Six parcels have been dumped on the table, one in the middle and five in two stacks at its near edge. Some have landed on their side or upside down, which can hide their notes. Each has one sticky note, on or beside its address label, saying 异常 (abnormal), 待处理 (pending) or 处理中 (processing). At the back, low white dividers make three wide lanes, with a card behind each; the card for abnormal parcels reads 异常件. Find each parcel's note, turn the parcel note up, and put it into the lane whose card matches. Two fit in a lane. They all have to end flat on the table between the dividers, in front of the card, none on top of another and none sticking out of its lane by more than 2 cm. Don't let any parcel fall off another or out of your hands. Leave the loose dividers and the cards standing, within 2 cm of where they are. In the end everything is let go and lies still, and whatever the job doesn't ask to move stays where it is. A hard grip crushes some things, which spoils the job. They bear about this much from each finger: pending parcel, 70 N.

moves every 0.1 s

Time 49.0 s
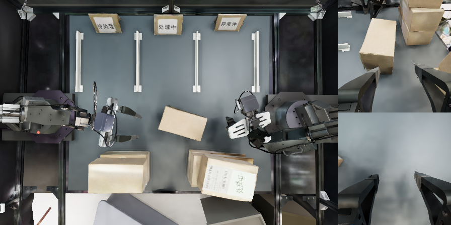C588 R564704255481591537593505537054 L477677245591538484486493401054

R495497498496496503460 L501504503498500500460
R490493495492491506460 L501507505496500500460
R489492494491491508472 L501508506495500500472
R487491493491491509491 L501508505495501501491
R486491492490490510500 L501508505495501501500
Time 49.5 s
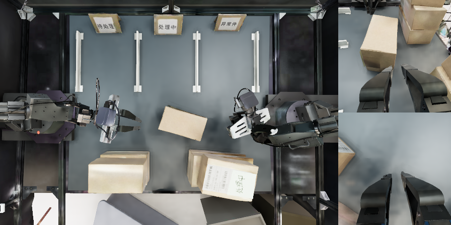C588 R560702254470592525587516546012 L477680247591538482486487402013

R487491493491491509500 L500508505495501501500
R487491493492491510500 L501507506495502501500
R486490492492490511500 L501508506494502501500
R486490492492491511500 L501507507494502501500
R485490492493492512500 L502506506494502501500
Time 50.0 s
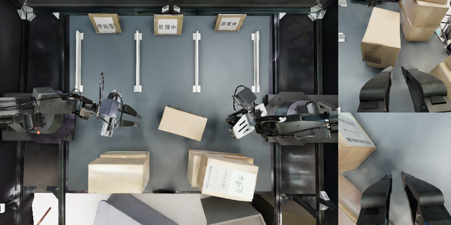C588 R555699251454589509576534555012 L477684250589539477484479404013

R485490491493492514500 L503505507494502500500
R485490491494492513500 L504504507494502500500
R484489491495493514500 L505504509493502500500
R484490491495493515500 L505504509493503501500
R485489491496493515500 L505503509494503501500
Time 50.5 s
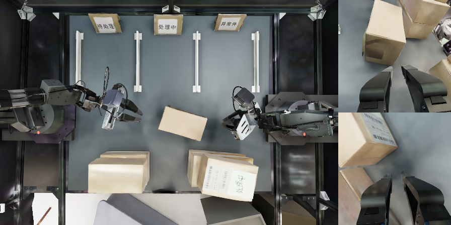C588 R549696248438578495560551561012 L477688253587539470481469407013

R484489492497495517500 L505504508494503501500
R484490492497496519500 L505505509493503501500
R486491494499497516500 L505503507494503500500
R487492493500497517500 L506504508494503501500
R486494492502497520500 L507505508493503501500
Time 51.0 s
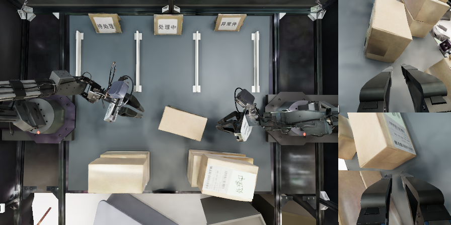C588 R544694246423563491545564562012 L478691256584539462478461411013

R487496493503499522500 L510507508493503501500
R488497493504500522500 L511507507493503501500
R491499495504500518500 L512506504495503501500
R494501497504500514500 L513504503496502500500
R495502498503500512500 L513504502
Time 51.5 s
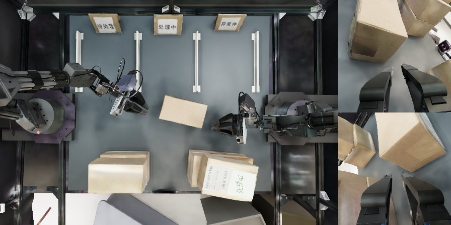C588 R539695244408540494527571566012 L482696258581538455476451416013

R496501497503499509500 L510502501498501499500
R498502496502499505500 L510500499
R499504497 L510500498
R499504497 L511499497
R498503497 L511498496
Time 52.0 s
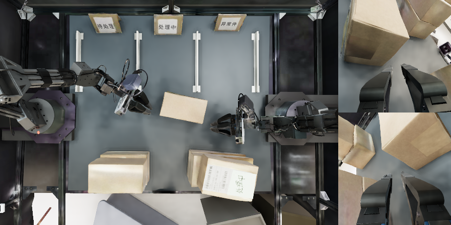C588 R539698244407536495524570567012 L485698258581537454476449417013

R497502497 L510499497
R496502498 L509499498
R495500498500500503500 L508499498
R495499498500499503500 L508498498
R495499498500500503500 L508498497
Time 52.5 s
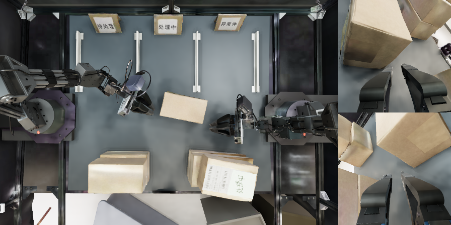C588 R539701244407537494524570568012 L487700258581537454476449417013

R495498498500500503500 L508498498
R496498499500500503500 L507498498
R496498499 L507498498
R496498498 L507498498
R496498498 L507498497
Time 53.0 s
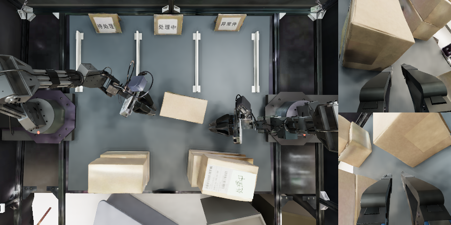C588 R538702244407536495524570568012 L488700257581537454476449417013

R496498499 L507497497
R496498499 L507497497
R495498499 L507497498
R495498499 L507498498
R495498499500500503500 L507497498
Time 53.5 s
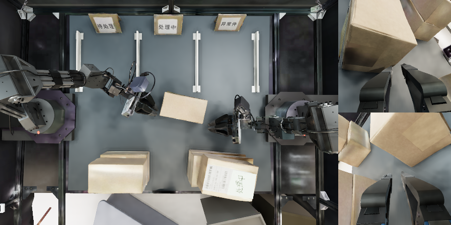C588 R538704244407536495523570568012 L490701257581537454476449417013

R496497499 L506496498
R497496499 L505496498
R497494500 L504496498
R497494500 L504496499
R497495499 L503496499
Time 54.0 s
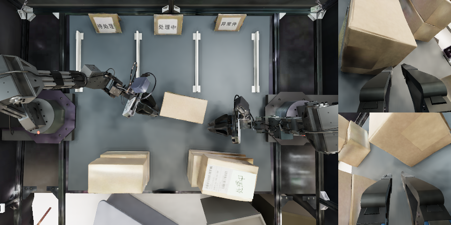C588 R537704244407536495523570568012 L491701256581537454476450417013

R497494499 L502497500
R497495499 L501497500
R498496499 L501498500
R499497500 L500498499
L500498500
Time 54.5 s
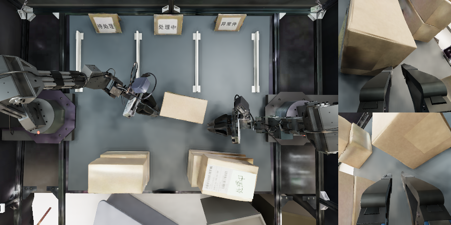C588 R537703244406534495522570567012 L491701256581537454475450417013

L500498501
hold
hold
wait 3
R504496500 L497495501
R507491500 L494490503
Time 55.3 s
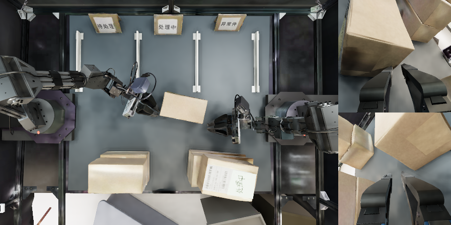C588 R537701244406533495521571567012 L491699256581536454474451417013

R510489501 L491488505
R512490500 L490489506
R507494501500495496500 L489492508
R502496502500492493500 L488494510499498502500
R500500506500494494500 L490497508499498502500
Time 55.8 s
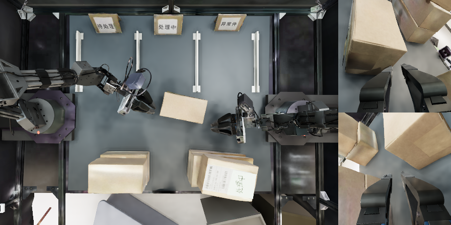C588 R539697244407536490520570568012 L488694259581536454474452416013

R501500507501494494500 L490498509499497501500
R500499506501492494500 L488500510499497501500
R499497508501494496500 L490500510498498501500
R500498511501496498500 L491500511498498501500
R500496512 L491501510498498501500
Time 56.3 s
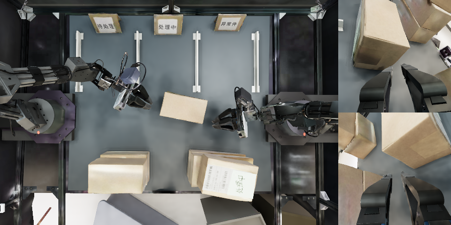C588 R540696247411542482518569570012 L485693264582536456477452416013

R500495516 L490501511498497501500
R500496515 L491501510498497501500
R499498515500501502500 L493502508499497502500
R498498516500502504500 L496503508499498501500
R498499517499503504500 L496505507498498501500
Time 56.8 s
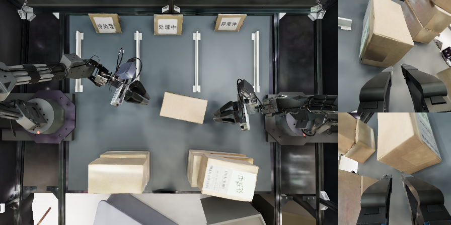C588 R541694254409539483516569570012 L483692267584536459479452415013

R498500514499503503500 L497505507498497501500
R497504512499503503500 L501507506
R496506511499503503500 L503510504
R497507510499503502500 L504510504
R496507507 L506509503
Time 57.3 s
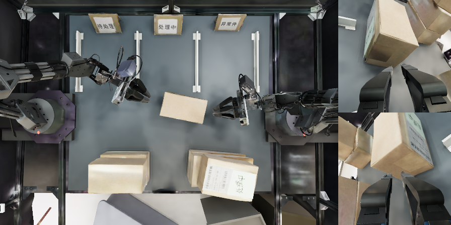C588 R540695257407534485515571569012 L483693269584536460480451415013

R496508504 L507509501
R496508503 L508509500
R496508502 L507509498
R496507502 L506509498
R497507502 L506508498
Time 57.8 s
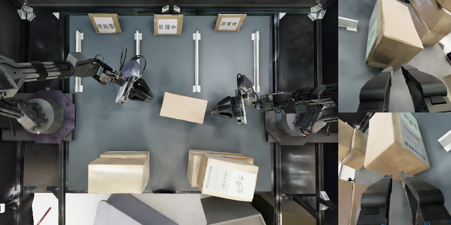C588 R539698259407534486516571569012 L486695269585536461481451415013

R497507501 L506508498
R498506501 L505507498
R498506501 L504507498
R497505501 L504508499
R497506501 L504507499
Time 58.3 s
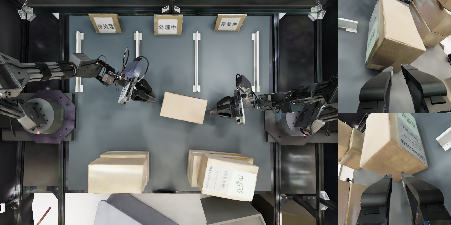C588 R539700259407534487516571569012 L488696269585536461481451415013

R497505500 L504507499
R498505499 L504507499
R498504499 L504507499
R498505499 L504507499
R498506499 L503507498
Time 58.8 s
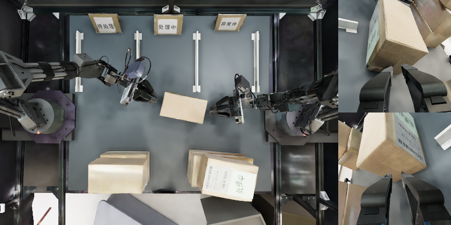C588 R538701259407534487516571569012 L489696269585536461481451415013

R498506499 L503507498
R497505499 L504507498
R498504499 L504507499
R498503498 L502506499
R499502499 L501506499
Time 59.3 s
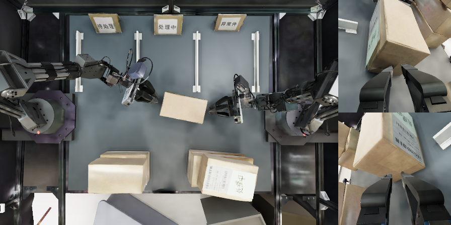C588 R538702259407534487516571569012 L491697268585536461481451415013

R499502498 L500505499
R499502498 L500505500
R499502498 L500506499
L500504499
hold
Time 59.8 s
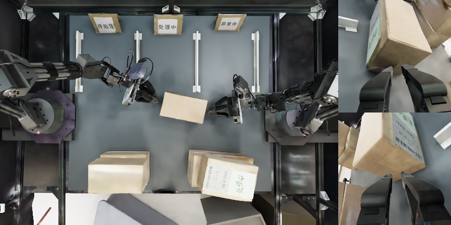C588 R538703259407534487516571569012 L491698268584536460482450415013

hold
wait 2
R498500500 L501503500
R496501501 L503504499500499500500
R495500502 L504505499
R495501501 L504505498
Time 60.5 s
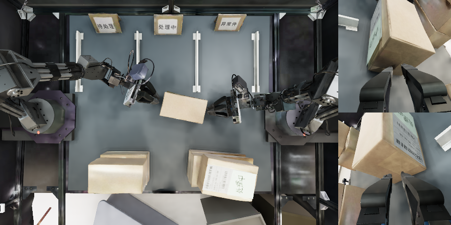C588 R537703259407534486516571569012 L491700268585536461482450415013

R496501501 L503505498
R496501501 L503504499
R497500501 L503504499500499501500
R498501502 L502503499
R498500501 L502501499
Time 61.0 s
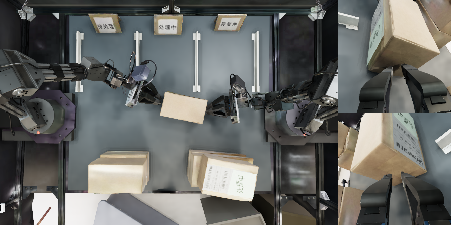C588 R535703260407534486516570569012 L493702268585537462483450415013

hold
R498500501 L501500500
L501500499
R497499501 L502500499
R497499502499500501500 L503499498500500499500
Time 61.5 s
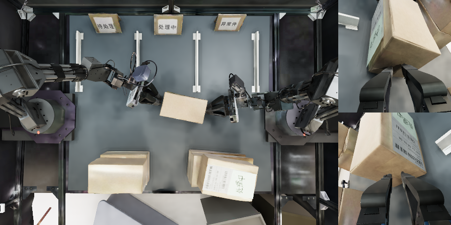C588 R534703260407534486516570569012 L493702267585537462484450415013

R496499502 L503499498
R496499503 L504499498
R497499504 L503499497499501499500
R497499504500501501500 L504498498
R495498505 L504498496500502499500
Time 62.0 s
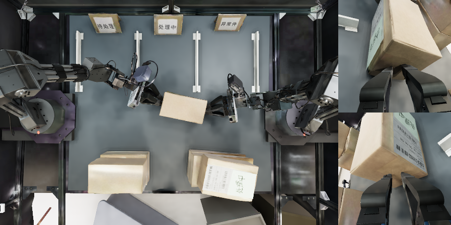C588 R533703259407533485514571569012 L494702267585536462483450415013

R494497506 L504497496
R495497506500502502500 L504497496
R495497506 L504497496
R495497506 L504497496
R496497506 L503498496
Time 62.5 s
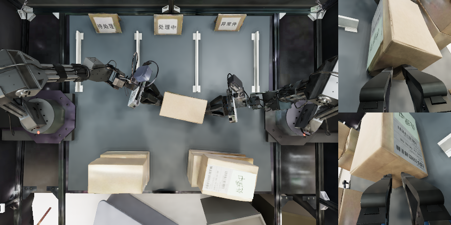C588 R533703260407533485514571569012 L495702267585536462483451415013

R496497506 L504497496
R496497505 L504497496
R496497505 L503497496
R496497505 L503497496
R496497505 L504497496
R496497505 L503497496
R496497505 L504497496
R496497505 L503497496
R496497505 L503497496
R496497505 L504497496
R496491505501502503500 L503491496499499496500
R496485505501504503500 L503485496499498494500
R496479504502505504500 L502480496499497493500
R496477504502505505500 L502477496499497492500
R495477504507504506500 L501475494504495490500
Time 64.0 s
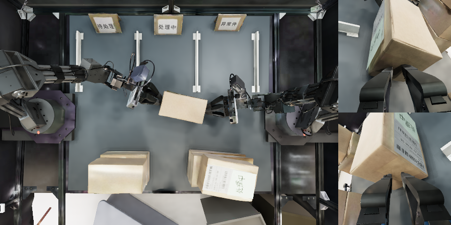C588 R533700260406532489515570570012 L495699267588532465483451414013

R494477504512503506500 L499474492510494488500
R494482503511502505500 L500478491508495491500
R493483503513501504500 L499480491510495491500
R492483505516501505500 L497480492514495490500
R491483503519500505500 L496481491517495490500
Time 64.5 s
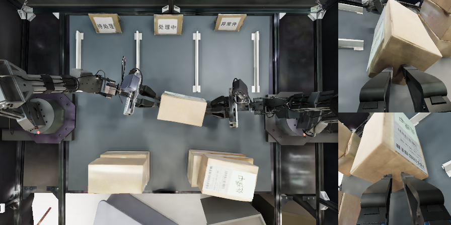C588 R532694260405530496513552584012 L493693266594526479486473405013

R490483502520500504500 L496481490518495490500
R489483501520500504500 L495483490518495491500
R488483501520499504500 L495483491518496491500
R487484501520498504500 L494485492518496492500
R487484501520498504500 L493486493519496493500
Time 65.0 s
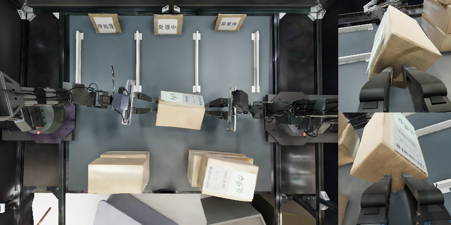C588 R529691260405530502509522597012 L491688263598520492491506401013

R486484501520498504500 L493487493519496494500
R486484499520498504500 L493488493519496494500
R486484500520497504500 L493488495518496495500
R485484500519496504500 L493488495518496495500
R487486501515497503500 L494490498514496496500
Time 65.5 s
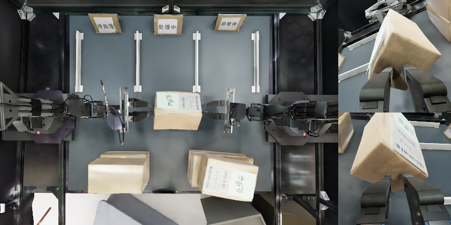C588 R527688260404529506504491600012 L488686260599515502496535406013

R488486500511498503500 L495491499510497497500
R489487499508498503500 L496492500507498497500
R489487500507498504500 L497491500507498497500
R489487499507498504500 L497492501507498497500
R490488499504499504500 L498493502504498498500
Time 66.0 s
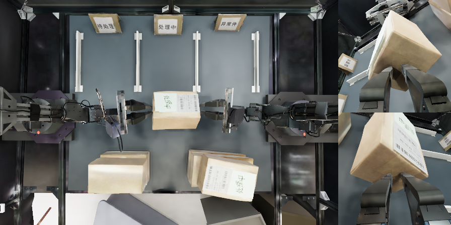C588 R525687261404528508500475597012 L487684259599513507500550414013

R491489499501499503500 L498494502
R492490498500499503500 L499495501
R492489497500499504500 L499495501
R493489498500499504500 L499496501
R492489498500499504500 L499496501
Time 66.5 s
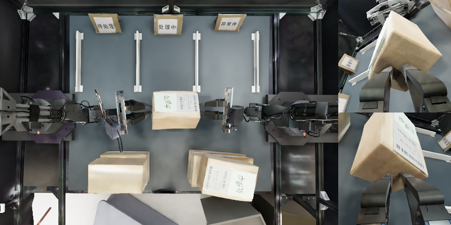C588 R525687261405529508500474597012 L486684259599513508500551414013

R493489498499499504500 L499496501
R492489498499499504500 L499496501
R492489498499499504500 L499496501
R492489499499500504500 L499496502
R492489499499500504500 L500496502
R492489498499499504500 L499496502
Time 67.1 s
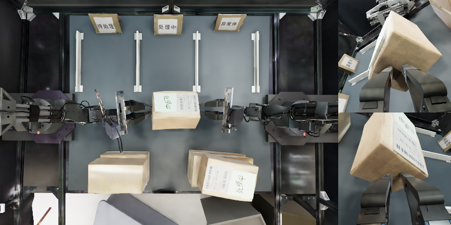C588 R525687261405529508500474597012 L486684259599513508500551414013

R492489498500499504500 L499496502
R492489498500499504500 L499496502
R491489504501500503500 L498496508501499500500
R489489510503500502500 L496496513503498502500
R488488515505500502500 L495495519504497503500
R487488517506501502500 L494495521504496503500
R487487515505500503500 L494496519504496503500
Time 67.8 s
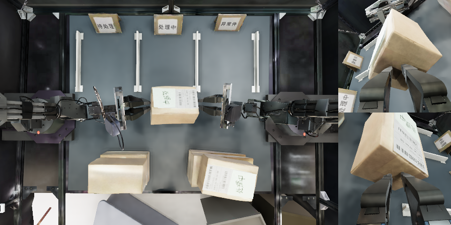C588 R524687266405531510500468595012 L485683264598517511500557418013

R488488514505500502500 L494497519504496503500
R488488515505500502500 L495497519504496503500
R488488516505501502500 L495497520504496503500
R488488517505500502500 L495497520504496503500
R488488517506500502500 L495497520504496503500
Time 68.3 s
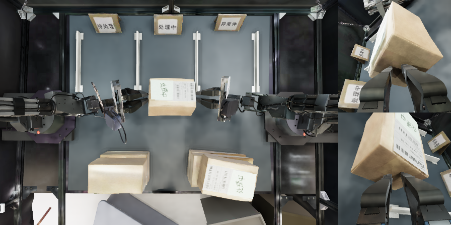C588 R522686272406532513500461592012 L483683272596522518500563423013

R489489515505500501500 L497496517504497502500
R490491514505501501500 L497496517504497502500
R491491515505501501500 L498496517504496502500
R491491518505501501500 L499495519504496502500
R492493520504502500500 L500494519504496502500
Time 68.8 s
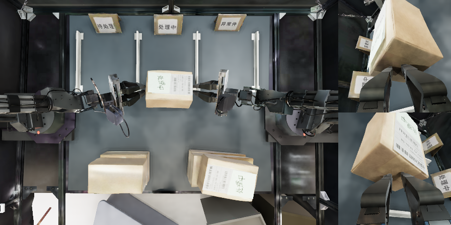C588 R520685278407533517499454589012 L481684279593527524499569428013

R492495519504502500500 L500493519504496502500
R492495518504502500500 L501493517503496501500
R492495518504502499500 L501493517503496501500
R492495519504502499500 L501493518504496501500
R492495519504502499500 L501493518504495501500
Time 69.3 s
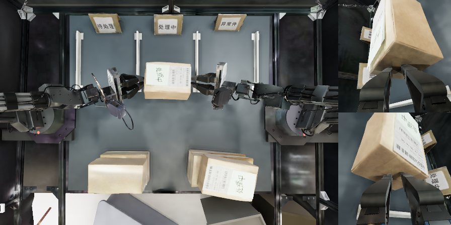C588 R519685285409535521499448586012 L479684285590531531498573432013

R492495519504502500500 L501493519504495501500
R493495519504502499500 L501493519504495501500
R492494518504502500500 L501493518504496500500
R492495519504502499500 L501492518504496500500
R492495519504503499500 L501493518503495501500
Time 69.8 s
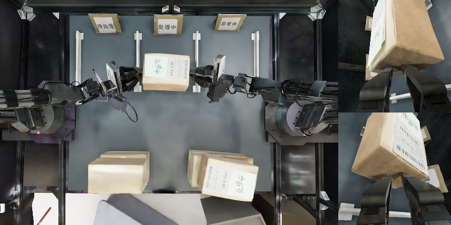C588 R517686293411538526499442582012 L478684293585534540498579438013

R492495519504503499500 L501494518503495501500
R492495519503503499500 L501495518503495501500
R492495519503503500500 L501495519504495501500
R493495520504503500500 L501496518504495501500
R493494514503502501500 L503497512502497500500
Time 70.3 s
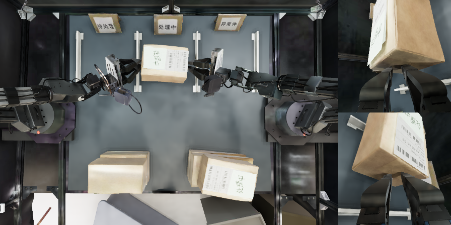C588 R516687300414540531499437578012 L476684301580535548498582443013

R493494514502502500500 L502498512501497500500
R493495515502502500500 L502499514502496501500
R492496518503503499500 L502500517503495501500
R492496519503503499500 L501501517503495502500
R492496519503504499500 L501500518503495501500
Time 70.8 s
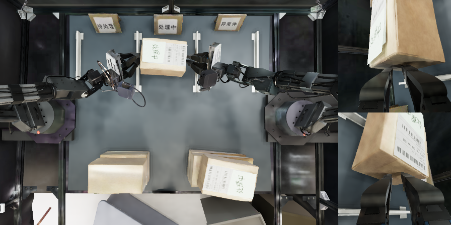C588 R515688305416542535499434575012 L475685306575537554498584446013

R493496517503503500500 L502499515503495500500
R493498516502503500500 L503501514503495500500
R493500516502503500500 L503502514503495501500
R493500517502504500500 L503503515502495501500
R493500516502504500500 L503503514502495500500
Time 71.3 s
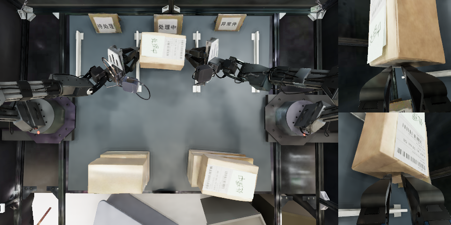C588 R514691312420544541499431572012 L474688313568538562497586450013

R494497512502503501500 L504500510502497499500
R495499510 L504502507501498499500
R495501509500502501500 L504504506501497499500
R494500509501502501500 L504506506501497500500
R494500508 L505505505
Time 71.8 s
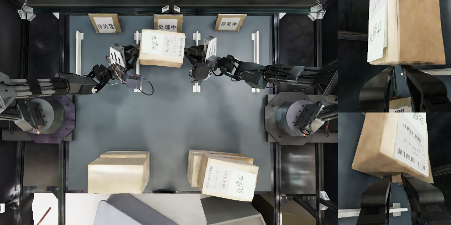C588 R514695315422546543498430571012 L473692317564539566498587451013

R495500508500502501500 L506504503501498499500
R495499508 L505503504
R495498507500502501500 L506502503500499499500
R496498507 L506501502500499499500
R495497506 L506501501
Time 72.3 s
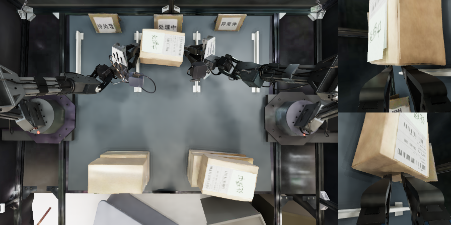C588 R514698317424548544498430572012 L473695319561540569498587451013

R495497505501502502500 L506501500
R494496504501502502500 L506500500
R494495504500501503500 L506500500500500498500
R494495502 L506500499
R494495502500501503500 L505500500
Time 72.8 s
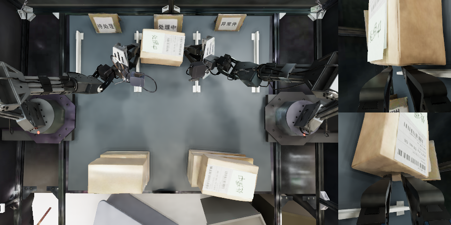C588 R514700317425548545498430571012 L473697319560541569497587451013

R495494503 L506499499
R494494503 L506499498500500498500
R494494502 L506499498
R494495502 L506500499
R495497501 L506500499
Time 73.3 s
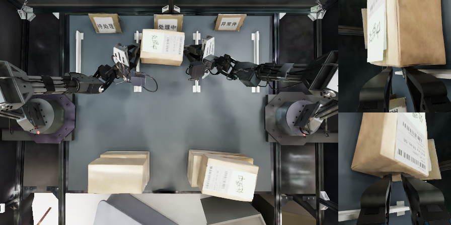C588 R514700318425547546500430571012 L473698320559541570498587451013

R495497502500501501500 L506499499501500498500
R495498502 L506498499
R495498501 L507499498
R495498501 L506500498
R495497500 L507498498
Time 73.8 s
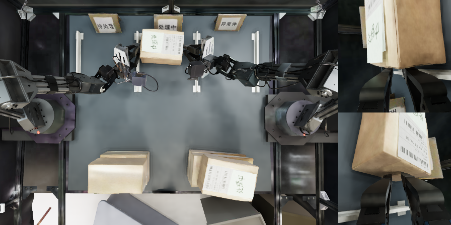C588 R514702319426548547500430571012 L473700320558541571498587452013

R495496499 L507497497
R495495500 L507496497500501497500
R495494500 L506497497
R495494500 L507496497
R495494500 L506497497
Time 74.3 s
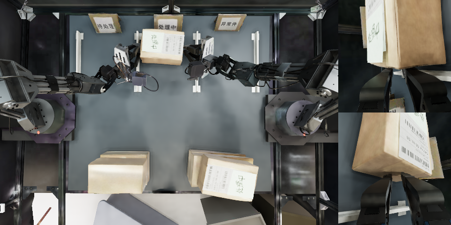C588 R514702319426548547500430571012 L473700320558540571499587451013

R495494500 L506497497
R496494500 L505498497
R496495499 L505497498
R496495500 L505497497
R497496499 L505497497
R496495500 L505498497
R496495499 L505498497
R496496499 L505497497
R496496499 L504497497
R496495499 L505497498
R496495499 L504497497
R496496498 L504497497
R496495499 L505497498
R496495499 L505498497
R496496498 L504497497
R496495499 L505497497
R496496498 L505497498
R501498500500500501500 L500498500500500500500
R506500503500501500500 L494500501
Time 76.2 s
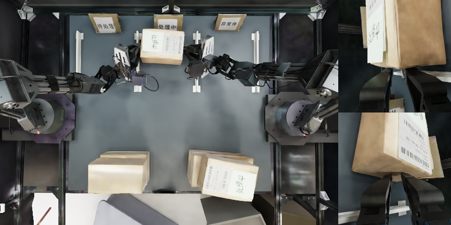C588 R514702319426548547501430572012 L474700320558540571499587451013

R509496500 L491496499
R512491498 L487492497
R515487496 L484488496
R516489497 L483490497
R516490496 L482492496499497502500
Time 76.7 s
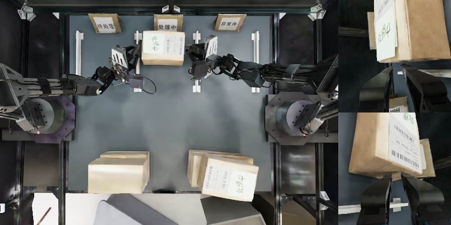C588 R516697318425546547501429571012 L473695317560538570500588452013

R517492495498503500500 L480493496498496502500
R517492493497503500500 L481492494498497502500
R515494493498503500500 L481495495498497502500
R514495490498503500500 L483496494498497502500
R514496489497503500500 L485497493498497501500
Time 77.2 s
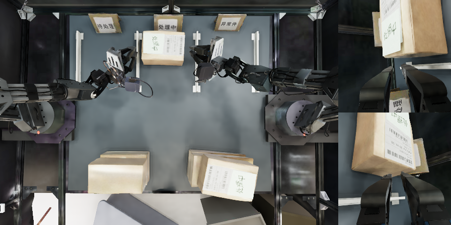C588 R519693315425546548503430572012 L470690314560539570500588452013

R513496488497503500500 L485498491497497501500
R514496488497503500500 L486498490497497502500
R515497487497503500500 L485497491497497502500
R513500491498503500500 L486500494498498502500
R513500491498503500500 L487501495497497502500
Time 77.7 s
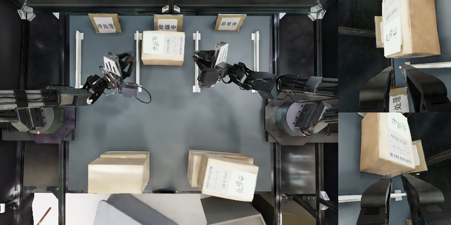C588 R522689309425545549507433574012 L470686308561539569501587450013

R514499489498503500500 L488501494497498502500
R514498487498503500500 L490500492497498501500
R513498487497503501500 L490500492498498501500
R513498487497503501500 L490501492498498502500
R514498488497503500500 L490500492498498502500
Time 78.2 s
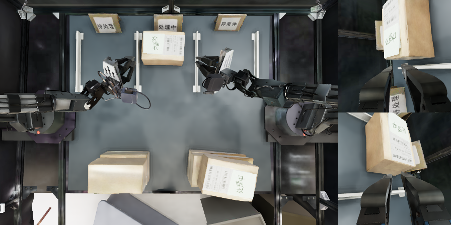C588 R524686304425544549511435575012 L470684303562540568502586449013

R513499490498503500500 L489501494497498502500
R513501489497503500500 L491501495497498501500
R514501489497503500500 L493502495497498501500
R514500488497503501500 L495502493497498502500
R514500487497503501500 L496501494497498502500
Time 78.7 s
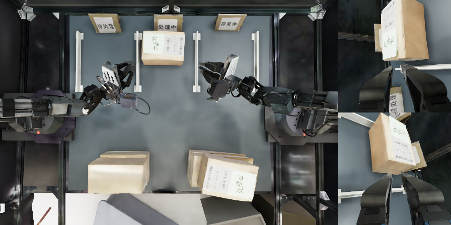C588 R527682298425542550516438577012 L471682298562541567502584446013

R514501488497502500500 L498499494497498501500
R513501488497502500500 L499498495497498500500
R514502489497503500500 L500498495
R513503490497503500500 L499498497
R513503490497502500500 L499498497498498500500
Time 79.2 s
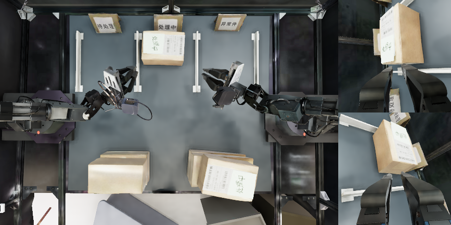C588 R529679291424541550520441579012 L473680293563542565502583444013

R513502490497502500500 L500498497497498500500
R513501489497502500500 L501497496
R513502488497502500500 L502498496498499500500
R513501488497502500500 L502498495497499500500
R513502489497502500500 L501498496497499501500
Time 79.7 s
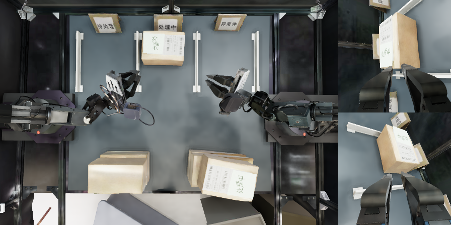C588 R532675285422540549523446581012 L476678289564543563503582442013

R513503489497502500500 L502497495497498501500
R512504491 L502498496497498500500
R512503491498501499500 L502498496
R512503490497501499500 L502499496498499501500
R513503489497501500500 L503498496498499501500
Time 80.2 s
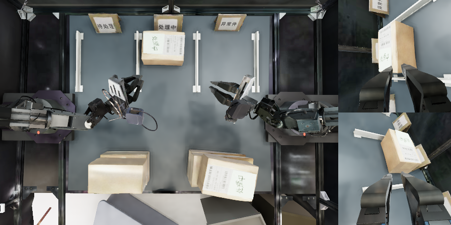C588 R534673280421539548526449582012 L478676285565544562503580440013

R512503489497501500500 L503498496497498501500
R512504490497501499500 L503499496497498501500
R512504489497501499500 L503499496497498501500
R512504489497501499500 L504500496
R511503490 L504501497498499501500
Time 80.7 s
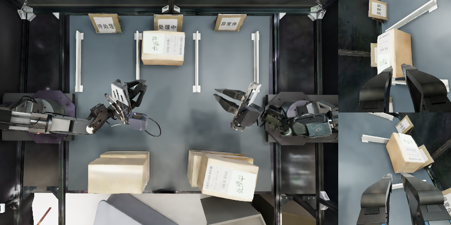C588 R538669273419537546528456585012 L482673280566545560504578438013

R511504491498501498500 L504501496
R511503491497501498500 L504501496497499502500
R511503491497501498500 L504501496497499502500
R510501490497500499500 L505501495497499502500
R510501489 L505502495497499502500
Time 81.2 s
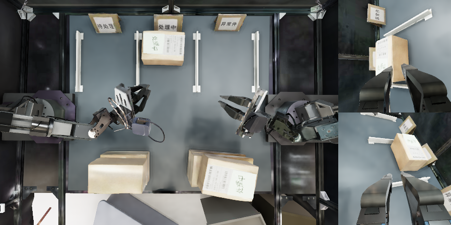C588 R541667267419538544529461588012 L485671276566546559504576435013

R509501489498500499500 L505502495497499502500
R509501489498500499500 L505501495
R507500490498500499500 L505500497498499501500
R507498490498500499500 L505501496
R507497490498500498500 L505501496498499502500
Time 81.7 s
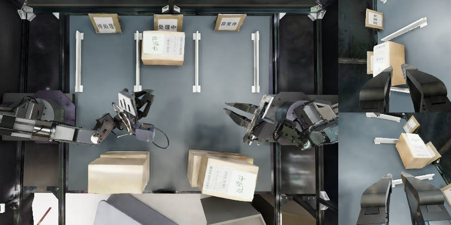C588 R544665262418539541529466590012 L488669272567548557504574433013

R507497489497500499500 L505501495497500502500
R507497488497499499500 L505501496497499502500
R507497488498499499500 L506501495497499502500
R506496488498499499500 L507501495
R506496488498500499500 L507501495497500501500
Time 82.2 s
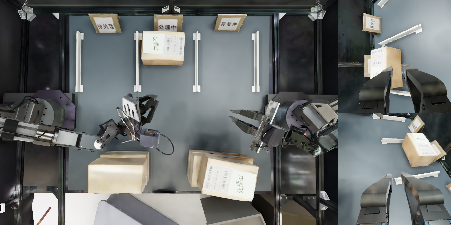C588 R548662256417541537528473592012 L491667267567550555503572431013

R506496489498500498500 L506500496
R506497489499499498500 L506500496
R506496489499499498500 L506500495498500502500
R506496488499498499500 L506501495497500502500
R506496488498498499500 L507501495497499502500
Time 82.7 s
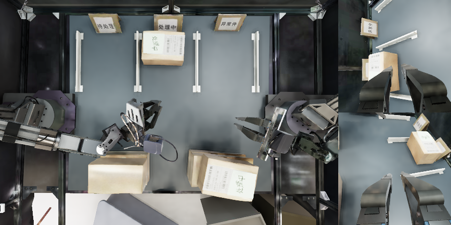C588 R551659250416543533526478594012 L494665263568551553503570429013

R507496488498499499500 L507500495497499502500
R506495487498499498500 L507499494
R506495487498499499500 L507499495497500501500
R505496488499499499500 L507500496
R506496488499499499500 L507500496
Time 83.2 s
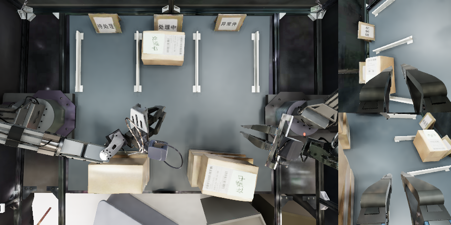C588 R554656245416545529524482596012 L497664259568553551502568427013

R506496488498499499500 L507500494498500502500
R507497487498499499500 L507500493497500502500
R507496487499499499500 L507500495497500501500
R507496487499498499500 L508499495497500501500
R506496487499499499500 L508499495
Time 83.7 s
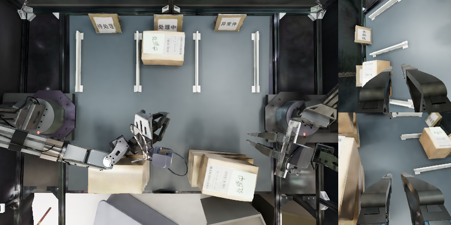C588 R558653238415548524521488597012 L501662253568555549501566425013

R506496487499499499500 L508499494498500501500
R506497487499499500500 L507500495498500501500
R506498486500499500500 L507499494497500501500
R506498486500499500500 L507500494497500502500
R507498485500498499500 L507499493497501502500
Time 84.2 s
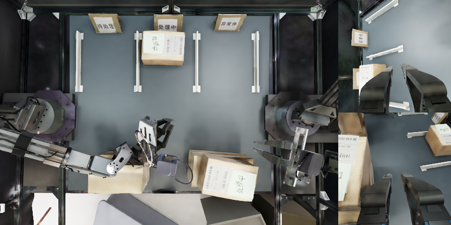C588 R561651233415549520519493598012 L504660248568557546500563423013

R507498486 L507499493
R507498486500499500500 L508499493498501501500
R507498486 L508499492497501501500
R507498485500499500500 L508499493
R507500485 L507499492498501501500
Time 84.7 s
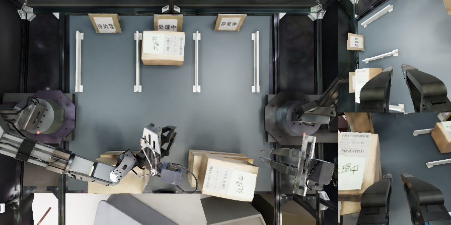C588 R565649227415550516517497599012 L506659243568558544499561421013

R507501484501499501500 L506500492498501501500
R507502484501499501500 L505500491498501501500
R507502484 L505499491497501501500
R507503485501499501500 L505500491497501501500
R508502485 L506500491498502501500
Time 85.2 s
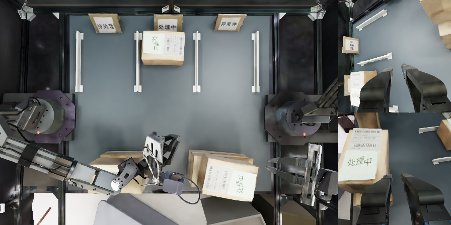C588 R569649220414550513515500599012 L508658236569560540497558419013

R507502486 L506500492
R506504486502500501500 L505500492498501501500
R506506486 L504501490498502501500
R506506486502500502500 L505500489498502501500
R506507485 L505500489498502501500
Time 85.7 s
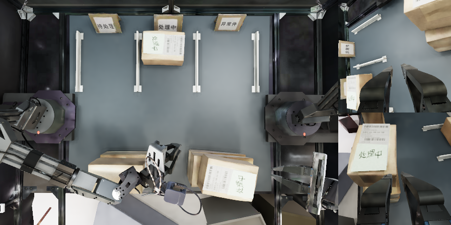C588 R573650214414549512515502599012 L509658230569562537494557418013

R505506488 L504500493
R504508489502501502500 L505501493498502501500
R503510488 L506501492498502501500
R504511487502501502500 L506501490498502501500
R504512487503501502500 L506501489498502501500
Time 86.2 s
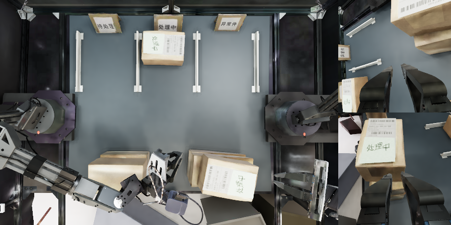C588 R575653209413547513516502599012 L510658223570563534491555417013

R504512487503501502500 L506501489498502501500
R504511487502501502500 L506502490498502501500
R502513488502501502500 L507503491
R499514489503501502500 L508503490498502501500
R497514490503501502500 L509502491
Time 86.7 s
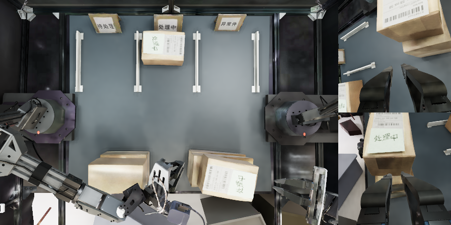C588 R577657204412545514517502599012 L512659217570565531488553416013

R497513491502501502500 L509502492498502501500
R497509494 L507501497
R495508497502501502500 L509503499
R493508498502501502500 L511503500
R492509499503501502500 L512503500499501500500
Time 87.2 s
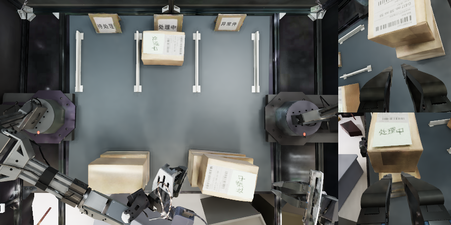C588 R577661201411544514517502599012 L514661213569566529486552416013

R492510500503501501500 L511504501
R490509503503502501500 L510502502
R488508505503502501500 L510503505
R487507506503502501500 L511502506
R488507506503501501500 L510502506
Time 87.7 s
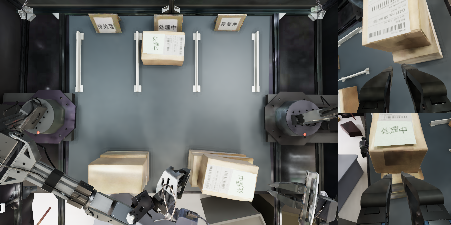C588 R575662200411544515517502598012 L517662211570566529485552416013

R489507506503501501500 L510501507
R489507507503501501500 L509501508
R490506507503501501500 L509501509
R490506507503501501500 L510501510
R490506506503502501500 L510500510
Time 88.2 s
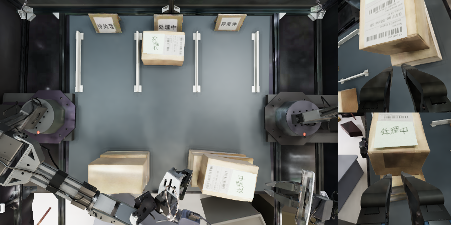C588 R573663200411544514517502599012 L518663210570566528485552416013

R490506507503502501500 L509500511
R491507507503501501500 L509500510
R491506507503501501500 L509500510
R491506507503501500500 L509500510
R491506507503502500500 L509499510
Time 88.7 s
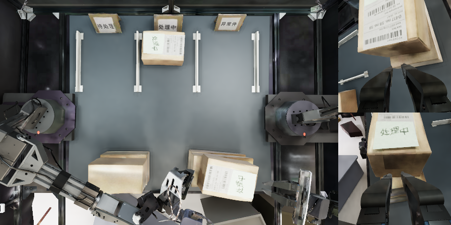C588 R572664200411544514517502598012 L520664210570566528485552416013

R491506507503502501500 L509500510
R490506507503501501500 L509499510
R491507507503501501500 L509499510
R492506507503501501500 L508499510
R493505507504501500500 L507499510
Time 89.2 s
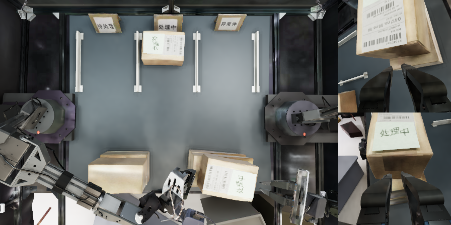C588 R570665201411544514517503598012 L521665210570566528485552416013

R494504507503501500500 L507498511
R494505507503502500500 L507498511
R494504507504502501500 L505498509
R496504505503501501500 L503497505
R498502503
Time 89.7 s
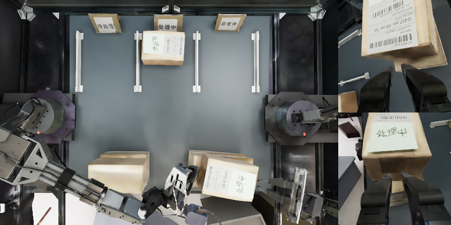C588 R569666202411543516518501598012 L523665212569566528486551415013

R499501502 L500498499
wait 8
R498501500 L502499499
R496501500 L503499498
R495502500 L505500497
R495502499 L506503497
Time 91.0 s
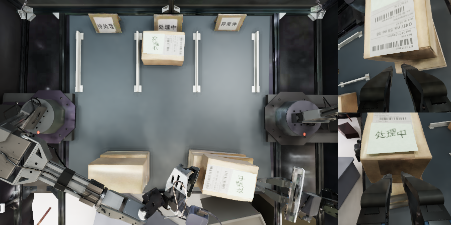C588 R568666203411542517519500598012 L524663212570565528486551415013

R496502499 L506506498
R496502499 L506507499
R497501499 L504507499
R498501500 L504507500
L503507500
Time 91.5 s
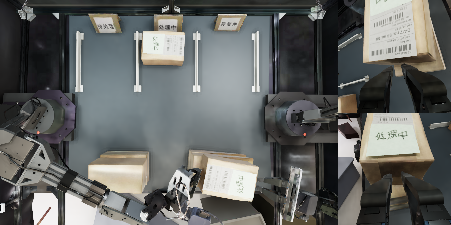C588 R566667203411542517519500598012 L525663211571565527486551415013

R498500500 L503508500500500501500
R497500500 L504507501
R497500501 L505507501
R497500502500501500500 L505507502500500500500
R497499502 L505507501
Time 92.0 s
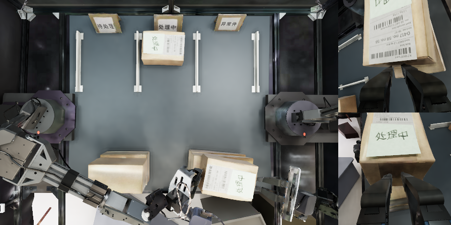C588 R565667203411542517519499598012 L526663211571565527485550415013

R496499502 L506506502
R495499503500502500500 L506506502
R495499503 L507507502
R495499504 L507506502
R495499504 L506506502
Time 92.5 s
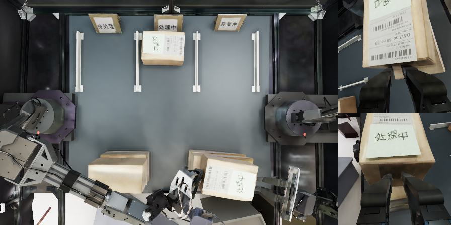C588 R565667203411543517519499598012 L526663210571565526485551415013

R495499504 L505506502
R495499504 L505505503
R495499504 L505505503
R495499504 L505506502
R495499504 L505505503
R495499504 L506506503
R495499504 L505506503
R495499504 L505505502
R495498504 L505505503
R495498504 L505506503
R495498504 L505505502
R495498504 L505505503
R495494503499502502500 L505499503
R496489503499502502500 L505493503500500499500
R496486502499502503500 L504488503
R497483501500501504500 L504484504
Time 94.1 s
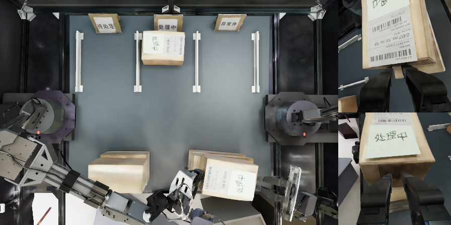C588 R565665204411542518519498598012 L526663210570566527484551415013

R497485500499501504500 L504484503
R494485502499500505500 L501483507
R491485505499500505500 L498484511
R488485509499500506500 L495485513500499499500
R489490510500501505500 L496491512
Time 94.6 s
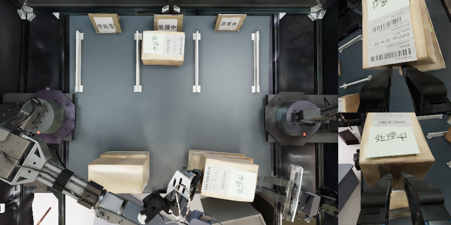C588 R563661205409537518519499598012 L524658211570566526484550415013

R489493511500501505500 L496495515
R488494513500501505500 L495497517501498500500
R486494515500500506500 L493498519500498501500
R486494515500500506500 L493497519500498501500
R486494515500500506500 L492498519
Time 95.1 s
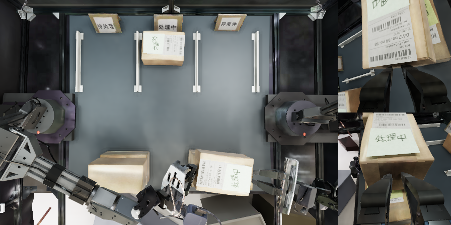C588 R559659210406530517518498598012 L520656216569567527485550415013

R486495515500500506500 L492499518501498501500
R486495514499500506500 L492500518501497501500
R488495512499500505500 L495500516
R488496513499500505500 L494501517501498501500
R488496514500500506500 L494502518501497501500
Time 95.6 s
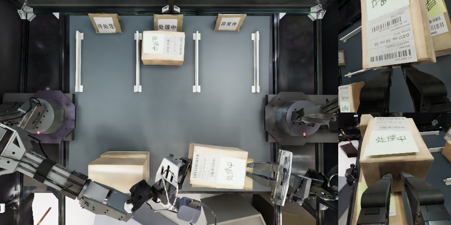C588 R555658215405525516516499599012 L516655220567568529486550415013

R487497515500500506500 L493502518501497502500
R487497515500500506500 L494502518501497502500
R488497516500500506500 L494502518
R488497516500500506500 L494503519501498501500
R488497515500500506500 L494503519501498501500
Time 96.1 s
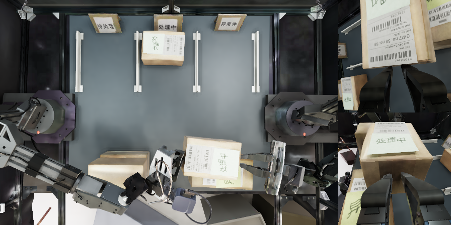C588 R550658221403517515515498599012 L511655226564570532487550415013

R488497515500500506500 L494503518500498501500
R491497510499500504500 L497503513
R491498511499500504500 L497504513501498501500
R490499512500500504500 L496505515
R489499515500500505500 L495505517501498502500
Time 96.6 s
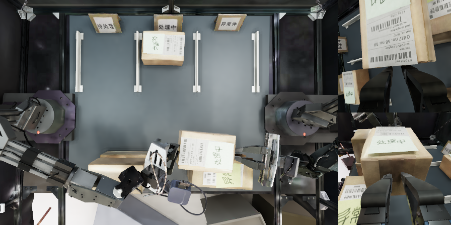C588 R546658227402510514514499599012 L507655231562571533488550414013

R489499516500500505500 L495504518501498502500
R489499515499500505500 L495505518501498502500
R489499515500500505500 L495505517501498501500
R489500515500500505500 L495505517501498501500
R492499511500500504500 L498505513
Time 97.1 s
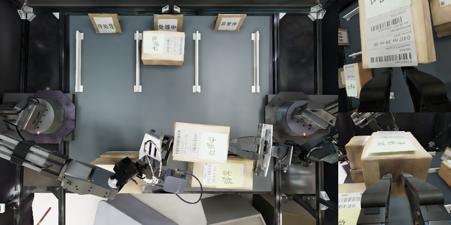C588 R542657233401503513513499599012 L503655237559573535490550414013

R492501511 L498506513501498501500
R491503512500499502500 L497507514501498502500
R490504514 L496508516
R490504514499500502500 L496508516501498501500
R490504513499499502500 L496509514501499501500
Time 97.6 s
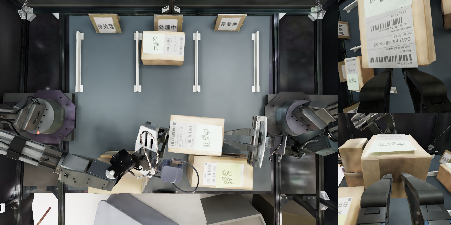C588 R539659239401500512512500599012 L500657242555574538491550414013

R490505513500499502500 L496508514501499502500
R493504509 L499506510
R493503508 L499507510
R492504510499499501500 L498508511501499500500
R491505513 L497509513
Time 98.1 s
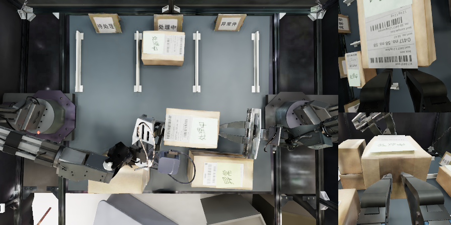C588 R536660244401498510510499599012 L497659247553575539492550414013

R491505512 L498508513501499500500
R492504511 L499507512
R493504509500499500500 L499506509500500500500
R494503506 L501505507
R494503506 L501506506
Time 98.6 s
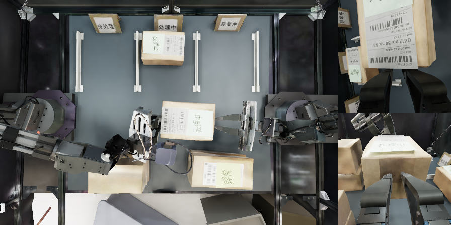C588 R534662249400498510510499600012 L494660252551576540493550414013

R495504505 L501506506
R495503506499499500500 L501506506501500500500
R495502505 L501505505
R495501505 L501505506
R495501504 L501505506
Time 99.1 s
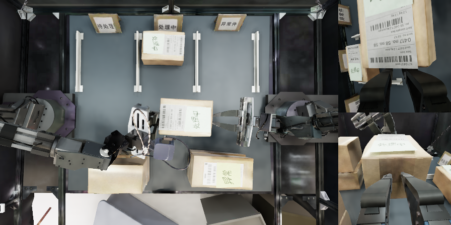C588 R532664252400498508508498600012 L493661254551576540494550414013

R495501504 L501505505
R495500503 L502505504
R495499503 L502505504
R495498502 L502504504
R495498502 L501504504
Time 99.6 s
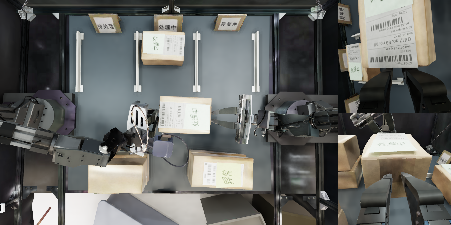C588 R532665254400499508508498600012 L492662256551576540494550414013

R495497502 L501504503
R495496502 L501505504
R494496502498499502500 L501506504
R494496501498499502500 L500506504
R494496502 L500505504
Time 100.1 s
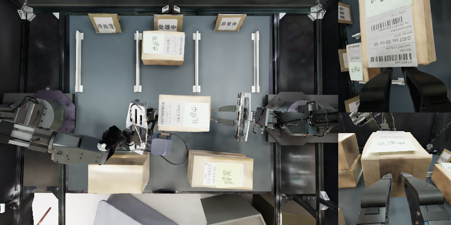C588 R531666255400500508508498600012 L492662257552576540494550414013

R494495501 L501505504501500500500
R493495502 L500506504
R493496502 L500506504
R494495501 L500506503
R495493499498500502500 L501506503
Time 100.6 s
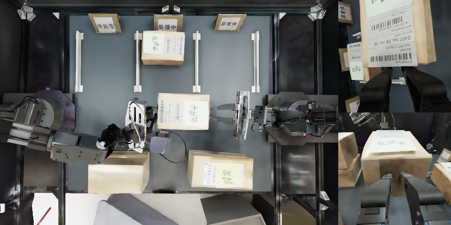C588 R531667257400500508508498600012 L491662258552575540494550414013

R495493499498500503500 L502505502
R495494498498500502500 L502505501
R495494498 L501505501
R496494498 L502505501
R497495498 L502504500
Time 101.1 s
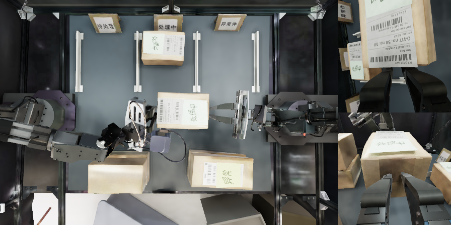C588 R530667257400500509509499600012 L491663258551575541494551414013

R497494497 L502503499
R497495497 L502503499
R497495497 L503503499
R497495497 L503503498
R497495497 L503503498
R497495497 L503503498
R497495497 L503503498
R497495497 L503502498
R497495497 L503502499
R495497502 L500505503
R492500507499498502500 L498507508
R490501512 L497508512500499500500
R490502514500499501500 L496507514
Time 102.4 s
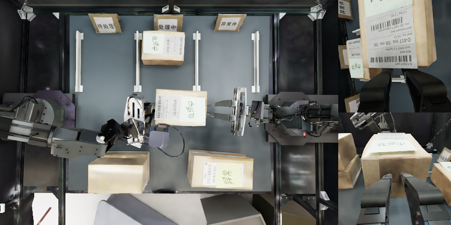C588 R529668260400500507507500600012 L489665262550576541495550414013

R490501513 L497506512
R490502512500499500500 L496506512
R492500508 L498504508
R492501508 L499504507
R492503509500498500500 L499505508500501499500
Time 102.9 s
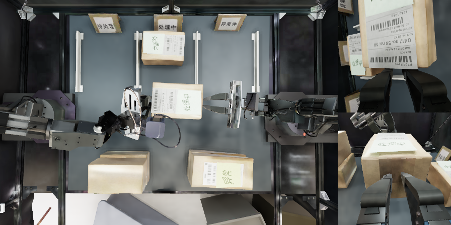C588 R526670265400501507507501600012 L486668267550576542496550414013

R491503512 L498506510
R491503513 L498506511500500499500
R491504513500498500500 L498506510
R491503511 L497506510
R490503511 L497506510
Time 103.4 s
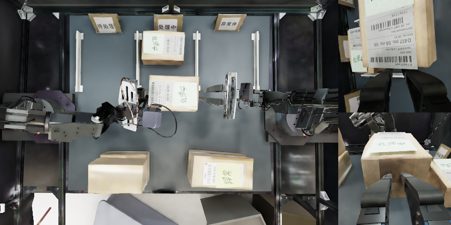C588 R524673271400503506506501600012 L484671273549576543497550413013

R492503508 L499505508
R492503508500498500500 L499506507
R492503509 L498507507501501500500
R491505510 L497508509
R491505510500498500500 L498509509
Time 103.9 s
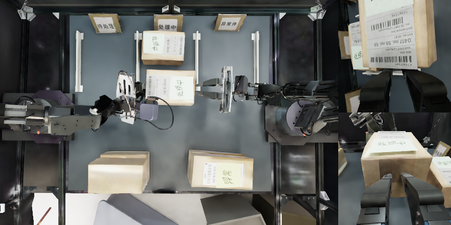C588 R521677277400504505505501600012 L481674278548576544498551414013

R491505510 L498509509
R491505510501498500500 L498508509500501499500
R491505510501498500500 L498508508
R492503507 L499507505
R492504506500499499500 L499508505
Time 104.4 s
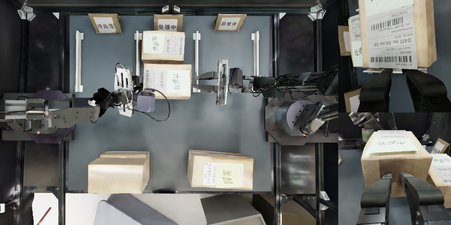C588 R518680283400506504504500600012 L479678284548576544499551414013

R492506505 L499510505
R491508506500498499500 L498511506500501499500
R491508507 L498512506
R493504504 L500509502
R492506500500499499500 L499512499
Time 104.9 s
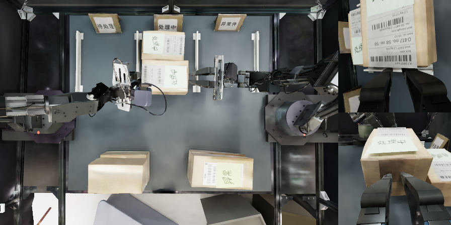C588 R516685287400508503503501600012 L477681288549575545499552414013

R491508497 L498515496
R490510496500499498500 L497518496
R490510494 L496520496
R490507493 L497518496
R492507492501498499500 L498519497
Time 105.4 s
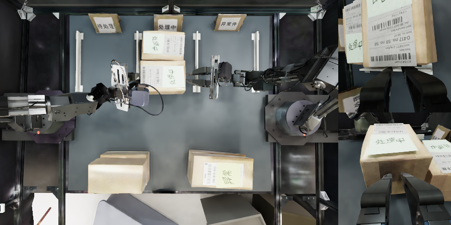C588 R514691289401512504504502600012 L475686288550574545500552414013

R493505492 L500518497
R494505492501498500500 L501518497
R494504492502498500500 L500517497
R494503492 L500516498
R494502492501497500500 L500515497
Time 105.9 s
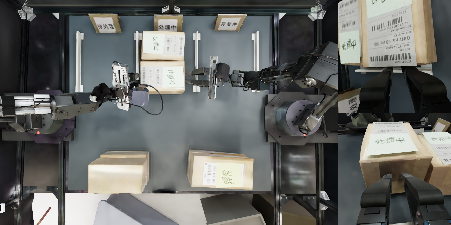C588 R514696289401515505505502600012 L475691289550574545500552414013

R494502491 L501514497
R494501491 L500513497
R494499493 L501510497
R494497494502498501500 L501509497
R495497494 L501509498
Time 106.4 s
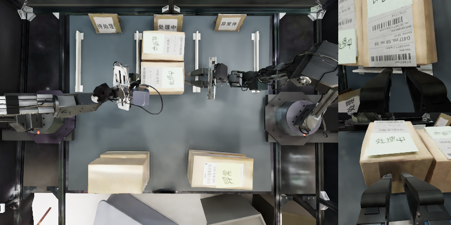C588 R514698289402517504504502600012 L474693289550574545499552414013

R494497495 L502510498
R494497495 L501510498
R495498494 L501509497
R495496495 L502508497
R495495495 L502508496
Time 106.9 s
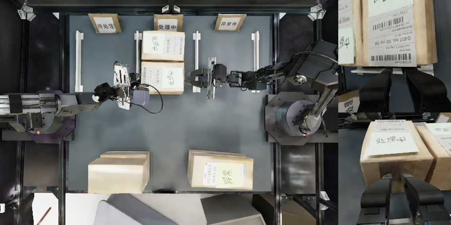C588 R514700289402518504504502600012 L474695290550574545499552414013

R495495496501498501500 L501508497
R495495495 L502508497
R495496496 L502508497
R495497496 L502508496
R495497496 L502508496
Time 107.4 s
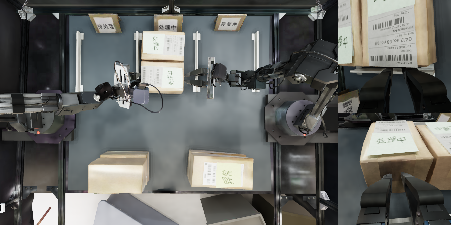C588 R514701290402518503504502600012 L474697290550574545500552414013

R495497496 L502508496
R495499497 L503508496
R495499497 L503508496499501502500
R496499496 L504506495
R497500496 L505504495
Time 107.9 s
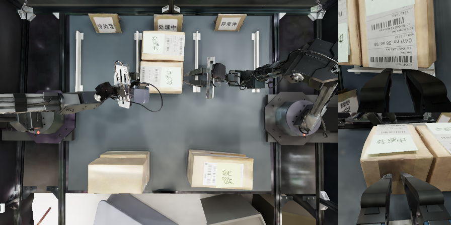C588 R513701290401517503503502600012 L473699291549575545499551414013

R497499497 L505502496
R497499497 L506502495
R498499496 L506501495
R498499496 L506501495
R498499496 L506501495
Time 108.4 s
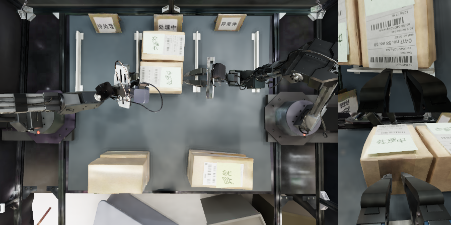C588 R513701290401516503503502600012 L473699291548575544499551414013

R498499496 L506501495
R498499496 L506501496
R498499496 L506500496
R498499496 L506500496
R498499496 L506500496
R497499496 L506501495
R498499496 L506500496
R502500497501500499500 L500502498
R506502498501500498500 L495504500500500501500
R506502498 L494504500
R509498497 L492499498
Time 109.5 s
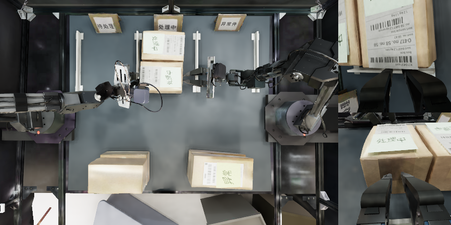C588 R513701290401517503503501600012 L473699291549575544498551414013

R512495496 L489494497
R515491497 L488490496
R516488497 L485490496
R513490497 L486494497500498502500
R511491495500502499500 L487495496499498502500
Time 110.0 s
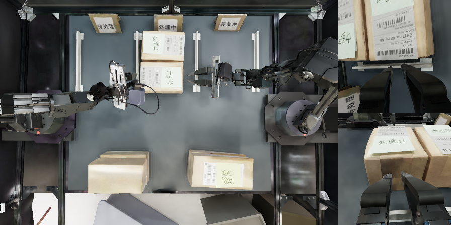C588 R517699290402517503503500600012 L471693289550575544498551414013

R511490493 L487494495
R511489492499503499500 L487493493
R509490491 L488496494499498502500
R509491486499503499500 L489497493498498501500
R509491483499503499500 L491496491
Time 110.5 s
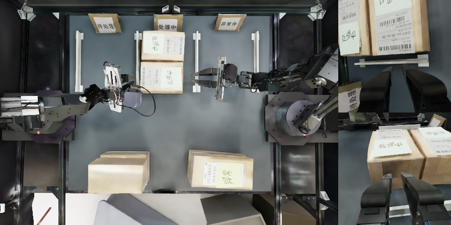C588 R521695289402518508508501600012 L469688286551575543500550413013

R509490481499503499500 L492495489498499501500
R510491481499504499500 L492495488
R509493484500503499500 L493497492498499501500
R508494483500503499500 L496497491
R509493483499504498500 L498497490498499501500
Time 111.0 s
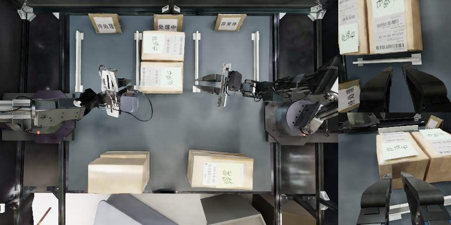C588 R523692284403519513514502599012 L468685282551575542500548412013

R510493481499503498500 L500496488497500500500
R510493480500503499500 L502494489
R512494482499504499500 L502494489497499500500
R511493482499504499500 L502494488
R509496486500503498500 L501496492
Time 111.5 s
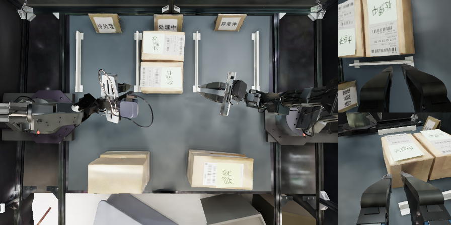C588 R526688278404519519520504598012 L469682277553576539501545411013

R510497486500502498500 L502497492498500500500
R511497485499503498500 L503497491
R512496483499503499500 L505496489497500500500
R511496482499502499500 L505496487
R512496484499503499500 L505496488497499500500
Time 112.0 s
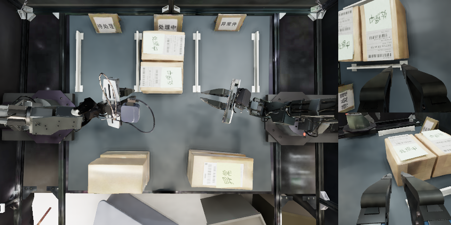C588 R529685272405520524525505597012 L472679272555576536501542409013

R511497486499503498500 L504498490
R511497485 L504499490497499501500
R512498485499502498500 L505499489497499501500
R513498484 L506499488497500501500
R513498483499501498500 L506500487497500501500
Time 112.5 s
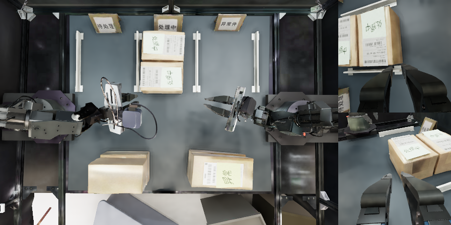C588 R531683267406520527529506596012 L474676268556576533501539408013

R513498485499502498500 L506500487497500501500
R512500488 L505502490
R512500488499501498500 L505502490498499502500
R513500488 L505501490497499502500
R514500485499500498500 L506501488497499501500
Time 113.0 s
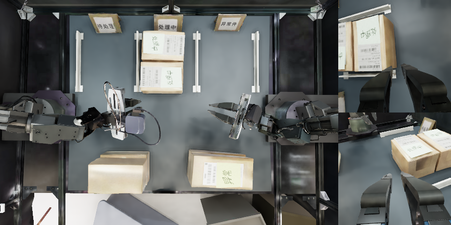C588 R535680261407520529532508595012 L478674263558576530501536407013

R514500485498500498500 L507500488497499501500
R514499486 L507500487497500501500
R513500488 L506501489497499501500
R513500488499500498500 L506502489
R513500488 L506502489497499501500
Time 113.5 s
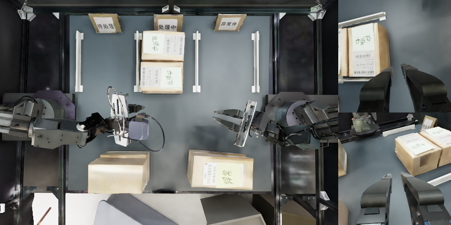C588 R538678255407522530533510594012 L481672258559576527501532405013

R514499486 L506501488497500501500
R514499487500499498500 L507501488497500501500
R513498487 L507500488497500501500
R512498487499499498500 L507501488497500502500
R511498487 L507501488497499501500
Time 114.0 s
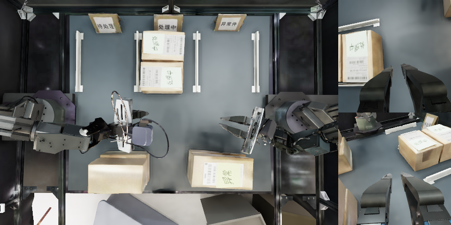C588 R543676249407523529532511594012 L484670253560576523501527404013

R511497486499498498500 L506502488
R512497485500497498500 L506501488498500501500
R512498485500497498500 L506501489
R512498485500497498500 L507501489497500502500
R512498485500497498500 L507502488497500502500
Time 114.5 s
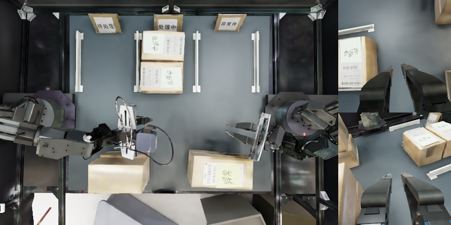C588 R548674244407525527530512595012 L488668248561577520501524403013

R512498486500497498500 L507502489497500501500
R512497486500497498500 L507502488
R512497485500498498500 L507501488498500501500
R508498489 L504502491
R508499489501498498500 L504502492498499501500
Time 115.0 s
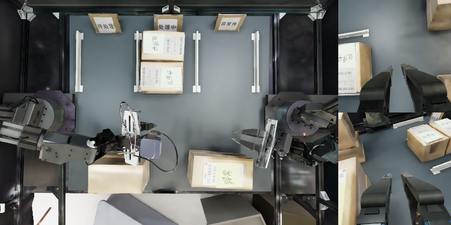C588 R552673239407527525529513595012 L491667244562576517501521402013

R510499488501497498500 L505503490498500501500
R512499486501496498500 L506502489498500501500
R513499485501496498500 L506502488497500501500
R512499485501496497500 L507502488497500501500
R512498485501496497500 L507502488
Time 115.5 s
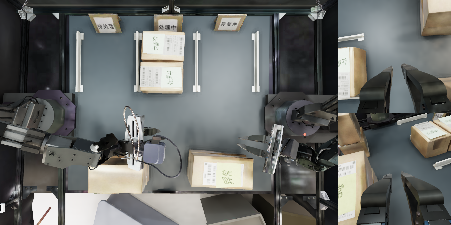C588 R556671234407530521526512596012 L494665239563576514500518402013

R513498486502497498500 L507502487497500501500
R513498486502497498500 L507501487
R509499489502497498500 L504502491
R509500489502497498500 L504503491498500501500
R511501488502497498500 L505504490
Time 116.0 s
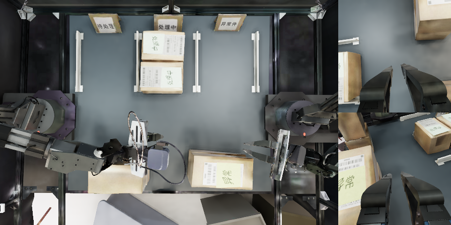C588 R561670229408533519524512596012 L496665235564576511500515401013

R513500485502496498500 L506505489497500501500
R513501485502495497500 L507504487
R513501486502496497500 L507504488497500501500
R513501486502496498500 L507503487
R514501485502496498500 L507504488498500500500
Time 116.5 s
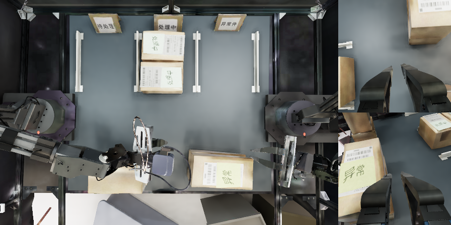C588 R565670224408536516521511597012 L499664231564576509499512401013

R513500485502496498500 L506504488498500500500
R513501486502496497500 L506505488498501500500
R513503486503496497500 L506505488
R514504486503496498500 L506505487497501500500
R514504486503496498500 L506505486
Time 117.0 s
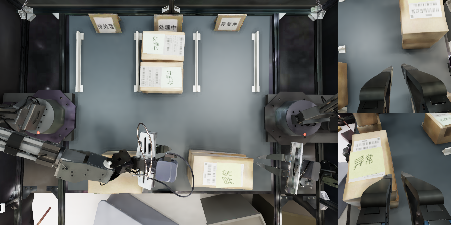C588 R571670218409539513518509598012 L502665225566575505498509400013

R514503486503496498500 L507507488
R514503486503497498500 L506507487498501501500
R510503490502497499500 L504505492
R509505490502497499500 L504506491
R510507490502497498500 L504510490499500500500
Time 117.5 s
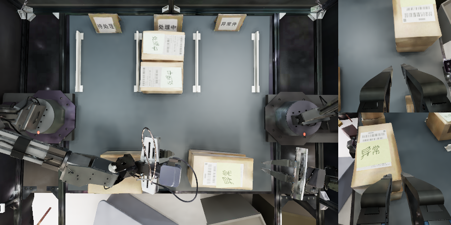C588 R575672214410541512516507599012 L505666221566575503497506400013

R512508488502497498500 L505510487498501500500
R513508487502497498500 L506510488
R513509486502496498500 L506510488499501500500
R513509486502496498500 L506511488498501500500
R511508488502497498500 L505510488
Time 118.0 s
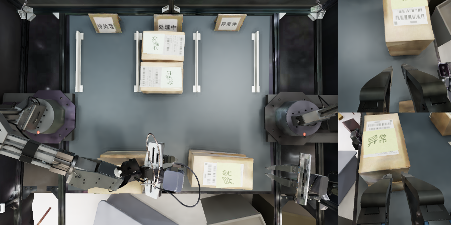C588 R579675209411544510513504599012 L507670216567574500496504400013

R509509488502497498500 L506511489499501500500
R507510489501497498500 L506512489
R506511489501497499500 L507513489499501500500
R506511489501497499500 L507514489499502500500
R506510489501497499500 L507512490
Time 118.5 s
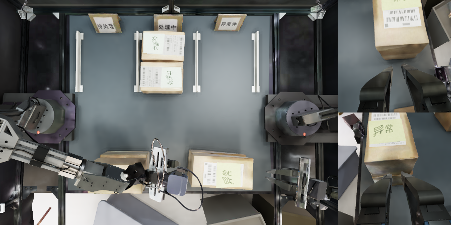C588 R581679205411545510512501599012 L510674212568573497494502400013

R504509492501497499500 L506512493
R503509494501497499500 L506511495499500500500
R502508495 L505512496
R501507496 L505511496
R501506497 L504508498
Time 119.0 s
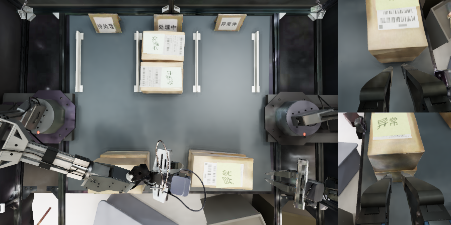C588 R582681203412546509510500600012 L513678210569573496493501400013

R498505498 L504507499
R495504500 L504507499
R494504501 L504508500
R493504502 L503507500
R493505503 L503506501
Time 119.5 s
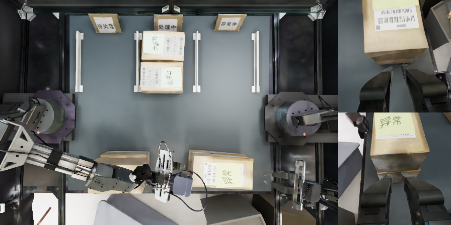C588 R580683202412547507509502600012 L514680209569573496493501400013

R494505504 L503505501
R494505505 L502505501
R495504504 L503505502
R495504505 L503505502
R495504504 L502505502
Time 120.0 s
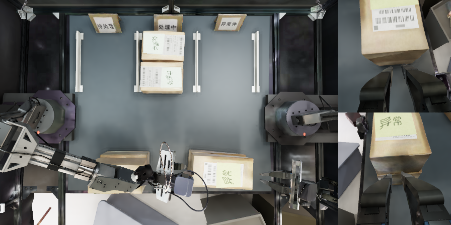C588 R578684202412547507509502600012 L515682208569573496492501400013

R495504505 L503504503
R495504505 L503504503
R495504504 L503505503
R496504504 L503505504
R496504504 L503505504
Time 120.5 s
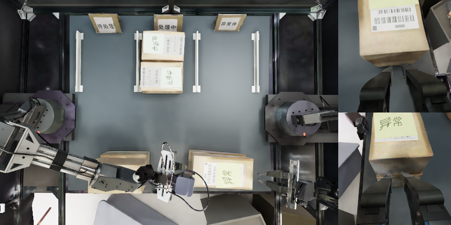C588 R577684202412547507509502600012 L516683208569573496492501400013

R496504505 L503505505
R495504505 L503504504
R496504505 L502504504
R497503504 L502503504
R499503505 L501502503
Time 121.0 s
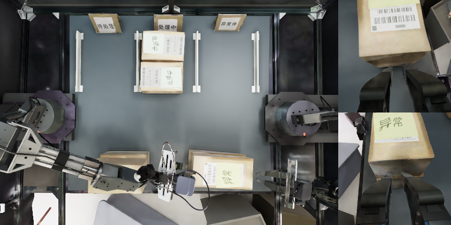C588 R575685202412547507509502600012 L516684208569573496492501400013

R499503504 L501502504
R499503505 L501502504
R499503504 L501501504
R499502503 L501502503
R500501502 L500502502
L500502502
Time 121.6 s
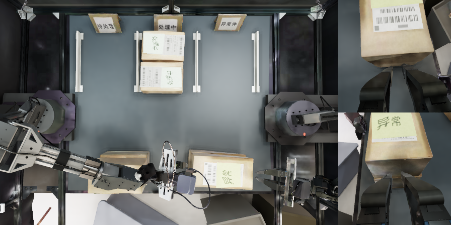C588 R575685203412546507508500600012 L517685209568573496493501400013

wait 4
R498500500 L501500500
R495500500 L503500500
R494500499 L504501500500501500500
R494501500 L504500500
R495501500 L504500500
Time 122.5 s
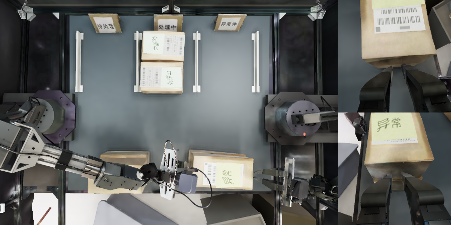C588 R574686203412546507509501600012 L517685209568573496494501400013

R495501500501501499500 L503499499
R496501501 L503499498
R497500500 L502500498
R497499499 L502500499
R497499500 L503499500
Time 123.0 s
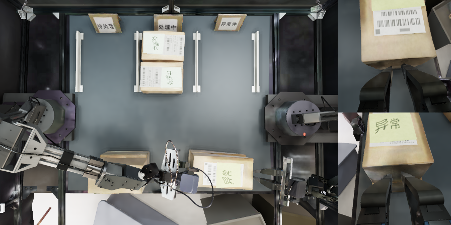C588 R572686204412547508510500600012 L519685209568573496493500400013

R496499500 L504498500500501498500
R496499500500500500500 L504499501
R496499501 L505498501
R495499502501501501500 L505499502
R495499502 L505498502
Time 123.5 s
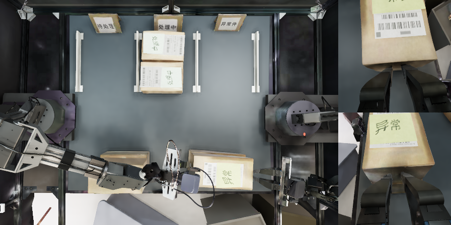C588 R571686204412547508509500600012 L520685209569573495493500400013

R494499503 L506498502
R494499503 L506498502500500498500
R494499504 L505497502
R495499503 L505498502
R494498503 L505497502
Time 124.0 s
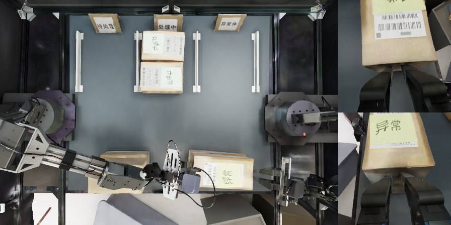C588 R571686204412547508509500600012 L520685209569573496493500400013

R495498503 L505497502
R494498503 L505497502
R494498503 L505497502
R494498503 L505497502
R494498504 L504498503
R494498503 L505497502
R494498504 L505497502
R494498503 L505497502
R494498503 L505497502
R494498503 L504498503
R495493503 L504491502500501497500
R494489503501502502500 L504485502500501496500
R494485503500502503500 L503480502500501494500
R495482502500502503500 L502474501499500493500
R494481501500502503500 L502470502499501492500
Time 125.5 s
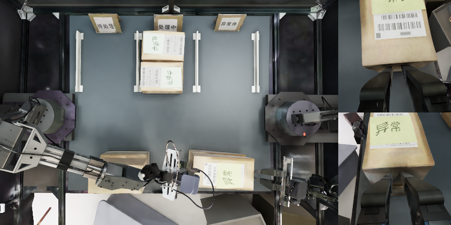C588 R571683204411546508508499600012 L520684209570572496493501400013

R493481499499502503500 L500469501499501492500
R491480498499502504500 L499469500499501492500
R488479498500502504500 L497470499499501492500
R487479498499502503500 L495473498500501492500
R486478498499502503500 L494474500500501492500
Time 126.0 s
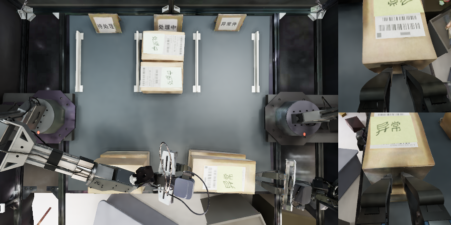C588 R570677203410543508508498600012 L518676208575566496494501400013

R487481498499502503500 L495477500500501493500
R487481500499503504500 L495478502500501493500
R486480502499502504500 L495478504500501492500
R485478503499502504500 L493477504500501491500
R485478503499502504500 L493478504500501491500
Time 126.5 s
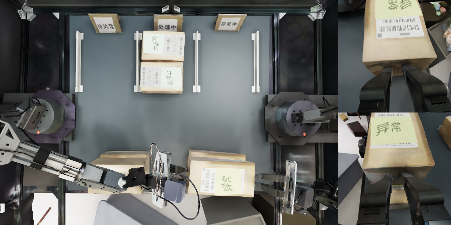C588 R566671203409540508508498600012 L515669208581558495494500400013

R486479502499503504500 L493479504500501492500
R485480505499503505500 L493481507501501492500
R485479507499502505500 L493482509501500491500
R485479508499502505500 L493482510501500490500
R485481510499502505500 L493484510502501491500
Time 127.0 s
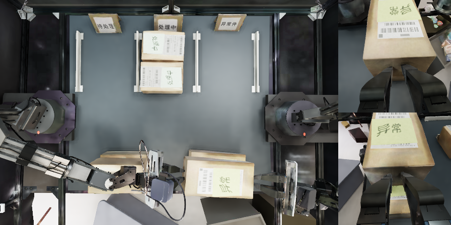C588 R563664205407536507508499600012 L512662210588548495495499400013

R486483513500502505500 L494486513502501491500
R487485516500502505500 L495488516502500491500
R487486518501502505500 L496489519503500491500
R489488517501502504500 L497491519503499493500
R489490518501503504500 L497492521503499493500
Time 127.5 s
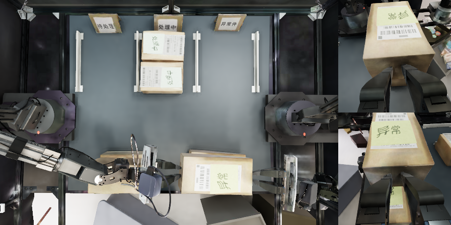C588 R561660209405532506507500600012 L510658213592538494494498400013

R490490519500503505500 L497493523503499493500
R489491521501503505500 L497493524503499493500
R490491521501502505500 L497494524503498494500
R491492517501502504500 L498494521503498495500
R490494518501503503500 L498497521502498495500
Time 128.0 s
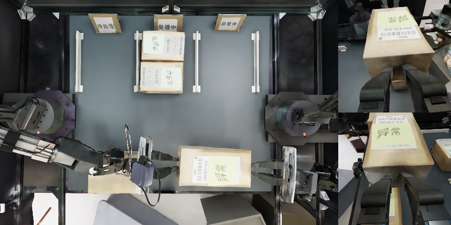C588 R559658215404527506507500600012 L508656219595530494494499400013

R489496519501502504500 L496499521502499496500
R488496520501502504500 L496499523502498496500
R488497520501503504500 L495499523502498496500
R489496520501503505500 L496499522502498495500
R489496521501502505500 L496499522502498495500
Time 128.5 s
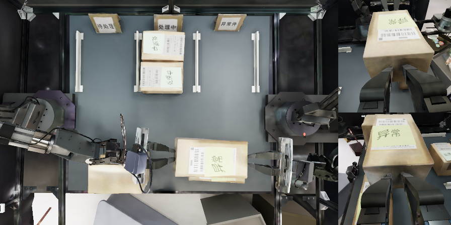C588 R556658222403524506506500600012 L506656226596526494494498400013

R489497520501502504500 L496500521503499496500
R488498520500502504500 L495500522503499497500
R488498520501502504500 L495500521502499497500
R488498520501503504500 L495500521502499497500
R488497520501503504500 L495500520502499497500
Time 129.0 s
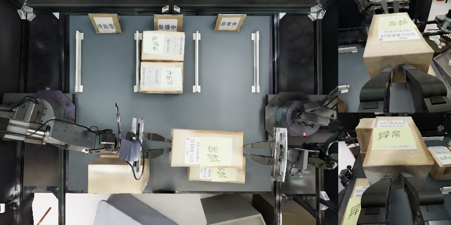C588 R553659229402520506506500600012 L503657233597523494494499400013

R489497520500503504500 L495500519502499497500
R489498521500502504500 L495501519502499497500
R491497516500502504500 L497500515502499497500
R490498515501502503500 L497501514
R490498516500502503500 L496501514
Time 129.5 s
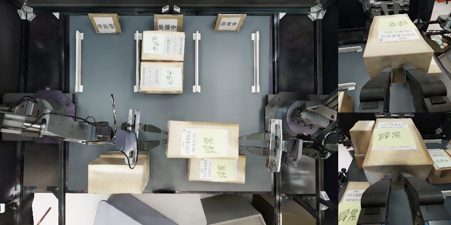C588 R550660235402517505505500600012 L500658239597522494494500400013

R489499518500502503500 L495502516
R489499518500502504500 L495503516
R488500518501502504500 L495504515
R488499518501502504500 L495504514501500499500
R491497512501502503500 L497502509
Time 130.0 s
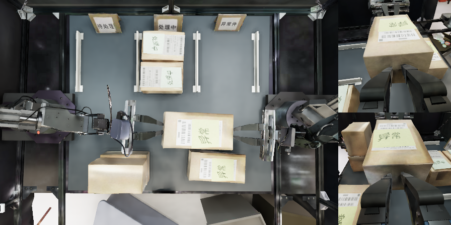C588 R547663242401514505505500600012 L497660245597522495495500400013

R491497512 L497502509
R490497512 L496503508
R489498515 L495504510501500500500
R489499514 L495505509
R489498513501501501500 L495504508
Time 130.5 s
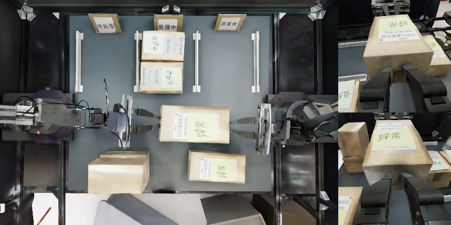C588 R545664246401514505505501600012 L494661250597523496496500400013

R489497512 L495504506
R490497510501501500500 L496504506501501500500
R491497509 L497504504
R491496508500501500500 L497503503
R491496507 L497503502500501501500
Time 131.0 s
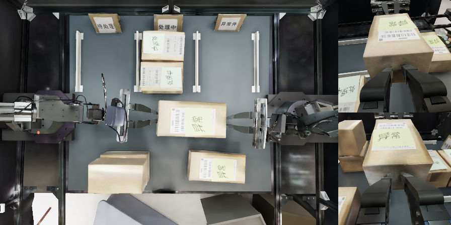C588 R543666250401515505505500600012 L493663253597524496496501400013

R491496507500501500500 L497502502
R491495506 L497502501
R491494506500501500500 L497503501
R492494506 L498502501
R492493505 L498503500
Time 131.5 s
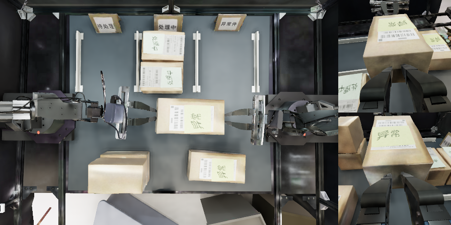C588 R542667252402517505505500600012 L492663255597525496496501400013

R492491505500500501500 L499502501
R492491504 L498504500500501501500
R492491505 L498504501
R492490505 L499503501
R492490505 L499503501
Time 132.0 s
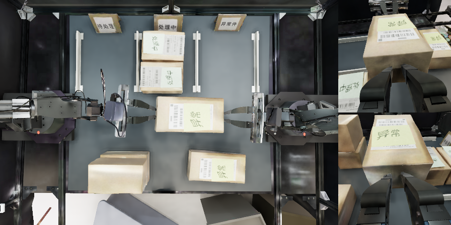C588 R542668253402519504504500600012 L491664256597526496495501400013

R492491505 L499503501
R492491505500501501500 L499503501
R492492505 L499503501
R492491505 L499503501499500500500
R492490506 L499504500
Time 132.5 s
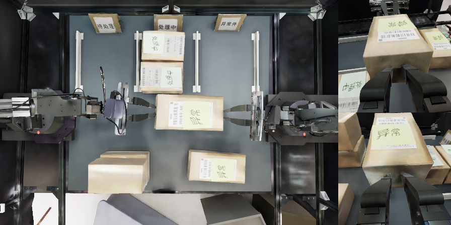C588 R542669255402520504504500600012 L491664258596526496496501400013

R493490504 L499504499
R493490503 L499504498
R493490502 L499503497
R493490502 L499504496
R493490502 L499504497
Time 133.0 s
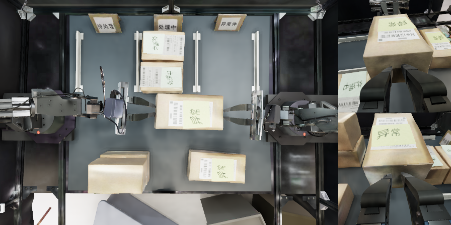C588 R541668256402520504504500600012 L491664258597526496496501400013

R493490502 L499504497
R494492502 L500502498
R494492501 L500503499
R494491501 L501502499
R494491501 L500502498
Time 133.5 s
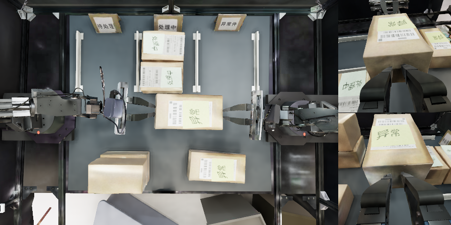C588 R541668256402520505505500600012 L491664258597526496496501400013

R494490501 L501501498
R495491501 L501502498
R494491500 L501501498
R494490501 L501501498
R494491501 L501501498
R494491501 L501501498
R494491501 L500502498
R495491501 L501501498
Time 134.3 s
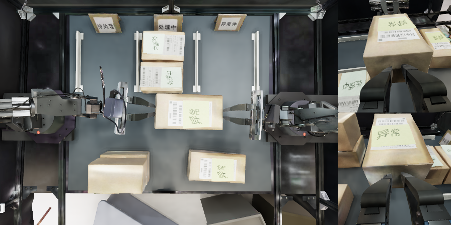C588 R541669256402520504505500600012 L491664258597526496496500400013

R494493507500500501500 L500503504500501502500
R494494512 L500505509
R494495514 L501505510501500502500
R495496513501500500500 L502503511501500502500
R495497513 L502503511501501502500
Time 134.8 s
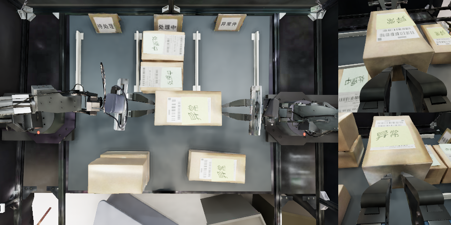C588 R541669260402521504504501600012 L490667261595530495495500400013

R496497515501500499500 L503503512501500502500
R498498515 L506501514501500502500
R499498515502499499500 L507501513
R500498517 L508500516501500501500
R499497512 L507500511
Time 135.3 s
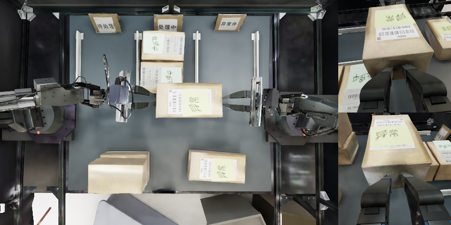C588 R542670266403524505505501600012 L491669267594533496496501400013

R500497511501499499500 L508499510500501501500
R502498512 L509499511
R503497518501499499500 L510498515500500501500
R503497517 L510499514
R503497516501499498500 L511499513501500501500
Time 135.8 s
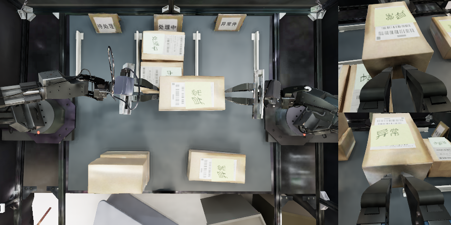C588 R544672272404527503504501600012 L493670273593536496495500400013

R504497516501499497500 L512499513501501501500
R505497516500500497500 L512498513501501502500
R505496517501500497500 L512498514
R505497517501499497500 L512497513501500501500
R502496512 L509497509
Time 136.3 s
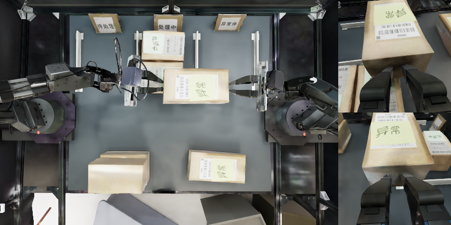C588 R547672277406533502503500600012 L496671278592540496495500400013

R503496511500500499500 L510497509
R504496512500500498500 L511498511500500501500
R506496517500500497500 L513497512
R506497517500500497500 L514496513500500501500
R506497517500500497500 L514496513501500501500
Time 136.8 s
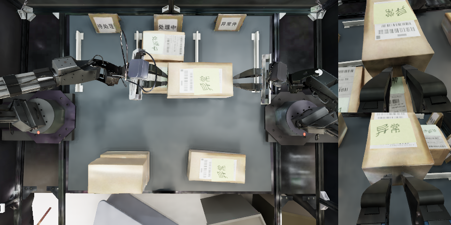C588 R551673283408539502502500600012 L500672284590543496496500400013

R506497517499500497500 L514496513501500501500
R507497517500500497500 L514497513501500502500
R504496512 L511496508
R504496512500500498500 L511496508
R505497513499500497500 L512496510501500501500
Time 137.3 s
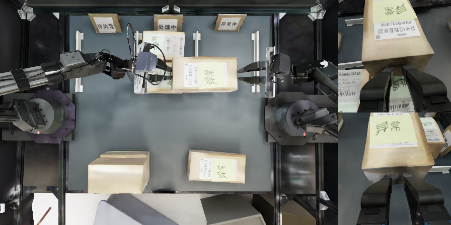C588 R555674287410544501502500600012 L503673288589546496496500400013

R507497515500501497500 L514496512
R507497515500500497500 L515496513501500502500
R508498516500500496500 L515496513
R508498516500500496500 L515495513501500502500
R507498516500500496500 L515495512
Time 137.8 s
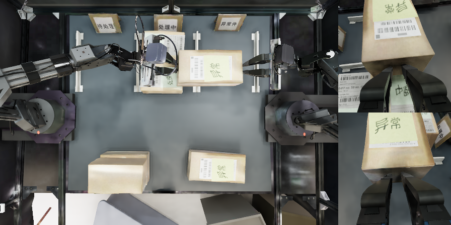C588 R560675293415552501501501600012 L508674294586551496496499400013

R504497512 L511494508502500501500
R504498511500501498500 L512495508
R506498512500501498500 L514496509501500501500
R508499515501501497500 L515496511501499502500
R508500515501500496500 L515496512501500502500
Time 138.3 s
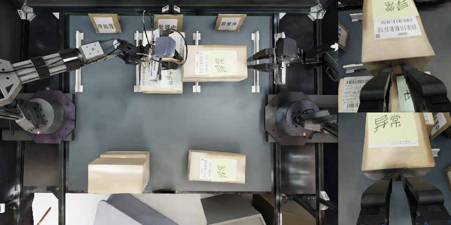C588 R563676297418557501501501600012 L511675298584554497497499400013

R508500515500500496500 L516496512502500502500
R508500514500500496500 L516496512502500502500
R506499513500501497500 L514495510
R506500513500501497500 L514496509502500501500
R507502513501500497500 L515497510502499502500
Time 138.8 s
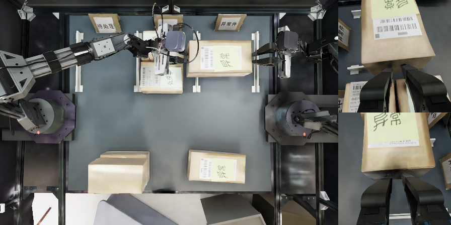C588 R569678302423564500501502600012 L516678303580560497497499400013

R508502514501500496500 L516497510502499502500
R508503514501500496500 L516497509502500502500
R508503514501501496500 L516497509502501502500
R508503513501501496500 L516497509502500502500
R508503514501501496500 L517496510502500502500
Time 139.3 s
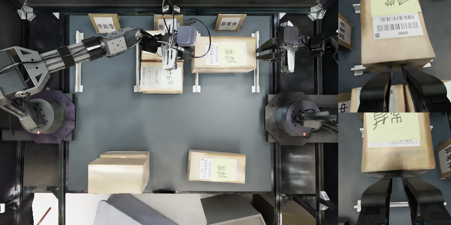C588 R574682306429570499500502600012 L521681308576565498497499400013

R504501511 L513494507
R504502511501501497500 L513494506502500501500
R505504512501501497500 L514496508502500502500
R506505513502501496500 L515497509502500502500
R506505513502501496500 L515497508502500502500
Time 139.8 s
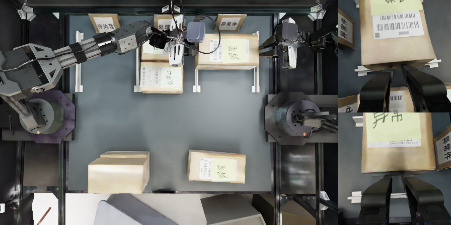C588 R577685309433575499501502600012 L524684311571570498497500400013

R506505512501501496500 L514496508502500502500
R505504512501501497500 L514495507502500501500
R504503511501501498500 L514494506502500500500
R504503511501502498500 L514492505501500500500
R503501509502501498500 L512491503
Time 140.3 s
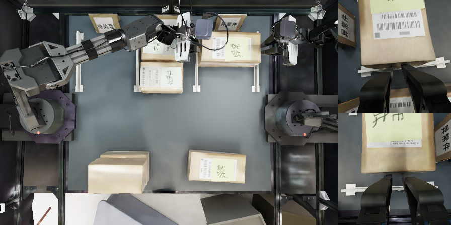C588 R581689313439579498500503600012 L528687315566575498497499400013

R501501509 L511491503502500499500
R500502508502501499500 L510492503502500499500
R500502508502501499500 L510492502502500500500
R500501508502501499500 L510492501
R499501507501501499500 L510490500502500499500
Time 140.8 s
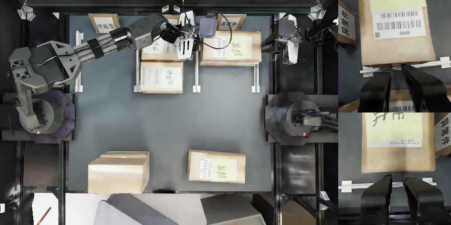C588 R582691314442581499501502600012 L529690317562578498498500400013

R499500507 L510490499
R498500507502501499500 L510489500
R498500506 L509489500501500498500
R498500506 L509489500
R497500505501500500500 L509489500501500498500
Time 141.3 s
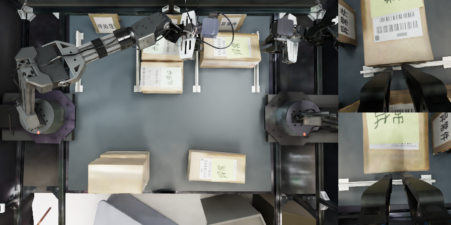C588 R583693315444583499502502600012 L530691317560580498498500400013

R497500505 L509489500
R497499505 L509488500502500498500
R497499505502500499500 L509489500
R498500505 L508490500501500499500
R497500505 L508490500
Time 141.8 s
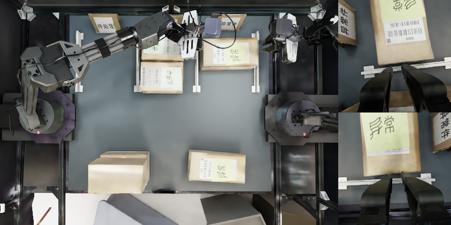C588 R584694316445584499502502600012 L530692318558581498498500400013

R497500505502500500500 L508490501
R498500506 L508489501502500498500
R497499505502500500500 L508489500
R497498504 L507488499502500497500
R496497504 L507487498501500497500
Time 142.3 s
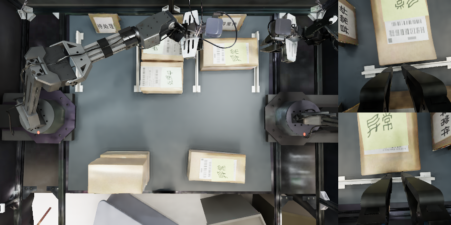C588 R584695317446584499502502600012 L531693319557582499498500400013

R496497504 L507487499501500496500
R496497503 L508486499501500496500
R496496503 L506489498501500497500
R497496503 L504490499
R497497502 L502492500
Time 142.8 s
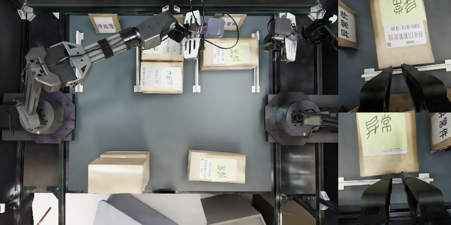C588 R584694317446584500502501600012 L532692318558581499498500400013

R499498501 L501493501
L501493502
L501493502
L500495501
L499496501
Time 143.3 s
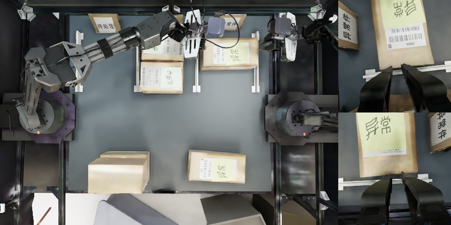C588 R583694317445584501502501600012 L533690318559581499498501400013

hold
hold
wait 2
R501500498 L496502496500500501500
R502500494500499499500 L492505491500500503500
R504501491 L489507488500499504500
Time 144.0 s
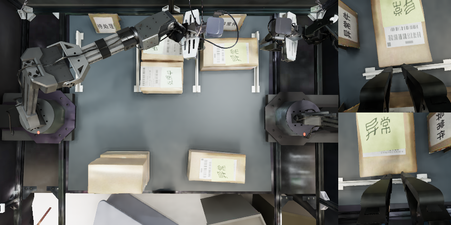C588 R584693317446584501502499600012 L531690317558581500498501400013

R504503490 L491509487500499503500
R505505489498499499500 L491510487500499504500
R506506488 L490511488500499505500
R506506489 L490513489499499506500
R505510492498499498500 L493514492500499507500
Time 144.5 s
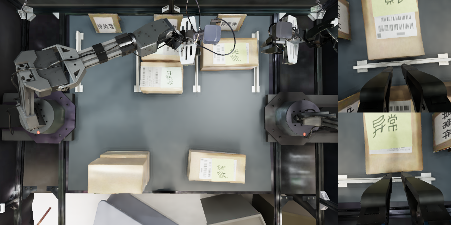C588 R584693315446584500500499600012 L528692313554584501500501400013

R504514494499499497500 L495517495500498509500
R504516495499499497500 L497518496499498509500
R503515494498499498500 L499519497499499508500
R501514493498499498500 L500523497499500506500
R499514493 L501523498500500505500
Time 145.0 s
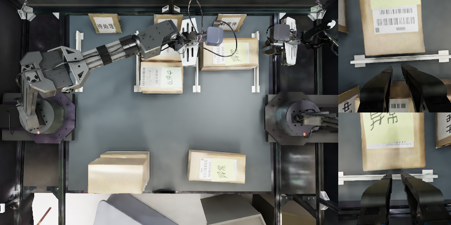C588 R586697315449586501500499600012 L527694313547588502503501400013

R498514494 L501524498499500505500
R498514494 L502522497499500505500
R498513493497499499500 L501522497499500504500
R498511493497498500500 L501521497499500504500
R498511493 L501520498499500504500
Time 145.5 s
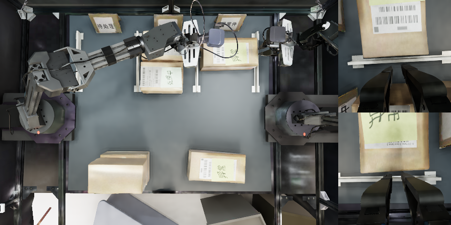C588 R585701315449586500498499600012 L528697313544590502503501400013

R498509493 L502518497499500503500
R499507494 L501516497
R499505493 L501516497
R498505493 L501514498
R498505493 L501515498
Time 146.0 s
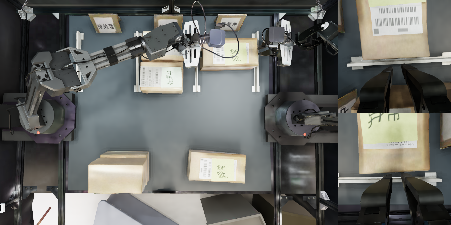C588 R584701315449586500498499600012 L528698313544590502504501400013

R498505493 L501515497
R498505493 L501514497
R497505493 L502513497
R496505492 L503514495
R496504493 L503514495500501502500
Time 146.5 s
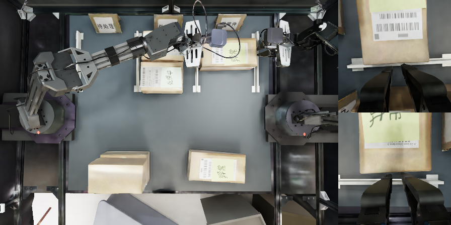C588 R583702314449586499497499600012 L529698313544590503504501400013

R497503495 L502514495
R497503494 L503513495
R497503494 L505513494500500501500
R496502494 L505514494
R496502493498498500500 L505513493500501501500
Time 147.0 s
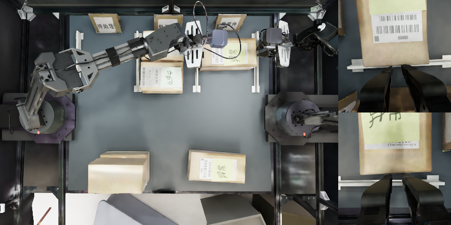C588 R583702314449586499498499600012 L530698313544590503504502400013

R495502494 L506513493
R495502493 L506513493
R495502493 L506512492
R495502493 L505512492
R495502494 L505513491
R495502494 L505512492
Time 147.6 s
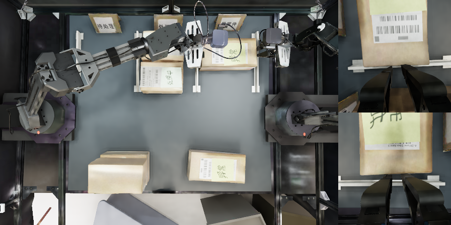C588 R583702314450586499498500600012 L530698313544590504504502400013

R495502494 L505512492
R495502495 L504512492
R496502495 L504512492
R496501495 L504513492
R496501495 L505513491
R496502495 L504512492
R496502495 L504512492
R495502495 L504512492
R495501495 L504512492
R495501495 L505511493
R497502496499499500500 L501510495
R499502497 L497509496
R501502497499500500500 L495508497498501502500
R502501498499501500500 L493506499498500503500
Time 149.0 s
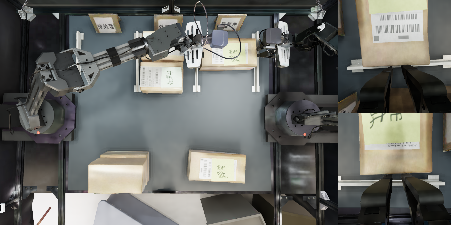C588 R583702314450586499498500600012 L530698313543590503504501400013

R502502498 L493504500
R502502498 L495506500
R503502499 L496508501
R503501499 L496511502
R503502499 L496512501
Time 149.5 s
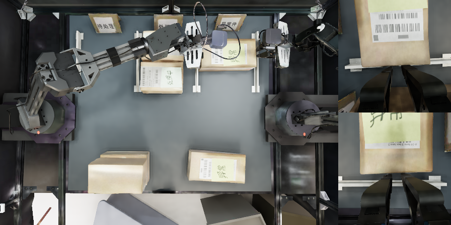C588 R583702313450586499498500600012 L529699312543590502504501400013

R502501499 L495512502
R502501500 L496512502
R502501500 L496511501
L497510501
L497510501
L498509501
L498509501
L499509500
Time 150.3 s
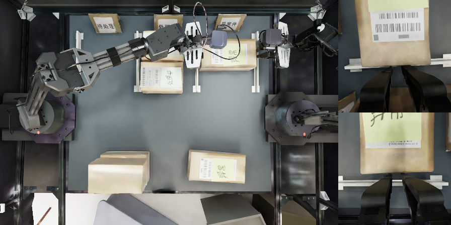C588 R583702313450586498498501600012 L529699312543590502504501400013

R500500500 L501508500500501501500
R499500500 L502508499
R498500499 L502507499
R498500499 L503507497500501500500
R497499499 L503508497
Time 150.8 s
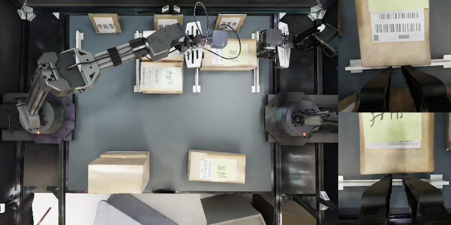C588 R583703313450586498499501600012 L530699313543590502503501400013

R497499499501499500500 L504506496
R496499499 L504507495
R495499498500498501500 L506506495500501499500
R495498498 L506506494
R495498498 L506506493
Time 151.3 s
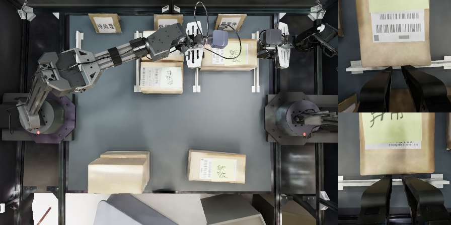C588 R583703313450586498499502600012 L530699313544590503504501400013

R495498498 L505506493
R495498499 L505506493
R495498499 L505506493
R495498499 L505506493
R496498499 L505505493
R495499498 L505505493
R495498499 L505505494
R496498499 L505506493
R495498499 L505505494
R495499499 L504505494
R495499498 L504505494
R495498499 L504505494
R495498499 L504505494
R495499498 L504505494
R496498499 L504505494
R495498499 L505505493
R495498499 L504505494
R495498498 L504505494
R495498502 L505504497
R495497504 L505503499
R495497506 L505502501
R495497508 L505501503
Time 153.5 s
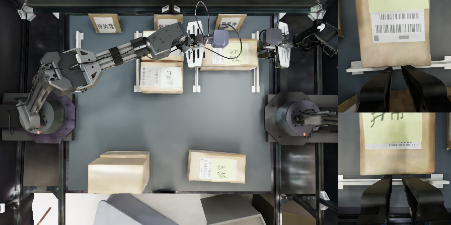C588 R583703313450587497498502600012 L531699313543590502503501400013

R494497509 L505501505
R494497509 L505501505
R494497508 L504503505500501500500
R494497507 L505502504
R494497507 L505502503
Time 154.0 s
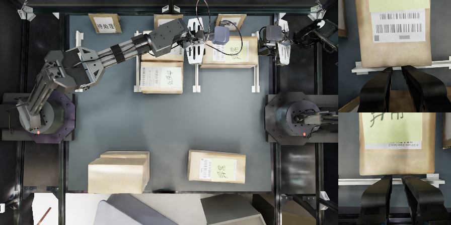C588 R584703316450587497499502600012 L531700316542591502503501400013

R494497507 L504503502
R494497507 L504502502
R494497507 L504502502
R494497507 L504503502
R494497507 L504502503
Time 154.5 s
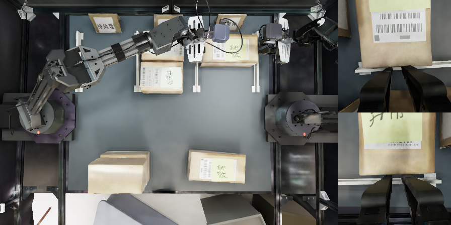C588 R584703317450587497499502600012 L531700318542591502503501400013

R494497507 L504504502
R494497507 L504503502
R494497507 L504503502
R494497507 L504504502
R493498506 L504503502
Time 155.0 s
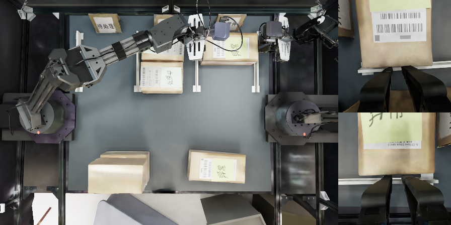C588 R584704319450587497499503600012 L531700319542591502503501400013

R493497506 L504504500
R493496505 L504502500
R493497504 L504503498
R494497504 L504504498
R493496503 L504503498
R493497503 L503504499
R493497503 L504503498
R493497503 L503504499
R493497503 L504503498
R493497503 L504503498
R493497503 L503504498
R493496504 L504503498
R493497503 L504504498
R493497503 L503503498
R493496504 L503503498
R493497503 L503503498
R498497504502500500500 L498505500
R502497505 L493507503500500501500
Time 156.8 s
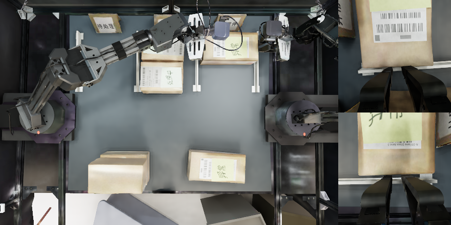C588 R584704319450587497499503600012 L531700320543590502502501400013

R504497506 L490507504
R507492505 L489500503
R509487506 L489491503
R511483507503501500500 L488482504
R513482508503502499500 L487480505
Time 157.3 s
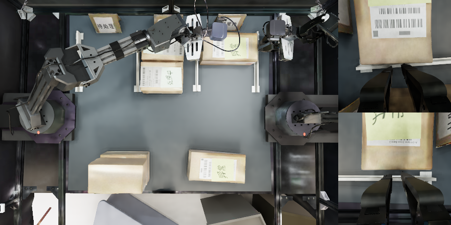C588 R586701319449586496497503600012 L529700319542591502502501400013

R511482507503502500500 L487480504499500500500
R508482506503500500500 L486481504499501499500
R507484505503500500500 L486482504
R504486503504499501500 L485483502500500497500
R501487499504499502500 L485485499499501495500
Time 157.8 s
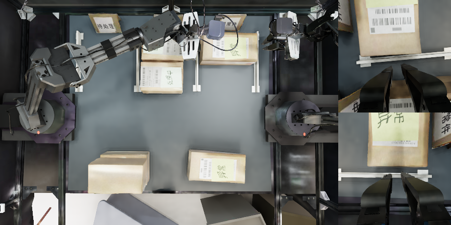C588 R587695318448585497496501600012 L527694317544590500500500400013

R499488498504498503500 L485485497499501494500
R499490495503498503500 L485486497499501495500
R499491493503498503500 L485487496499500495500
R500493495503499502500 L487490498499500496500
R498494495503498502500 L487491498499500496500
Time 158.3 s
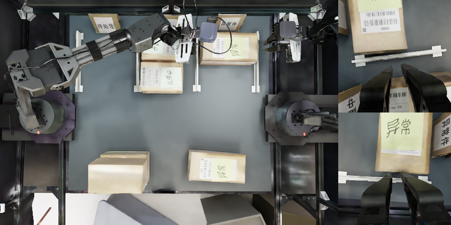C588 R584691315444583498492497600012 L524689313552585497497498400013

R497495494503498503500 L486493496499501496500
R495496491503497503500 L485491495499501494500
R494495491503497504500 L485492494499500494500
R494495491503496504500 L484492495499500494500
R493495490503496503500 L484493494499500495500
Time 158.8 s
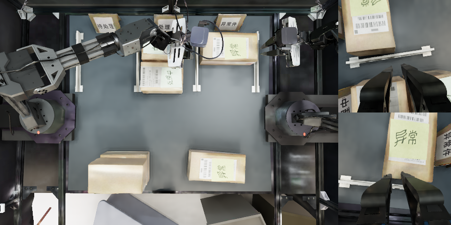C588 R582689311439579498487493599012 L521685308560580494493498400013

R494496491503497503500 L486493495499500495500
R493497491503496503500 L486494494499500495500
R492497490503496503500 L485495493499500495500
R492498490502496503500 L485496491499500495500
R492497490503496504500 L485496491499500495500
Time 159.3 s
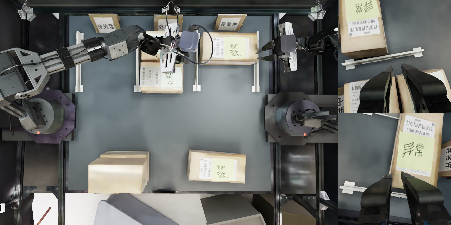C588 R578687307435576497482488598012 L518681303567574493491499400013

R492497490503496504500 L485496491499500495500
R492498490503496504500 L485497489499500495500
R492498489502496504500 L486497490499500495500
R495499493501498502500 L489500493
R495499493502498502500 L489500492499500498500
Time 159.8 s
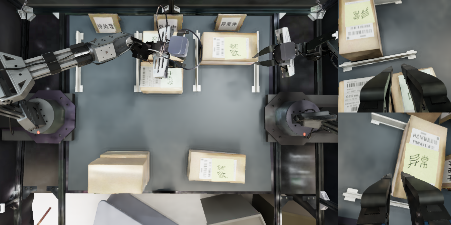C588 R574685302431572496476483596012 L514678299574566492490500401013

R494499492503497503500 L488501489499500497500
R492499490503496503500 L487499487499500496500
R492499490502496503500 L487499486499500496500
R492499490502496504500 L486499486499501496500
R492499490502497504500 L486500487499500496500
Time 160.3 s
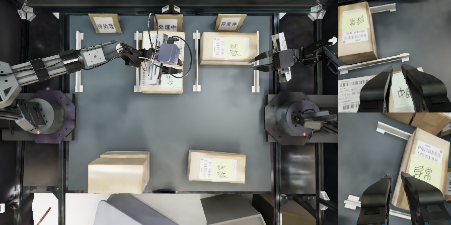C588 R570684298427568494472478593012 L511674293580560492489502401013

R492498491503497504500 L486501487498500497500
R494500493502497502500 L489503490
R495500493502497502500 L489503489499500498500
R494500492502497503500 L488503488500501497500
R493500490502497503500 L488502486499500497500
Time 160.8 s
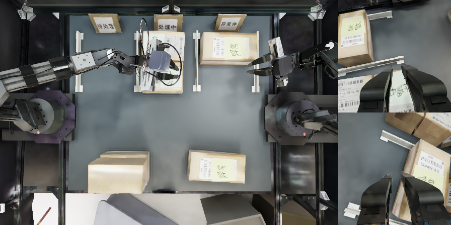C588 R566683294424564492468473591012 L508671288584554492489504401013

R492500490502497503500 L488502486498500497500
R492500490502497503500 L487502486499500497500
R492500490502496504500 L487502486499500497500
R493500492502497503500 L488504488
R493500492502497503500 L488504487498500498500
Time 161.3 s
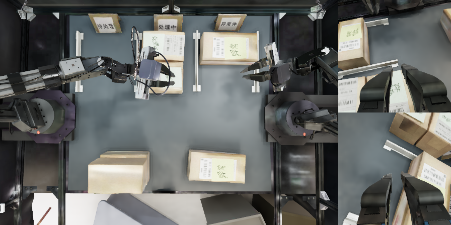C588 R562682289421560490464468588012 L505668282588548493489505401013

R493500491502497503500 L488504487499500498500
R493500490502497503500 L488503487499500497500
R493500489502496503500 L488504486499501497500
R492500490502496503500 L488503486499500497500
R492500489502497503500 L487504486499500498500
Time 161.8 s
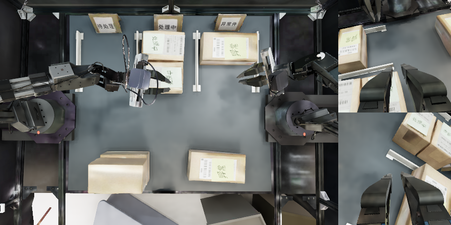C588 R558681284418556487461462584012 L501665277591541494489508401013

R495501493501498502500 L490506489
R495501493501498502500 L490506490498500499500
R494501492502497503500 L489506489499500498500
R492501490502496503500 L488504487499500498500
R492501490502497503500 L488505486499500498500
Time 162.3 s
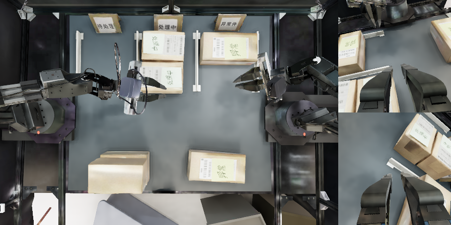C588 R555680280416552485459456580012 L498662272593535494490509401013

R492501490501497503500 L489505486499501498500
R493501490501497503500 L489505486499501498500
R496502493 L491507490
R495502493501498502500 L491506490499500499500
R494502492501497502500 L491506490500500498500
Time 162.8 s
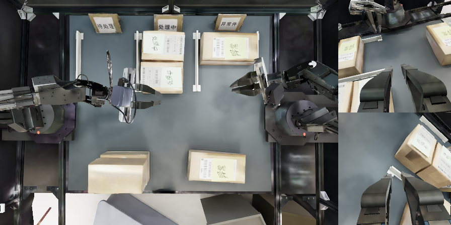C588 R552679276414548482457452576012 L495660267595530494491511401013

R493502490501497502500 L489505487500500498500
R493502490501497502500 L489505487499500498500
R493501490501497503500 L489505487499500498500
R493501489501496503500 L490506488499500498500
R493502490502496502500 L490505488500500498500
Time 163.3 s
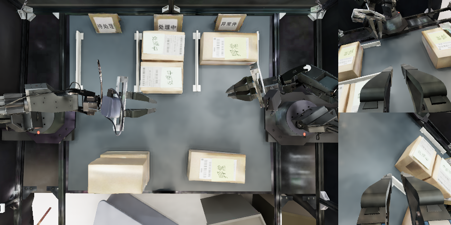C588 R548678271412543478456446572012 L491657261597524495492513401013

R493502489501497502500 L490505488500500498500
R492502490501497502500 L489505488500500498500
R492502490501497502500 L489504489500500498500
R493501490502497503500 L490504489500500498500
R494502490501497502500 L491505490500500498500
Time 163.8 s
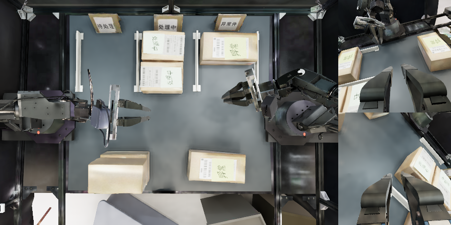C588 R544677266412539475455441567012 L487654255598518495492514401013

R494502490501497502500 L491505490500500498500
R493502490501497502500 L491506490501500498500
R493502489501497502500 L490505490501500498500
R493502489501497502500 L490505490501500498500
R493502490502497502500 L490506491501500498500
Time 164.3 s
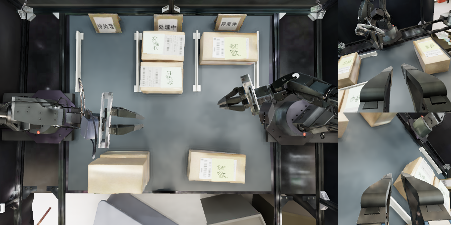C588 R541676261411535471455436562012 L483651249599512494492516402013

R494502490501497501500 L492506492
R493502490501497501500 L492506492501499499500
R493502490502497502500 L491507491502499499500
R492501490502496502500 L490506492502499499500
R492501489502496502500 L490506492502499499500
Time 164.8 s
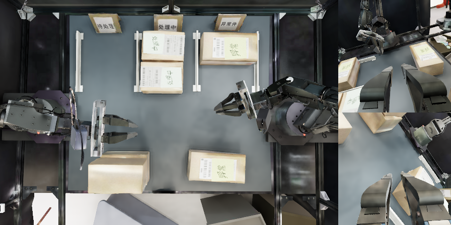C588 R538676256411533467454432557012 L479648243599508493492518402013

R492500489502496503500 L491507492502499499500
R491500491502497503500 L492507493
R491500491502497502500 L491507494503499500500
R490499491502497503500 L491507494504499500500
R490498491503497503500 L491507494504499499500
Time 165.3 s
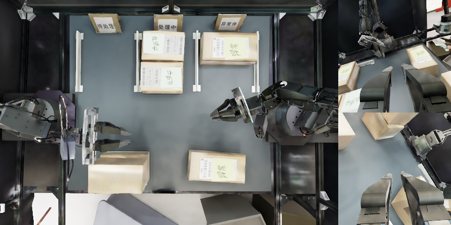C588 R535676251412530463454428552012 L474646238600503492491520402012

R489498491503497503500 L491508493504499500500
R489497490503497503500 L491508494504498500500
R489498490503497503500 L491508493504498500500
R492498493502498502500 L494509497504498500500
R492499493502498502500 L493511497505498501500
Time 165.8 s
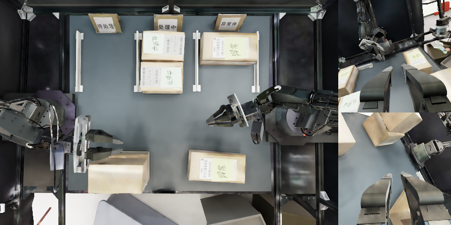C588 R531675246412527460455424547012 L470644233600500491491522403012

R490497493502498503500 L492510497506498501500
R489497490503497504500 L490510493507499501500
R489497489503497504500 L490511493507499501500
R489497489503497504500 L491511494507498501500
R488496489503497504500 L491511494507498500500
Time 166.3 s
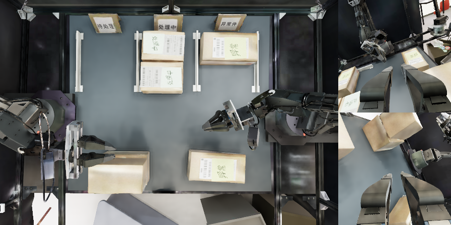C588 R528674242413525458457420542012 L466643229600499490491526404012

R491497492502497503500 L494511497506498501500
R491497492502498503500 L494511497507498501500
R490496492502498504500 L492512498508497501500
R490496489503497504500 L490511495509498501500
R489496489503497504500 L489511494509498501500
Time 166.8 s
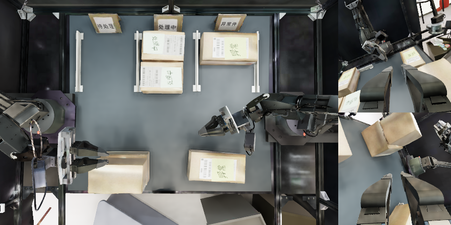C588 R525674237413522456460416536012 L460643225599499490491530405012

R489496488503497504500 L489512494510498501500
R488496488503497504500 L489511493510498500500
R489496488503497504500 L490511494510498500500
R491497491502497503500 L494510496509497500500
R491497491502498503500 L493511496510497500500
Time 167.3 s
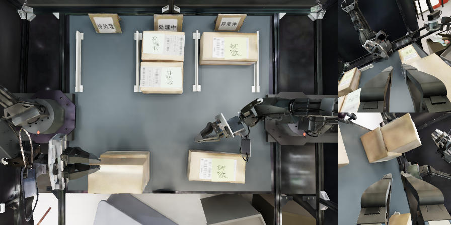C588 R521673232414520453462413531012 L455643221599500489490535407012

R490496491502498504500 L492510495511497500500
R489496488502498505500 L490509493511498500500
R489496488503497505500 L489509492511498500500
R489496488503497504500 L490508493510498499500
R489495488503498505500 L489507492510498499500
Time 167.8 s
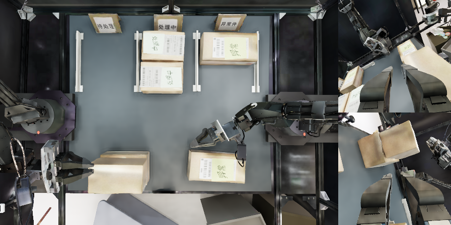C588 R517672227415517451467409525012 L449646217599503490490543411012

R489495487503498505500 L489507492511498499500
R490495488502498504500 L491506493511497498500
R490495490502498504500 L491507494511497498500
R489495490502498504500 L491508495511497498500
R489495488503497505500 L490507494511497498500
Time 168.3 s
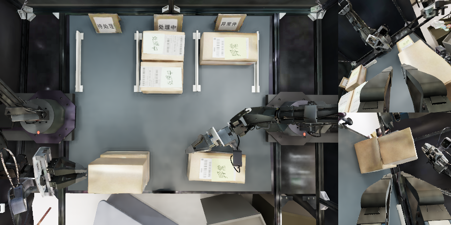C588 R514672222415515449471406520012 L444648214599505491490551415012

R489495488503498505500 L490508494511497498500
R489494487502498505500 L489508493511498498500
R489495487502498505500 L489507493511498497500
R489494488502498505500 L489507494511498497500
R492495492501498504500 L494505497509497497500
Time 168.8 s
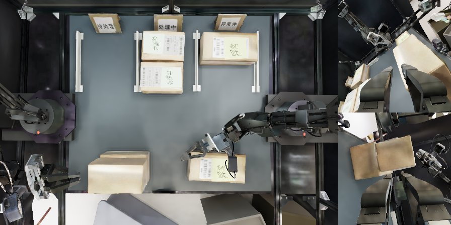C588 R510671217416512447476404516012 L438651210599507492489559420012

R492495492502498504500 L495506497508497497500
R490494490502498504500 L494509497509497497500
R489494488502498505500 L492510495510497496500
R489495487503498505500 L491511494510498496500
R489495488503498505500 L491511495510497497500
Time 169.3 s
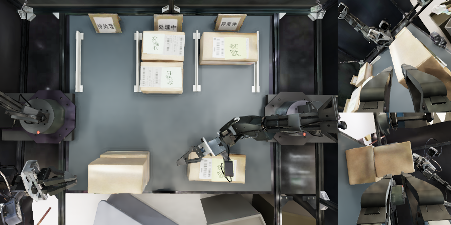C588 R507671213416510446481402511012 L434655207599508495490566426012

R490495488502498504500 L491510495510497497500
R490494490501499504500 L493509497509497496500
R490494489502498504500 L495510497509497496500
R489495489502498505500 L495512497509497496500
R488495488502498505500 L495513496510497495500
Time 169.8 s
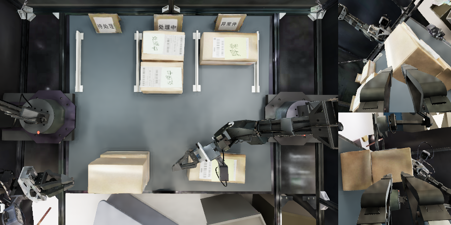C588 R503671208417508445485401507012 L430660204600509498492573432012

R488495488502499505500 L495513496510497495500
R488494487502499505500 L495512497509497495500
R490494489502498505500 L497510498508497495500
R489494490502498505500 L499511498508497495500
R487495490502499505500 L502513498508497495500
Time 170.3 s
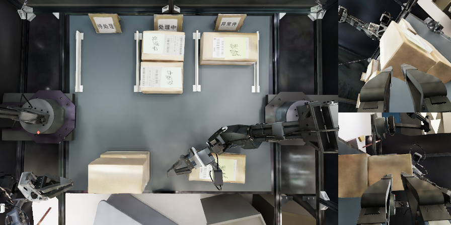C588 R499672204417506444491400503012 L427665201600508501494579439012

R485495488502499505500 L503514498508497495500
R486495487502498505500 L503515498508497495500
R487494488501498504500 L503514499508497495500
R487495492501499504500 L505511501507497496500
R487496494501499503500 L506510503506497496500
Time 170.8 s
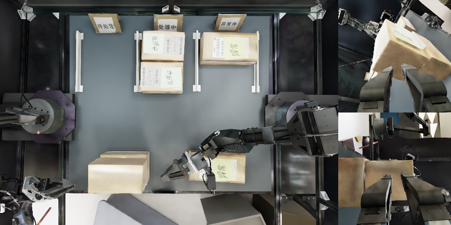C588 R494673200418504443495400500012 L426670199600506503496584445012

R488497495501499503500 L507509503505498496500
R488496496500499503500 L507508504505498496500
R491496497 L507506504505498496500
R491493498 L509504504504498496500
R492494498 L511503504503498496500
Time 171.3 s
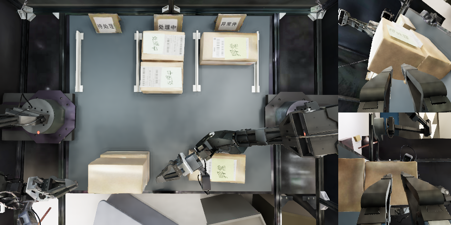C588 R491674199418504443496400499012 L427673198600506504497585448012

R492495499 L512503505503498496500
R493494499 L512503505503499496500
R493494500 L511502505503499496500
R493494502 L511502506503499496500
R493494501 L511502507504499496500
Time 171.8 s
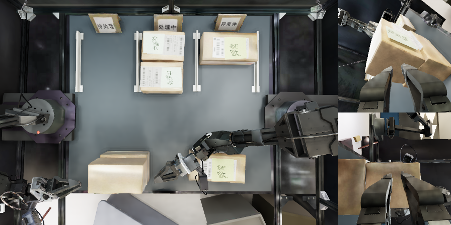C588 R489675198418504442496400499012 L429674198600506504497585447012

R493494502 L510502507504499496500
R493494502 L510502508504498496500
R493493503 L510502508504499496500
R494494502 L510502508504499496500
R494493503 L510502508504499496500
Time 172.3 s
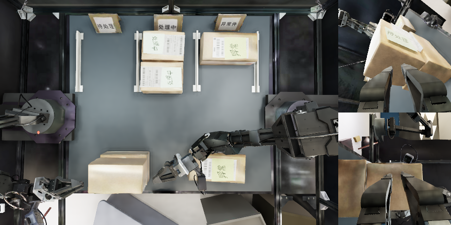C588 R488676197419503442497400499012 L431674198600505504498584446012

R493493503 L510503508504499497500
R493493503 L510503509505498497500
R493495503 L510502509504498496500
R493494504 L510502509505499496500
R493493503 L509502508504499496500
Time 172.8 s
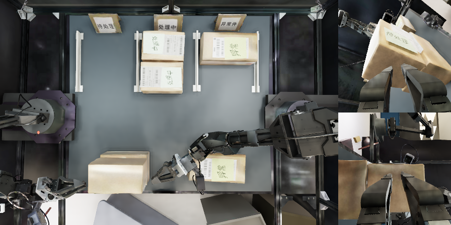C588 R487676197419503442497400499012 L433675197600505504498584446012

R494493504 L508502508504499497500
R494493504 L507502508504499497500
R495493504 L506502508505499496500
R495493504 L506501509505499496500
R495492504 L506501509504498496500
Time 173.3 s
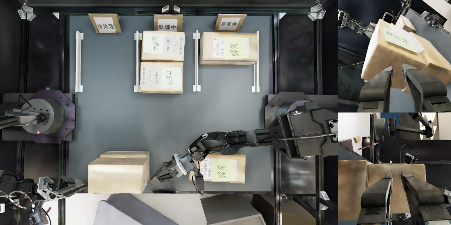C588 R486677197419503442497400499012 L433675198600505504498585448012

R496491505 L505500507503498497500
R497493504 L503500504
R498495502 L501500503
R498493501
R500495500
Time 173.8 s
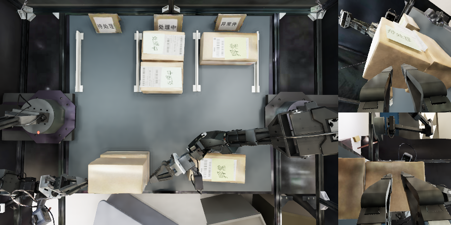C588 R485676198419503442497400499012 L435676200600502506501586450012

R500497501
R500497501
hold
hold
hold
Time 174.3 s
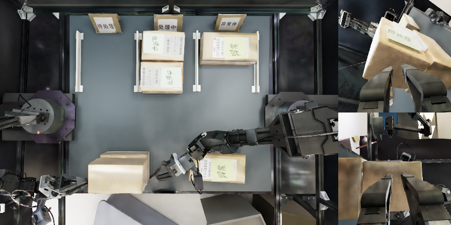C588 R485675198419502442498400499012 L435676200600502506501587450012

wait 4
R498503499 L502500499
R496506499 L504501498
R495508498 L506501499
R495511499 L506501499
R495512499 L506501498
R496512499 L505501498
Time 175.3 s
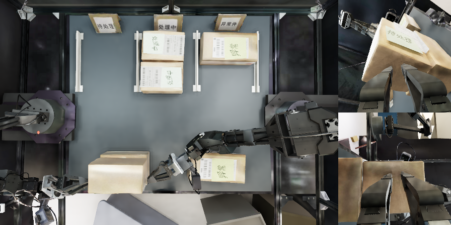C588 R483675198419501442498400500012 L437676200600502506502587450012

R497509499 L504501499
R497507499 L502501498
R497506500 L502501499
R498507500 L502501499
R497508501 L502501499
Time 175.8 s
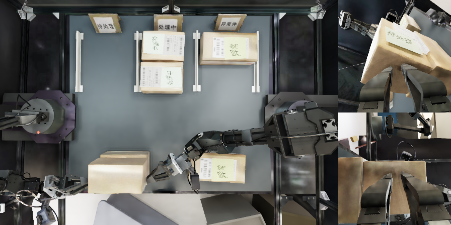C588 R482676198419501442499400500012 L438676199600502506502587450012

R497507502 L502501500
R496507503 L503501500500499501500
R496508503 L503501501
R496507503 L503501501
R496507505501502499500 L503500501
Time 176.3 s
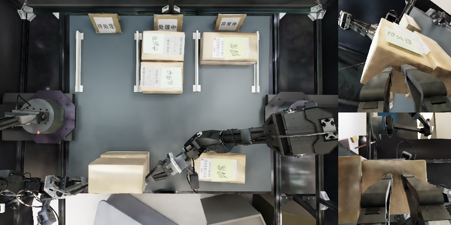C588 R482676198419501441499400500012 L438676199600502506502587450012

R495506506 L504500501
R494506506 L504500502
R494508506 L505500502
R494506507 L505500503500498500500
R493506508 L505500503
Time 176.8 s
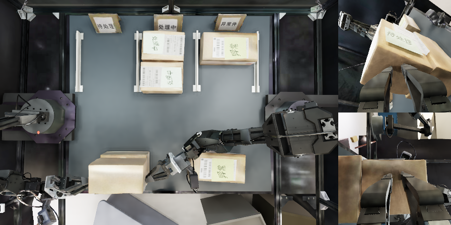C588 R482676198419501441499400499012 L438676199600502506501587450012

R492506510500503499500 L506500504
R492505510500503499500 L506500504
R493505509500503499500 L506500504
R493506510500503499500 L505500504
R493506509500503499500 L505500504
R493506509500503499500 L505500504
R493506510500503499500 L505500504
R493506509500503499500 L505500504
R493506509500503499500 L505500504
R493505509500503499500 L505500504
R493506510500503499500 L504500503
R493505510500503499500 L504500504
R493505510500503499500 L504500503
R493505510500503499500 L505500504
R493499509500505499500 L504496503
R494494508500507499500 L504491503
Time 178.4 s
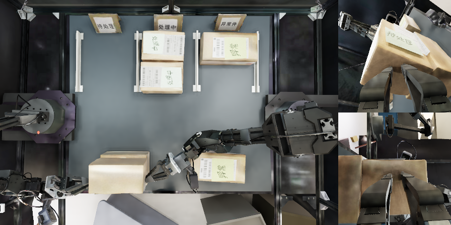C588 R481676198419502442499400499012 L439676199600502506501587450012

R494488507500509499500 L504488503500499500500
R495484508499509499500 L503485503
R495485509499507500500 L503489503
R498486514497509501500 L506489507496499500500
R501485517495512501500 L509488510494499500500
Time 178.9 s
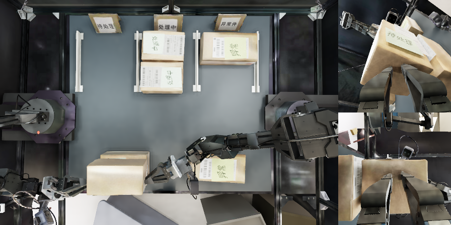C588 R481672199414502449497400500012 L439671200600501505501586449012

R502486516494512501500 L510488511494499500500
R505489515492510500500 L512491513493499500500
R506492518491510500500 L513493515491499500500
R507493520491510500500 L514494516490498500500
R506494519492509500500 L513495515491498500500
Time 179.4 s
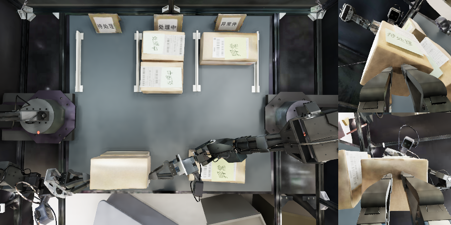C588 R485669204408498461497401512012 L443668204600502504501579439012

R506495518492509500500 L513495515492498500500
R507496519491509499500 L513496516491499500500
R507496519490510499500 L514497516491499500500
R507497519491509499500 L514497516492498500500
R507498519491508499500 L513497516492498500500
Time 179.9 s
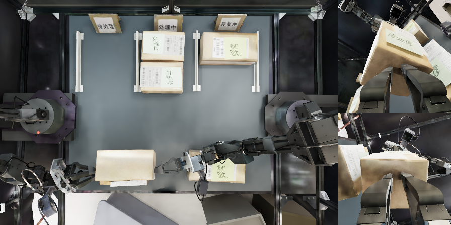C588 R489668209404495472498403524012 L447667210600502504502571429012

R508497520490508499500 L514498517491498500500
R508498520490508499500 L514498516490499500500
R508498519490507499500 L514498516490499500500
R505499515493505499500 L510498512494499500500
R505499515493505499500 L510498512494499500500
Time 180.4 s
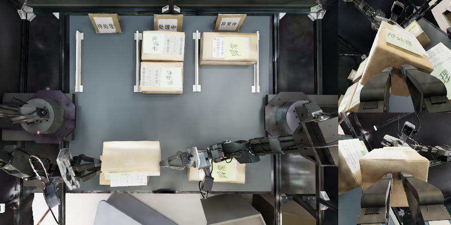C588 R493668214402494479498407536012 L451667215600502504502562421012

R506499517492505499500 L512499513492499500500
R508500518490505499500 L514499514490499500500
R509501518490505499500 L514499515490499499500
R505500515493505499500 L511499511494499499500
R505501516494504499500 L510499511494499500500
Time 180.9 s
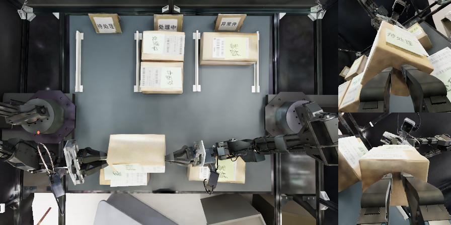C588 R497667218401493485498412548012 L455667220600502504502551414012

R506500518492504499500 L512498511492499499500
R507501520490504499500 L513498514490499499500
R508502521490505498500 L513498515490499499500
R505502520493505499500 L510498512493499500500
R505503519494504498500 L510498511493499500500
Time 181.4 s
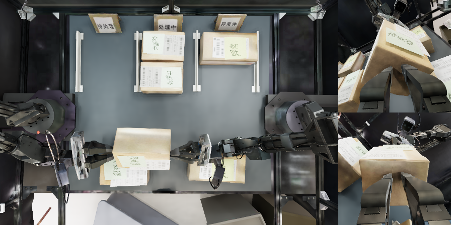C588 R501667222401493488499420560012 L459667225600502503502539408012

R505503521492504498500 L511498511492500499500
R507504523491505498500 L513498513491500499500
R507504524491505498500 L513499513491500499500
R505504521494504498500 L510498509493500499500
R504504521494504498500 L510497509494500499500
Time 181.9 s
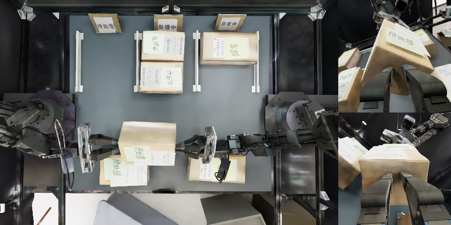C588 R505667227401493491498428570012 L463668230600502503502527404012

R504505520493504498500 L510497508493500499500
R504505521493504498500 L510496509493500499500
R504504520494504498500 L509496508494500499500
R503505519495504498500 L509496507495500499500
R503505517495503498500 L509496505495501499500
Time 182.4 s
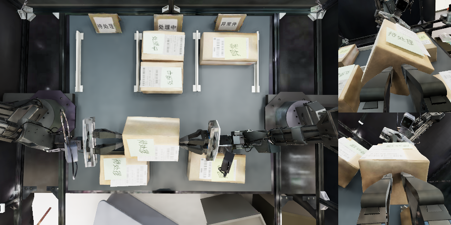C588 R508667232400494494499436577012 L466668235600503503502516401012

R502505515496503498500 L508496504496501499500
R501505514497503498500 L507496503497500498500
R501505514497503498500 L506496503497500498500
R500506514497503498500 L507496503497500499500
R500506514498503498500 L507496503497501499500
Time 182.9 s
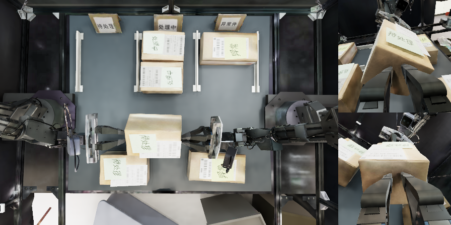C588 R510667235400495495499442581012 L468669238600503503502509400012

R500506512498502498500 L506496502
R500505512498502498500 L506495503498500499500
R500505512498502498500 L506495501
R499506511498502498500 L506496501498500499500
R500505511498502498500 L506495501
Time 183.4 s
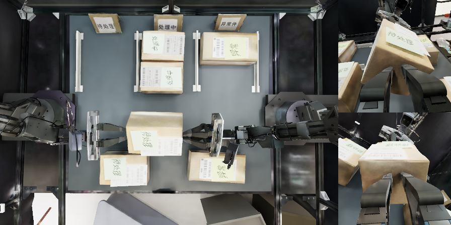C588 R511667237400495496499446584012 L469669240600503502502505400012

R500506510499502498500 L506495501498501498500
R500506510499502498500 L506495500
R499506510499502498500 L506495500498501499500
R499506510499502498500 L506495500
R500506510499502498500 L506495500499500499500
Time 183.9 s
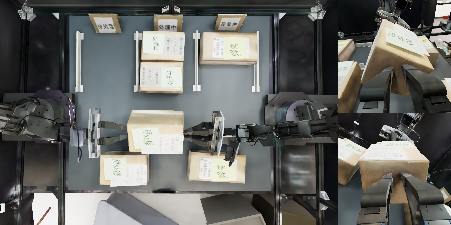C588 R511667239400496497499448585012 L470669241600504502502502400012

R500505509499502498500 L506494500498500498500
R500505509498502498500 L506495500
R500506508499502498500 L506495499
R499506508 L505496499
R498506507 L505495497
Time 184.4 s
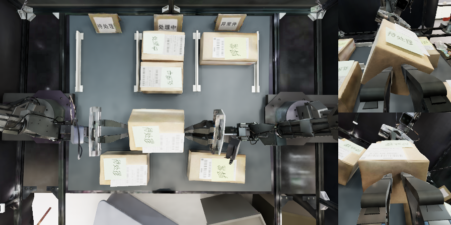C588 R512667240400496497500450587012 L470669242600503502502500400012

R498506506 L505495497
R498506506 L505495497
R498506505 L505495497
R498506506 L505495497
R498505506 L504496497
R498505506 L504495497
R498505506 L504495497
R498506506 L504495497
R498506505 L504495497
R498505505 L504495497
R498505505 L505495497
R498505505 L505495497
R498505512499502498500 L504495503498501499500
R498506517498502497500 L504495509497501498500
R497505522497502497500 L504494514497501498500
R497505522497502497500 L504494514497501498500
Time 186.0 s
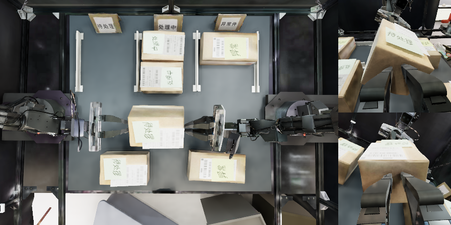C588 R512667245400498498500454589012 L470669246600503502502495400012

R497505521497502496500 L504493514497501498500
R498506515498502497500 L504493507
R498505515498502497500 L504493507499501499500
R498505516498501496500 L504493508498502499500
R497504519497501496500 L503494512498502499500
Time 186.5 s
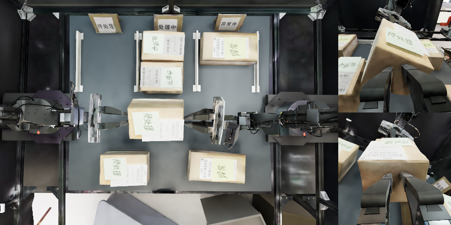C588 R512667251400501500500459591012 L470669253600504502502489401012

R497504520497502497500 L503494513498502498500
R497504518497501497500 L503494511499502499500
R495504517498501497500 L502494511499502499500
R494502517498501497500 L502493511499502499500
R494502516497500497500 L501494513498502500500
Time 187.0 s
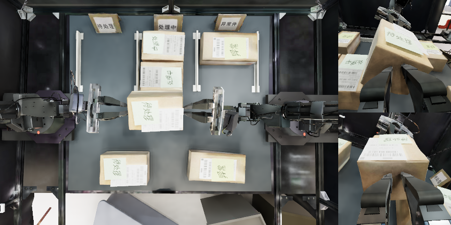C588 R511667259400504502500465593012 L469669259600505501502483401012

R494502516497500497500 L502493513498503500500
R494502514498500497500 L503492511
R494502513498500497500 L502492511500502499500
R492502513498500496500 L501491511499502499500
R491502514498500496500 L500491513499502500500
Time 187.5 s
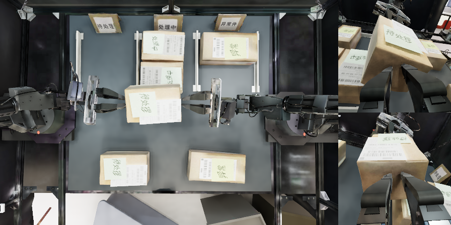C588 R510667266400508502500470595012 L467669265600508499501477403012

R491502515498500497500 L499490514500502500500
R492502513498500497500 L501491512501503499500
R490502512498500497500 L499491512501502499500
R488503511498500496500 L497491511500502499500
R487502512498500496500 L496492512499502500500
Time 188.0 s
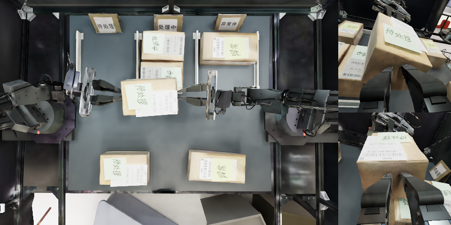C588 R507666271401512503500475597012 L464669271599511497501472404012

R487503512497500496500 L495491513499502500500
R486504513497500496500 L495491513500503500500
R489506509499500497500 L498491510502503499500
R488505508499500497500 L497491509502502499500
R487506509498500496500 L495492509500502500500
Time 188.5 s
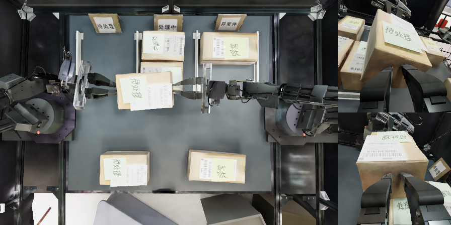C588 R503665276401515503500479598012 L460669275599514495500469405012

R485505511497500495500 L493492512500502501500
R484505512498500496500 L493491513500503501500
R484506511498499496500 L493491514500503501500
R484505510498499496500 L493492513500503501500
R486505508498500496500 L495492510
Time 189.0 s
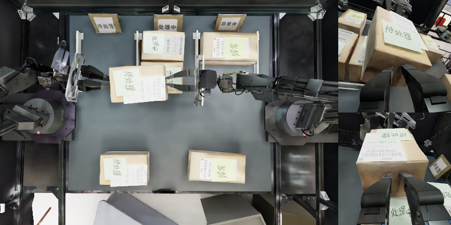C588 R498665281402519503500484599012 L455669280598518493500463407012

R486505507499500496500 L495493510501502500500
R485505508499499496500 L493494510500503501500
R484505510498499496500 L492494513500503502500
R483503510498499496500 L492494514500503502500
R483504510499500496500 L492494513500503502500
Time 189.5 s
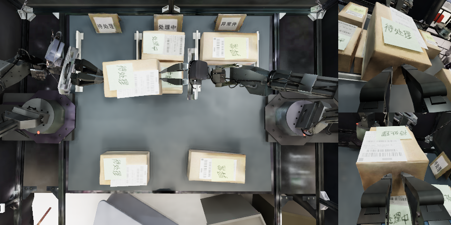C588 R492665286403524502499489599012 L449669284597523490500460409012

R483504510499500496500 L492493513500503502500
R483504510499500496500 L492493513500503502500
R484504508498499496500 L492494513500502501500
R483505508499499496500 L492494512500503501500
R483505508499499496500 L492495513501503502500
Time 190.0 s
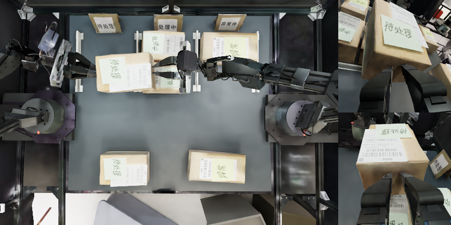C588 R487665290404529502499493600012 L444669289595528486500456410012

R483505508499499496500 L492495513501503502500
R483505509500499496500 L492495513501503502500
R482504509500499497500 L491495513500503502500
R482505509500500496500 L491495513500503502500
R484505507500499497500 L493495513501503501500
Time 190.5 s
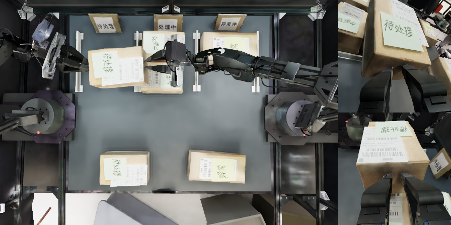C588 R481666295406533501500496600012 L438669293592534483501452412012

R483504507500499497500 L493495512501503501500
R482505507499499497500 L492496513501503501500
R482504508499499496500 L491496514501503501500
R482504508500499497500 L492496514501503501500
R482505508501499497500 L492496513501503501500
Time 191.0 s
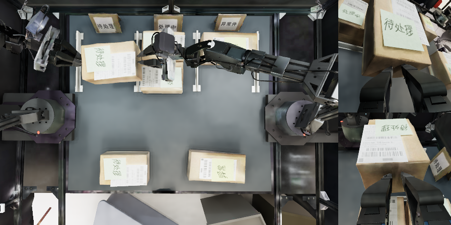C588 R475666299407537500500500600012 L432670297590538479501450414012

R483504506501499497500 L493496512501503501500
R484504508501500497500 L494497512501503501500
R484506508501499496500 L494498513502504501500
R483507508501499496500 L494500513502504501500
R483507509502499496500 L493501514503503501500
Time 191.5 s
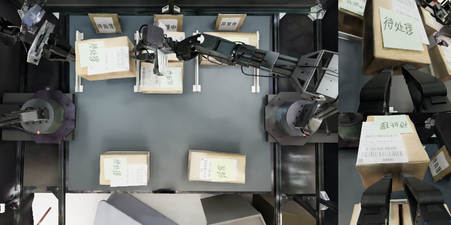C588 R470668303409542499500502600012 L426671301587542475501447415012

R487505505502499497500 L497499511503503500500
R488506505502499497500 L499500511504503500500
R488508506502499496500 L499503512504503500500
R487510508502499495500 L498505514504504500500
R487510508503499494500 L497506514504504500500
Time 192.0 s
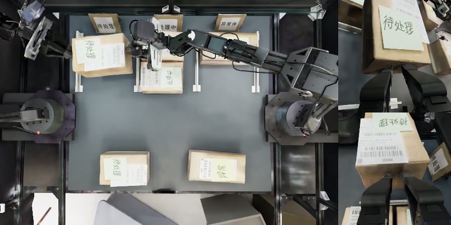C588 R466671306412547499500503600012 L423674304585545473501446416012

R487509506503499495500 L498505514504503500500
R487509506504499495500 L498506513504503500500
R487510507503499495500 L498507514505503500500
R487510506503499495500 L499507514505503500500
R487510507503499495500 L499508514505503500500
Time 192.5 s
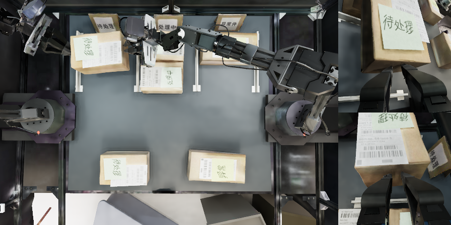C588 R463676311417556499500502600012 L419679308582548470501447415012

R486509507503499495500 L498508514505503500500
R488506505503499496500 L500505513505502500500
R489507505503499496500 L501505513504502500500
R488508505502499495500 L501507512504502500500
R487510505502499494500 L500509513504503499500
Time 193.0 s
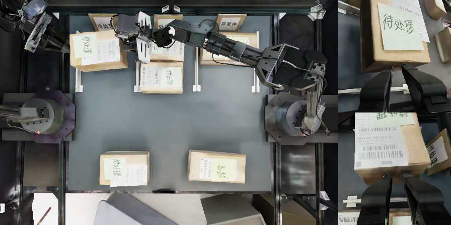C588 R460681314423564499501502600012 L416684311580551469501446416012

R487509506502499495500 L500510514504503499500
R487509506503499495500 L500510514504502499500
R487507504503499496500 L500508513505502500500
R489508502502498496500 L502508511505502500500
R491509501502498496500 L504508511505502499500
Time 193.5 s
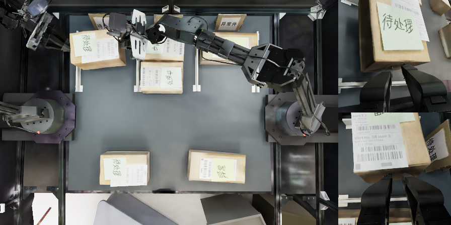C588 R458687317430572499501502600012 L414689314579552468501446416012

R492510501502499497500 L505508511504502499500
R492508500502499498500 L506507510504502499500
R492507500502499498500 L506506509504503499500
R492506499502498498500 L507506510504502499500
R493505499502498499500 L508506511504502499500
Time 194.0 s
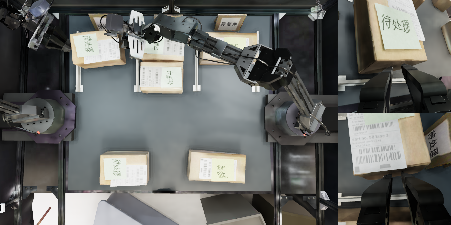C588 R457693319436576499501501600012 L412692315578553467500448415012

R493503498502498499500 L508507511503501499500
R493501499 L509507511
R493501497 L510508512
R493502497502499500500 L510509512
R493503497 L510510513
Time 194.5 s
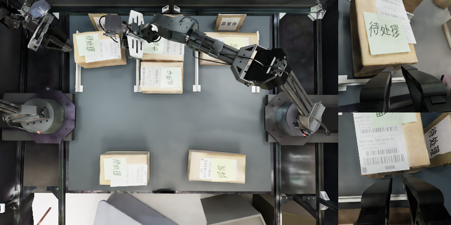C588 R457695320437578500501501600012 L412693315578553467498450414012

R494502498501499500500 L510511513
R494502497 L510512514
R494501496502498500500 L511512514
R494500496 L511512514
R494500497 L511513514499500500500
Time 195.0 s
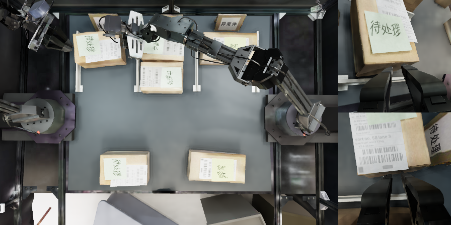C588 R457697320439580500501501600012 L412693315578554468498451413012

R493500497 L511513514
R493501496501499501500 L511514514
R493501496 L511515514
R494501497501499500500 L511516515
R494501496 L512516515
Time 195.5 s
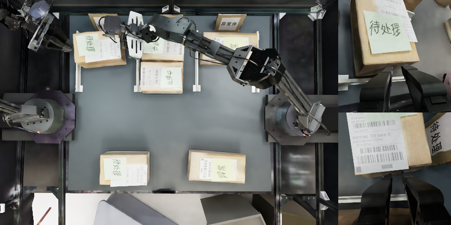C588 R457698321441580499501501600012 L412694315578554468498451413012

R494499496 L512517515
R494500496502498501500 L512518516
R494501496 L512518516
R494501497502499500500 L512519516
R494500497 L512518516
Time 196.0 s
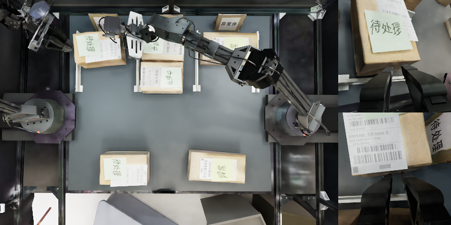C588 R457700321442581500501501600012 L412694315578554468497452412012

R493499495 L512518516
R493497495501498502500 L512518515497499501500
R493497495501498502500 L512518516497499501500
R494498495 L512518516
R495498494 L512518515497499501500
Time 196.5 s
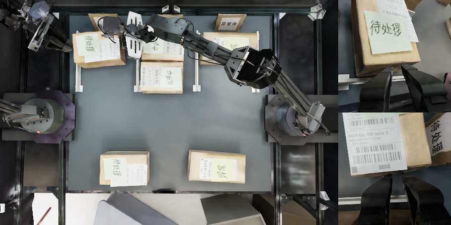C588 R456700321441581500501501600012 L412694315578554468497452412012

R497498496 L513518515497499501500
R498499497 L513518516497499501500
R499499497 L513517516497499500500
R499498499 L513517516497499500500
L513517516497499500500
L513517515497499500500
L513517515497499500500
R500500500 L500500500500500500500
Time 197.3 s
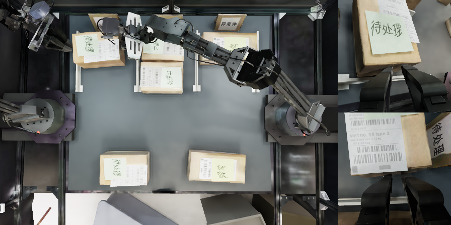C588 R456700320441581500500500600012 L411694315578554468497452412012

R500500500
L501495499
R501501501 L503494501
R502502502 L505494501
R502502502 L505494502503501499500
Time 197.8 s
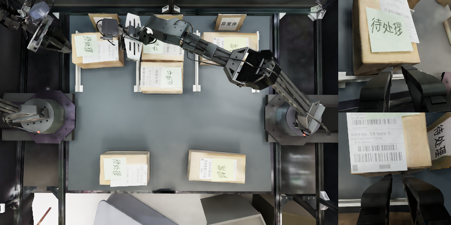C588 R455699320441580500500500600012 L410695314577554467499449414012

R502501503 L505495502503501499500
R502502502 L505495502504501499500
R503502503 L505495502504501499500
R502502502 L504496503503501498500
R502500502 L504498502
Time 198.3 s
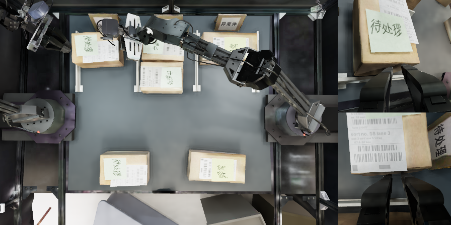C588 R455700320441581500500500600012 L411694315577555468499451413012

R501500502 L503498502
R501500503 L503499501
R501500503 L502499500
hold
hold
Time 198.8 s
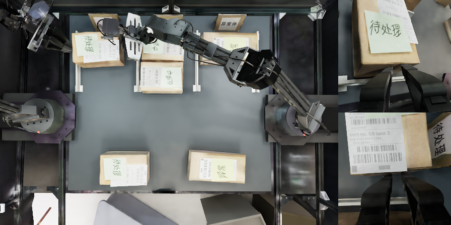C588 R456700320441581500500500600012 L411693315578554468498451413012

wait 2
R498496498 L502502502500499500500
R498493496500499500500 L504503503500498500500
R498491495500498500500 L506504503500497500500
R496489494 L506505502500497500500
R496490495 L507504502
R497492496 L507503503499500500500
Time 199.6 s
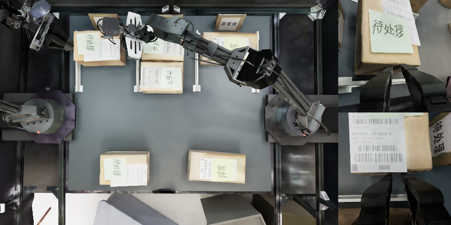C588 R457699320443582499499500600012 L413694317579555471500453412012

R497493497500500501500 L507502503
R498493497 L508503503498502500500
R499494498500501501500 L508503505
R499493499 L510503506
R500493499 L510503508
R500491499 L511504508
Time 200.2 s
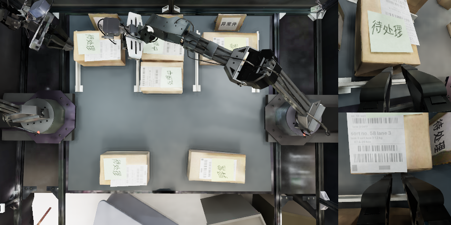C588 R457700320443582499499501600012 L413693316579554471500452412012

R500492500500501502500 L511505508499503500500
R499492501 L511506510
R500493501 L511508510
R500494501501501501500 L512509512
R500495502 L513510513
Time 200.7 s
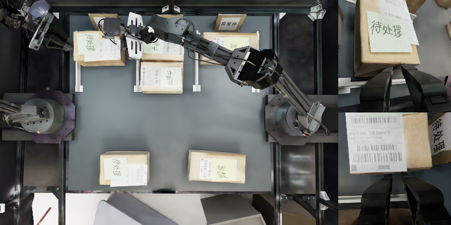C588 R457700321442581500500500600012 L413693316579553470499452412012

R501496503 L513510514
R501496501 L514511514
R502497503 L514512515499503501500
R501496502500501501500 L514513516499503501500
R501495502 L514513516
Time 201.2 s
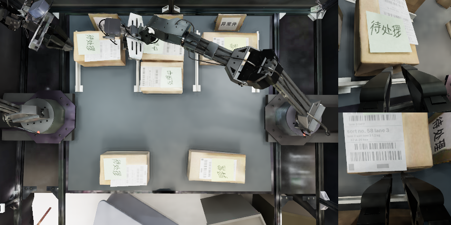C588 R457701321442581500501500600012 L412693316579553470498453412012

R501494502 L515512516
R501493502 L515512516
R501493502 L515512516
R501492502 L515512516
R501493502 L515512516
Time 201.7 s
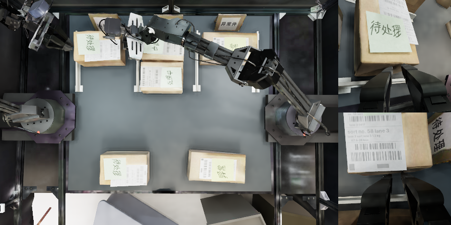C588 R457701321442581500501500600012 L412694316579553470498453412012

R501496501 L515512516
R500498501 L515512516
L515512516
L515512516
L515512516
L515512516
L515512516
L500500500500500500500
R500500500
L499498497
L500498497
R498499497 L502500497504501502500
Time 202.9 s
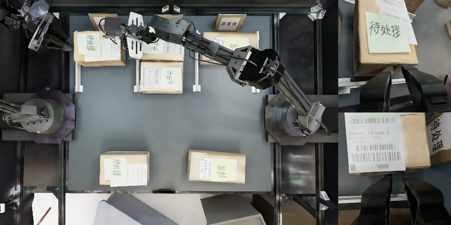C588 R457700321441581501501500600012 L412693316579554470498453412012

R496499495 L503503497508501505500
R496498496 L502504498507501504500
R496498496 L501506497509501503500
R496499496 L500507497513501503500
R497500495 L501507497516501503500
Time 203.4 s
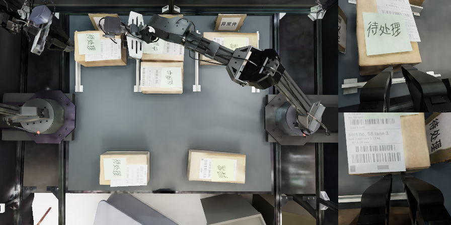C588 R458699321442581501502500600012 L413694316576562479498470405012

R496500495 L501507497517500504500
R496500495 L501507497516500504500
R496500495 L501506498516500504500
R497500496 L502505499510500503500
R497500496 L503504500505499502500
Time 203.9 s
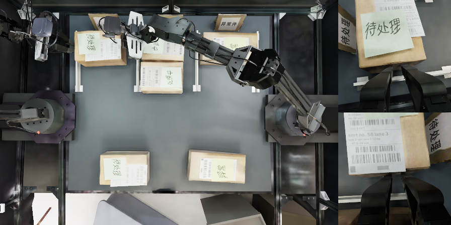C588 R457699321442581501502500600012 L413695316572569493497493400012

R498500498 L503503502
R498500498 L503503502500500500500
R498500497 L504503501500500500500
R498500499 L504503502
R498501498 L504502502
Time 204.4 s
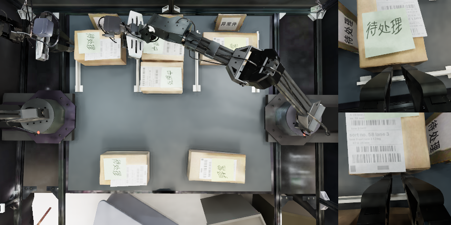C588 R457699322442581501502500600012 L413695318572570496498496400012

R499502499 L504502502500501500500
R499501499 L505503503
R499501500 L504503504501501500500
R500502499 L504503504
R500500500 L505503504500500500500
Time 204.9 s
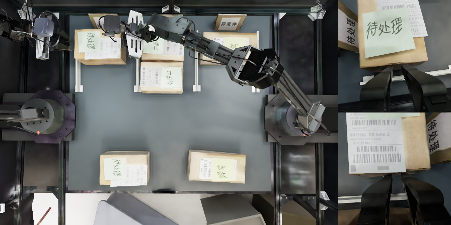C588 R457699322442581501502500600012 L413695319571570497498498400012

R500501500 L505502504
R500501501 L505503504500500500500
L505503504
L505503502
L505503501
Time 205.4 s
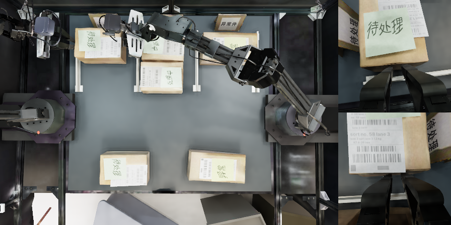C588 R457699323442581501503500600012 L414695320571571498498500400012

L505503500
L505503500
L504502500
L504502500
L504502500
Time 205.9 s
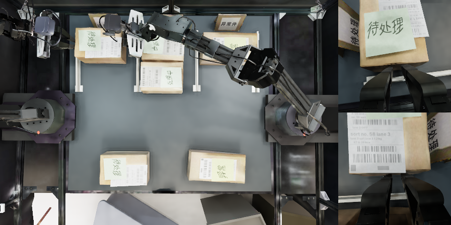C588 R458699323442581501502500600012 L414695320571570499498500400012

L504503499
R499499498 L503502499
R499498498 L503501499
R499499498 L503501499
R499499498 L503502499
R499497498 L503502499
R499498498 L503502499
R499499498 L503502499
R499498498 L503501499
R499499498 L503501499
R503499501 L499503500499499500500
R508501504499501499500 L495505503
R511495503 L492501500
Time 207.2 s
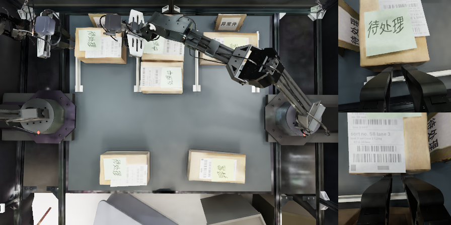C588 R458700323441581500502501600012 L414696321571570498498500400012

R513490503 L491497497
R514485504 L488494496
R514484506 L487493496
R515484506 L487491494
R516487506500500499500 L488489492
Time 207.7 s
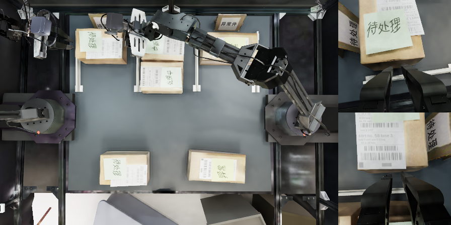C588 R460695321441581499501502600012 L413692319572570497496500400012

R517486507 L489488490500497501500
R516490509500501500500 L491491491500497501500
R517491507499502501500 L492492491499497500500
R519492504499501501500 L494491489
R520492502499501501500 L494489488498497500500
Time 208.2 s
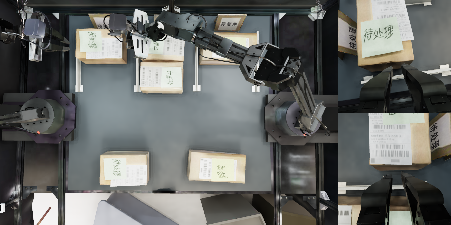C588 R463690318439579497499503600012 L412687315573569498496501400012

R521491502498501501500 L495489487499497500500
R518496505 L494494491
R519497505499502501500 L497497491498498499500
R520497503499501502500 L500497490498497499500
R522496502498501503500 L502496489498497499500
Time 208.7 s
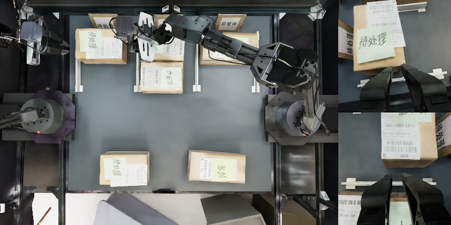C588 R466687313435576494496505600012 L414683312574567499496502400012

R522496501498502502500 L504495488498497498500
R519500504498502500500 L501498491498498499500
R519500503498502501500 L502500492
R521502501498502501500 L504501491498498499500
R522502500498502502500 L507501489498498498500
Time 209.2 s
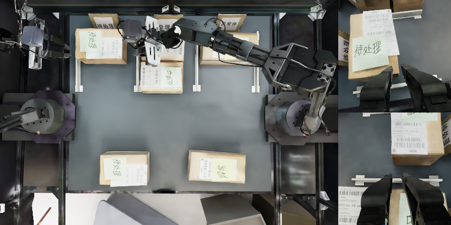C588 R469685310431572492496507600012 L417681308576565498496502400012

R522502499498502502500 L507502489498498498500
R523502499498502502500 L507502489498498498500
R523502498498502502500 L507502490498498499500
R523503498497502502500 L507502489498497499500
R519505502498503500500 L503503493498497499500
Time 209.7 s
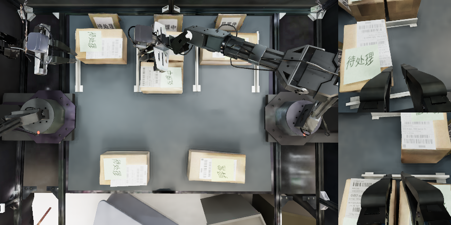C588 R474683304426567490494508600012 L422681303578562498495502400012

R519506502498503500500 L503504494498497499500
R520507499498502500500 L504504493498498499500
R521506496498502501500 L507504491
R522507496497502501500 L508504490498498499500
R522507494497502501500 L508505490498498498500
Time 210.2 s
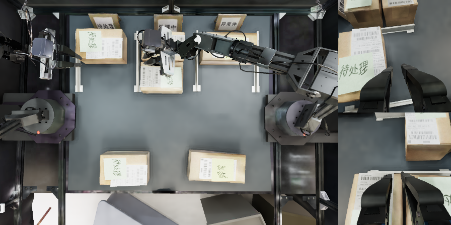C588 R479682301423563490495509599012 L427681300580560497495502400012

R522508493497502500500 L507505490498498498500
R522508493497502500500 L507505490498498498500
R520507493498502501500 L506505492
R520509491 L507505492498498499500
R519509489497502500500 L507505491
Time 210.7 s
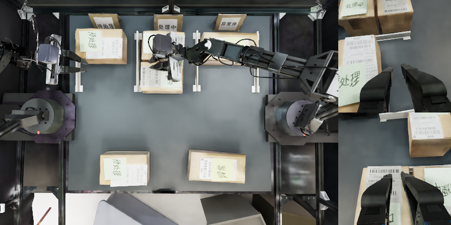C588 R484681297420559492497510599012 L431681296582557497495502400012

R520510488497501500500 L508506490498498499500
R520510488497501500500 L508506491498498499500
R520510488497501500500 L507506491498498498500
R520511487497502500500 L507506491498498498500
R520511488497502500500 L507506492498498499500
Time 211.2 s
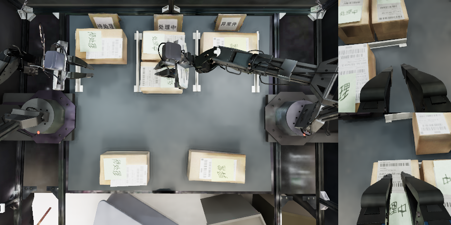C588 R489681291417556492498511599012 L437682291585553496495502400012

R517511492497501499500 L504506495
R516511492 L503506495499498500500
R518511490498501499500 L505506493498498499500
R520511488 L506506492
R520512486497501500500 L507506491498499499500
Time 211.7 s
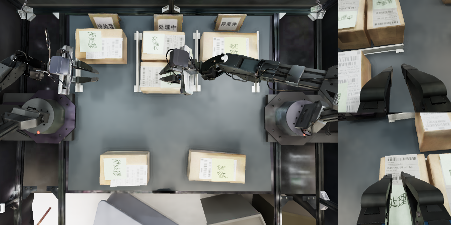C588 R493681287416553493499511599012 L441682288586551496494501400012

R520511487497501500500 L507506492
R520512487497502499500 L507507492498499499500
R519512488497502499500 L506507493
R519513487497501499500 L505506493
R519513488498501499500 L505507493498498500500
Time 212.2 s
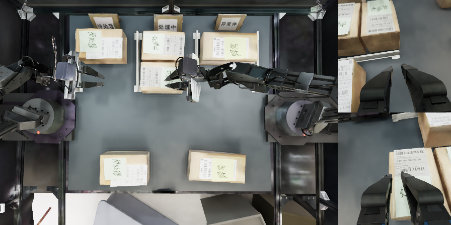C588 R497681282414551494501512599012 L445683284587549495493502400012

R520512488497501499500 L506507492
R519513486497501499500 L506507492498498500500
R519512486497501499500 L506506492498499500500
R519512486498501500500 L506506492
R518513489 L504507493498499500500
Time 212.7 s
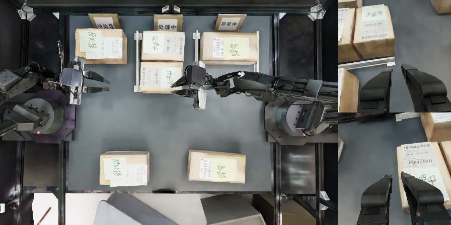C588 R502681276412548496502513599012 L450683279589546494492501400012

R518513488497502499500 L505506493
R518513488497502499500 L504507493498499500500
R519514487 L505507492
R519513487498501499500 L505508492497499501500
R520513488498502499500 L506508492497499501500
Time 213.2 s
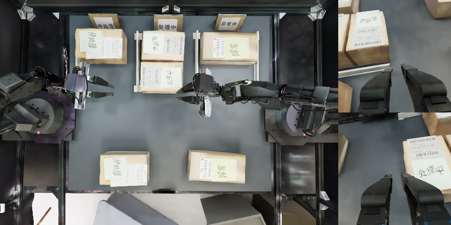C588 R507681271411546498505514599012 L454683275590543492492500400012

R520513487 L506507493
R517513490498501499500 L503507495
R517513490 L503507494
R518513490499502499500 L504508494498499501500
R519513488 L505507492
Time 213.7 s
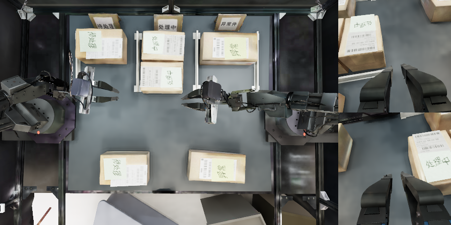C588 R512681265411545499506515599012 L458684271590542491491499400012

R519514488498502499500 L505507493
R520514489 L505507492
R520514490499502499500 L504508493498499502500
R517513493 L502508495
R517514492 L502507495
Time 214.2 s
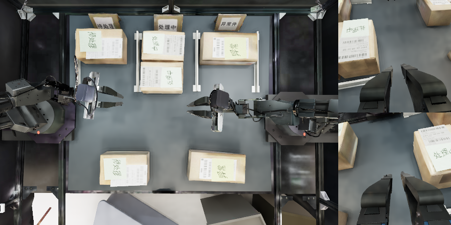C588 R516681260410543500508516598012 L461684267591541490490498401012

R517514492500502498500 L503507494498499502500
R519513491 L505507492
R520514491 L505507493
R520515492499502498500 L506506494499499502500
R519515492500502498500 L507505494
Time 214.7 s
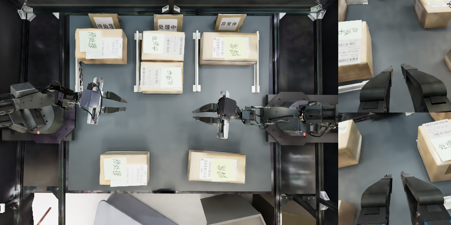C588 R521682254409542501509517598012 L464684262591541489490496401012

R516514495 L505504498
R516513496501502497500 L505503498500500501500
R518514496501502497500 L506502498
R519514494 L508502496
R519514494 L509502494499500501500
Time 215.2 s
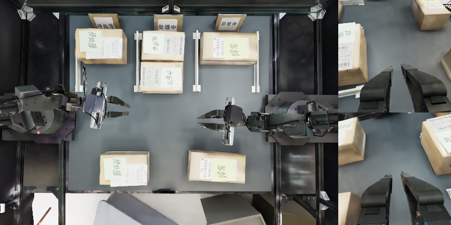C588 R526682249409542502510518598012 L467685259591540488489495401012

R519514495501502498500 L509502495
R519514495501502498500 L509501495
R516514498501502497500 L506501498
R516515499502501497500 L506502498
R517515499503501497500 L508502497
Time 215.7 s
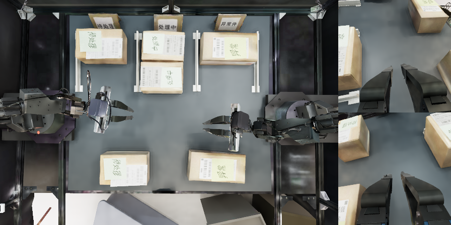C588 R530682245409541502511520597012 L470684255591540487489494401012

R519514497503501497500 L509502494
R520514496503501497500 L510501493499500501500
R519514497503501497500 L509501494
R519514497503502497500 L509501495
R515514503503502497500 L507500498
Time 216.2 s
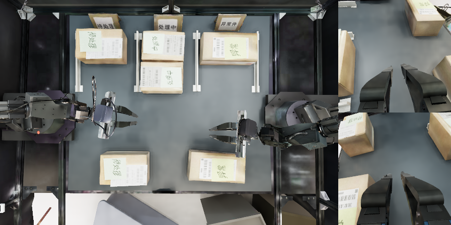C588 R535683239409542501511521597012 L474684250590540486489492401012

R515514502504501496500 L507501497
R516514503504501496500 L509500496
R518513499504501496500 L509501493500500501500
R519513500504501497500 L510501493
R519513500504501497500 L510500494
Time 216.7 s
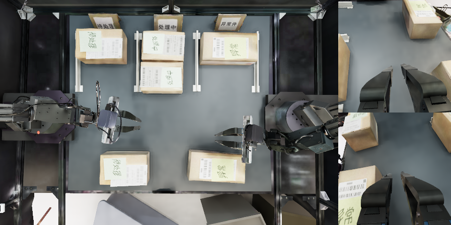C588 R541683235410543501511522597012 L477684246590541486489491401012

R518513501505501497500 L510500493500499501500
R515513503506501497500 L509500496
R514512504506501497500 L509500496
R515512505506501497500 L509500495
R516512503505501497500 L510500494501500501500
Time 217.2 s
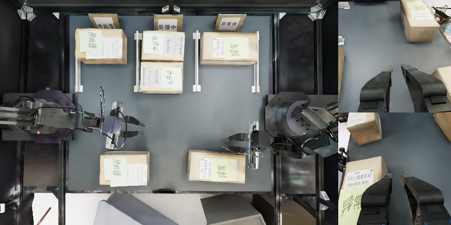C588 R546684230411545499511522597012 L480684242590541486490490401012

R516512503506501497500 L510500492
R516511503506501498500 L511500493500499501500
R516510503506501498500 L511499493
R515510503506501498500 L511499493
R512509505507501498500 L509499495
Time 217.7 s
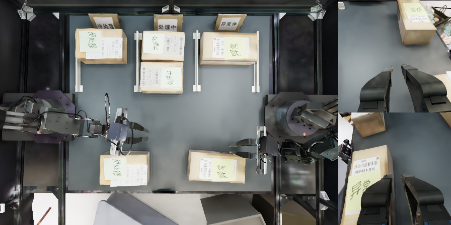C588 R553685226412548498511523597012 L484683237590542487490489401012

R511508505507500499500 L509500495500500501500
R511508504506500499500 L510500494
R512507502506500499500 L511499493
R512506501506500498500 L511500493501499501500
R511505501506501499500 L512499493
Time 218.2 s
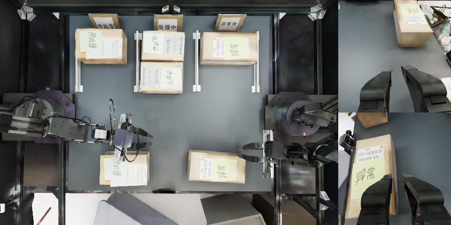C588 R559686222414551497510522597012 L487684232589544487491488401012

R511505501506501499500 L511499492
R511505501507500499500 L511499493
R510506501507500499500 L511499493500500501500
R506506504507501501500 L510499496
R505506504507501501500 L510500496
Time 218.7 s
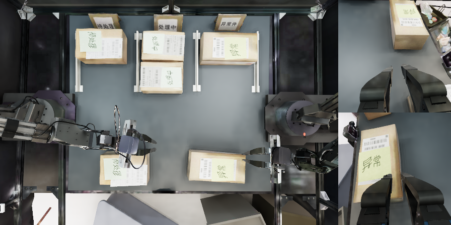C588 R565686218416555496509521597012 L490684228588545486491487401012

R507506503507501500500 L511500495
R508506501506500500500 L512499493501499500500
R509506501506500500500 L512499493
R508506502507500500500 L512499492
R508506502507501500500 L512500493
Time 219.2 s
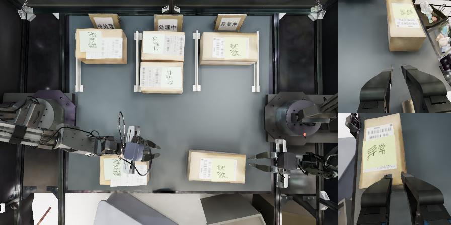C588 R571688214419558494508521597012 L493685223588546487492487401012

R508506501507501500500 L513499493501499500500
R508506501507500501500 L513499493
R503505504506500502500 L510498496
R502506504506500502500 L510500495
R503507503506501501500 L512501495501499500500
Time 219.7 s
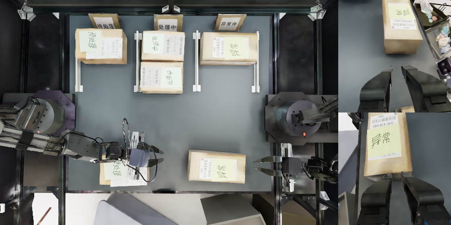C588 R576689211421561493507520598012 L496686218587548488493487401012

R505509501506501501500 L514502493
R505509500506501501500 L514502492501500500500
R505509500506500501500 L515502492500499500500
R504509500506500501500 L515501493
R501508503505501502500 L512499495501500500500
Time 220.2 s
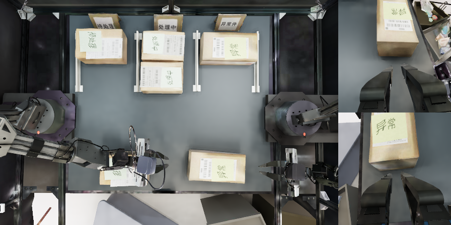C588 R581691207424565493506518598012 L500688213586549488495486401012

R498509503505501502500 L512501496
R496510502505501502500 L513503495501500500500
R496511502506501502500 L514504494
R496511502506500502500 L515504493501500500500
R495511503505500502500 L515503494
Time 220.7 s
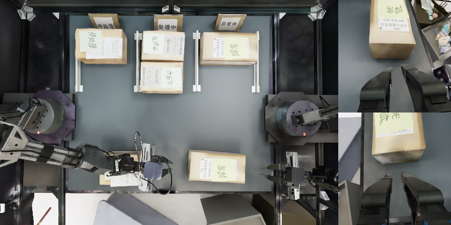C588 R583694203426567493506517598012 L504691209585551489495487401012

R493511504505500502500 L515503497501499500500
R492510506505501502500 L515502499
R490509507505501503500 L515502501
R489509508505501503500 L514501501500500499500
R489508509505502503500 L512500503
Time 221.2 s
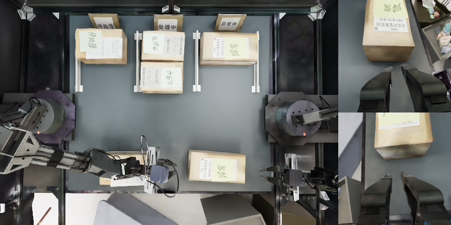C588 R584698201428569491504517598012 L508694206584553490496487401012

R486507511505502504500 L512498504
R484507511505502504500 L512498504
R482506512505502504500 L513497505
R482507514505502504500 L513498507
R483507514505502504500 L512497507
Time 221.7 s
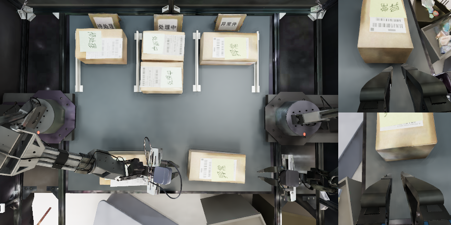C588 R583699200428568491504518598012 L510696205584553489495487401012

R484507515506502504500 L512497509
R484507517506502503500 L512496509
R485507517506502503500 L511496509
R485507517506502504500 L511496508
R485507517506502504500 L511496508
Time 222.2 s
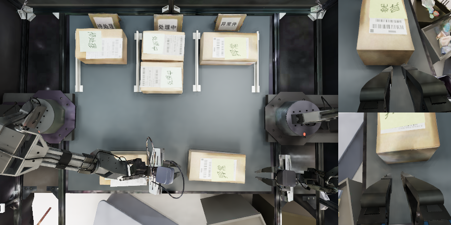C588 R580699199428568490504518598012 L512697205584553489495487401012

R485508518506502504500 L511496509
R486508518507502503500 L511496510
R486507518507502503500 L511496510
R485507518507502503500 L511496509
R485508518507502504500 L510496509
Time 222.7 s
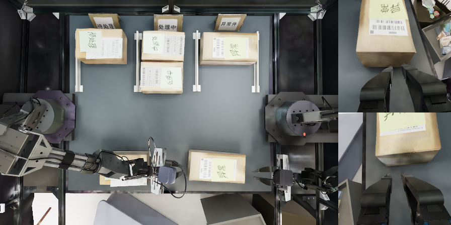C588 R579700200428568491505519598012 L513698205584553489495487401012

R486508518507502504500 L510496509
R487508518507501504500 L511495509
R487507518506502503500 L510495509
R488506518506502503500 L509495510
R489506518506502503500 L508495509
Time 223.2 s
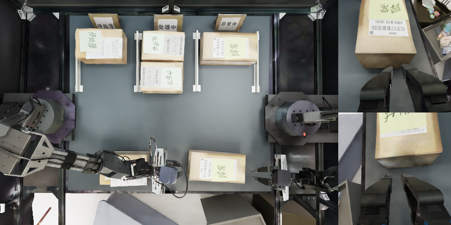C588 R578701199427568491504518598012 L514698204584553489495487401012

R490506518506502503500 L509494510
R490506518506502503500 L508494509
R490506518506502503500 L506495508
R492504514505502502500 L504496504
R496502508503501502500 L502497501
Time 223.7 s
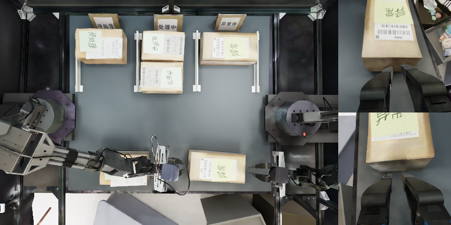C588 R576702203426567495506514599012 L516697207585552490496487401012

R498501505 L500498499
R499501502
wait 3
L501498500
L501498500
hold
L500498501
L501498500
hold
hold
L501498500
hold
hold
R498500501 L502502501
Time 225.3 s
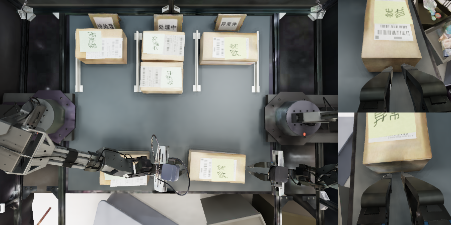C588 R575702204425566495506513599012 L516697207585552490496487401012

R497500501 L504504501
R496501501 L505507502501500501500
R495501501 L504511502
R496501501 L502515503
R496501502 L502516501
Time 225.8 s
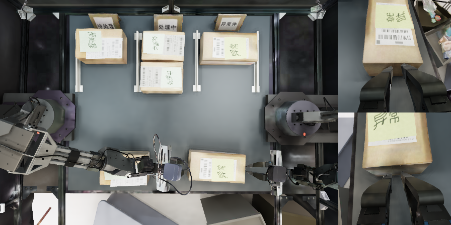C588 R573702204425566495506513599012 L518697207586551490496487401012

R497501501 L502516501
R497501500501500499500 L501516501
R498501500 L500513501
R498501501 L500511501
L500511501
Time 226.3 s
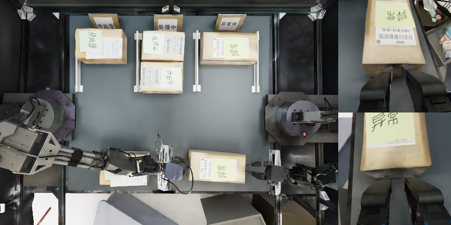C588 R572702205425566496506513599012 L519698207585551490496487401012

R499500499 L500511501
R498500499 L501510501
R497500500 L502509502
R497500500 L502510503501500501500
R497499501 L502510504
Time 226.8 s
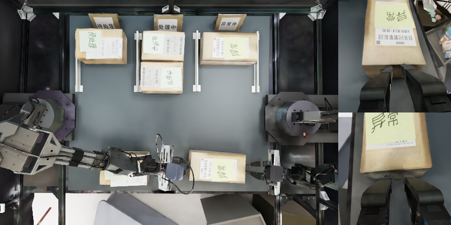C588 R572702205426567496506513599012 L520698207585551489495487401012

R496499502500501501500 L503509505
R496499502 L503509505501499501500
R495499502 L504508506
R494499503 L505508507501498500500
R494499503500502501500 L506507508
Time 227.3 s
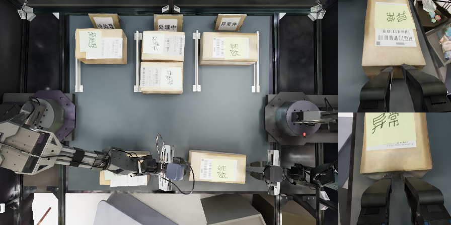C588 R571702205426567495505513599012 L520698207586550489495487401012

R493499505 L506507509
R493499504 L506508508
R493499504 L506507508
R493499504 L506507509
R493498504 L506507508
R493498505500503501500 L506507508
R493499504 L506507509
R493499504 L506507508
R493499504 L506507508
R493498504 L506507509
R493498504 L506507509
R493499504 L506507509
R493499504 L506507509
R494499505 L506507509
R493498504 L506507509
R494493504500503502500 L505501509500497499500
R494489504501503502500 L505495508500497497500
R494485504500503503500 L504490508501497495500
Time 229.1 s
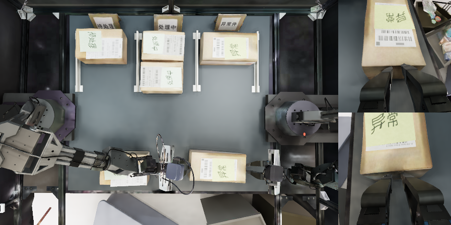C588 R572702205426567497506512599012 L520698207587549490495487401012

R494482502500502504500 L503485508501498494500
R493484500499502504500 L504486508500498495500
R492485503499502504500 L502485512500498496500
R490485508499502504500 L500486515500498497500
R489485510500502504500 L499485518501498497500
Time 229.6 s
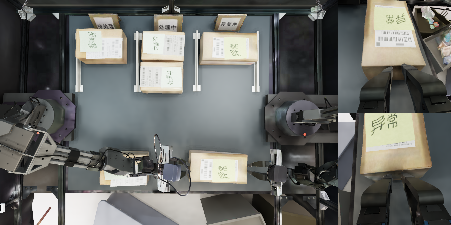C588 R571697206424564496506513599012 L520693208589545489495487401012

R487488515500502504500 L497490523501498498500
R486490517500502504500 L496492525
R486492519501502504500 L496494525
R486492518501502503500 L495495524
R486492519501502503500 L495495524
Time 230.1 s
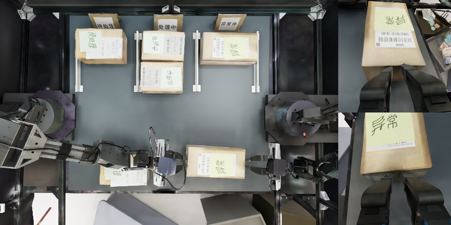C588 R568694212422562496506513599012 L517690213589544490495487401012

R486492518501502504500 L494495524
R486492517501502504500 L496495523
R485492516501501504500 L494497522501498499500
R484492516501501504500 L494498522
R484491517500501505500 L493498522
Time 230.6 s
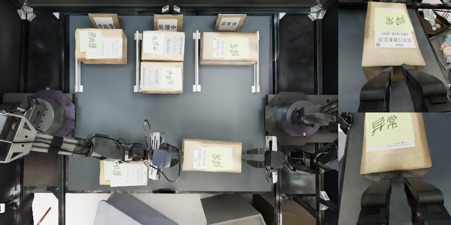C588 R564692217420560497506513599012 L513688219589544490495487401012

R484491516500501505500 L493497522
R484491517501502505500 L493497523501497498500
R484491516501502505500 L493496522501497498500
R484491516501501505500 L493497522
R486491514501501505500 L495497520
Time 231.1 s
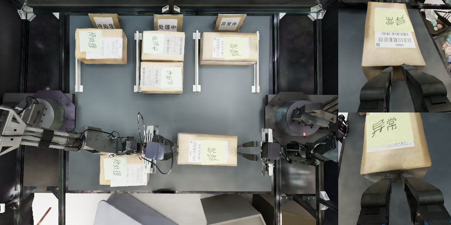C588 R560690224418557497506513599012 L509686224590543490495487401012

R485491514501501505500 L495497520
R485490514501501505500 L494496520
R484489514501501505500 L493496520500498498500
R484489514501501506500 L493495520
R484489514501501506500 L493497520
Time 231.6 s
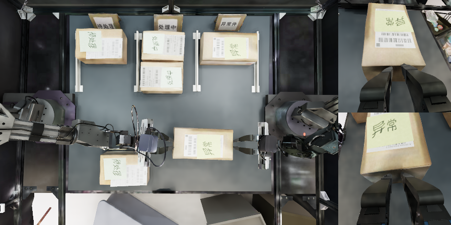C588 R556689229416554497505513599012 L505684230590542490496487401012

R484488514500501506500 L493497520
R484488514500501505500 L492496519501498498500
R485488512500501505500 L494498517
R486488511500501505500 L494498516
R485486511501501506500 L494496516
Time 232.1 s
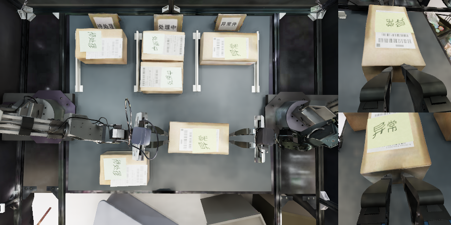C588 R551687235413550497504513599012 L500682235591540491496487401012

R485485512501501506500 L493496517500499498500
R484485513500501506500 L493497517
R484485513500501506500 L492498517501498499500
R484485513500501506500 L493497516
R488486508500501505500 L496500511
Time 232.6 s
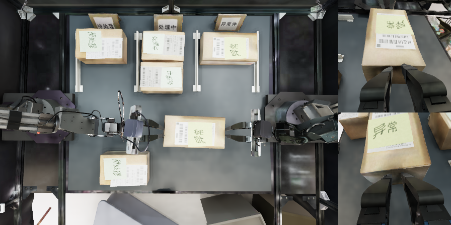C588 R547684240411546498504513599012 L497678241592538492496488401012

R488486509500501505500 L496501512500499499500
R487484510500501506500 L495500513
R486483514501501507500 L494498516
R486483514501501507500 L494498516501499499500
R488485510501501506500 L496502510
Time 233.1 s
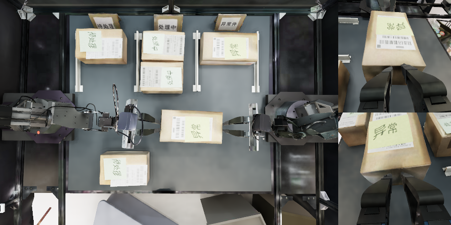C588 R544682245409542498504513599012 L494675246593535492496488401012

R489484509501501506500 L496502510
R490484509500501506500 L497501510500499500500
R489483511500501506500 L496501511
R489484511501501506500 L497502511500499500500
R490485508501500506500 L498504508
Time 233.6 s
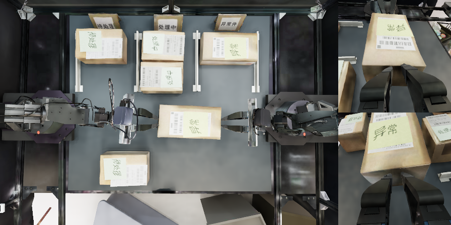C588 R543679248408538498504513599012 L492673249594533493497488401012

R491485507501500505500 L498505507
R492485507501500505500 L499504507
R492485508500501506500 L499504508
R492485508500501506500 L499504507500499501500
R492485507500501505500 L499506507
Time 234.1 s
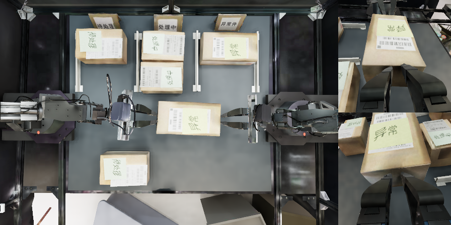C588 R542678251407536499503513599012 L492671252595532493497488401012

R493485506500500505500 L499507505
R493487505500500505500 L500507504
R493487505500501505500 L500507504
R493487505500501505500 L500507503
R494487505500501505500 L501508504
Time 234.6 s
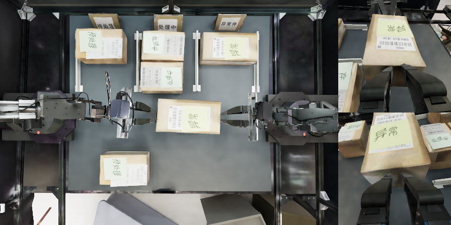C588 R542676253406534498503513599012 L491670254595531493497488401012

R494488506500501505500 L501507504
R494488505500501505500 L501506504
R494488505500500505500 L502506504
R494489505500500504500 L502506503500500501500
R495489506500501504500 L502506504
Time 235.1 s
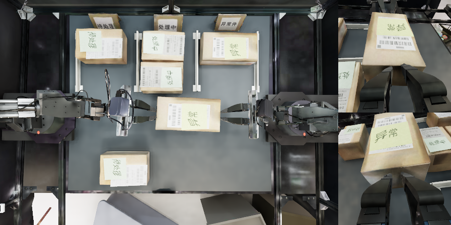C588 R542675255405531499503512599012 L491670255595532493497489401012

R495489505499501504500 L502505504
R495489504499501504500 L502505503
R495489505499501504500 L502504503
R495489505499500505500 L502504503
R495490504500501504500 L503505502
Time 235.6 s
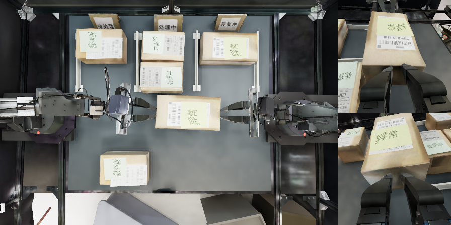C588 R541674256404529499503513599012 L491669257595532493497489401012

R495491503500501503500 L503505502
R495493500 L503505500
R495493500 L503505499
R495493499 L503505499
R495493499 L503505499
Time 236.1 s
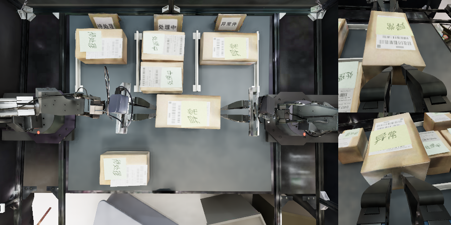C588 R541674257404529500504512599012 L491669257595532494497489401012

R495493499 L503505499
R495493499 L503505499
R495493499 L503505499
R495493499 L503505499
R495494499 L503505499
R495493499 L503505499
R495493499 L503505499
R495499499499499500500 L503511499
R495505499499498497500 L503517499
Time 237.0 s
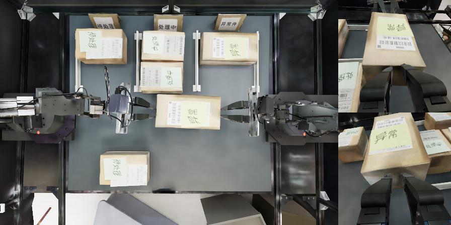C588 R541675256405530499503513599012 L491669257595531494497489401012

R495509500499499496500 L503523499
R494509502500499496500 L501527499
R494508501500499496500 L501528499
R493502502 L500524499499499503500
R492501501499500498500 L499525499499499503500
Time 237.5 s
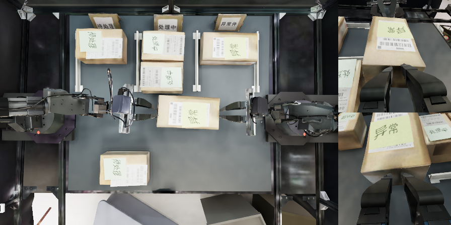C588 R542682256408539497502512599012 L492675257595530494497488401012

R492503502499500497500 L498527498499499503500
R492506503499500496500 L498530499499499503500
R491506503500499496500 L498530498499499503500
R491507502500499496500 L498531497500500504500
R491504502500500497500 L497528497500500504500
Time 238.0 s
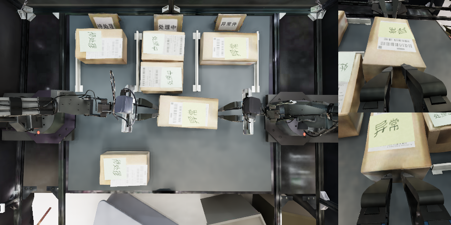C588 R543689256413549495501513599012 L492681257595530495499488401012

R490502502499500498500 L497527497500500503500
R490503502499500498500 L496527496500500503500
R490503502500500498500 L497526496500500503500
R489501503500500499500 L497525496500500504500
R490501502500500499500 L496524497500500504500
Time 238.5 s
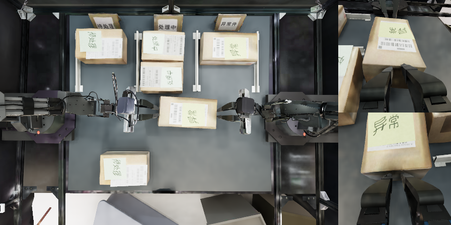C588 R543695256417556494501513599012 L492687257595530496499488401012

R489499502500500499500 L496523497500500503500
R489498503 L496522497500500503500
R489498502500500500500 L495521497500501503500
R489497502 L495521497500501504500
R489495503500500501500 L496519498500500504500
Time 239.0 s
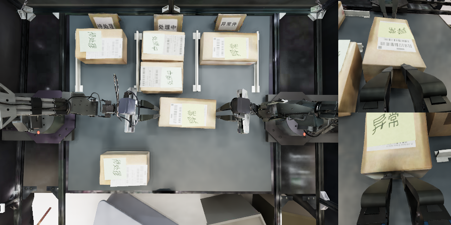C588 R543699256421561493501513599012 L492691257595530495499488401012

R489494502 L495518497500500504500
R489494502500500502500 L496517498
R488494502499500502500 L496517497
R488494502 L495518497
R488494503500501502500 L495517498
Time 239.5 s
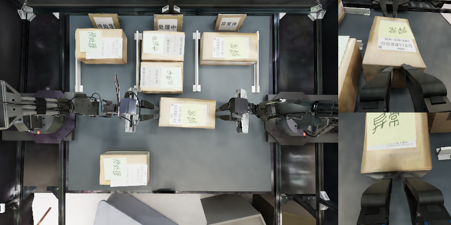C588 R543701256423563492501513599012 L492693257595530496500487401012

R488493503 L496516498
R488492502 L495515498
R488492501500500503500 L495515498
R488492502 L495516498500500503500
R488493501500500502500 L495517498500500503500
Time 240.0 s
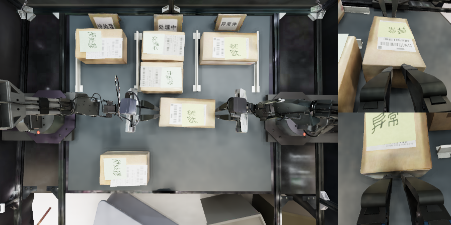C588 R543702256424564493501513599012 L492694257595530496500487401012

R488494501 L495517498501500503500
R488493501 L495516497501500503500
R488494500499500502500 L496515497501501503500
R489495500 L496515497500501503500
R489495501 L497514497
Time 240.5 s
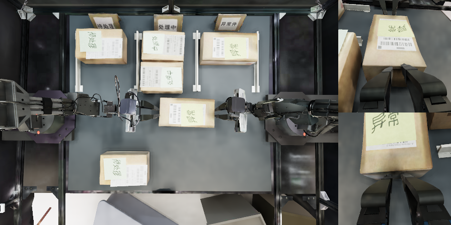C588 R543703256425565493502513599012 L492696257595530496500487401012

R490495501 L497513498
R489493501 L498512498
R489492501 L498510498
R489492501 L498510498
R489492501 L498510498
R489492501 L498509498
R489492501 L498510498
R489492501 L497510498
R489492501 L498509498
R489492501 L498510498
R489492501 L497510498
R489492501 L498509498
R489492501 L497510498
R492493501500500502500 L495512498500500503500
R494495501 L494512498500500503500
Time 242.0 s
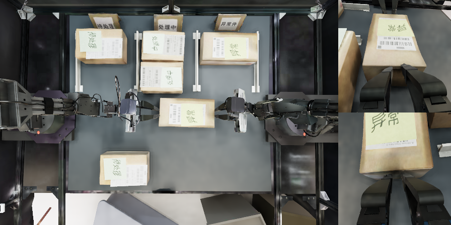C588 R543703256425566492501514599012 L492697257595530496500487401012

R496496501500500501500 L492514498500500504500
R497497502 L491514498500500504500
R499497501 L489516498500500505500
R499498501500501500500 L489515498500500505500
R500498501 L489516498500500505500
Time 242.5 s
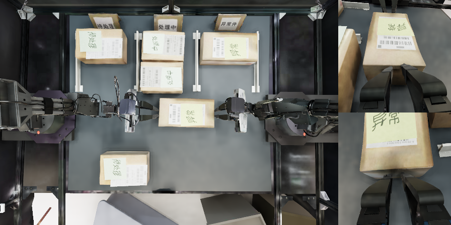C588 R543703256425566492501513599012 L491698257595531496500487401012

R502499501 L489514498501501505500
R503499501500502501500 L490514499501501505500
R503499500 L489514499500501505500
R504499499 L489513499500501505500
R503499498 L489512500500500505500
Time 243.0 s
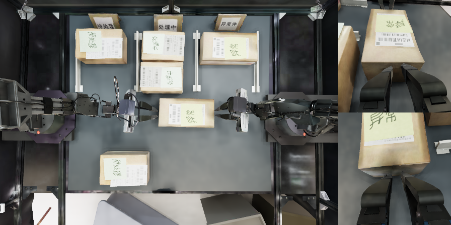C588 R545703257425566494503513599012 L490699256594533494498488401012

R502499498 L491511501500500504500
R501500498499500502500 L492512501500500505500
R501501498500501503500 L493512501500501505500
R501501498 L495512502500501506500
R501501498499502502500 L497511502500501506500
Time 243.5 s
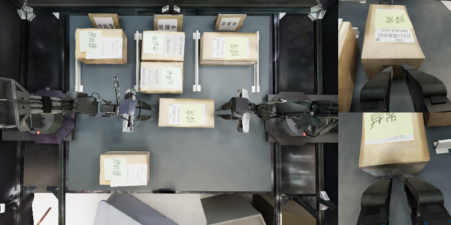C588 R545703257423564495503512599012 L489700256593536493497488401012

R501502497 L499509502500501505500
R501502497 L498508501499500504500
R500501498 L497508501499500503500
R500500498 L497507501
R500500498 L497507501
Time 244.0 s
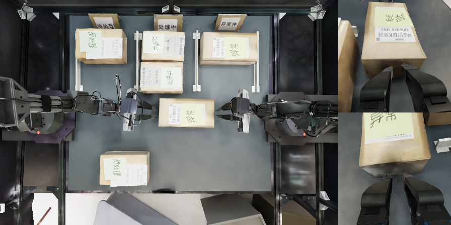C588 R545704256423563495504513599012 L489700257592538492496488401012

R500501498 L497508501
L497507501
L497507501
L497506500
L498505500
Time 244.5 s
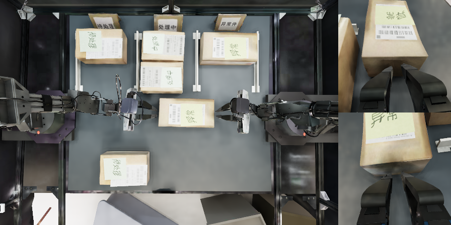C588 R545704256423563495504513599012 L489701257592539492497488401012

L498503499
L498502500
L499500500
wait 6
R498500500 L501501499
R496500500 L501502498501499500500
R496500500 L502502498
R495499500 L502502497
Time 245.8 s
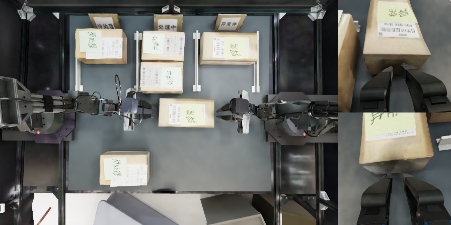C588 R546705256424564494504513599012 L489703257592540494499487401012

R494497501 L502501496
R493496501500500502500 L503500497
R492495501 L504500497
R491495502500501503500 L506499498
R491496502500501503500 L507499498501501499500
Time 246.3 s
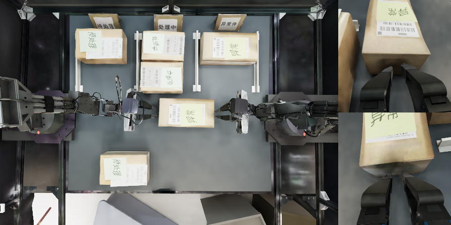C588 R545705256423564494504513599012 L489703257591540494499487401012

R491496501 L507498498
R491495501 L508497498501501498500
R491495501500500503500 L508497497
R491496501 L508497497501501497500
R491496501 L508497497
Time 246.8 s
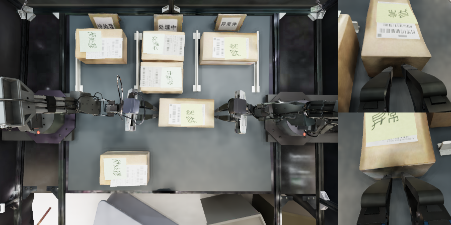C588 R543705256422562494504514599012 L490703257592539494499487401012

R491495502 L508497498
R492495502 L508496498
R493495502 L507496498
R493495502 L507496498
R493495502 L507496498
R493495502 L507496498
R493495502 L507496498
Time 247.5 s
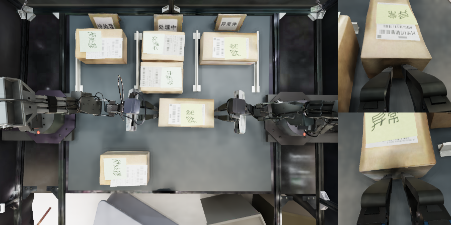C588 R542705256422563494503513599012 L491703257592539494499487401012

R494495501 L506496498
R493495501 L505496498
R495496501 L505496498
R495496501 L505496498
R495495501 L505496498
R495495501 L505496498
R495496501 L505496498
R495495501 L505496498
R494495501 L505496498
R495495501 L505496498
R495496501 L505496498
R494495501 L504497498
R495496501 L505496498
R494495501 L505496498
R495489501500500505500 L505490498
R495483501500501506500 L505484498500501497500
R496478501500501508500 L505478498500500497500
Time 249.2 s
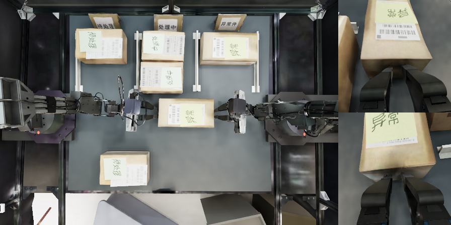C588 R542703256421561495503513599012 L491702257591540494498488401012

R497476501500501508500 L506473499500500495500
R497476500500501508500 L506471499500500495500
R497476500500501508500 L506470499500500495500
R496479499500501507500 L505473498499500495500
R497479498499501507500 L505474497499500496500
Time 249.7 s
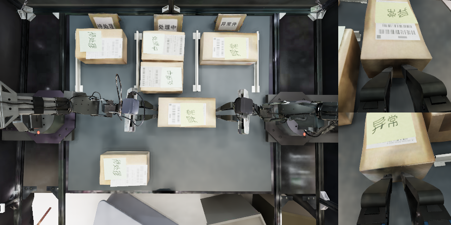C588 R542695256417555496504512599012 L491696257592539494499488401012

R497478498499501508500 L506473497499500496500
R498478498500500508500 L507471498500500496500
R499479498500500507500 L507471498500500496500
R500480498499501507500 L509470498500501495500
R501481497499501506500 L509469498499501495500
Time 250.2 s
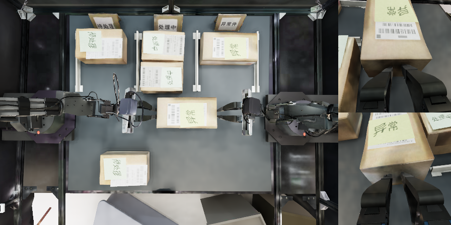C588 R542687256411546497503513599012 L490689256592539494498488401012

R501485498499500505500 L509471499500500495500
R502486501500500505500 L509471501500500495500
R502485503500501506500 L510470502500500495500
R502484505500502506500 L510469505500500495500
R501485506499502506500 L510469506500499494500
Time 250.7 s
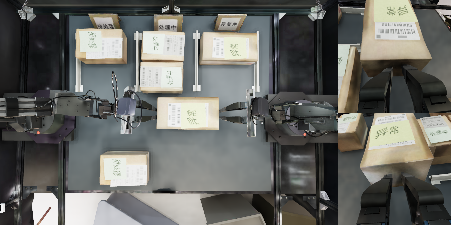C588 R542680255408539497502512599012 L491683256592539493497488401012

R501487507499502506500 L509471506500499494500
R502488509500501505500 L509471508499499494500
R502488510500501505500 L509470509500500495500
R502487512501501505500 L510470511500500495500
R501488510500501505500 L509472510500500495500
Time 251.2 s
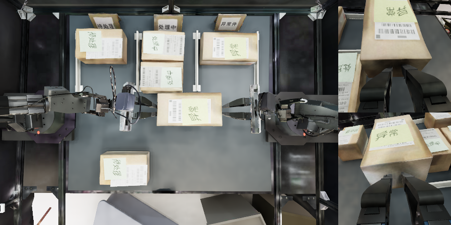C588 R543673259405530498502513599012 L491676259593537493498487401012

R502490512500501503500 L510475512501500495500
R503493514 L510477514501500496500
R503493517501501501500 L511479515
R501493513 L509482511
R502495512 L509485510501501498500
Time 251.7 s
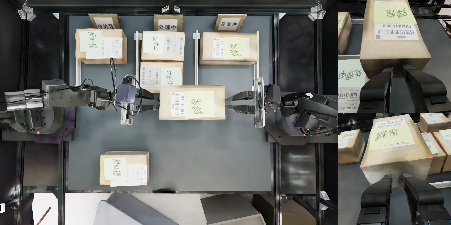C588 R544671264404529499502513599012 L493673264593537493497488401012

R503496513 L510486511
R503495516 L511487514500500499500
R503496516499500500500 L510490513
R502498513 L510492511500500500500
R502499512 L510494510
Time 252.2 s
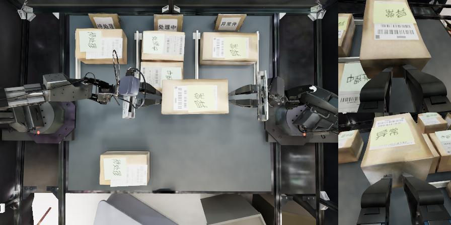C588 R546670268404528498502512599012 L495671268592538493497487401012

R501499509 L508494507
R501499508 L508493505500501500500
R501499508499500499500 L509494505
R502499509499501498500 L509494507
R502499508 L509494507500500500500
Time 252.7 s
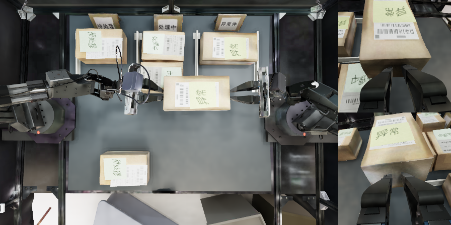C588 R548671271405530497501512599012 L496671271591540492497488401012

R502499508499501498500 L509493506
R501499508 L509494505
R501498508 L508494505
R501498507499501499500 L508494504500500500500
R500498506 L508493504
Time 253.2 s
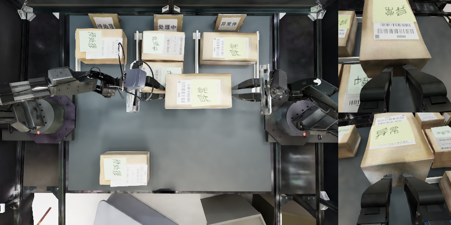C588 R549671273406533497501512599012 L498671273590542492497488401012

R500498506 L508493505
R500498506498501500500 L508494504
R500498507 L508493504
R501499506498501499500 L508494503500500499500
R500498506 L508493503
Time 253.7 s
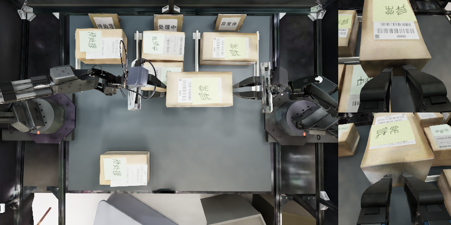C588 R550671274406535497501512599012 L499672274590543492497488401012

R500499506 L508493504
R500498507 L508493504499500499500
R501499507498501500500 L508493504
R500498506 L507493503
R499499504 L507493501
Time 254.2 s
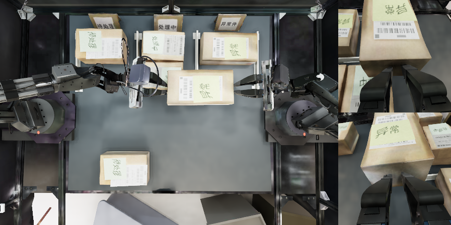C588 R551671276407536496501512599012 L499672276589544492497488401012

R499499503 L506492500
R499498503 L506492500
R499499503 L506492500
R498499503 L506492500
R498498503 L506492500
R498499503 L506493500
R498499503 L506493500
R498499503 L506493500
R498498503 L506492500
R498498503 L506492500
R498498503 L506492500
R498499503 L506492500
R503499507499501498500 L510493504500500500500
R507501511499500496500 L514494508500500502500
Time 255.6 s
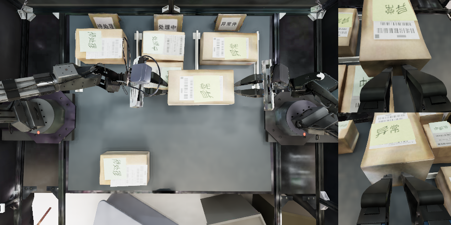C588 R552671276407538496500512599012 L500672276589546492497487401012

R510501514499500495500 L516495511500500503500
R510501513499500495500 L516495512501500503500
R510502511498500495500 L517496511502501503500
R512504510498500494500 L519496510502501503500
R513504510498501494500 L519496510502500503500
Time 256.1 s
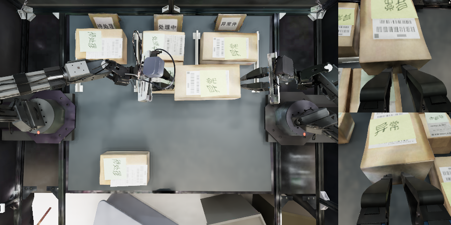C588 R557673281411546495500512599012 L505674281585553491498487401012

R513504509499500494500 L519496509502500503500
R509503507499500496500 L516496507
R510504506498500495500 L517496505501500501500
R511506505498501494500 L519497504501500502500
R513506506498501494500 L520498504501500502500
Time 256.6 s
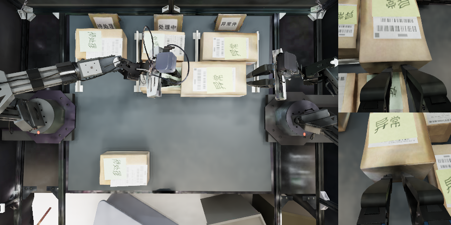C588 R562675283416554494500512599012 L510675284581558491499487401012

R514506505499501494500 L521497502501500502500
R514506506499501494500 L521497503501500502500
R510504504499500496500 L517495502
R509505504499500496500 L517497502502501501500
R510507504498501495500 L518498501502500502500
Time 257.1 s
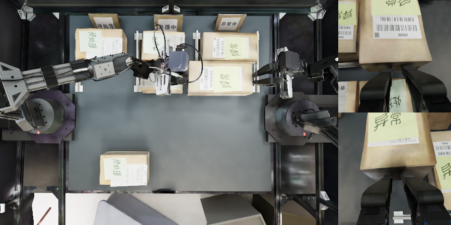C588 R569678284422562492500512599012 L517678285577563491499487401012

R512508504499501494500 L520498501501500502500
R512509504499501494500 L521499501501500502500
R512510504498500494500 L521498502501500502500
R509507503498501496500 L518496501
R509508503498501496500 L517495501502500501500
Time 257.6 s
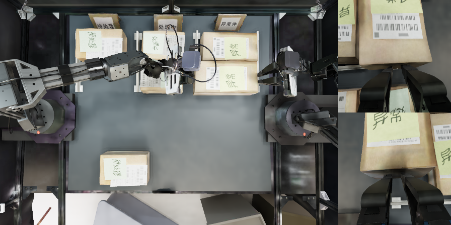C588 R574682285429570491500512599012 L522682286572569491499487401012

R509509503499501496500 L517497501502500501500
R509510503499501495500 L518497501502501501500
R508509503499501496500 L517497501501501501500
R507509503499501496500 L516495501501500500500
R506508503499501497500 L515494500501500500500
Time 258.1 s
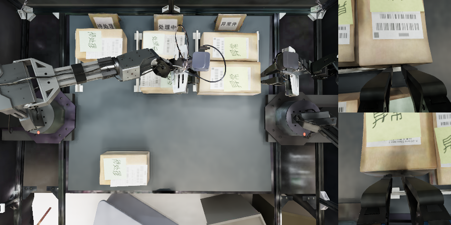C588 R579686285435575490500513599012 L526686287567574490499488401012

R505507502499501497500 L515493500
R504506503499501498500 L514493500501499499500
R503505503 L512491500
R502505503499502499500 L511491500501500498500
R501505503500502498500 L511492499501500499500
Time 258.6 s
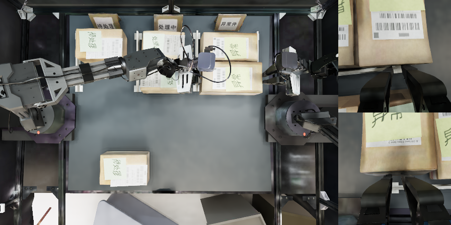C588 R581688286438578490501513599012 L528688287564576490499488401012

R501506503 L511492500
R501506501499501499500 L510492500501500498500
R500506500499500499500 L510491499
R500506500 L510491499501500498500
R499506500499500499500 L509491500
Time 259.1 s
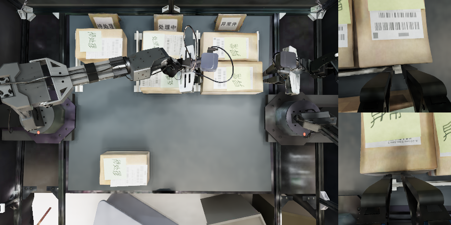C588 R582690287441580491501512599012 L529690288561578490499488401012

R499506499 L510489499501499498500
R499505499499500499500 L510490499
R499505499 L510490499501500498500
R499506498498500499500 L510490499
R499506498 L510490499
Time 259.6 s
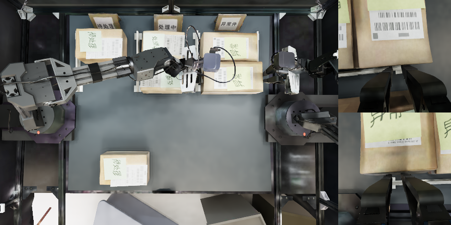C588 R583691287443581490501512599012 L530691288559580490499488401012

R499505499499501499500 L509490500501499498500
R499505499 L510489500
R499506498499501499500 L510490499
R499505498 L510489499500500497500
R499504497 L509488498500500497500
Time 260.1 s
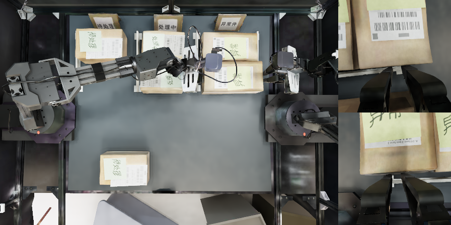C588 R584692288444583491501511599012 L531693288557581490499488401012

R498504497 L509487499501499496500
R498504497 L508486500501499496500
R498503496 L508486499501499496500
R498503496 L508486499501499496500
R498502496 L508488498501500496500
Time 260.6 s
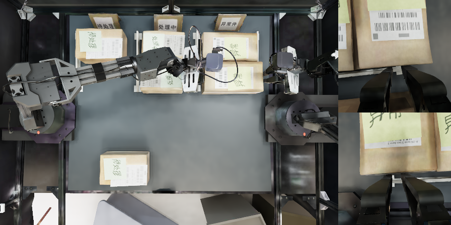C588 R584693288444583491502512599012 L531693288557581490499488401012

R498502497 L507488499501500496500
R498500499 L506490498500500497500
R498500499 L506490498500500497500
R498500499 L505490498500500497500
R497499499 L505490498500500497500
R497499499 L505490498
R497499499 L505490498
R497499499 L505490498
R497499499 L505490498
R497499499 L505490498
R497499499 L505490498
R497499499 L505490499
R497499499 L505490498
R497504500499500499500 L505496499500500499500
R497507501499499498500 L505500500501500500500
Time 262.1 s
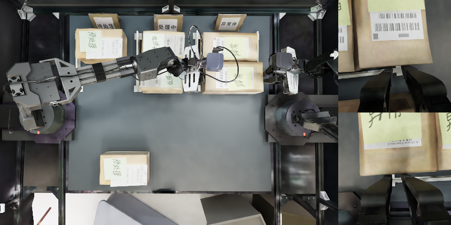C588 R584694288445583491502513599012 L532692288558581490499488401012

R496509501500498498500 L504505500501500502500
R496508501500499498500 L504507499500500503500
R496508501500499498500 L504506498
R496506500 L504504498500500501500
R496505499499499499500 L504503498500500501500
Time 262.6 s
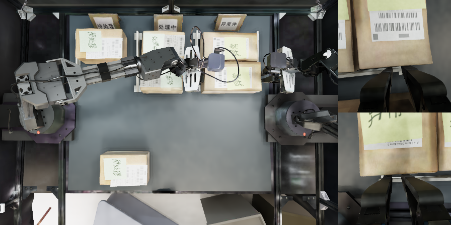C588 R584698289449586490502513599012 L532696289554584491500489401012

R496505499 L504503498
R496505500 L504503498500500501500
R496505500500499499500 L505502499
R496504500 L505501499500501501500
R496503499 L505501499
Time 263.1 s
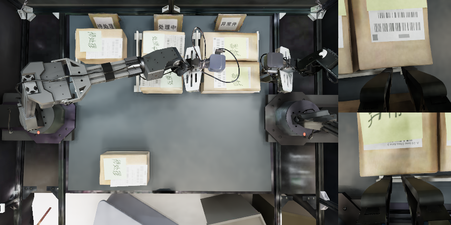C588 R584701289452587489502513599012 L532699290550586490500489401012

R496501499 L505499499
R496501498 L504498499
R496501499500499500500 L504498499500499499500
R496502499 L504499500500500500500
R496502499 L504500500
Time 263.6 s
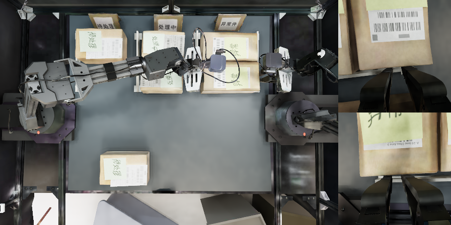C588 R584702290452587489501513599012 L532700290549586490500489401012

R496502500 L505499500
R496502499 L504499500500499500500
R496501499500500500500 L504498500
R496501499 L504498500
R495501499 L505498499
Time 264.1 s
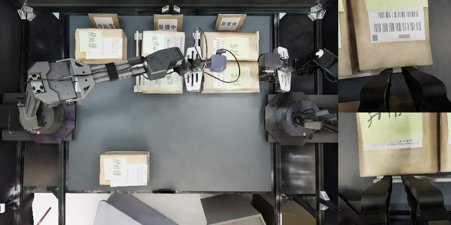C588 R584703290453588489502513599012 L532701290548587490500489401012

R496502499 L504500499500500499500
R495502499 L505500500
R495501499500499500500 L504502500
R495499498 L503501500
R495499498 L503500500
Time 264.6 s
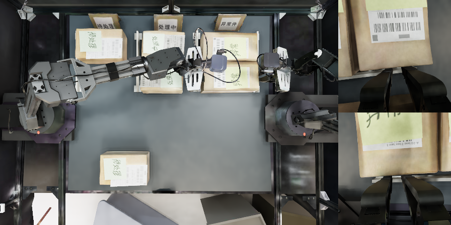C588 R584704290454588489502513599012 L532702290548587490500489401012

R495499498 L504500500
R495499498 L504500500
R495499498 L504500500
R495498498 L503500500
R495499499 L503501500
R495499498 L504500500
R495499498 L504500500
R495499498 L503501500
R495499498 L503501500
R494498498 L503501500
R495499498 L504500500
R495498498 L503501500
R495499498 L503500500
R495499498 L503501500
R495499498 L504500500
R495499498 L503501500
R498499498 L498504501500500501500
R502500499 L494505502499500502500
R504500500500500500500 L491508504
R506494501 L489502504
R509489501 L487496504
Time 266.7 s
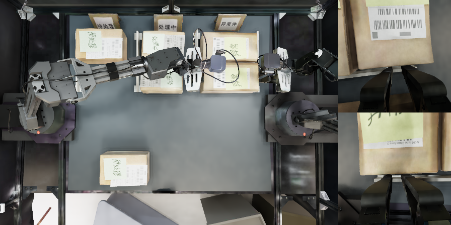C588 R585704289454588487500514599012 L531703290546588489500488401012

R510486502 L487489505
R511484505 L487481506
R509484505502501500500 L487478505
R506483504502501501500 L486479505
R505483504 L486479505
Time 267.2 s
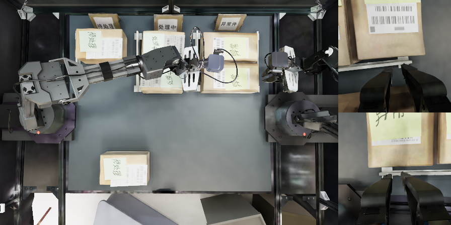C588 R587697289453587487500515599012 L528698289546588489499488401012

R504488504 L488484505
R502490501501501501500 L488485503499498500500
R500489500501501502500 L487485500
R498488498501501503500 L486483497
R498488498501501503500 L486482496499499500500
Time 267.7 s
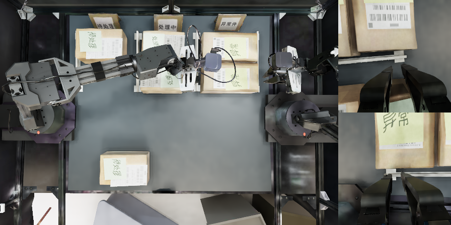C588 R586694287450586487499515599012 L525693288547588488500487401012

R498490498500501502500 L486486496
R497492497500501503500 L487487494498500500500
R494492496500500504500 L486488491
R492493495500500504500 L485487490498500500500
R492494493500500504500 L485487489
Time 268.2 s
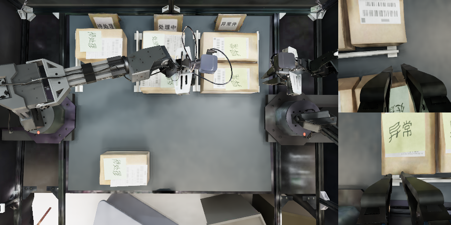C588 R583689285445583487499515599012 L521688284547587487500485401012

R491495491500499504500 L485487490498500500500
R494497493 L488490493
R493498492499499503500 L487492493498499501500
R492500491498499503500 L484494492497499501500
R490500490498499504500 L482494490497500501500
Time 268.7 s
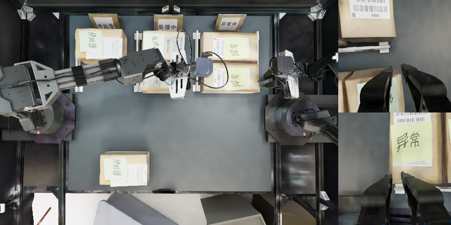C588 R579688282441579485496516599012 L518685280548586484500482402012

R489500489498499504500 L483493489
R489500490499499504500 L483494489498500501500
R489500490499499504500 L483493488498500500500
R489500491499500504500 L482494489497499500500
R491500492499500504500 L484496491
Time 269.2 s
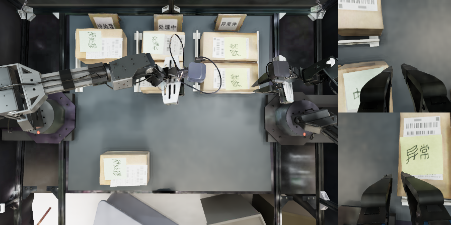C588 R574687278436575482493518598012 L513683275548586481500479402012

R491501491499499504500 L484497491498499501500
R491502491499499503500 L483498491498500502500
R489502490499499503500 L482498489497500502500
R489502490499499504500 L482498489497500501500
R489502490498499504500 L481499489497499501500
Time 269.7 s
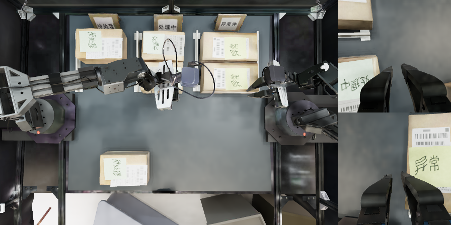C588 R568687273431570479491520598012 L508681270548585478500475403012

R489502490498499504500 L481500489
R489502490498499504500 L482499489498500501500
R490503490498499504500 L482499489497500502500
R493502493 L485501493498500502500
R493502493499500502500 L485502493498499502500
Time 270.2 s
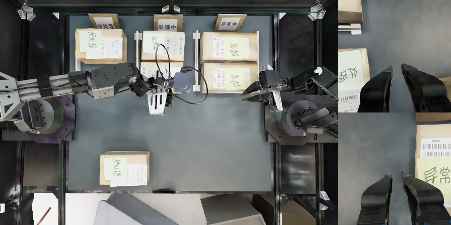C588 R564688269428565477488522597012 L503680266548584476500473404012

R492503491499499502500 L483502491497499502500
R490503490499499503500 L482501489497499501500
R490503490498499503500 L481501489497500501500
R490504490498499503500 L481502489
R490504490499499503500 L481502490498500502500
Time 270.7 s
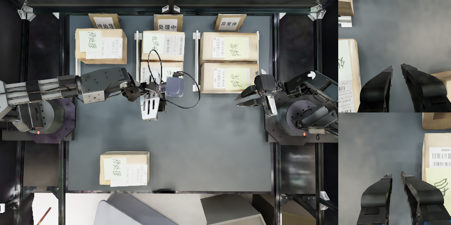C588 R559688266425561475486523596012 L498679261549583474501470405012

R490503490499499503500 L482503490497500502500
R490503490498499503500 L482503489497500502500
R493502493 L485504493498499502500
R494503493 L484505492498500502500
R493503492499500501500 L483504491498499502500
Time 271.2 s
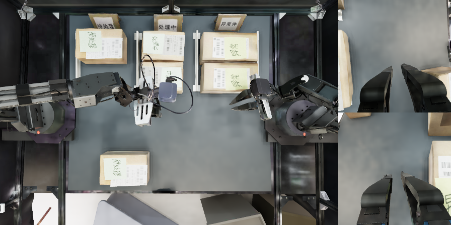C588 R554688261422557472484525596012 L493678256549583471500467406012

R491503490499500502500 L482504489497500502500
R491503489499499502500 L481504489497500502500
R491504489499499502500 L481505489497500503500
R491503490 L481505490498500503500
R491503490498500502500 L481505489497499503500
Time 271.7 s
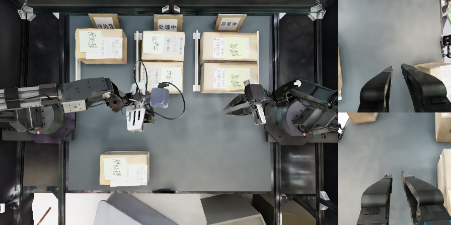C588 R549689257421553471482526595012 L488677251548582468500464407012

R490503490 L481505489497499502500
R491503490499500502500 L482506489497500502500
R491503489499499501500 L482506489497500502500
R491502489 L481507490498499503500
R490502490499500501500 L481507490497499503500
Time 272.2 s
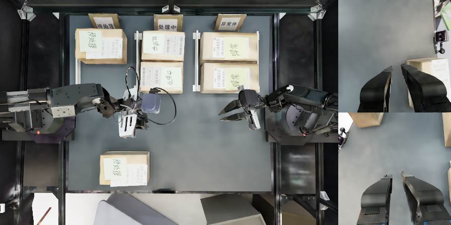C588 R545690252420551469481528594012 L483677246549580466501460408012

R490501490 L481507490497500503500
R489501491500500502500 L481507490497500503500
R489500491500499502500 L481507489498500503500
R491499494 L484508492498500503500
R490497494500500502500 L484508492498500503500
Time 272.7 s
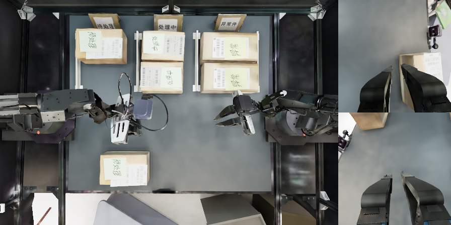C588 R541691248419549468481530594012 L477676241549579463501457410012

R489497493 L483509492498499503500
R487498491500500503500 L481508491497499503500
R487498491 L481508489497500503500
R486497491 L481509490497500503500
R486496491500500503500 L481509490497500503500
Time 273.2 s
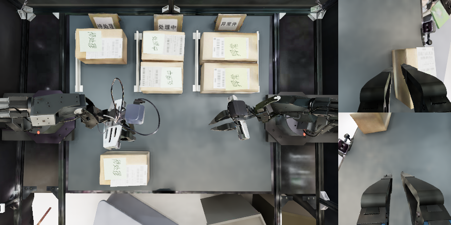C588 R537691243418548468481530593012 L472676236549577460501454411012

R487497490 L481509490497500504500
R490497494 L485509494498500504500
R489496494 L486509494499500503500
R488496493501500502500 L484510492498500503500
R487495490501500503500 L482510490498500503500
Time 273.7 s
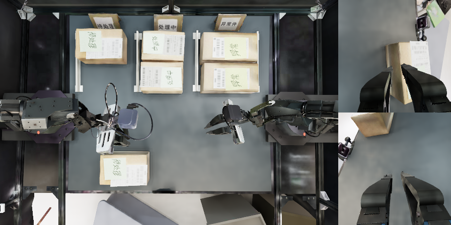C588 R533692240418547468482531593012 L468675233549576458500451413012

R487496488501500503500 L481510490497500504500
R486496489500500503500 L481511491497500504500
R486496489 L481511491497500504500
R485495489500500503500 L481510491498500503500
R488494492501500503500 L484510493498500503500
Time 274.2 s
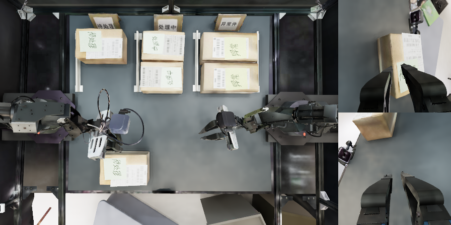C588 R528692235417546469483531593012 L462675227549574454500447415012

R488495491501501503500 L485510493498500503500
R487495491501501504500 L484512493498500504500
R486495489500501504500 L482512491498500504500
R485494488500501504500 L481512491497500504500
R484493488501501503500 L481512491497500504500
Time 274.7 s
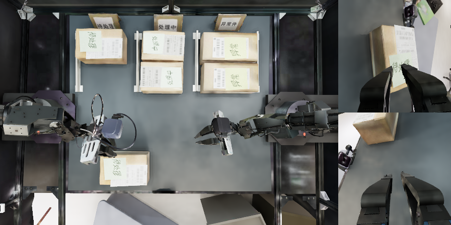C588 R523693231415545472485531594012 L457675223549572451500444417012

R485493487501500503500 L481512492498500504500
R485494487500500503500 L481512491498500504500
R487494489500501504500 L483513493498500504500
R487493489501501504500 L484513494498500503500
R485492488501501504500 L483514493498500504500
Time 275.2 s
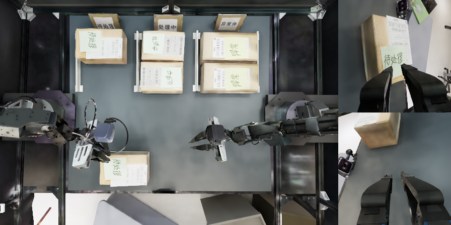C588 R519694227414544474487530595012 L451676218549570448500440420012

R484493487501501504500 L482514493498501504500
R485493487501501504500 L482515493498501504500
R485493486501501504500 L482516493498500504500
R484492486500501504500 L482516492498500504500
R484492487500502504500 L482515493498500504500
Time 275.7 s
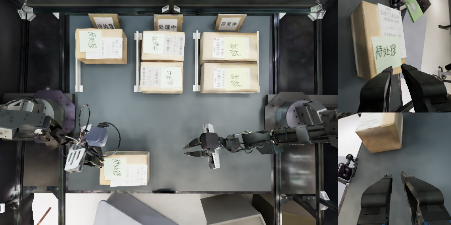C588 R514694222413543477489529595012 L446677214549567444499436423012

R485492487500502504500 L482515493498501504500
R484491487501501504500 L483516495499500504500
R483491487501501504500 L483518495499500504500
R483491487501502504500 L483519496499500503500
R484493487500502504500 L483520496499500504500
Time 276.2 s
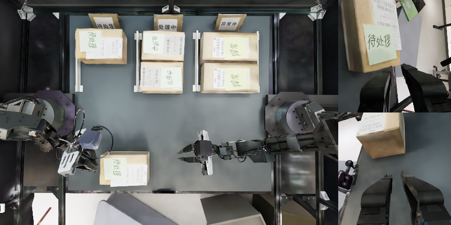C588 R508695217411543481493528596012 L441678210549564441499433426012

R484491486500501504500 L483520496499500504500
R483491487500501504500 L483520496499501503500
R483491487501501504500 L484521498500501503500
R483492487501501504500 L486523499501500503500
R483491487501502505500 L486524499501500504500
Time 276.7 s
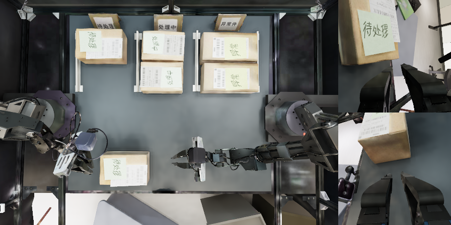C588 R502697212410542486497527596012 L436682207550561438498429429012

R482491488500502505500 L486524499501500504500
R485489490500501504500 L488522500501500504500
R484490491500501504500 L490524501502500504500
R484491491500500504500 L491525502503500504500
R484491490500500504500 L491527503503499505500
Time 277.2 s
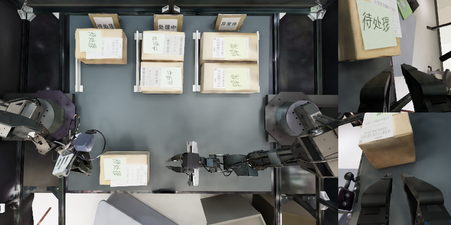C588 R498698209409541489500526596012 L434685206550559437497428431012

R484491491501500504500 L491526502503499505500
R485489491501500504500 L492525502503499505500
R488488493500500504500 L492522503503500505500
R489489495500499504500 L493521503502500505500
R488489496500499504500 L494521502502500505500
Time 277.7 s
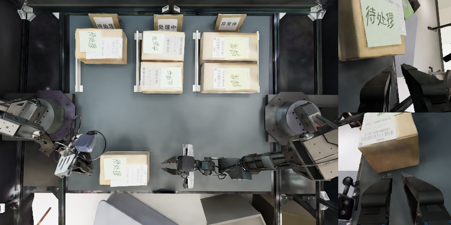C588 R494700207409540491501526597012 L433689205551559438498428430012

R487489497500499504500 L495520502502500505500
R488489498500499504500 L495520502502500505500
R487489499500499504500 L495519502502500504500
R488488500500499503500 L494518502502500504500
R489488501500499503500 L494517502502500505500
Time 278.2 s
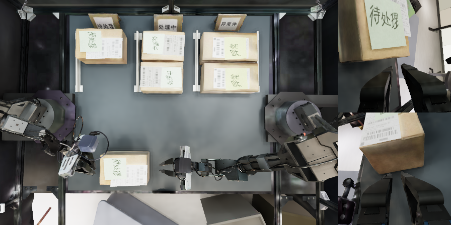C588 R491701205409540490500526597012 L435692204551560438500428430012

R489488502500500503500 L494517502502501505500
R489489503500500504500 L494516502502502504500
R489488502500500504500 L495514501502502503500
R489488503500500504500 L497513502502501503500
R489486503500500504500 L497513502502500503500
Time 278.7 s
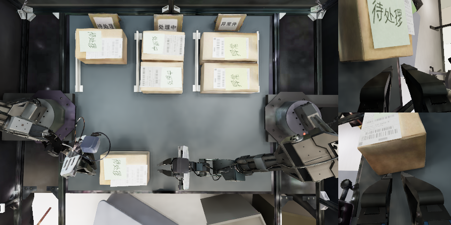C588 R490702205409540490500525597012 L434694203550561438500429430012

R489487503500499504500 L497512502
R489486503499499504500 L497512501
R489487503499500504500 L497512500
R489487502500500503500 L497511500
R489487501500500503500 L497510500
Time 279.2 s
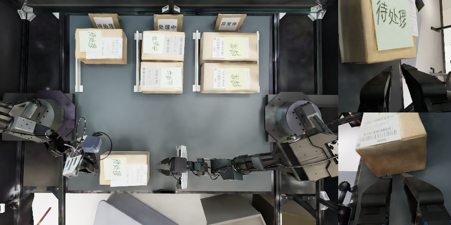C588 R488703205409540490500525597012 L435696203550562439502429430012

R490487502500500503500 L498510500
R490487503500500504500 L499510499
R490487503500500504500 L498509500
R491485504500500504500 L497508500
R492484503500500504500 L497507501
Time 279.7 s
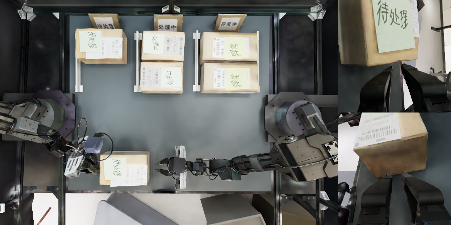C588 R487704205409541490501525597012 L436697203550562439502429430012

R492484502500499504500 L496507501
R492485503500499504500 L496507501
R492484503500500504500 L496507501
R494486503499500503500 L496506502
R496488501 L497504502
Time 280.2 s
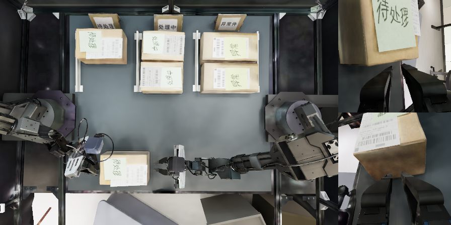C588 R486702206409539490500525597012 L436698202549562439501429429012

R497490500 L498504502
R499495500 L498503503
R499497500 L499502502
L499502502
hold
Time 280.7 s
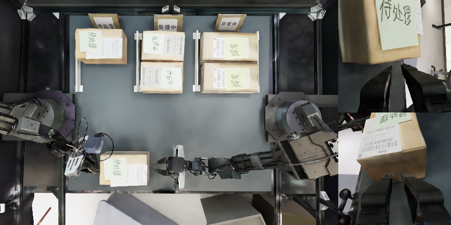C588 R485700206408538489499525597012 L435698203548563439501430429012

hold
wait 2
R498501499 L501500500500501500500
R496501498500502500500 L503500501499502499500
R495502498 L504500502
R495504498 L505500502499501500500
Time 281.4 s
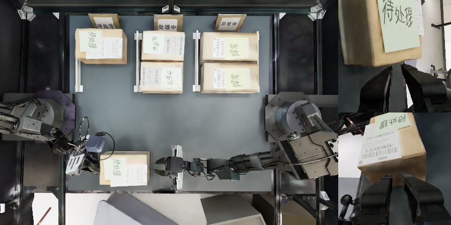C588 R483698206407536491501527596012 L436699204548562438500429429012

R497508497501501499500 L503500501500502500500
R498509498 L503499500
R500509498 L504497499
R501508497 L505497498
R501509498 L506496498
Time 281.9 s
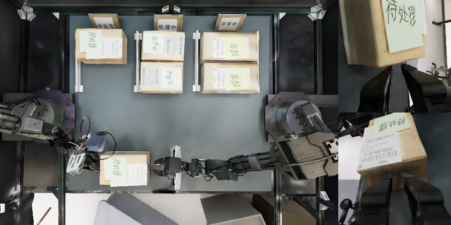C588 R482698206407536492502527596012 L436700204546563438499430429012

R500508499 L507496498
R499508500 L508495499
R499508500502500499500 L508495499
R499508501 L508495499499498499500
R498508502 L508496499
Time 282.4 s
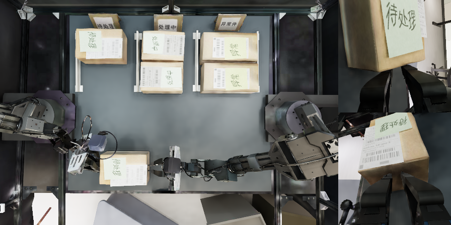C588 R481698206407536492502527596012 L437700205546563438500430429012

R497507503501500500500 L508496498
R497507503 L509496499
R497507504501501500500 L509495499
R496506506 L510495499499498498500
R496506505 L509495500499498498500
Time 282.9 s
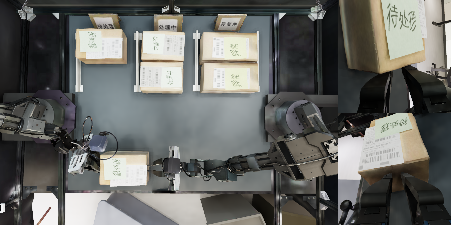C588 R481698206407536491501527596012 L437700204546563438499430429012

R497506505 L509495500
R497506505 L508495500
R497506505 L509495500
R497506505 L508495500
R497505505 L508495501
R498506505 L508495500
R498506505 L508495500
R497506505 L508495500
R497506505 L508495500
R498506505 L508495500
R498506505 L508495500
R498506505 L508495500
R497506505 L508495500
R498500504 L508490501
R498493504 L508485501
R499489504 L508481501
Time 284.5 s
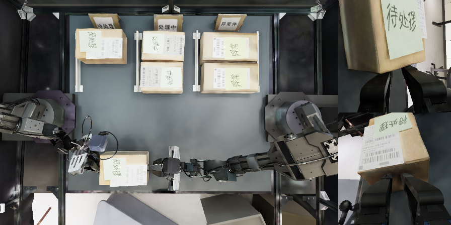C588 R481698206407537492502526596012 L437698204546563438501430429012

R498485503 L508481500
R499481507 L508482504
R500479509 L509482508
R500482511 L510485510501499497500
R501486517 L511487513501498497500
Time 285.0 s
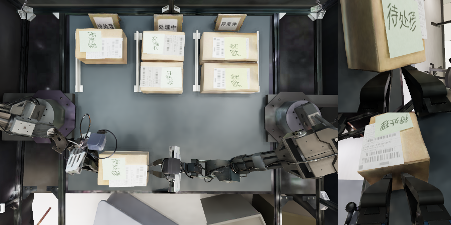C588 R481693207407537491502527596012 L438693206546563438501430429012

R502487520 L511488515501498497500
R503488522 L512487517500498497500
R502488522501500501500 L512487517500498497500
R503490522 L512487517500498498500
R503490522 L512487518500498498500
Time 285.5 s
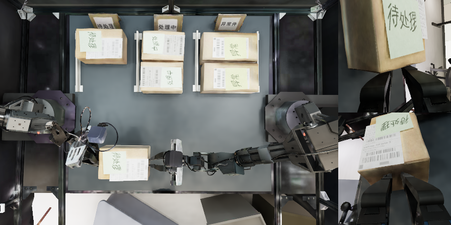C588 R483690213408537491501526597012 L439691212546563438500430429012

R503490518 L512488516500498497500
R502491520 L511488516500497497500
R503491519500501500500 L512487517500497497500
R503491520 L511488518500496497500
R503491520 L512487519500496497500
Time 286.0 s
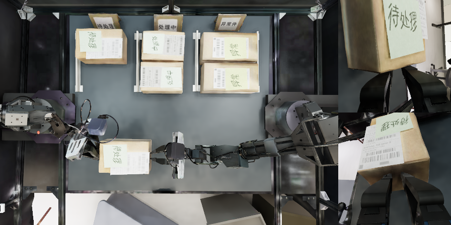C588 R484687220408537491501526597012 L441688219547563438500430429012

R502491521 L511487518500496497500
R503491520 L511487519500496497500
R503492520500500500500 L512486519500496497500
R503492520 L512487519500497496500
R503495514 L510489514500497496500
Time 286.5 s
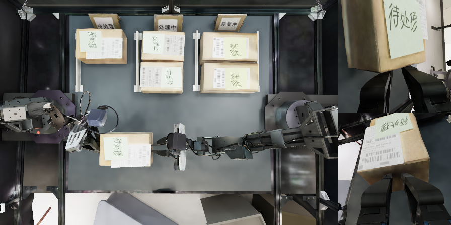C588 R485683227408537491501526597012 L442686225549563439501430429012

R502495514 L510489514501497496500
R502494515 L510488515501497496500
R503493517 L511486518501496496500
R503492518 L510486520500496496500
R503492518 L510486520500496496500
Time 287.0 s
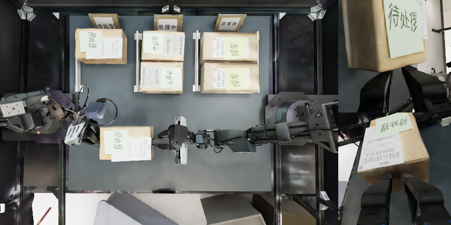C588 R486681233408537491501526597012 L443683231551562440501430429012

R502492518 L510486520501496496500
R503494517 L510486519501496496500
R503493517 L510486519501497495500
R502495512 L509488514500497496500
R501496511 L509488515500497496500
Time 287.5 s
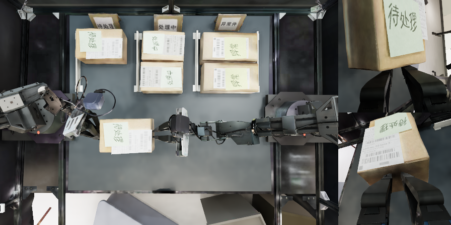C588 R487678239408537491501526597012 L443680236553561441501430428012

R501495511500499501500 L508488516500497496500
R502495515 L508487519501496496500
R502494516 L508487520500496496500
R502494515 L508487519500496496500
R501494514 L508487519500497496500
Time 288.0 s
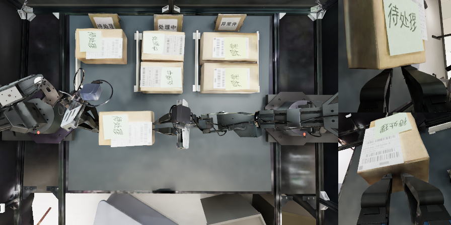C588 R487675246407536491501526596012 L444677243556560443502430428012

R501495513 L508487518500497496500
R501496512 L508488517500497497500
R501497507 L507490512500497497500
R500497506 L506491511500498497500
R499496506 L505491512500498497500
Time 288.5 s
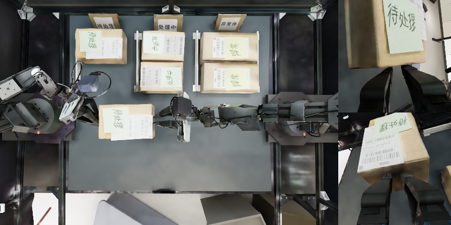C588 R488673251407537491501526597012 L444675248558559444502430428012

R498496508 L505491512500498497500
R497495507 L505492511500499497500
R497494506500499502500 L504493510
R497495506 L504493509
R497493504 L504493508
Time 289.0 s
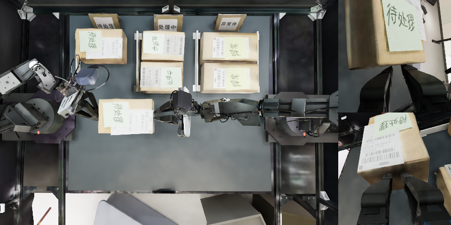C588 R488673255408537491501526597012 L444673253559558444502430429012

R496493503 L504494507500499498500
R496494503 L504494506
R497494502 L504495506
R497493502 L504495506500499497500
R497494501 L504495505500499497500
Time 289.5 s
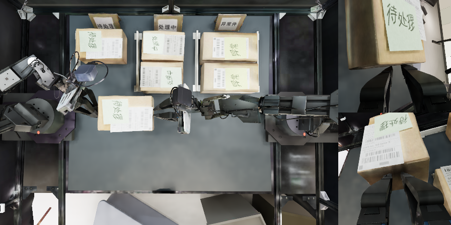C588 R488672257407537491501526597012 L444673255560558445502430429012

R497494501 L504494505
R497494500 L504494504
R497494501 L505494504
R497495500 L504495504
R497495501 L504495505
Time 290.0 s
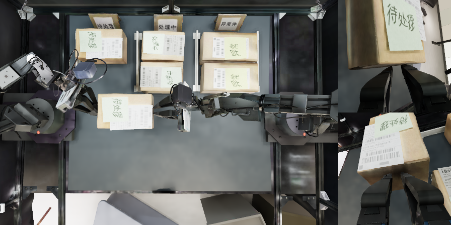C588 R488671258407537491501526597012 L444672257561557445502430429012

R496494501 L504495505
R496494501 L504495505
R497495501 L504495504501499498500
R497494501 L504495504
R497495500 L504495503
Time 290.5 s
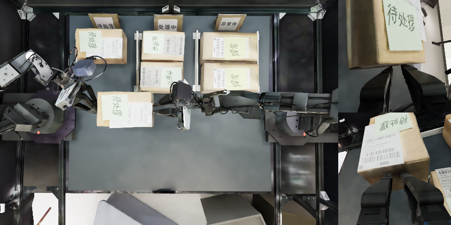C588 R487671260407537491501526597012 L444671258561558446502430429012

R497495499 L504495502
R496495497 L504496501
R497496497 L504496501
R497496497 L504496501
R497496498 L504496500
R498497499 L504496500
R498497498 L504496500
R498497498 L504496501
R498497499 L504496501
R498497498 L504496500
R498497498 L503497500
R498498498 L504496500
R498497498 L504496500
R498496498 L504496500
R498497498 L504497500
R498497499 L503497500
R498497498 L504496500
R498498498 L503497500
R496496504 L503495506500499497500
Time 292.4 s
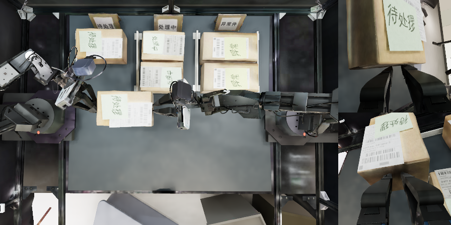C588 R487671260407536491501526597012 L444671259561558446502430428012

R495495510 L501494511500499497500
R494494513 L500493516499499497500
R494495515500499500500 L500494517
R493495513 L500494517499499498500
R494498510 L501495512
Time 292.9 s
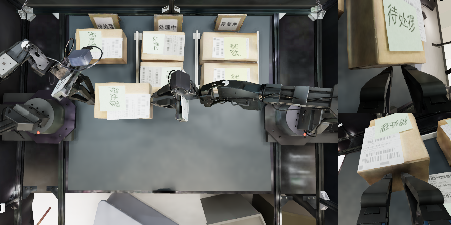C588 R486668267407536491501527596012 L443670265563556446501430429012

R493501508501498499500 L499496512
R492502508501498498500 L498498513500499498500
R491503510500498497500 L497498515500499497500
R490504511500498497500 L497499515
R490504510501499497500 L497499514
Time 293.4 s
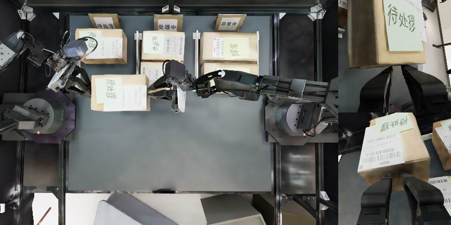C588 R483667273408539490501526596012 L440670271564556447501430428012

R489506508501498496500 L496499513
R487505507501498496500 L494500512499499498500
R486506507501498495500 L493499511
R486505507501498495500 L493499511
R489505503501498497500 L496498508
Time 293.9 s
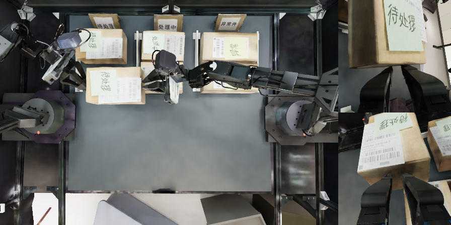C588 R479668279411544490502526596012 L436671277565555448502430428012

R488505501501498497500 L495499506
R485505500500498496500 L492500505
R483505501500498495500 L490500506
R482505502501498495500 L489500506499501498500
R487503499502498497500 L494499504
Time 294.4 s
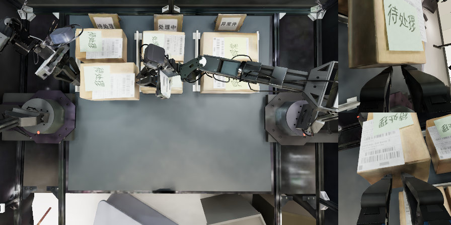C588 R474669282414549488502527596012 L430671280565555448501430429012

R488505498502498496500 L495501502
R486508498501498495500 L494505501
R483509499500498495500 L491507502
R483510499501498495500 L491507502
R486507498501498497500 L494505500
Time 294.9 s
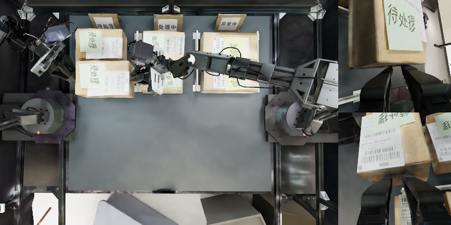C588 R469672284418555487502526596012 L426674283565555448501431428012

R487507497501498497500 L495507498
R486508497501498496500 L494509498
R485510497501498496500 L493511498
R484511497501498496500 L493512497498502499500
R484511497501498495500 L493513497498502500500
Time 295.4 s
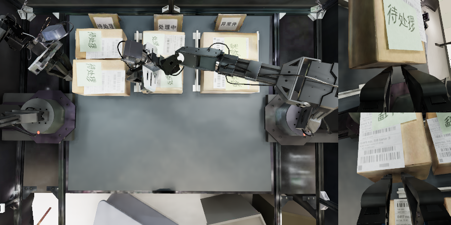C588 R465676286422561485502526597012 L422678285565555448501431428012

R484509497501498496500 L493513497497501500500
R484509496501497496500 L493513496
R486506495501498497500 L495510495
R486507495500498497500 L496510495
R485507495500498496500 L495511495498502499500
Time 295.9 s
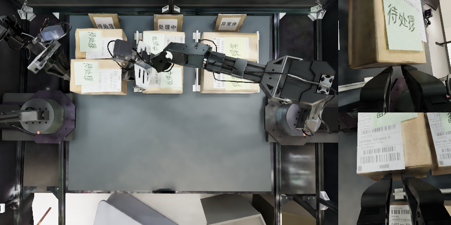C588 R461682288429568483502526597012 L417683287565555448501431428012

R485509495500497496500 L495513495497502499500
R485509495501497496500 L494513495497502499500
R485508496501498496500 L494513495
R487509495501498495500 L497512495
R490509495500497496500 L500511495
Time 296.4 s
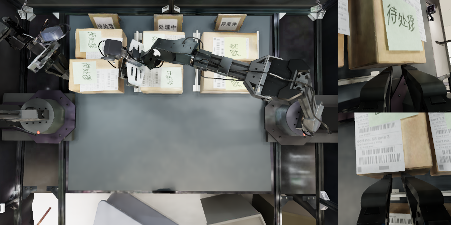C588 R458687290436575482503526597012 L414689288564555447500430428012

R492510494500497496500 L502510495
R493508494500498497500 L503509495
R493505494500499498500 L503507495
R493505495500499498500 L503507495
R493504494500498499500 L503506495
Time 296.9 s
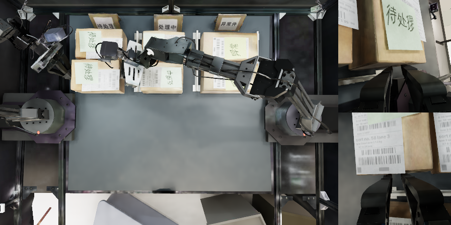C588 R457693290444580480502526597012 L413694289564555447500430429012

R492503494500498499500 L503505495
R492499495 L503502494
R493499495 L503502494
R493499495500500501500 L503502495
R493500494500499500500 L504503495
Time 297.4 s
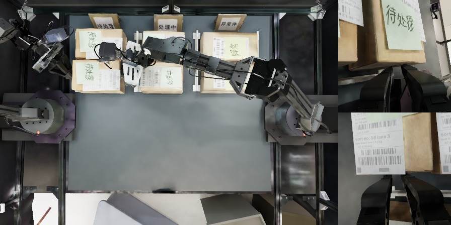C588 R457696291447582479502526597012 L413696289564555447500430429012

R493500495 L504502495
R493499495500499501500 L504502495
R493499495 L504501495
R493497495 L504500495
R493498495500500501500 L504500495
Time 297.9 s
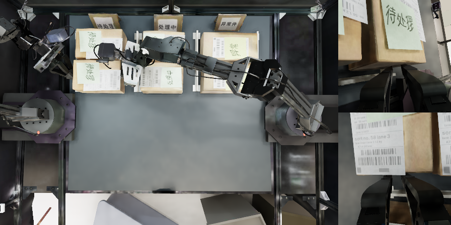C588 R457698291450584479501526597012 L413697290564555446501430429012

R493498495 L504501495
R493498495500500501500 L504501495
R493498494 L504501495
R493498495500499501500 L504500495
R493497494 L504500494
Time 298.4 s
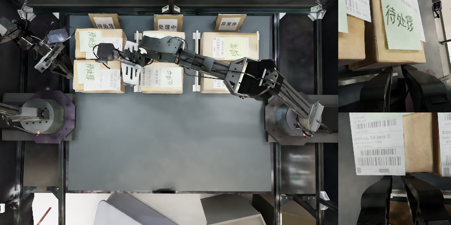C588 R457699291452585478502526597012 L413698290564555446500430429012

R493499493 L505500495
R493499495500500501500 L505500495
R494500495 L505500495
R493500495 L505500495
R494501494 L505499494
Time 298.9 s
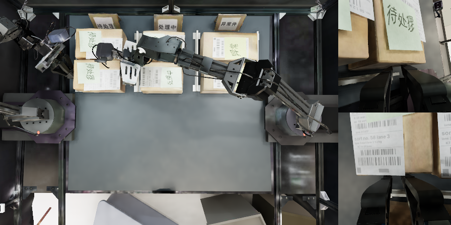C588 R457699292453586478502526597012 L413699290564555446500430429012

R494500494 L505498494
R494499494 L505498494
R494499494 L505498494
R494501494 L505498493
R494501493 L505498494
R494500494 L505497494
R494501494 L505497494
R494500494 L505497494
R494500494 L505497494
R494500494 L505497494
R495500494 L505497493
R494500494 L505497494
R499503496500500500500 L502498494499501499500
R504506498499500499500 L498498495
R506507499 L497498495
R507500498 L494496495
R506488500 L490495495
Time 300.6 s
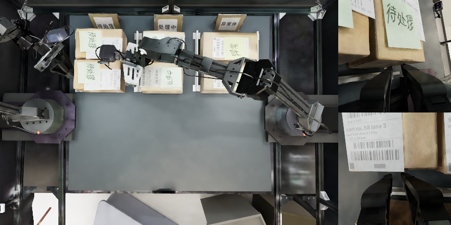C588 R459703291456587477503527596012 L412699291565554447500430429012

R505477500 L487493495
R506474502 L486493495
R507474502 L486492495
R504481501 L491494495
R503481500 L493490495
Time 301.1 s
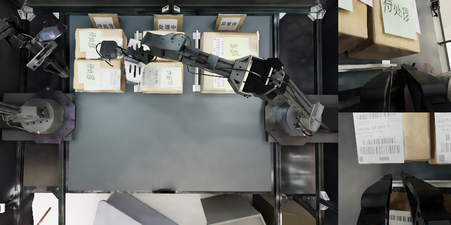C588 R461696292455586477503527596012 L407697291565554447500429429012

R502479499 L495486495
R502475499 L495483495
R502473500 L495482496
R500470501 L495482496
R500470501 L495482495
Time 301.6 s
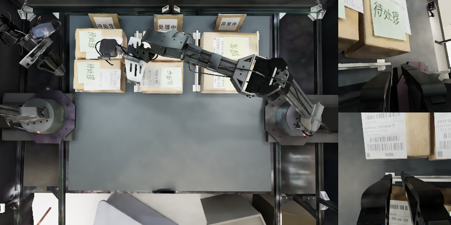C588 R463691292456587476502527596012 L406691292565554446499430429012

R500469501 L495482496
R500474502 L496486495
R500475501501500502540 L497486496499501502540
R499473502501500502540 L496485495499501502540
R499471500501500503528 L496483496499501502528
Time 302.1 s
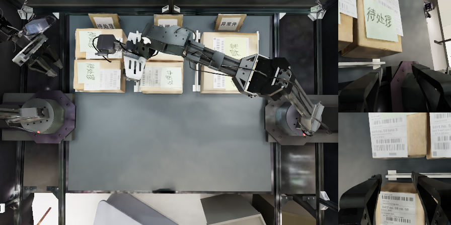C588 R464684292457587477502527596048 L405685292565554446500430429049

R500473500501501503509 L496482496499501501509
R500474501 L496482496
R500469501501500503500 L496482496
R500469500500500503500 L496482496
R499474500500500503500 L497485496
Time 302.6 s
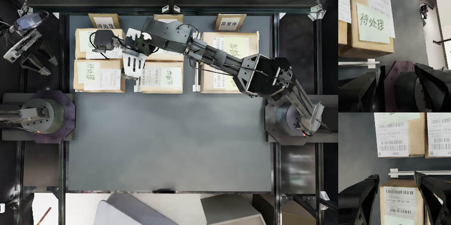C588 R465676292456587477502526596054 L404678293565554446500430429054

R499483500 L498491495
R499490500 L498495495
R498493499 L499497495
R498493499 L499498496
R498493499 L499498496
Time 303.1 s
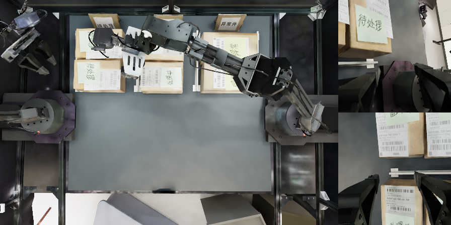C588 R465674293456587477502526596054 L403676292565554446500430429054

R498493499 L499498495
R498493499 L499499496
R499495499 L500500497
R500495499 L500501498
R500497500 L500500498
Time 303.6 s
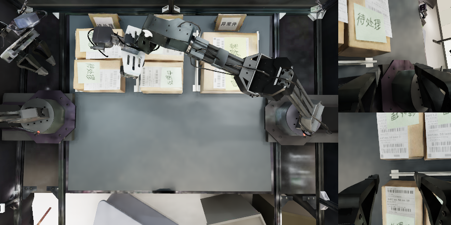C588 R464672293454586477502526596054 L403676292564555446500430429054

hold
R501502500
R501502499
hold
hold
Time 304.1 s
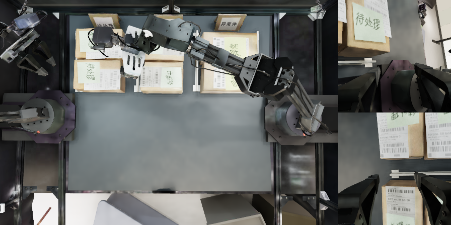C588 R464673293454586477502526596054 L403676292564554445500429430054

hold
hold
hold
hold
hold
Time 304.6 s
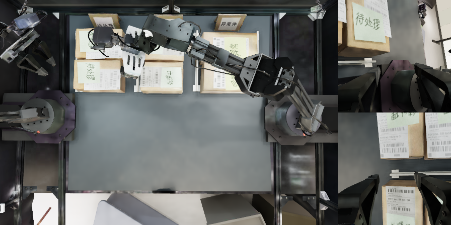C588 R464673293454586477502526596054 L403676292564554445500429430054

hold
hold
hold
hold
hold
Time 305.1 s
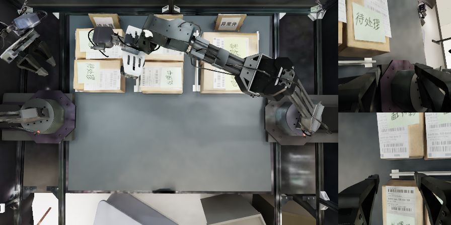C588 R464673293454586477502526596054 L403676292564554445500429430054

hold
hold
hold
hold
hold
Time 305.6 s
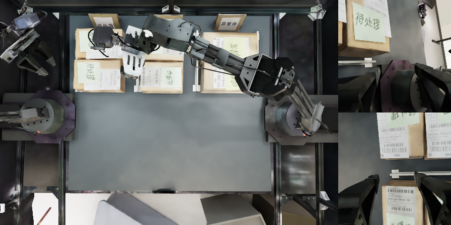C588 R464673293454586477502526596054 L403676292564554445500429430054

done
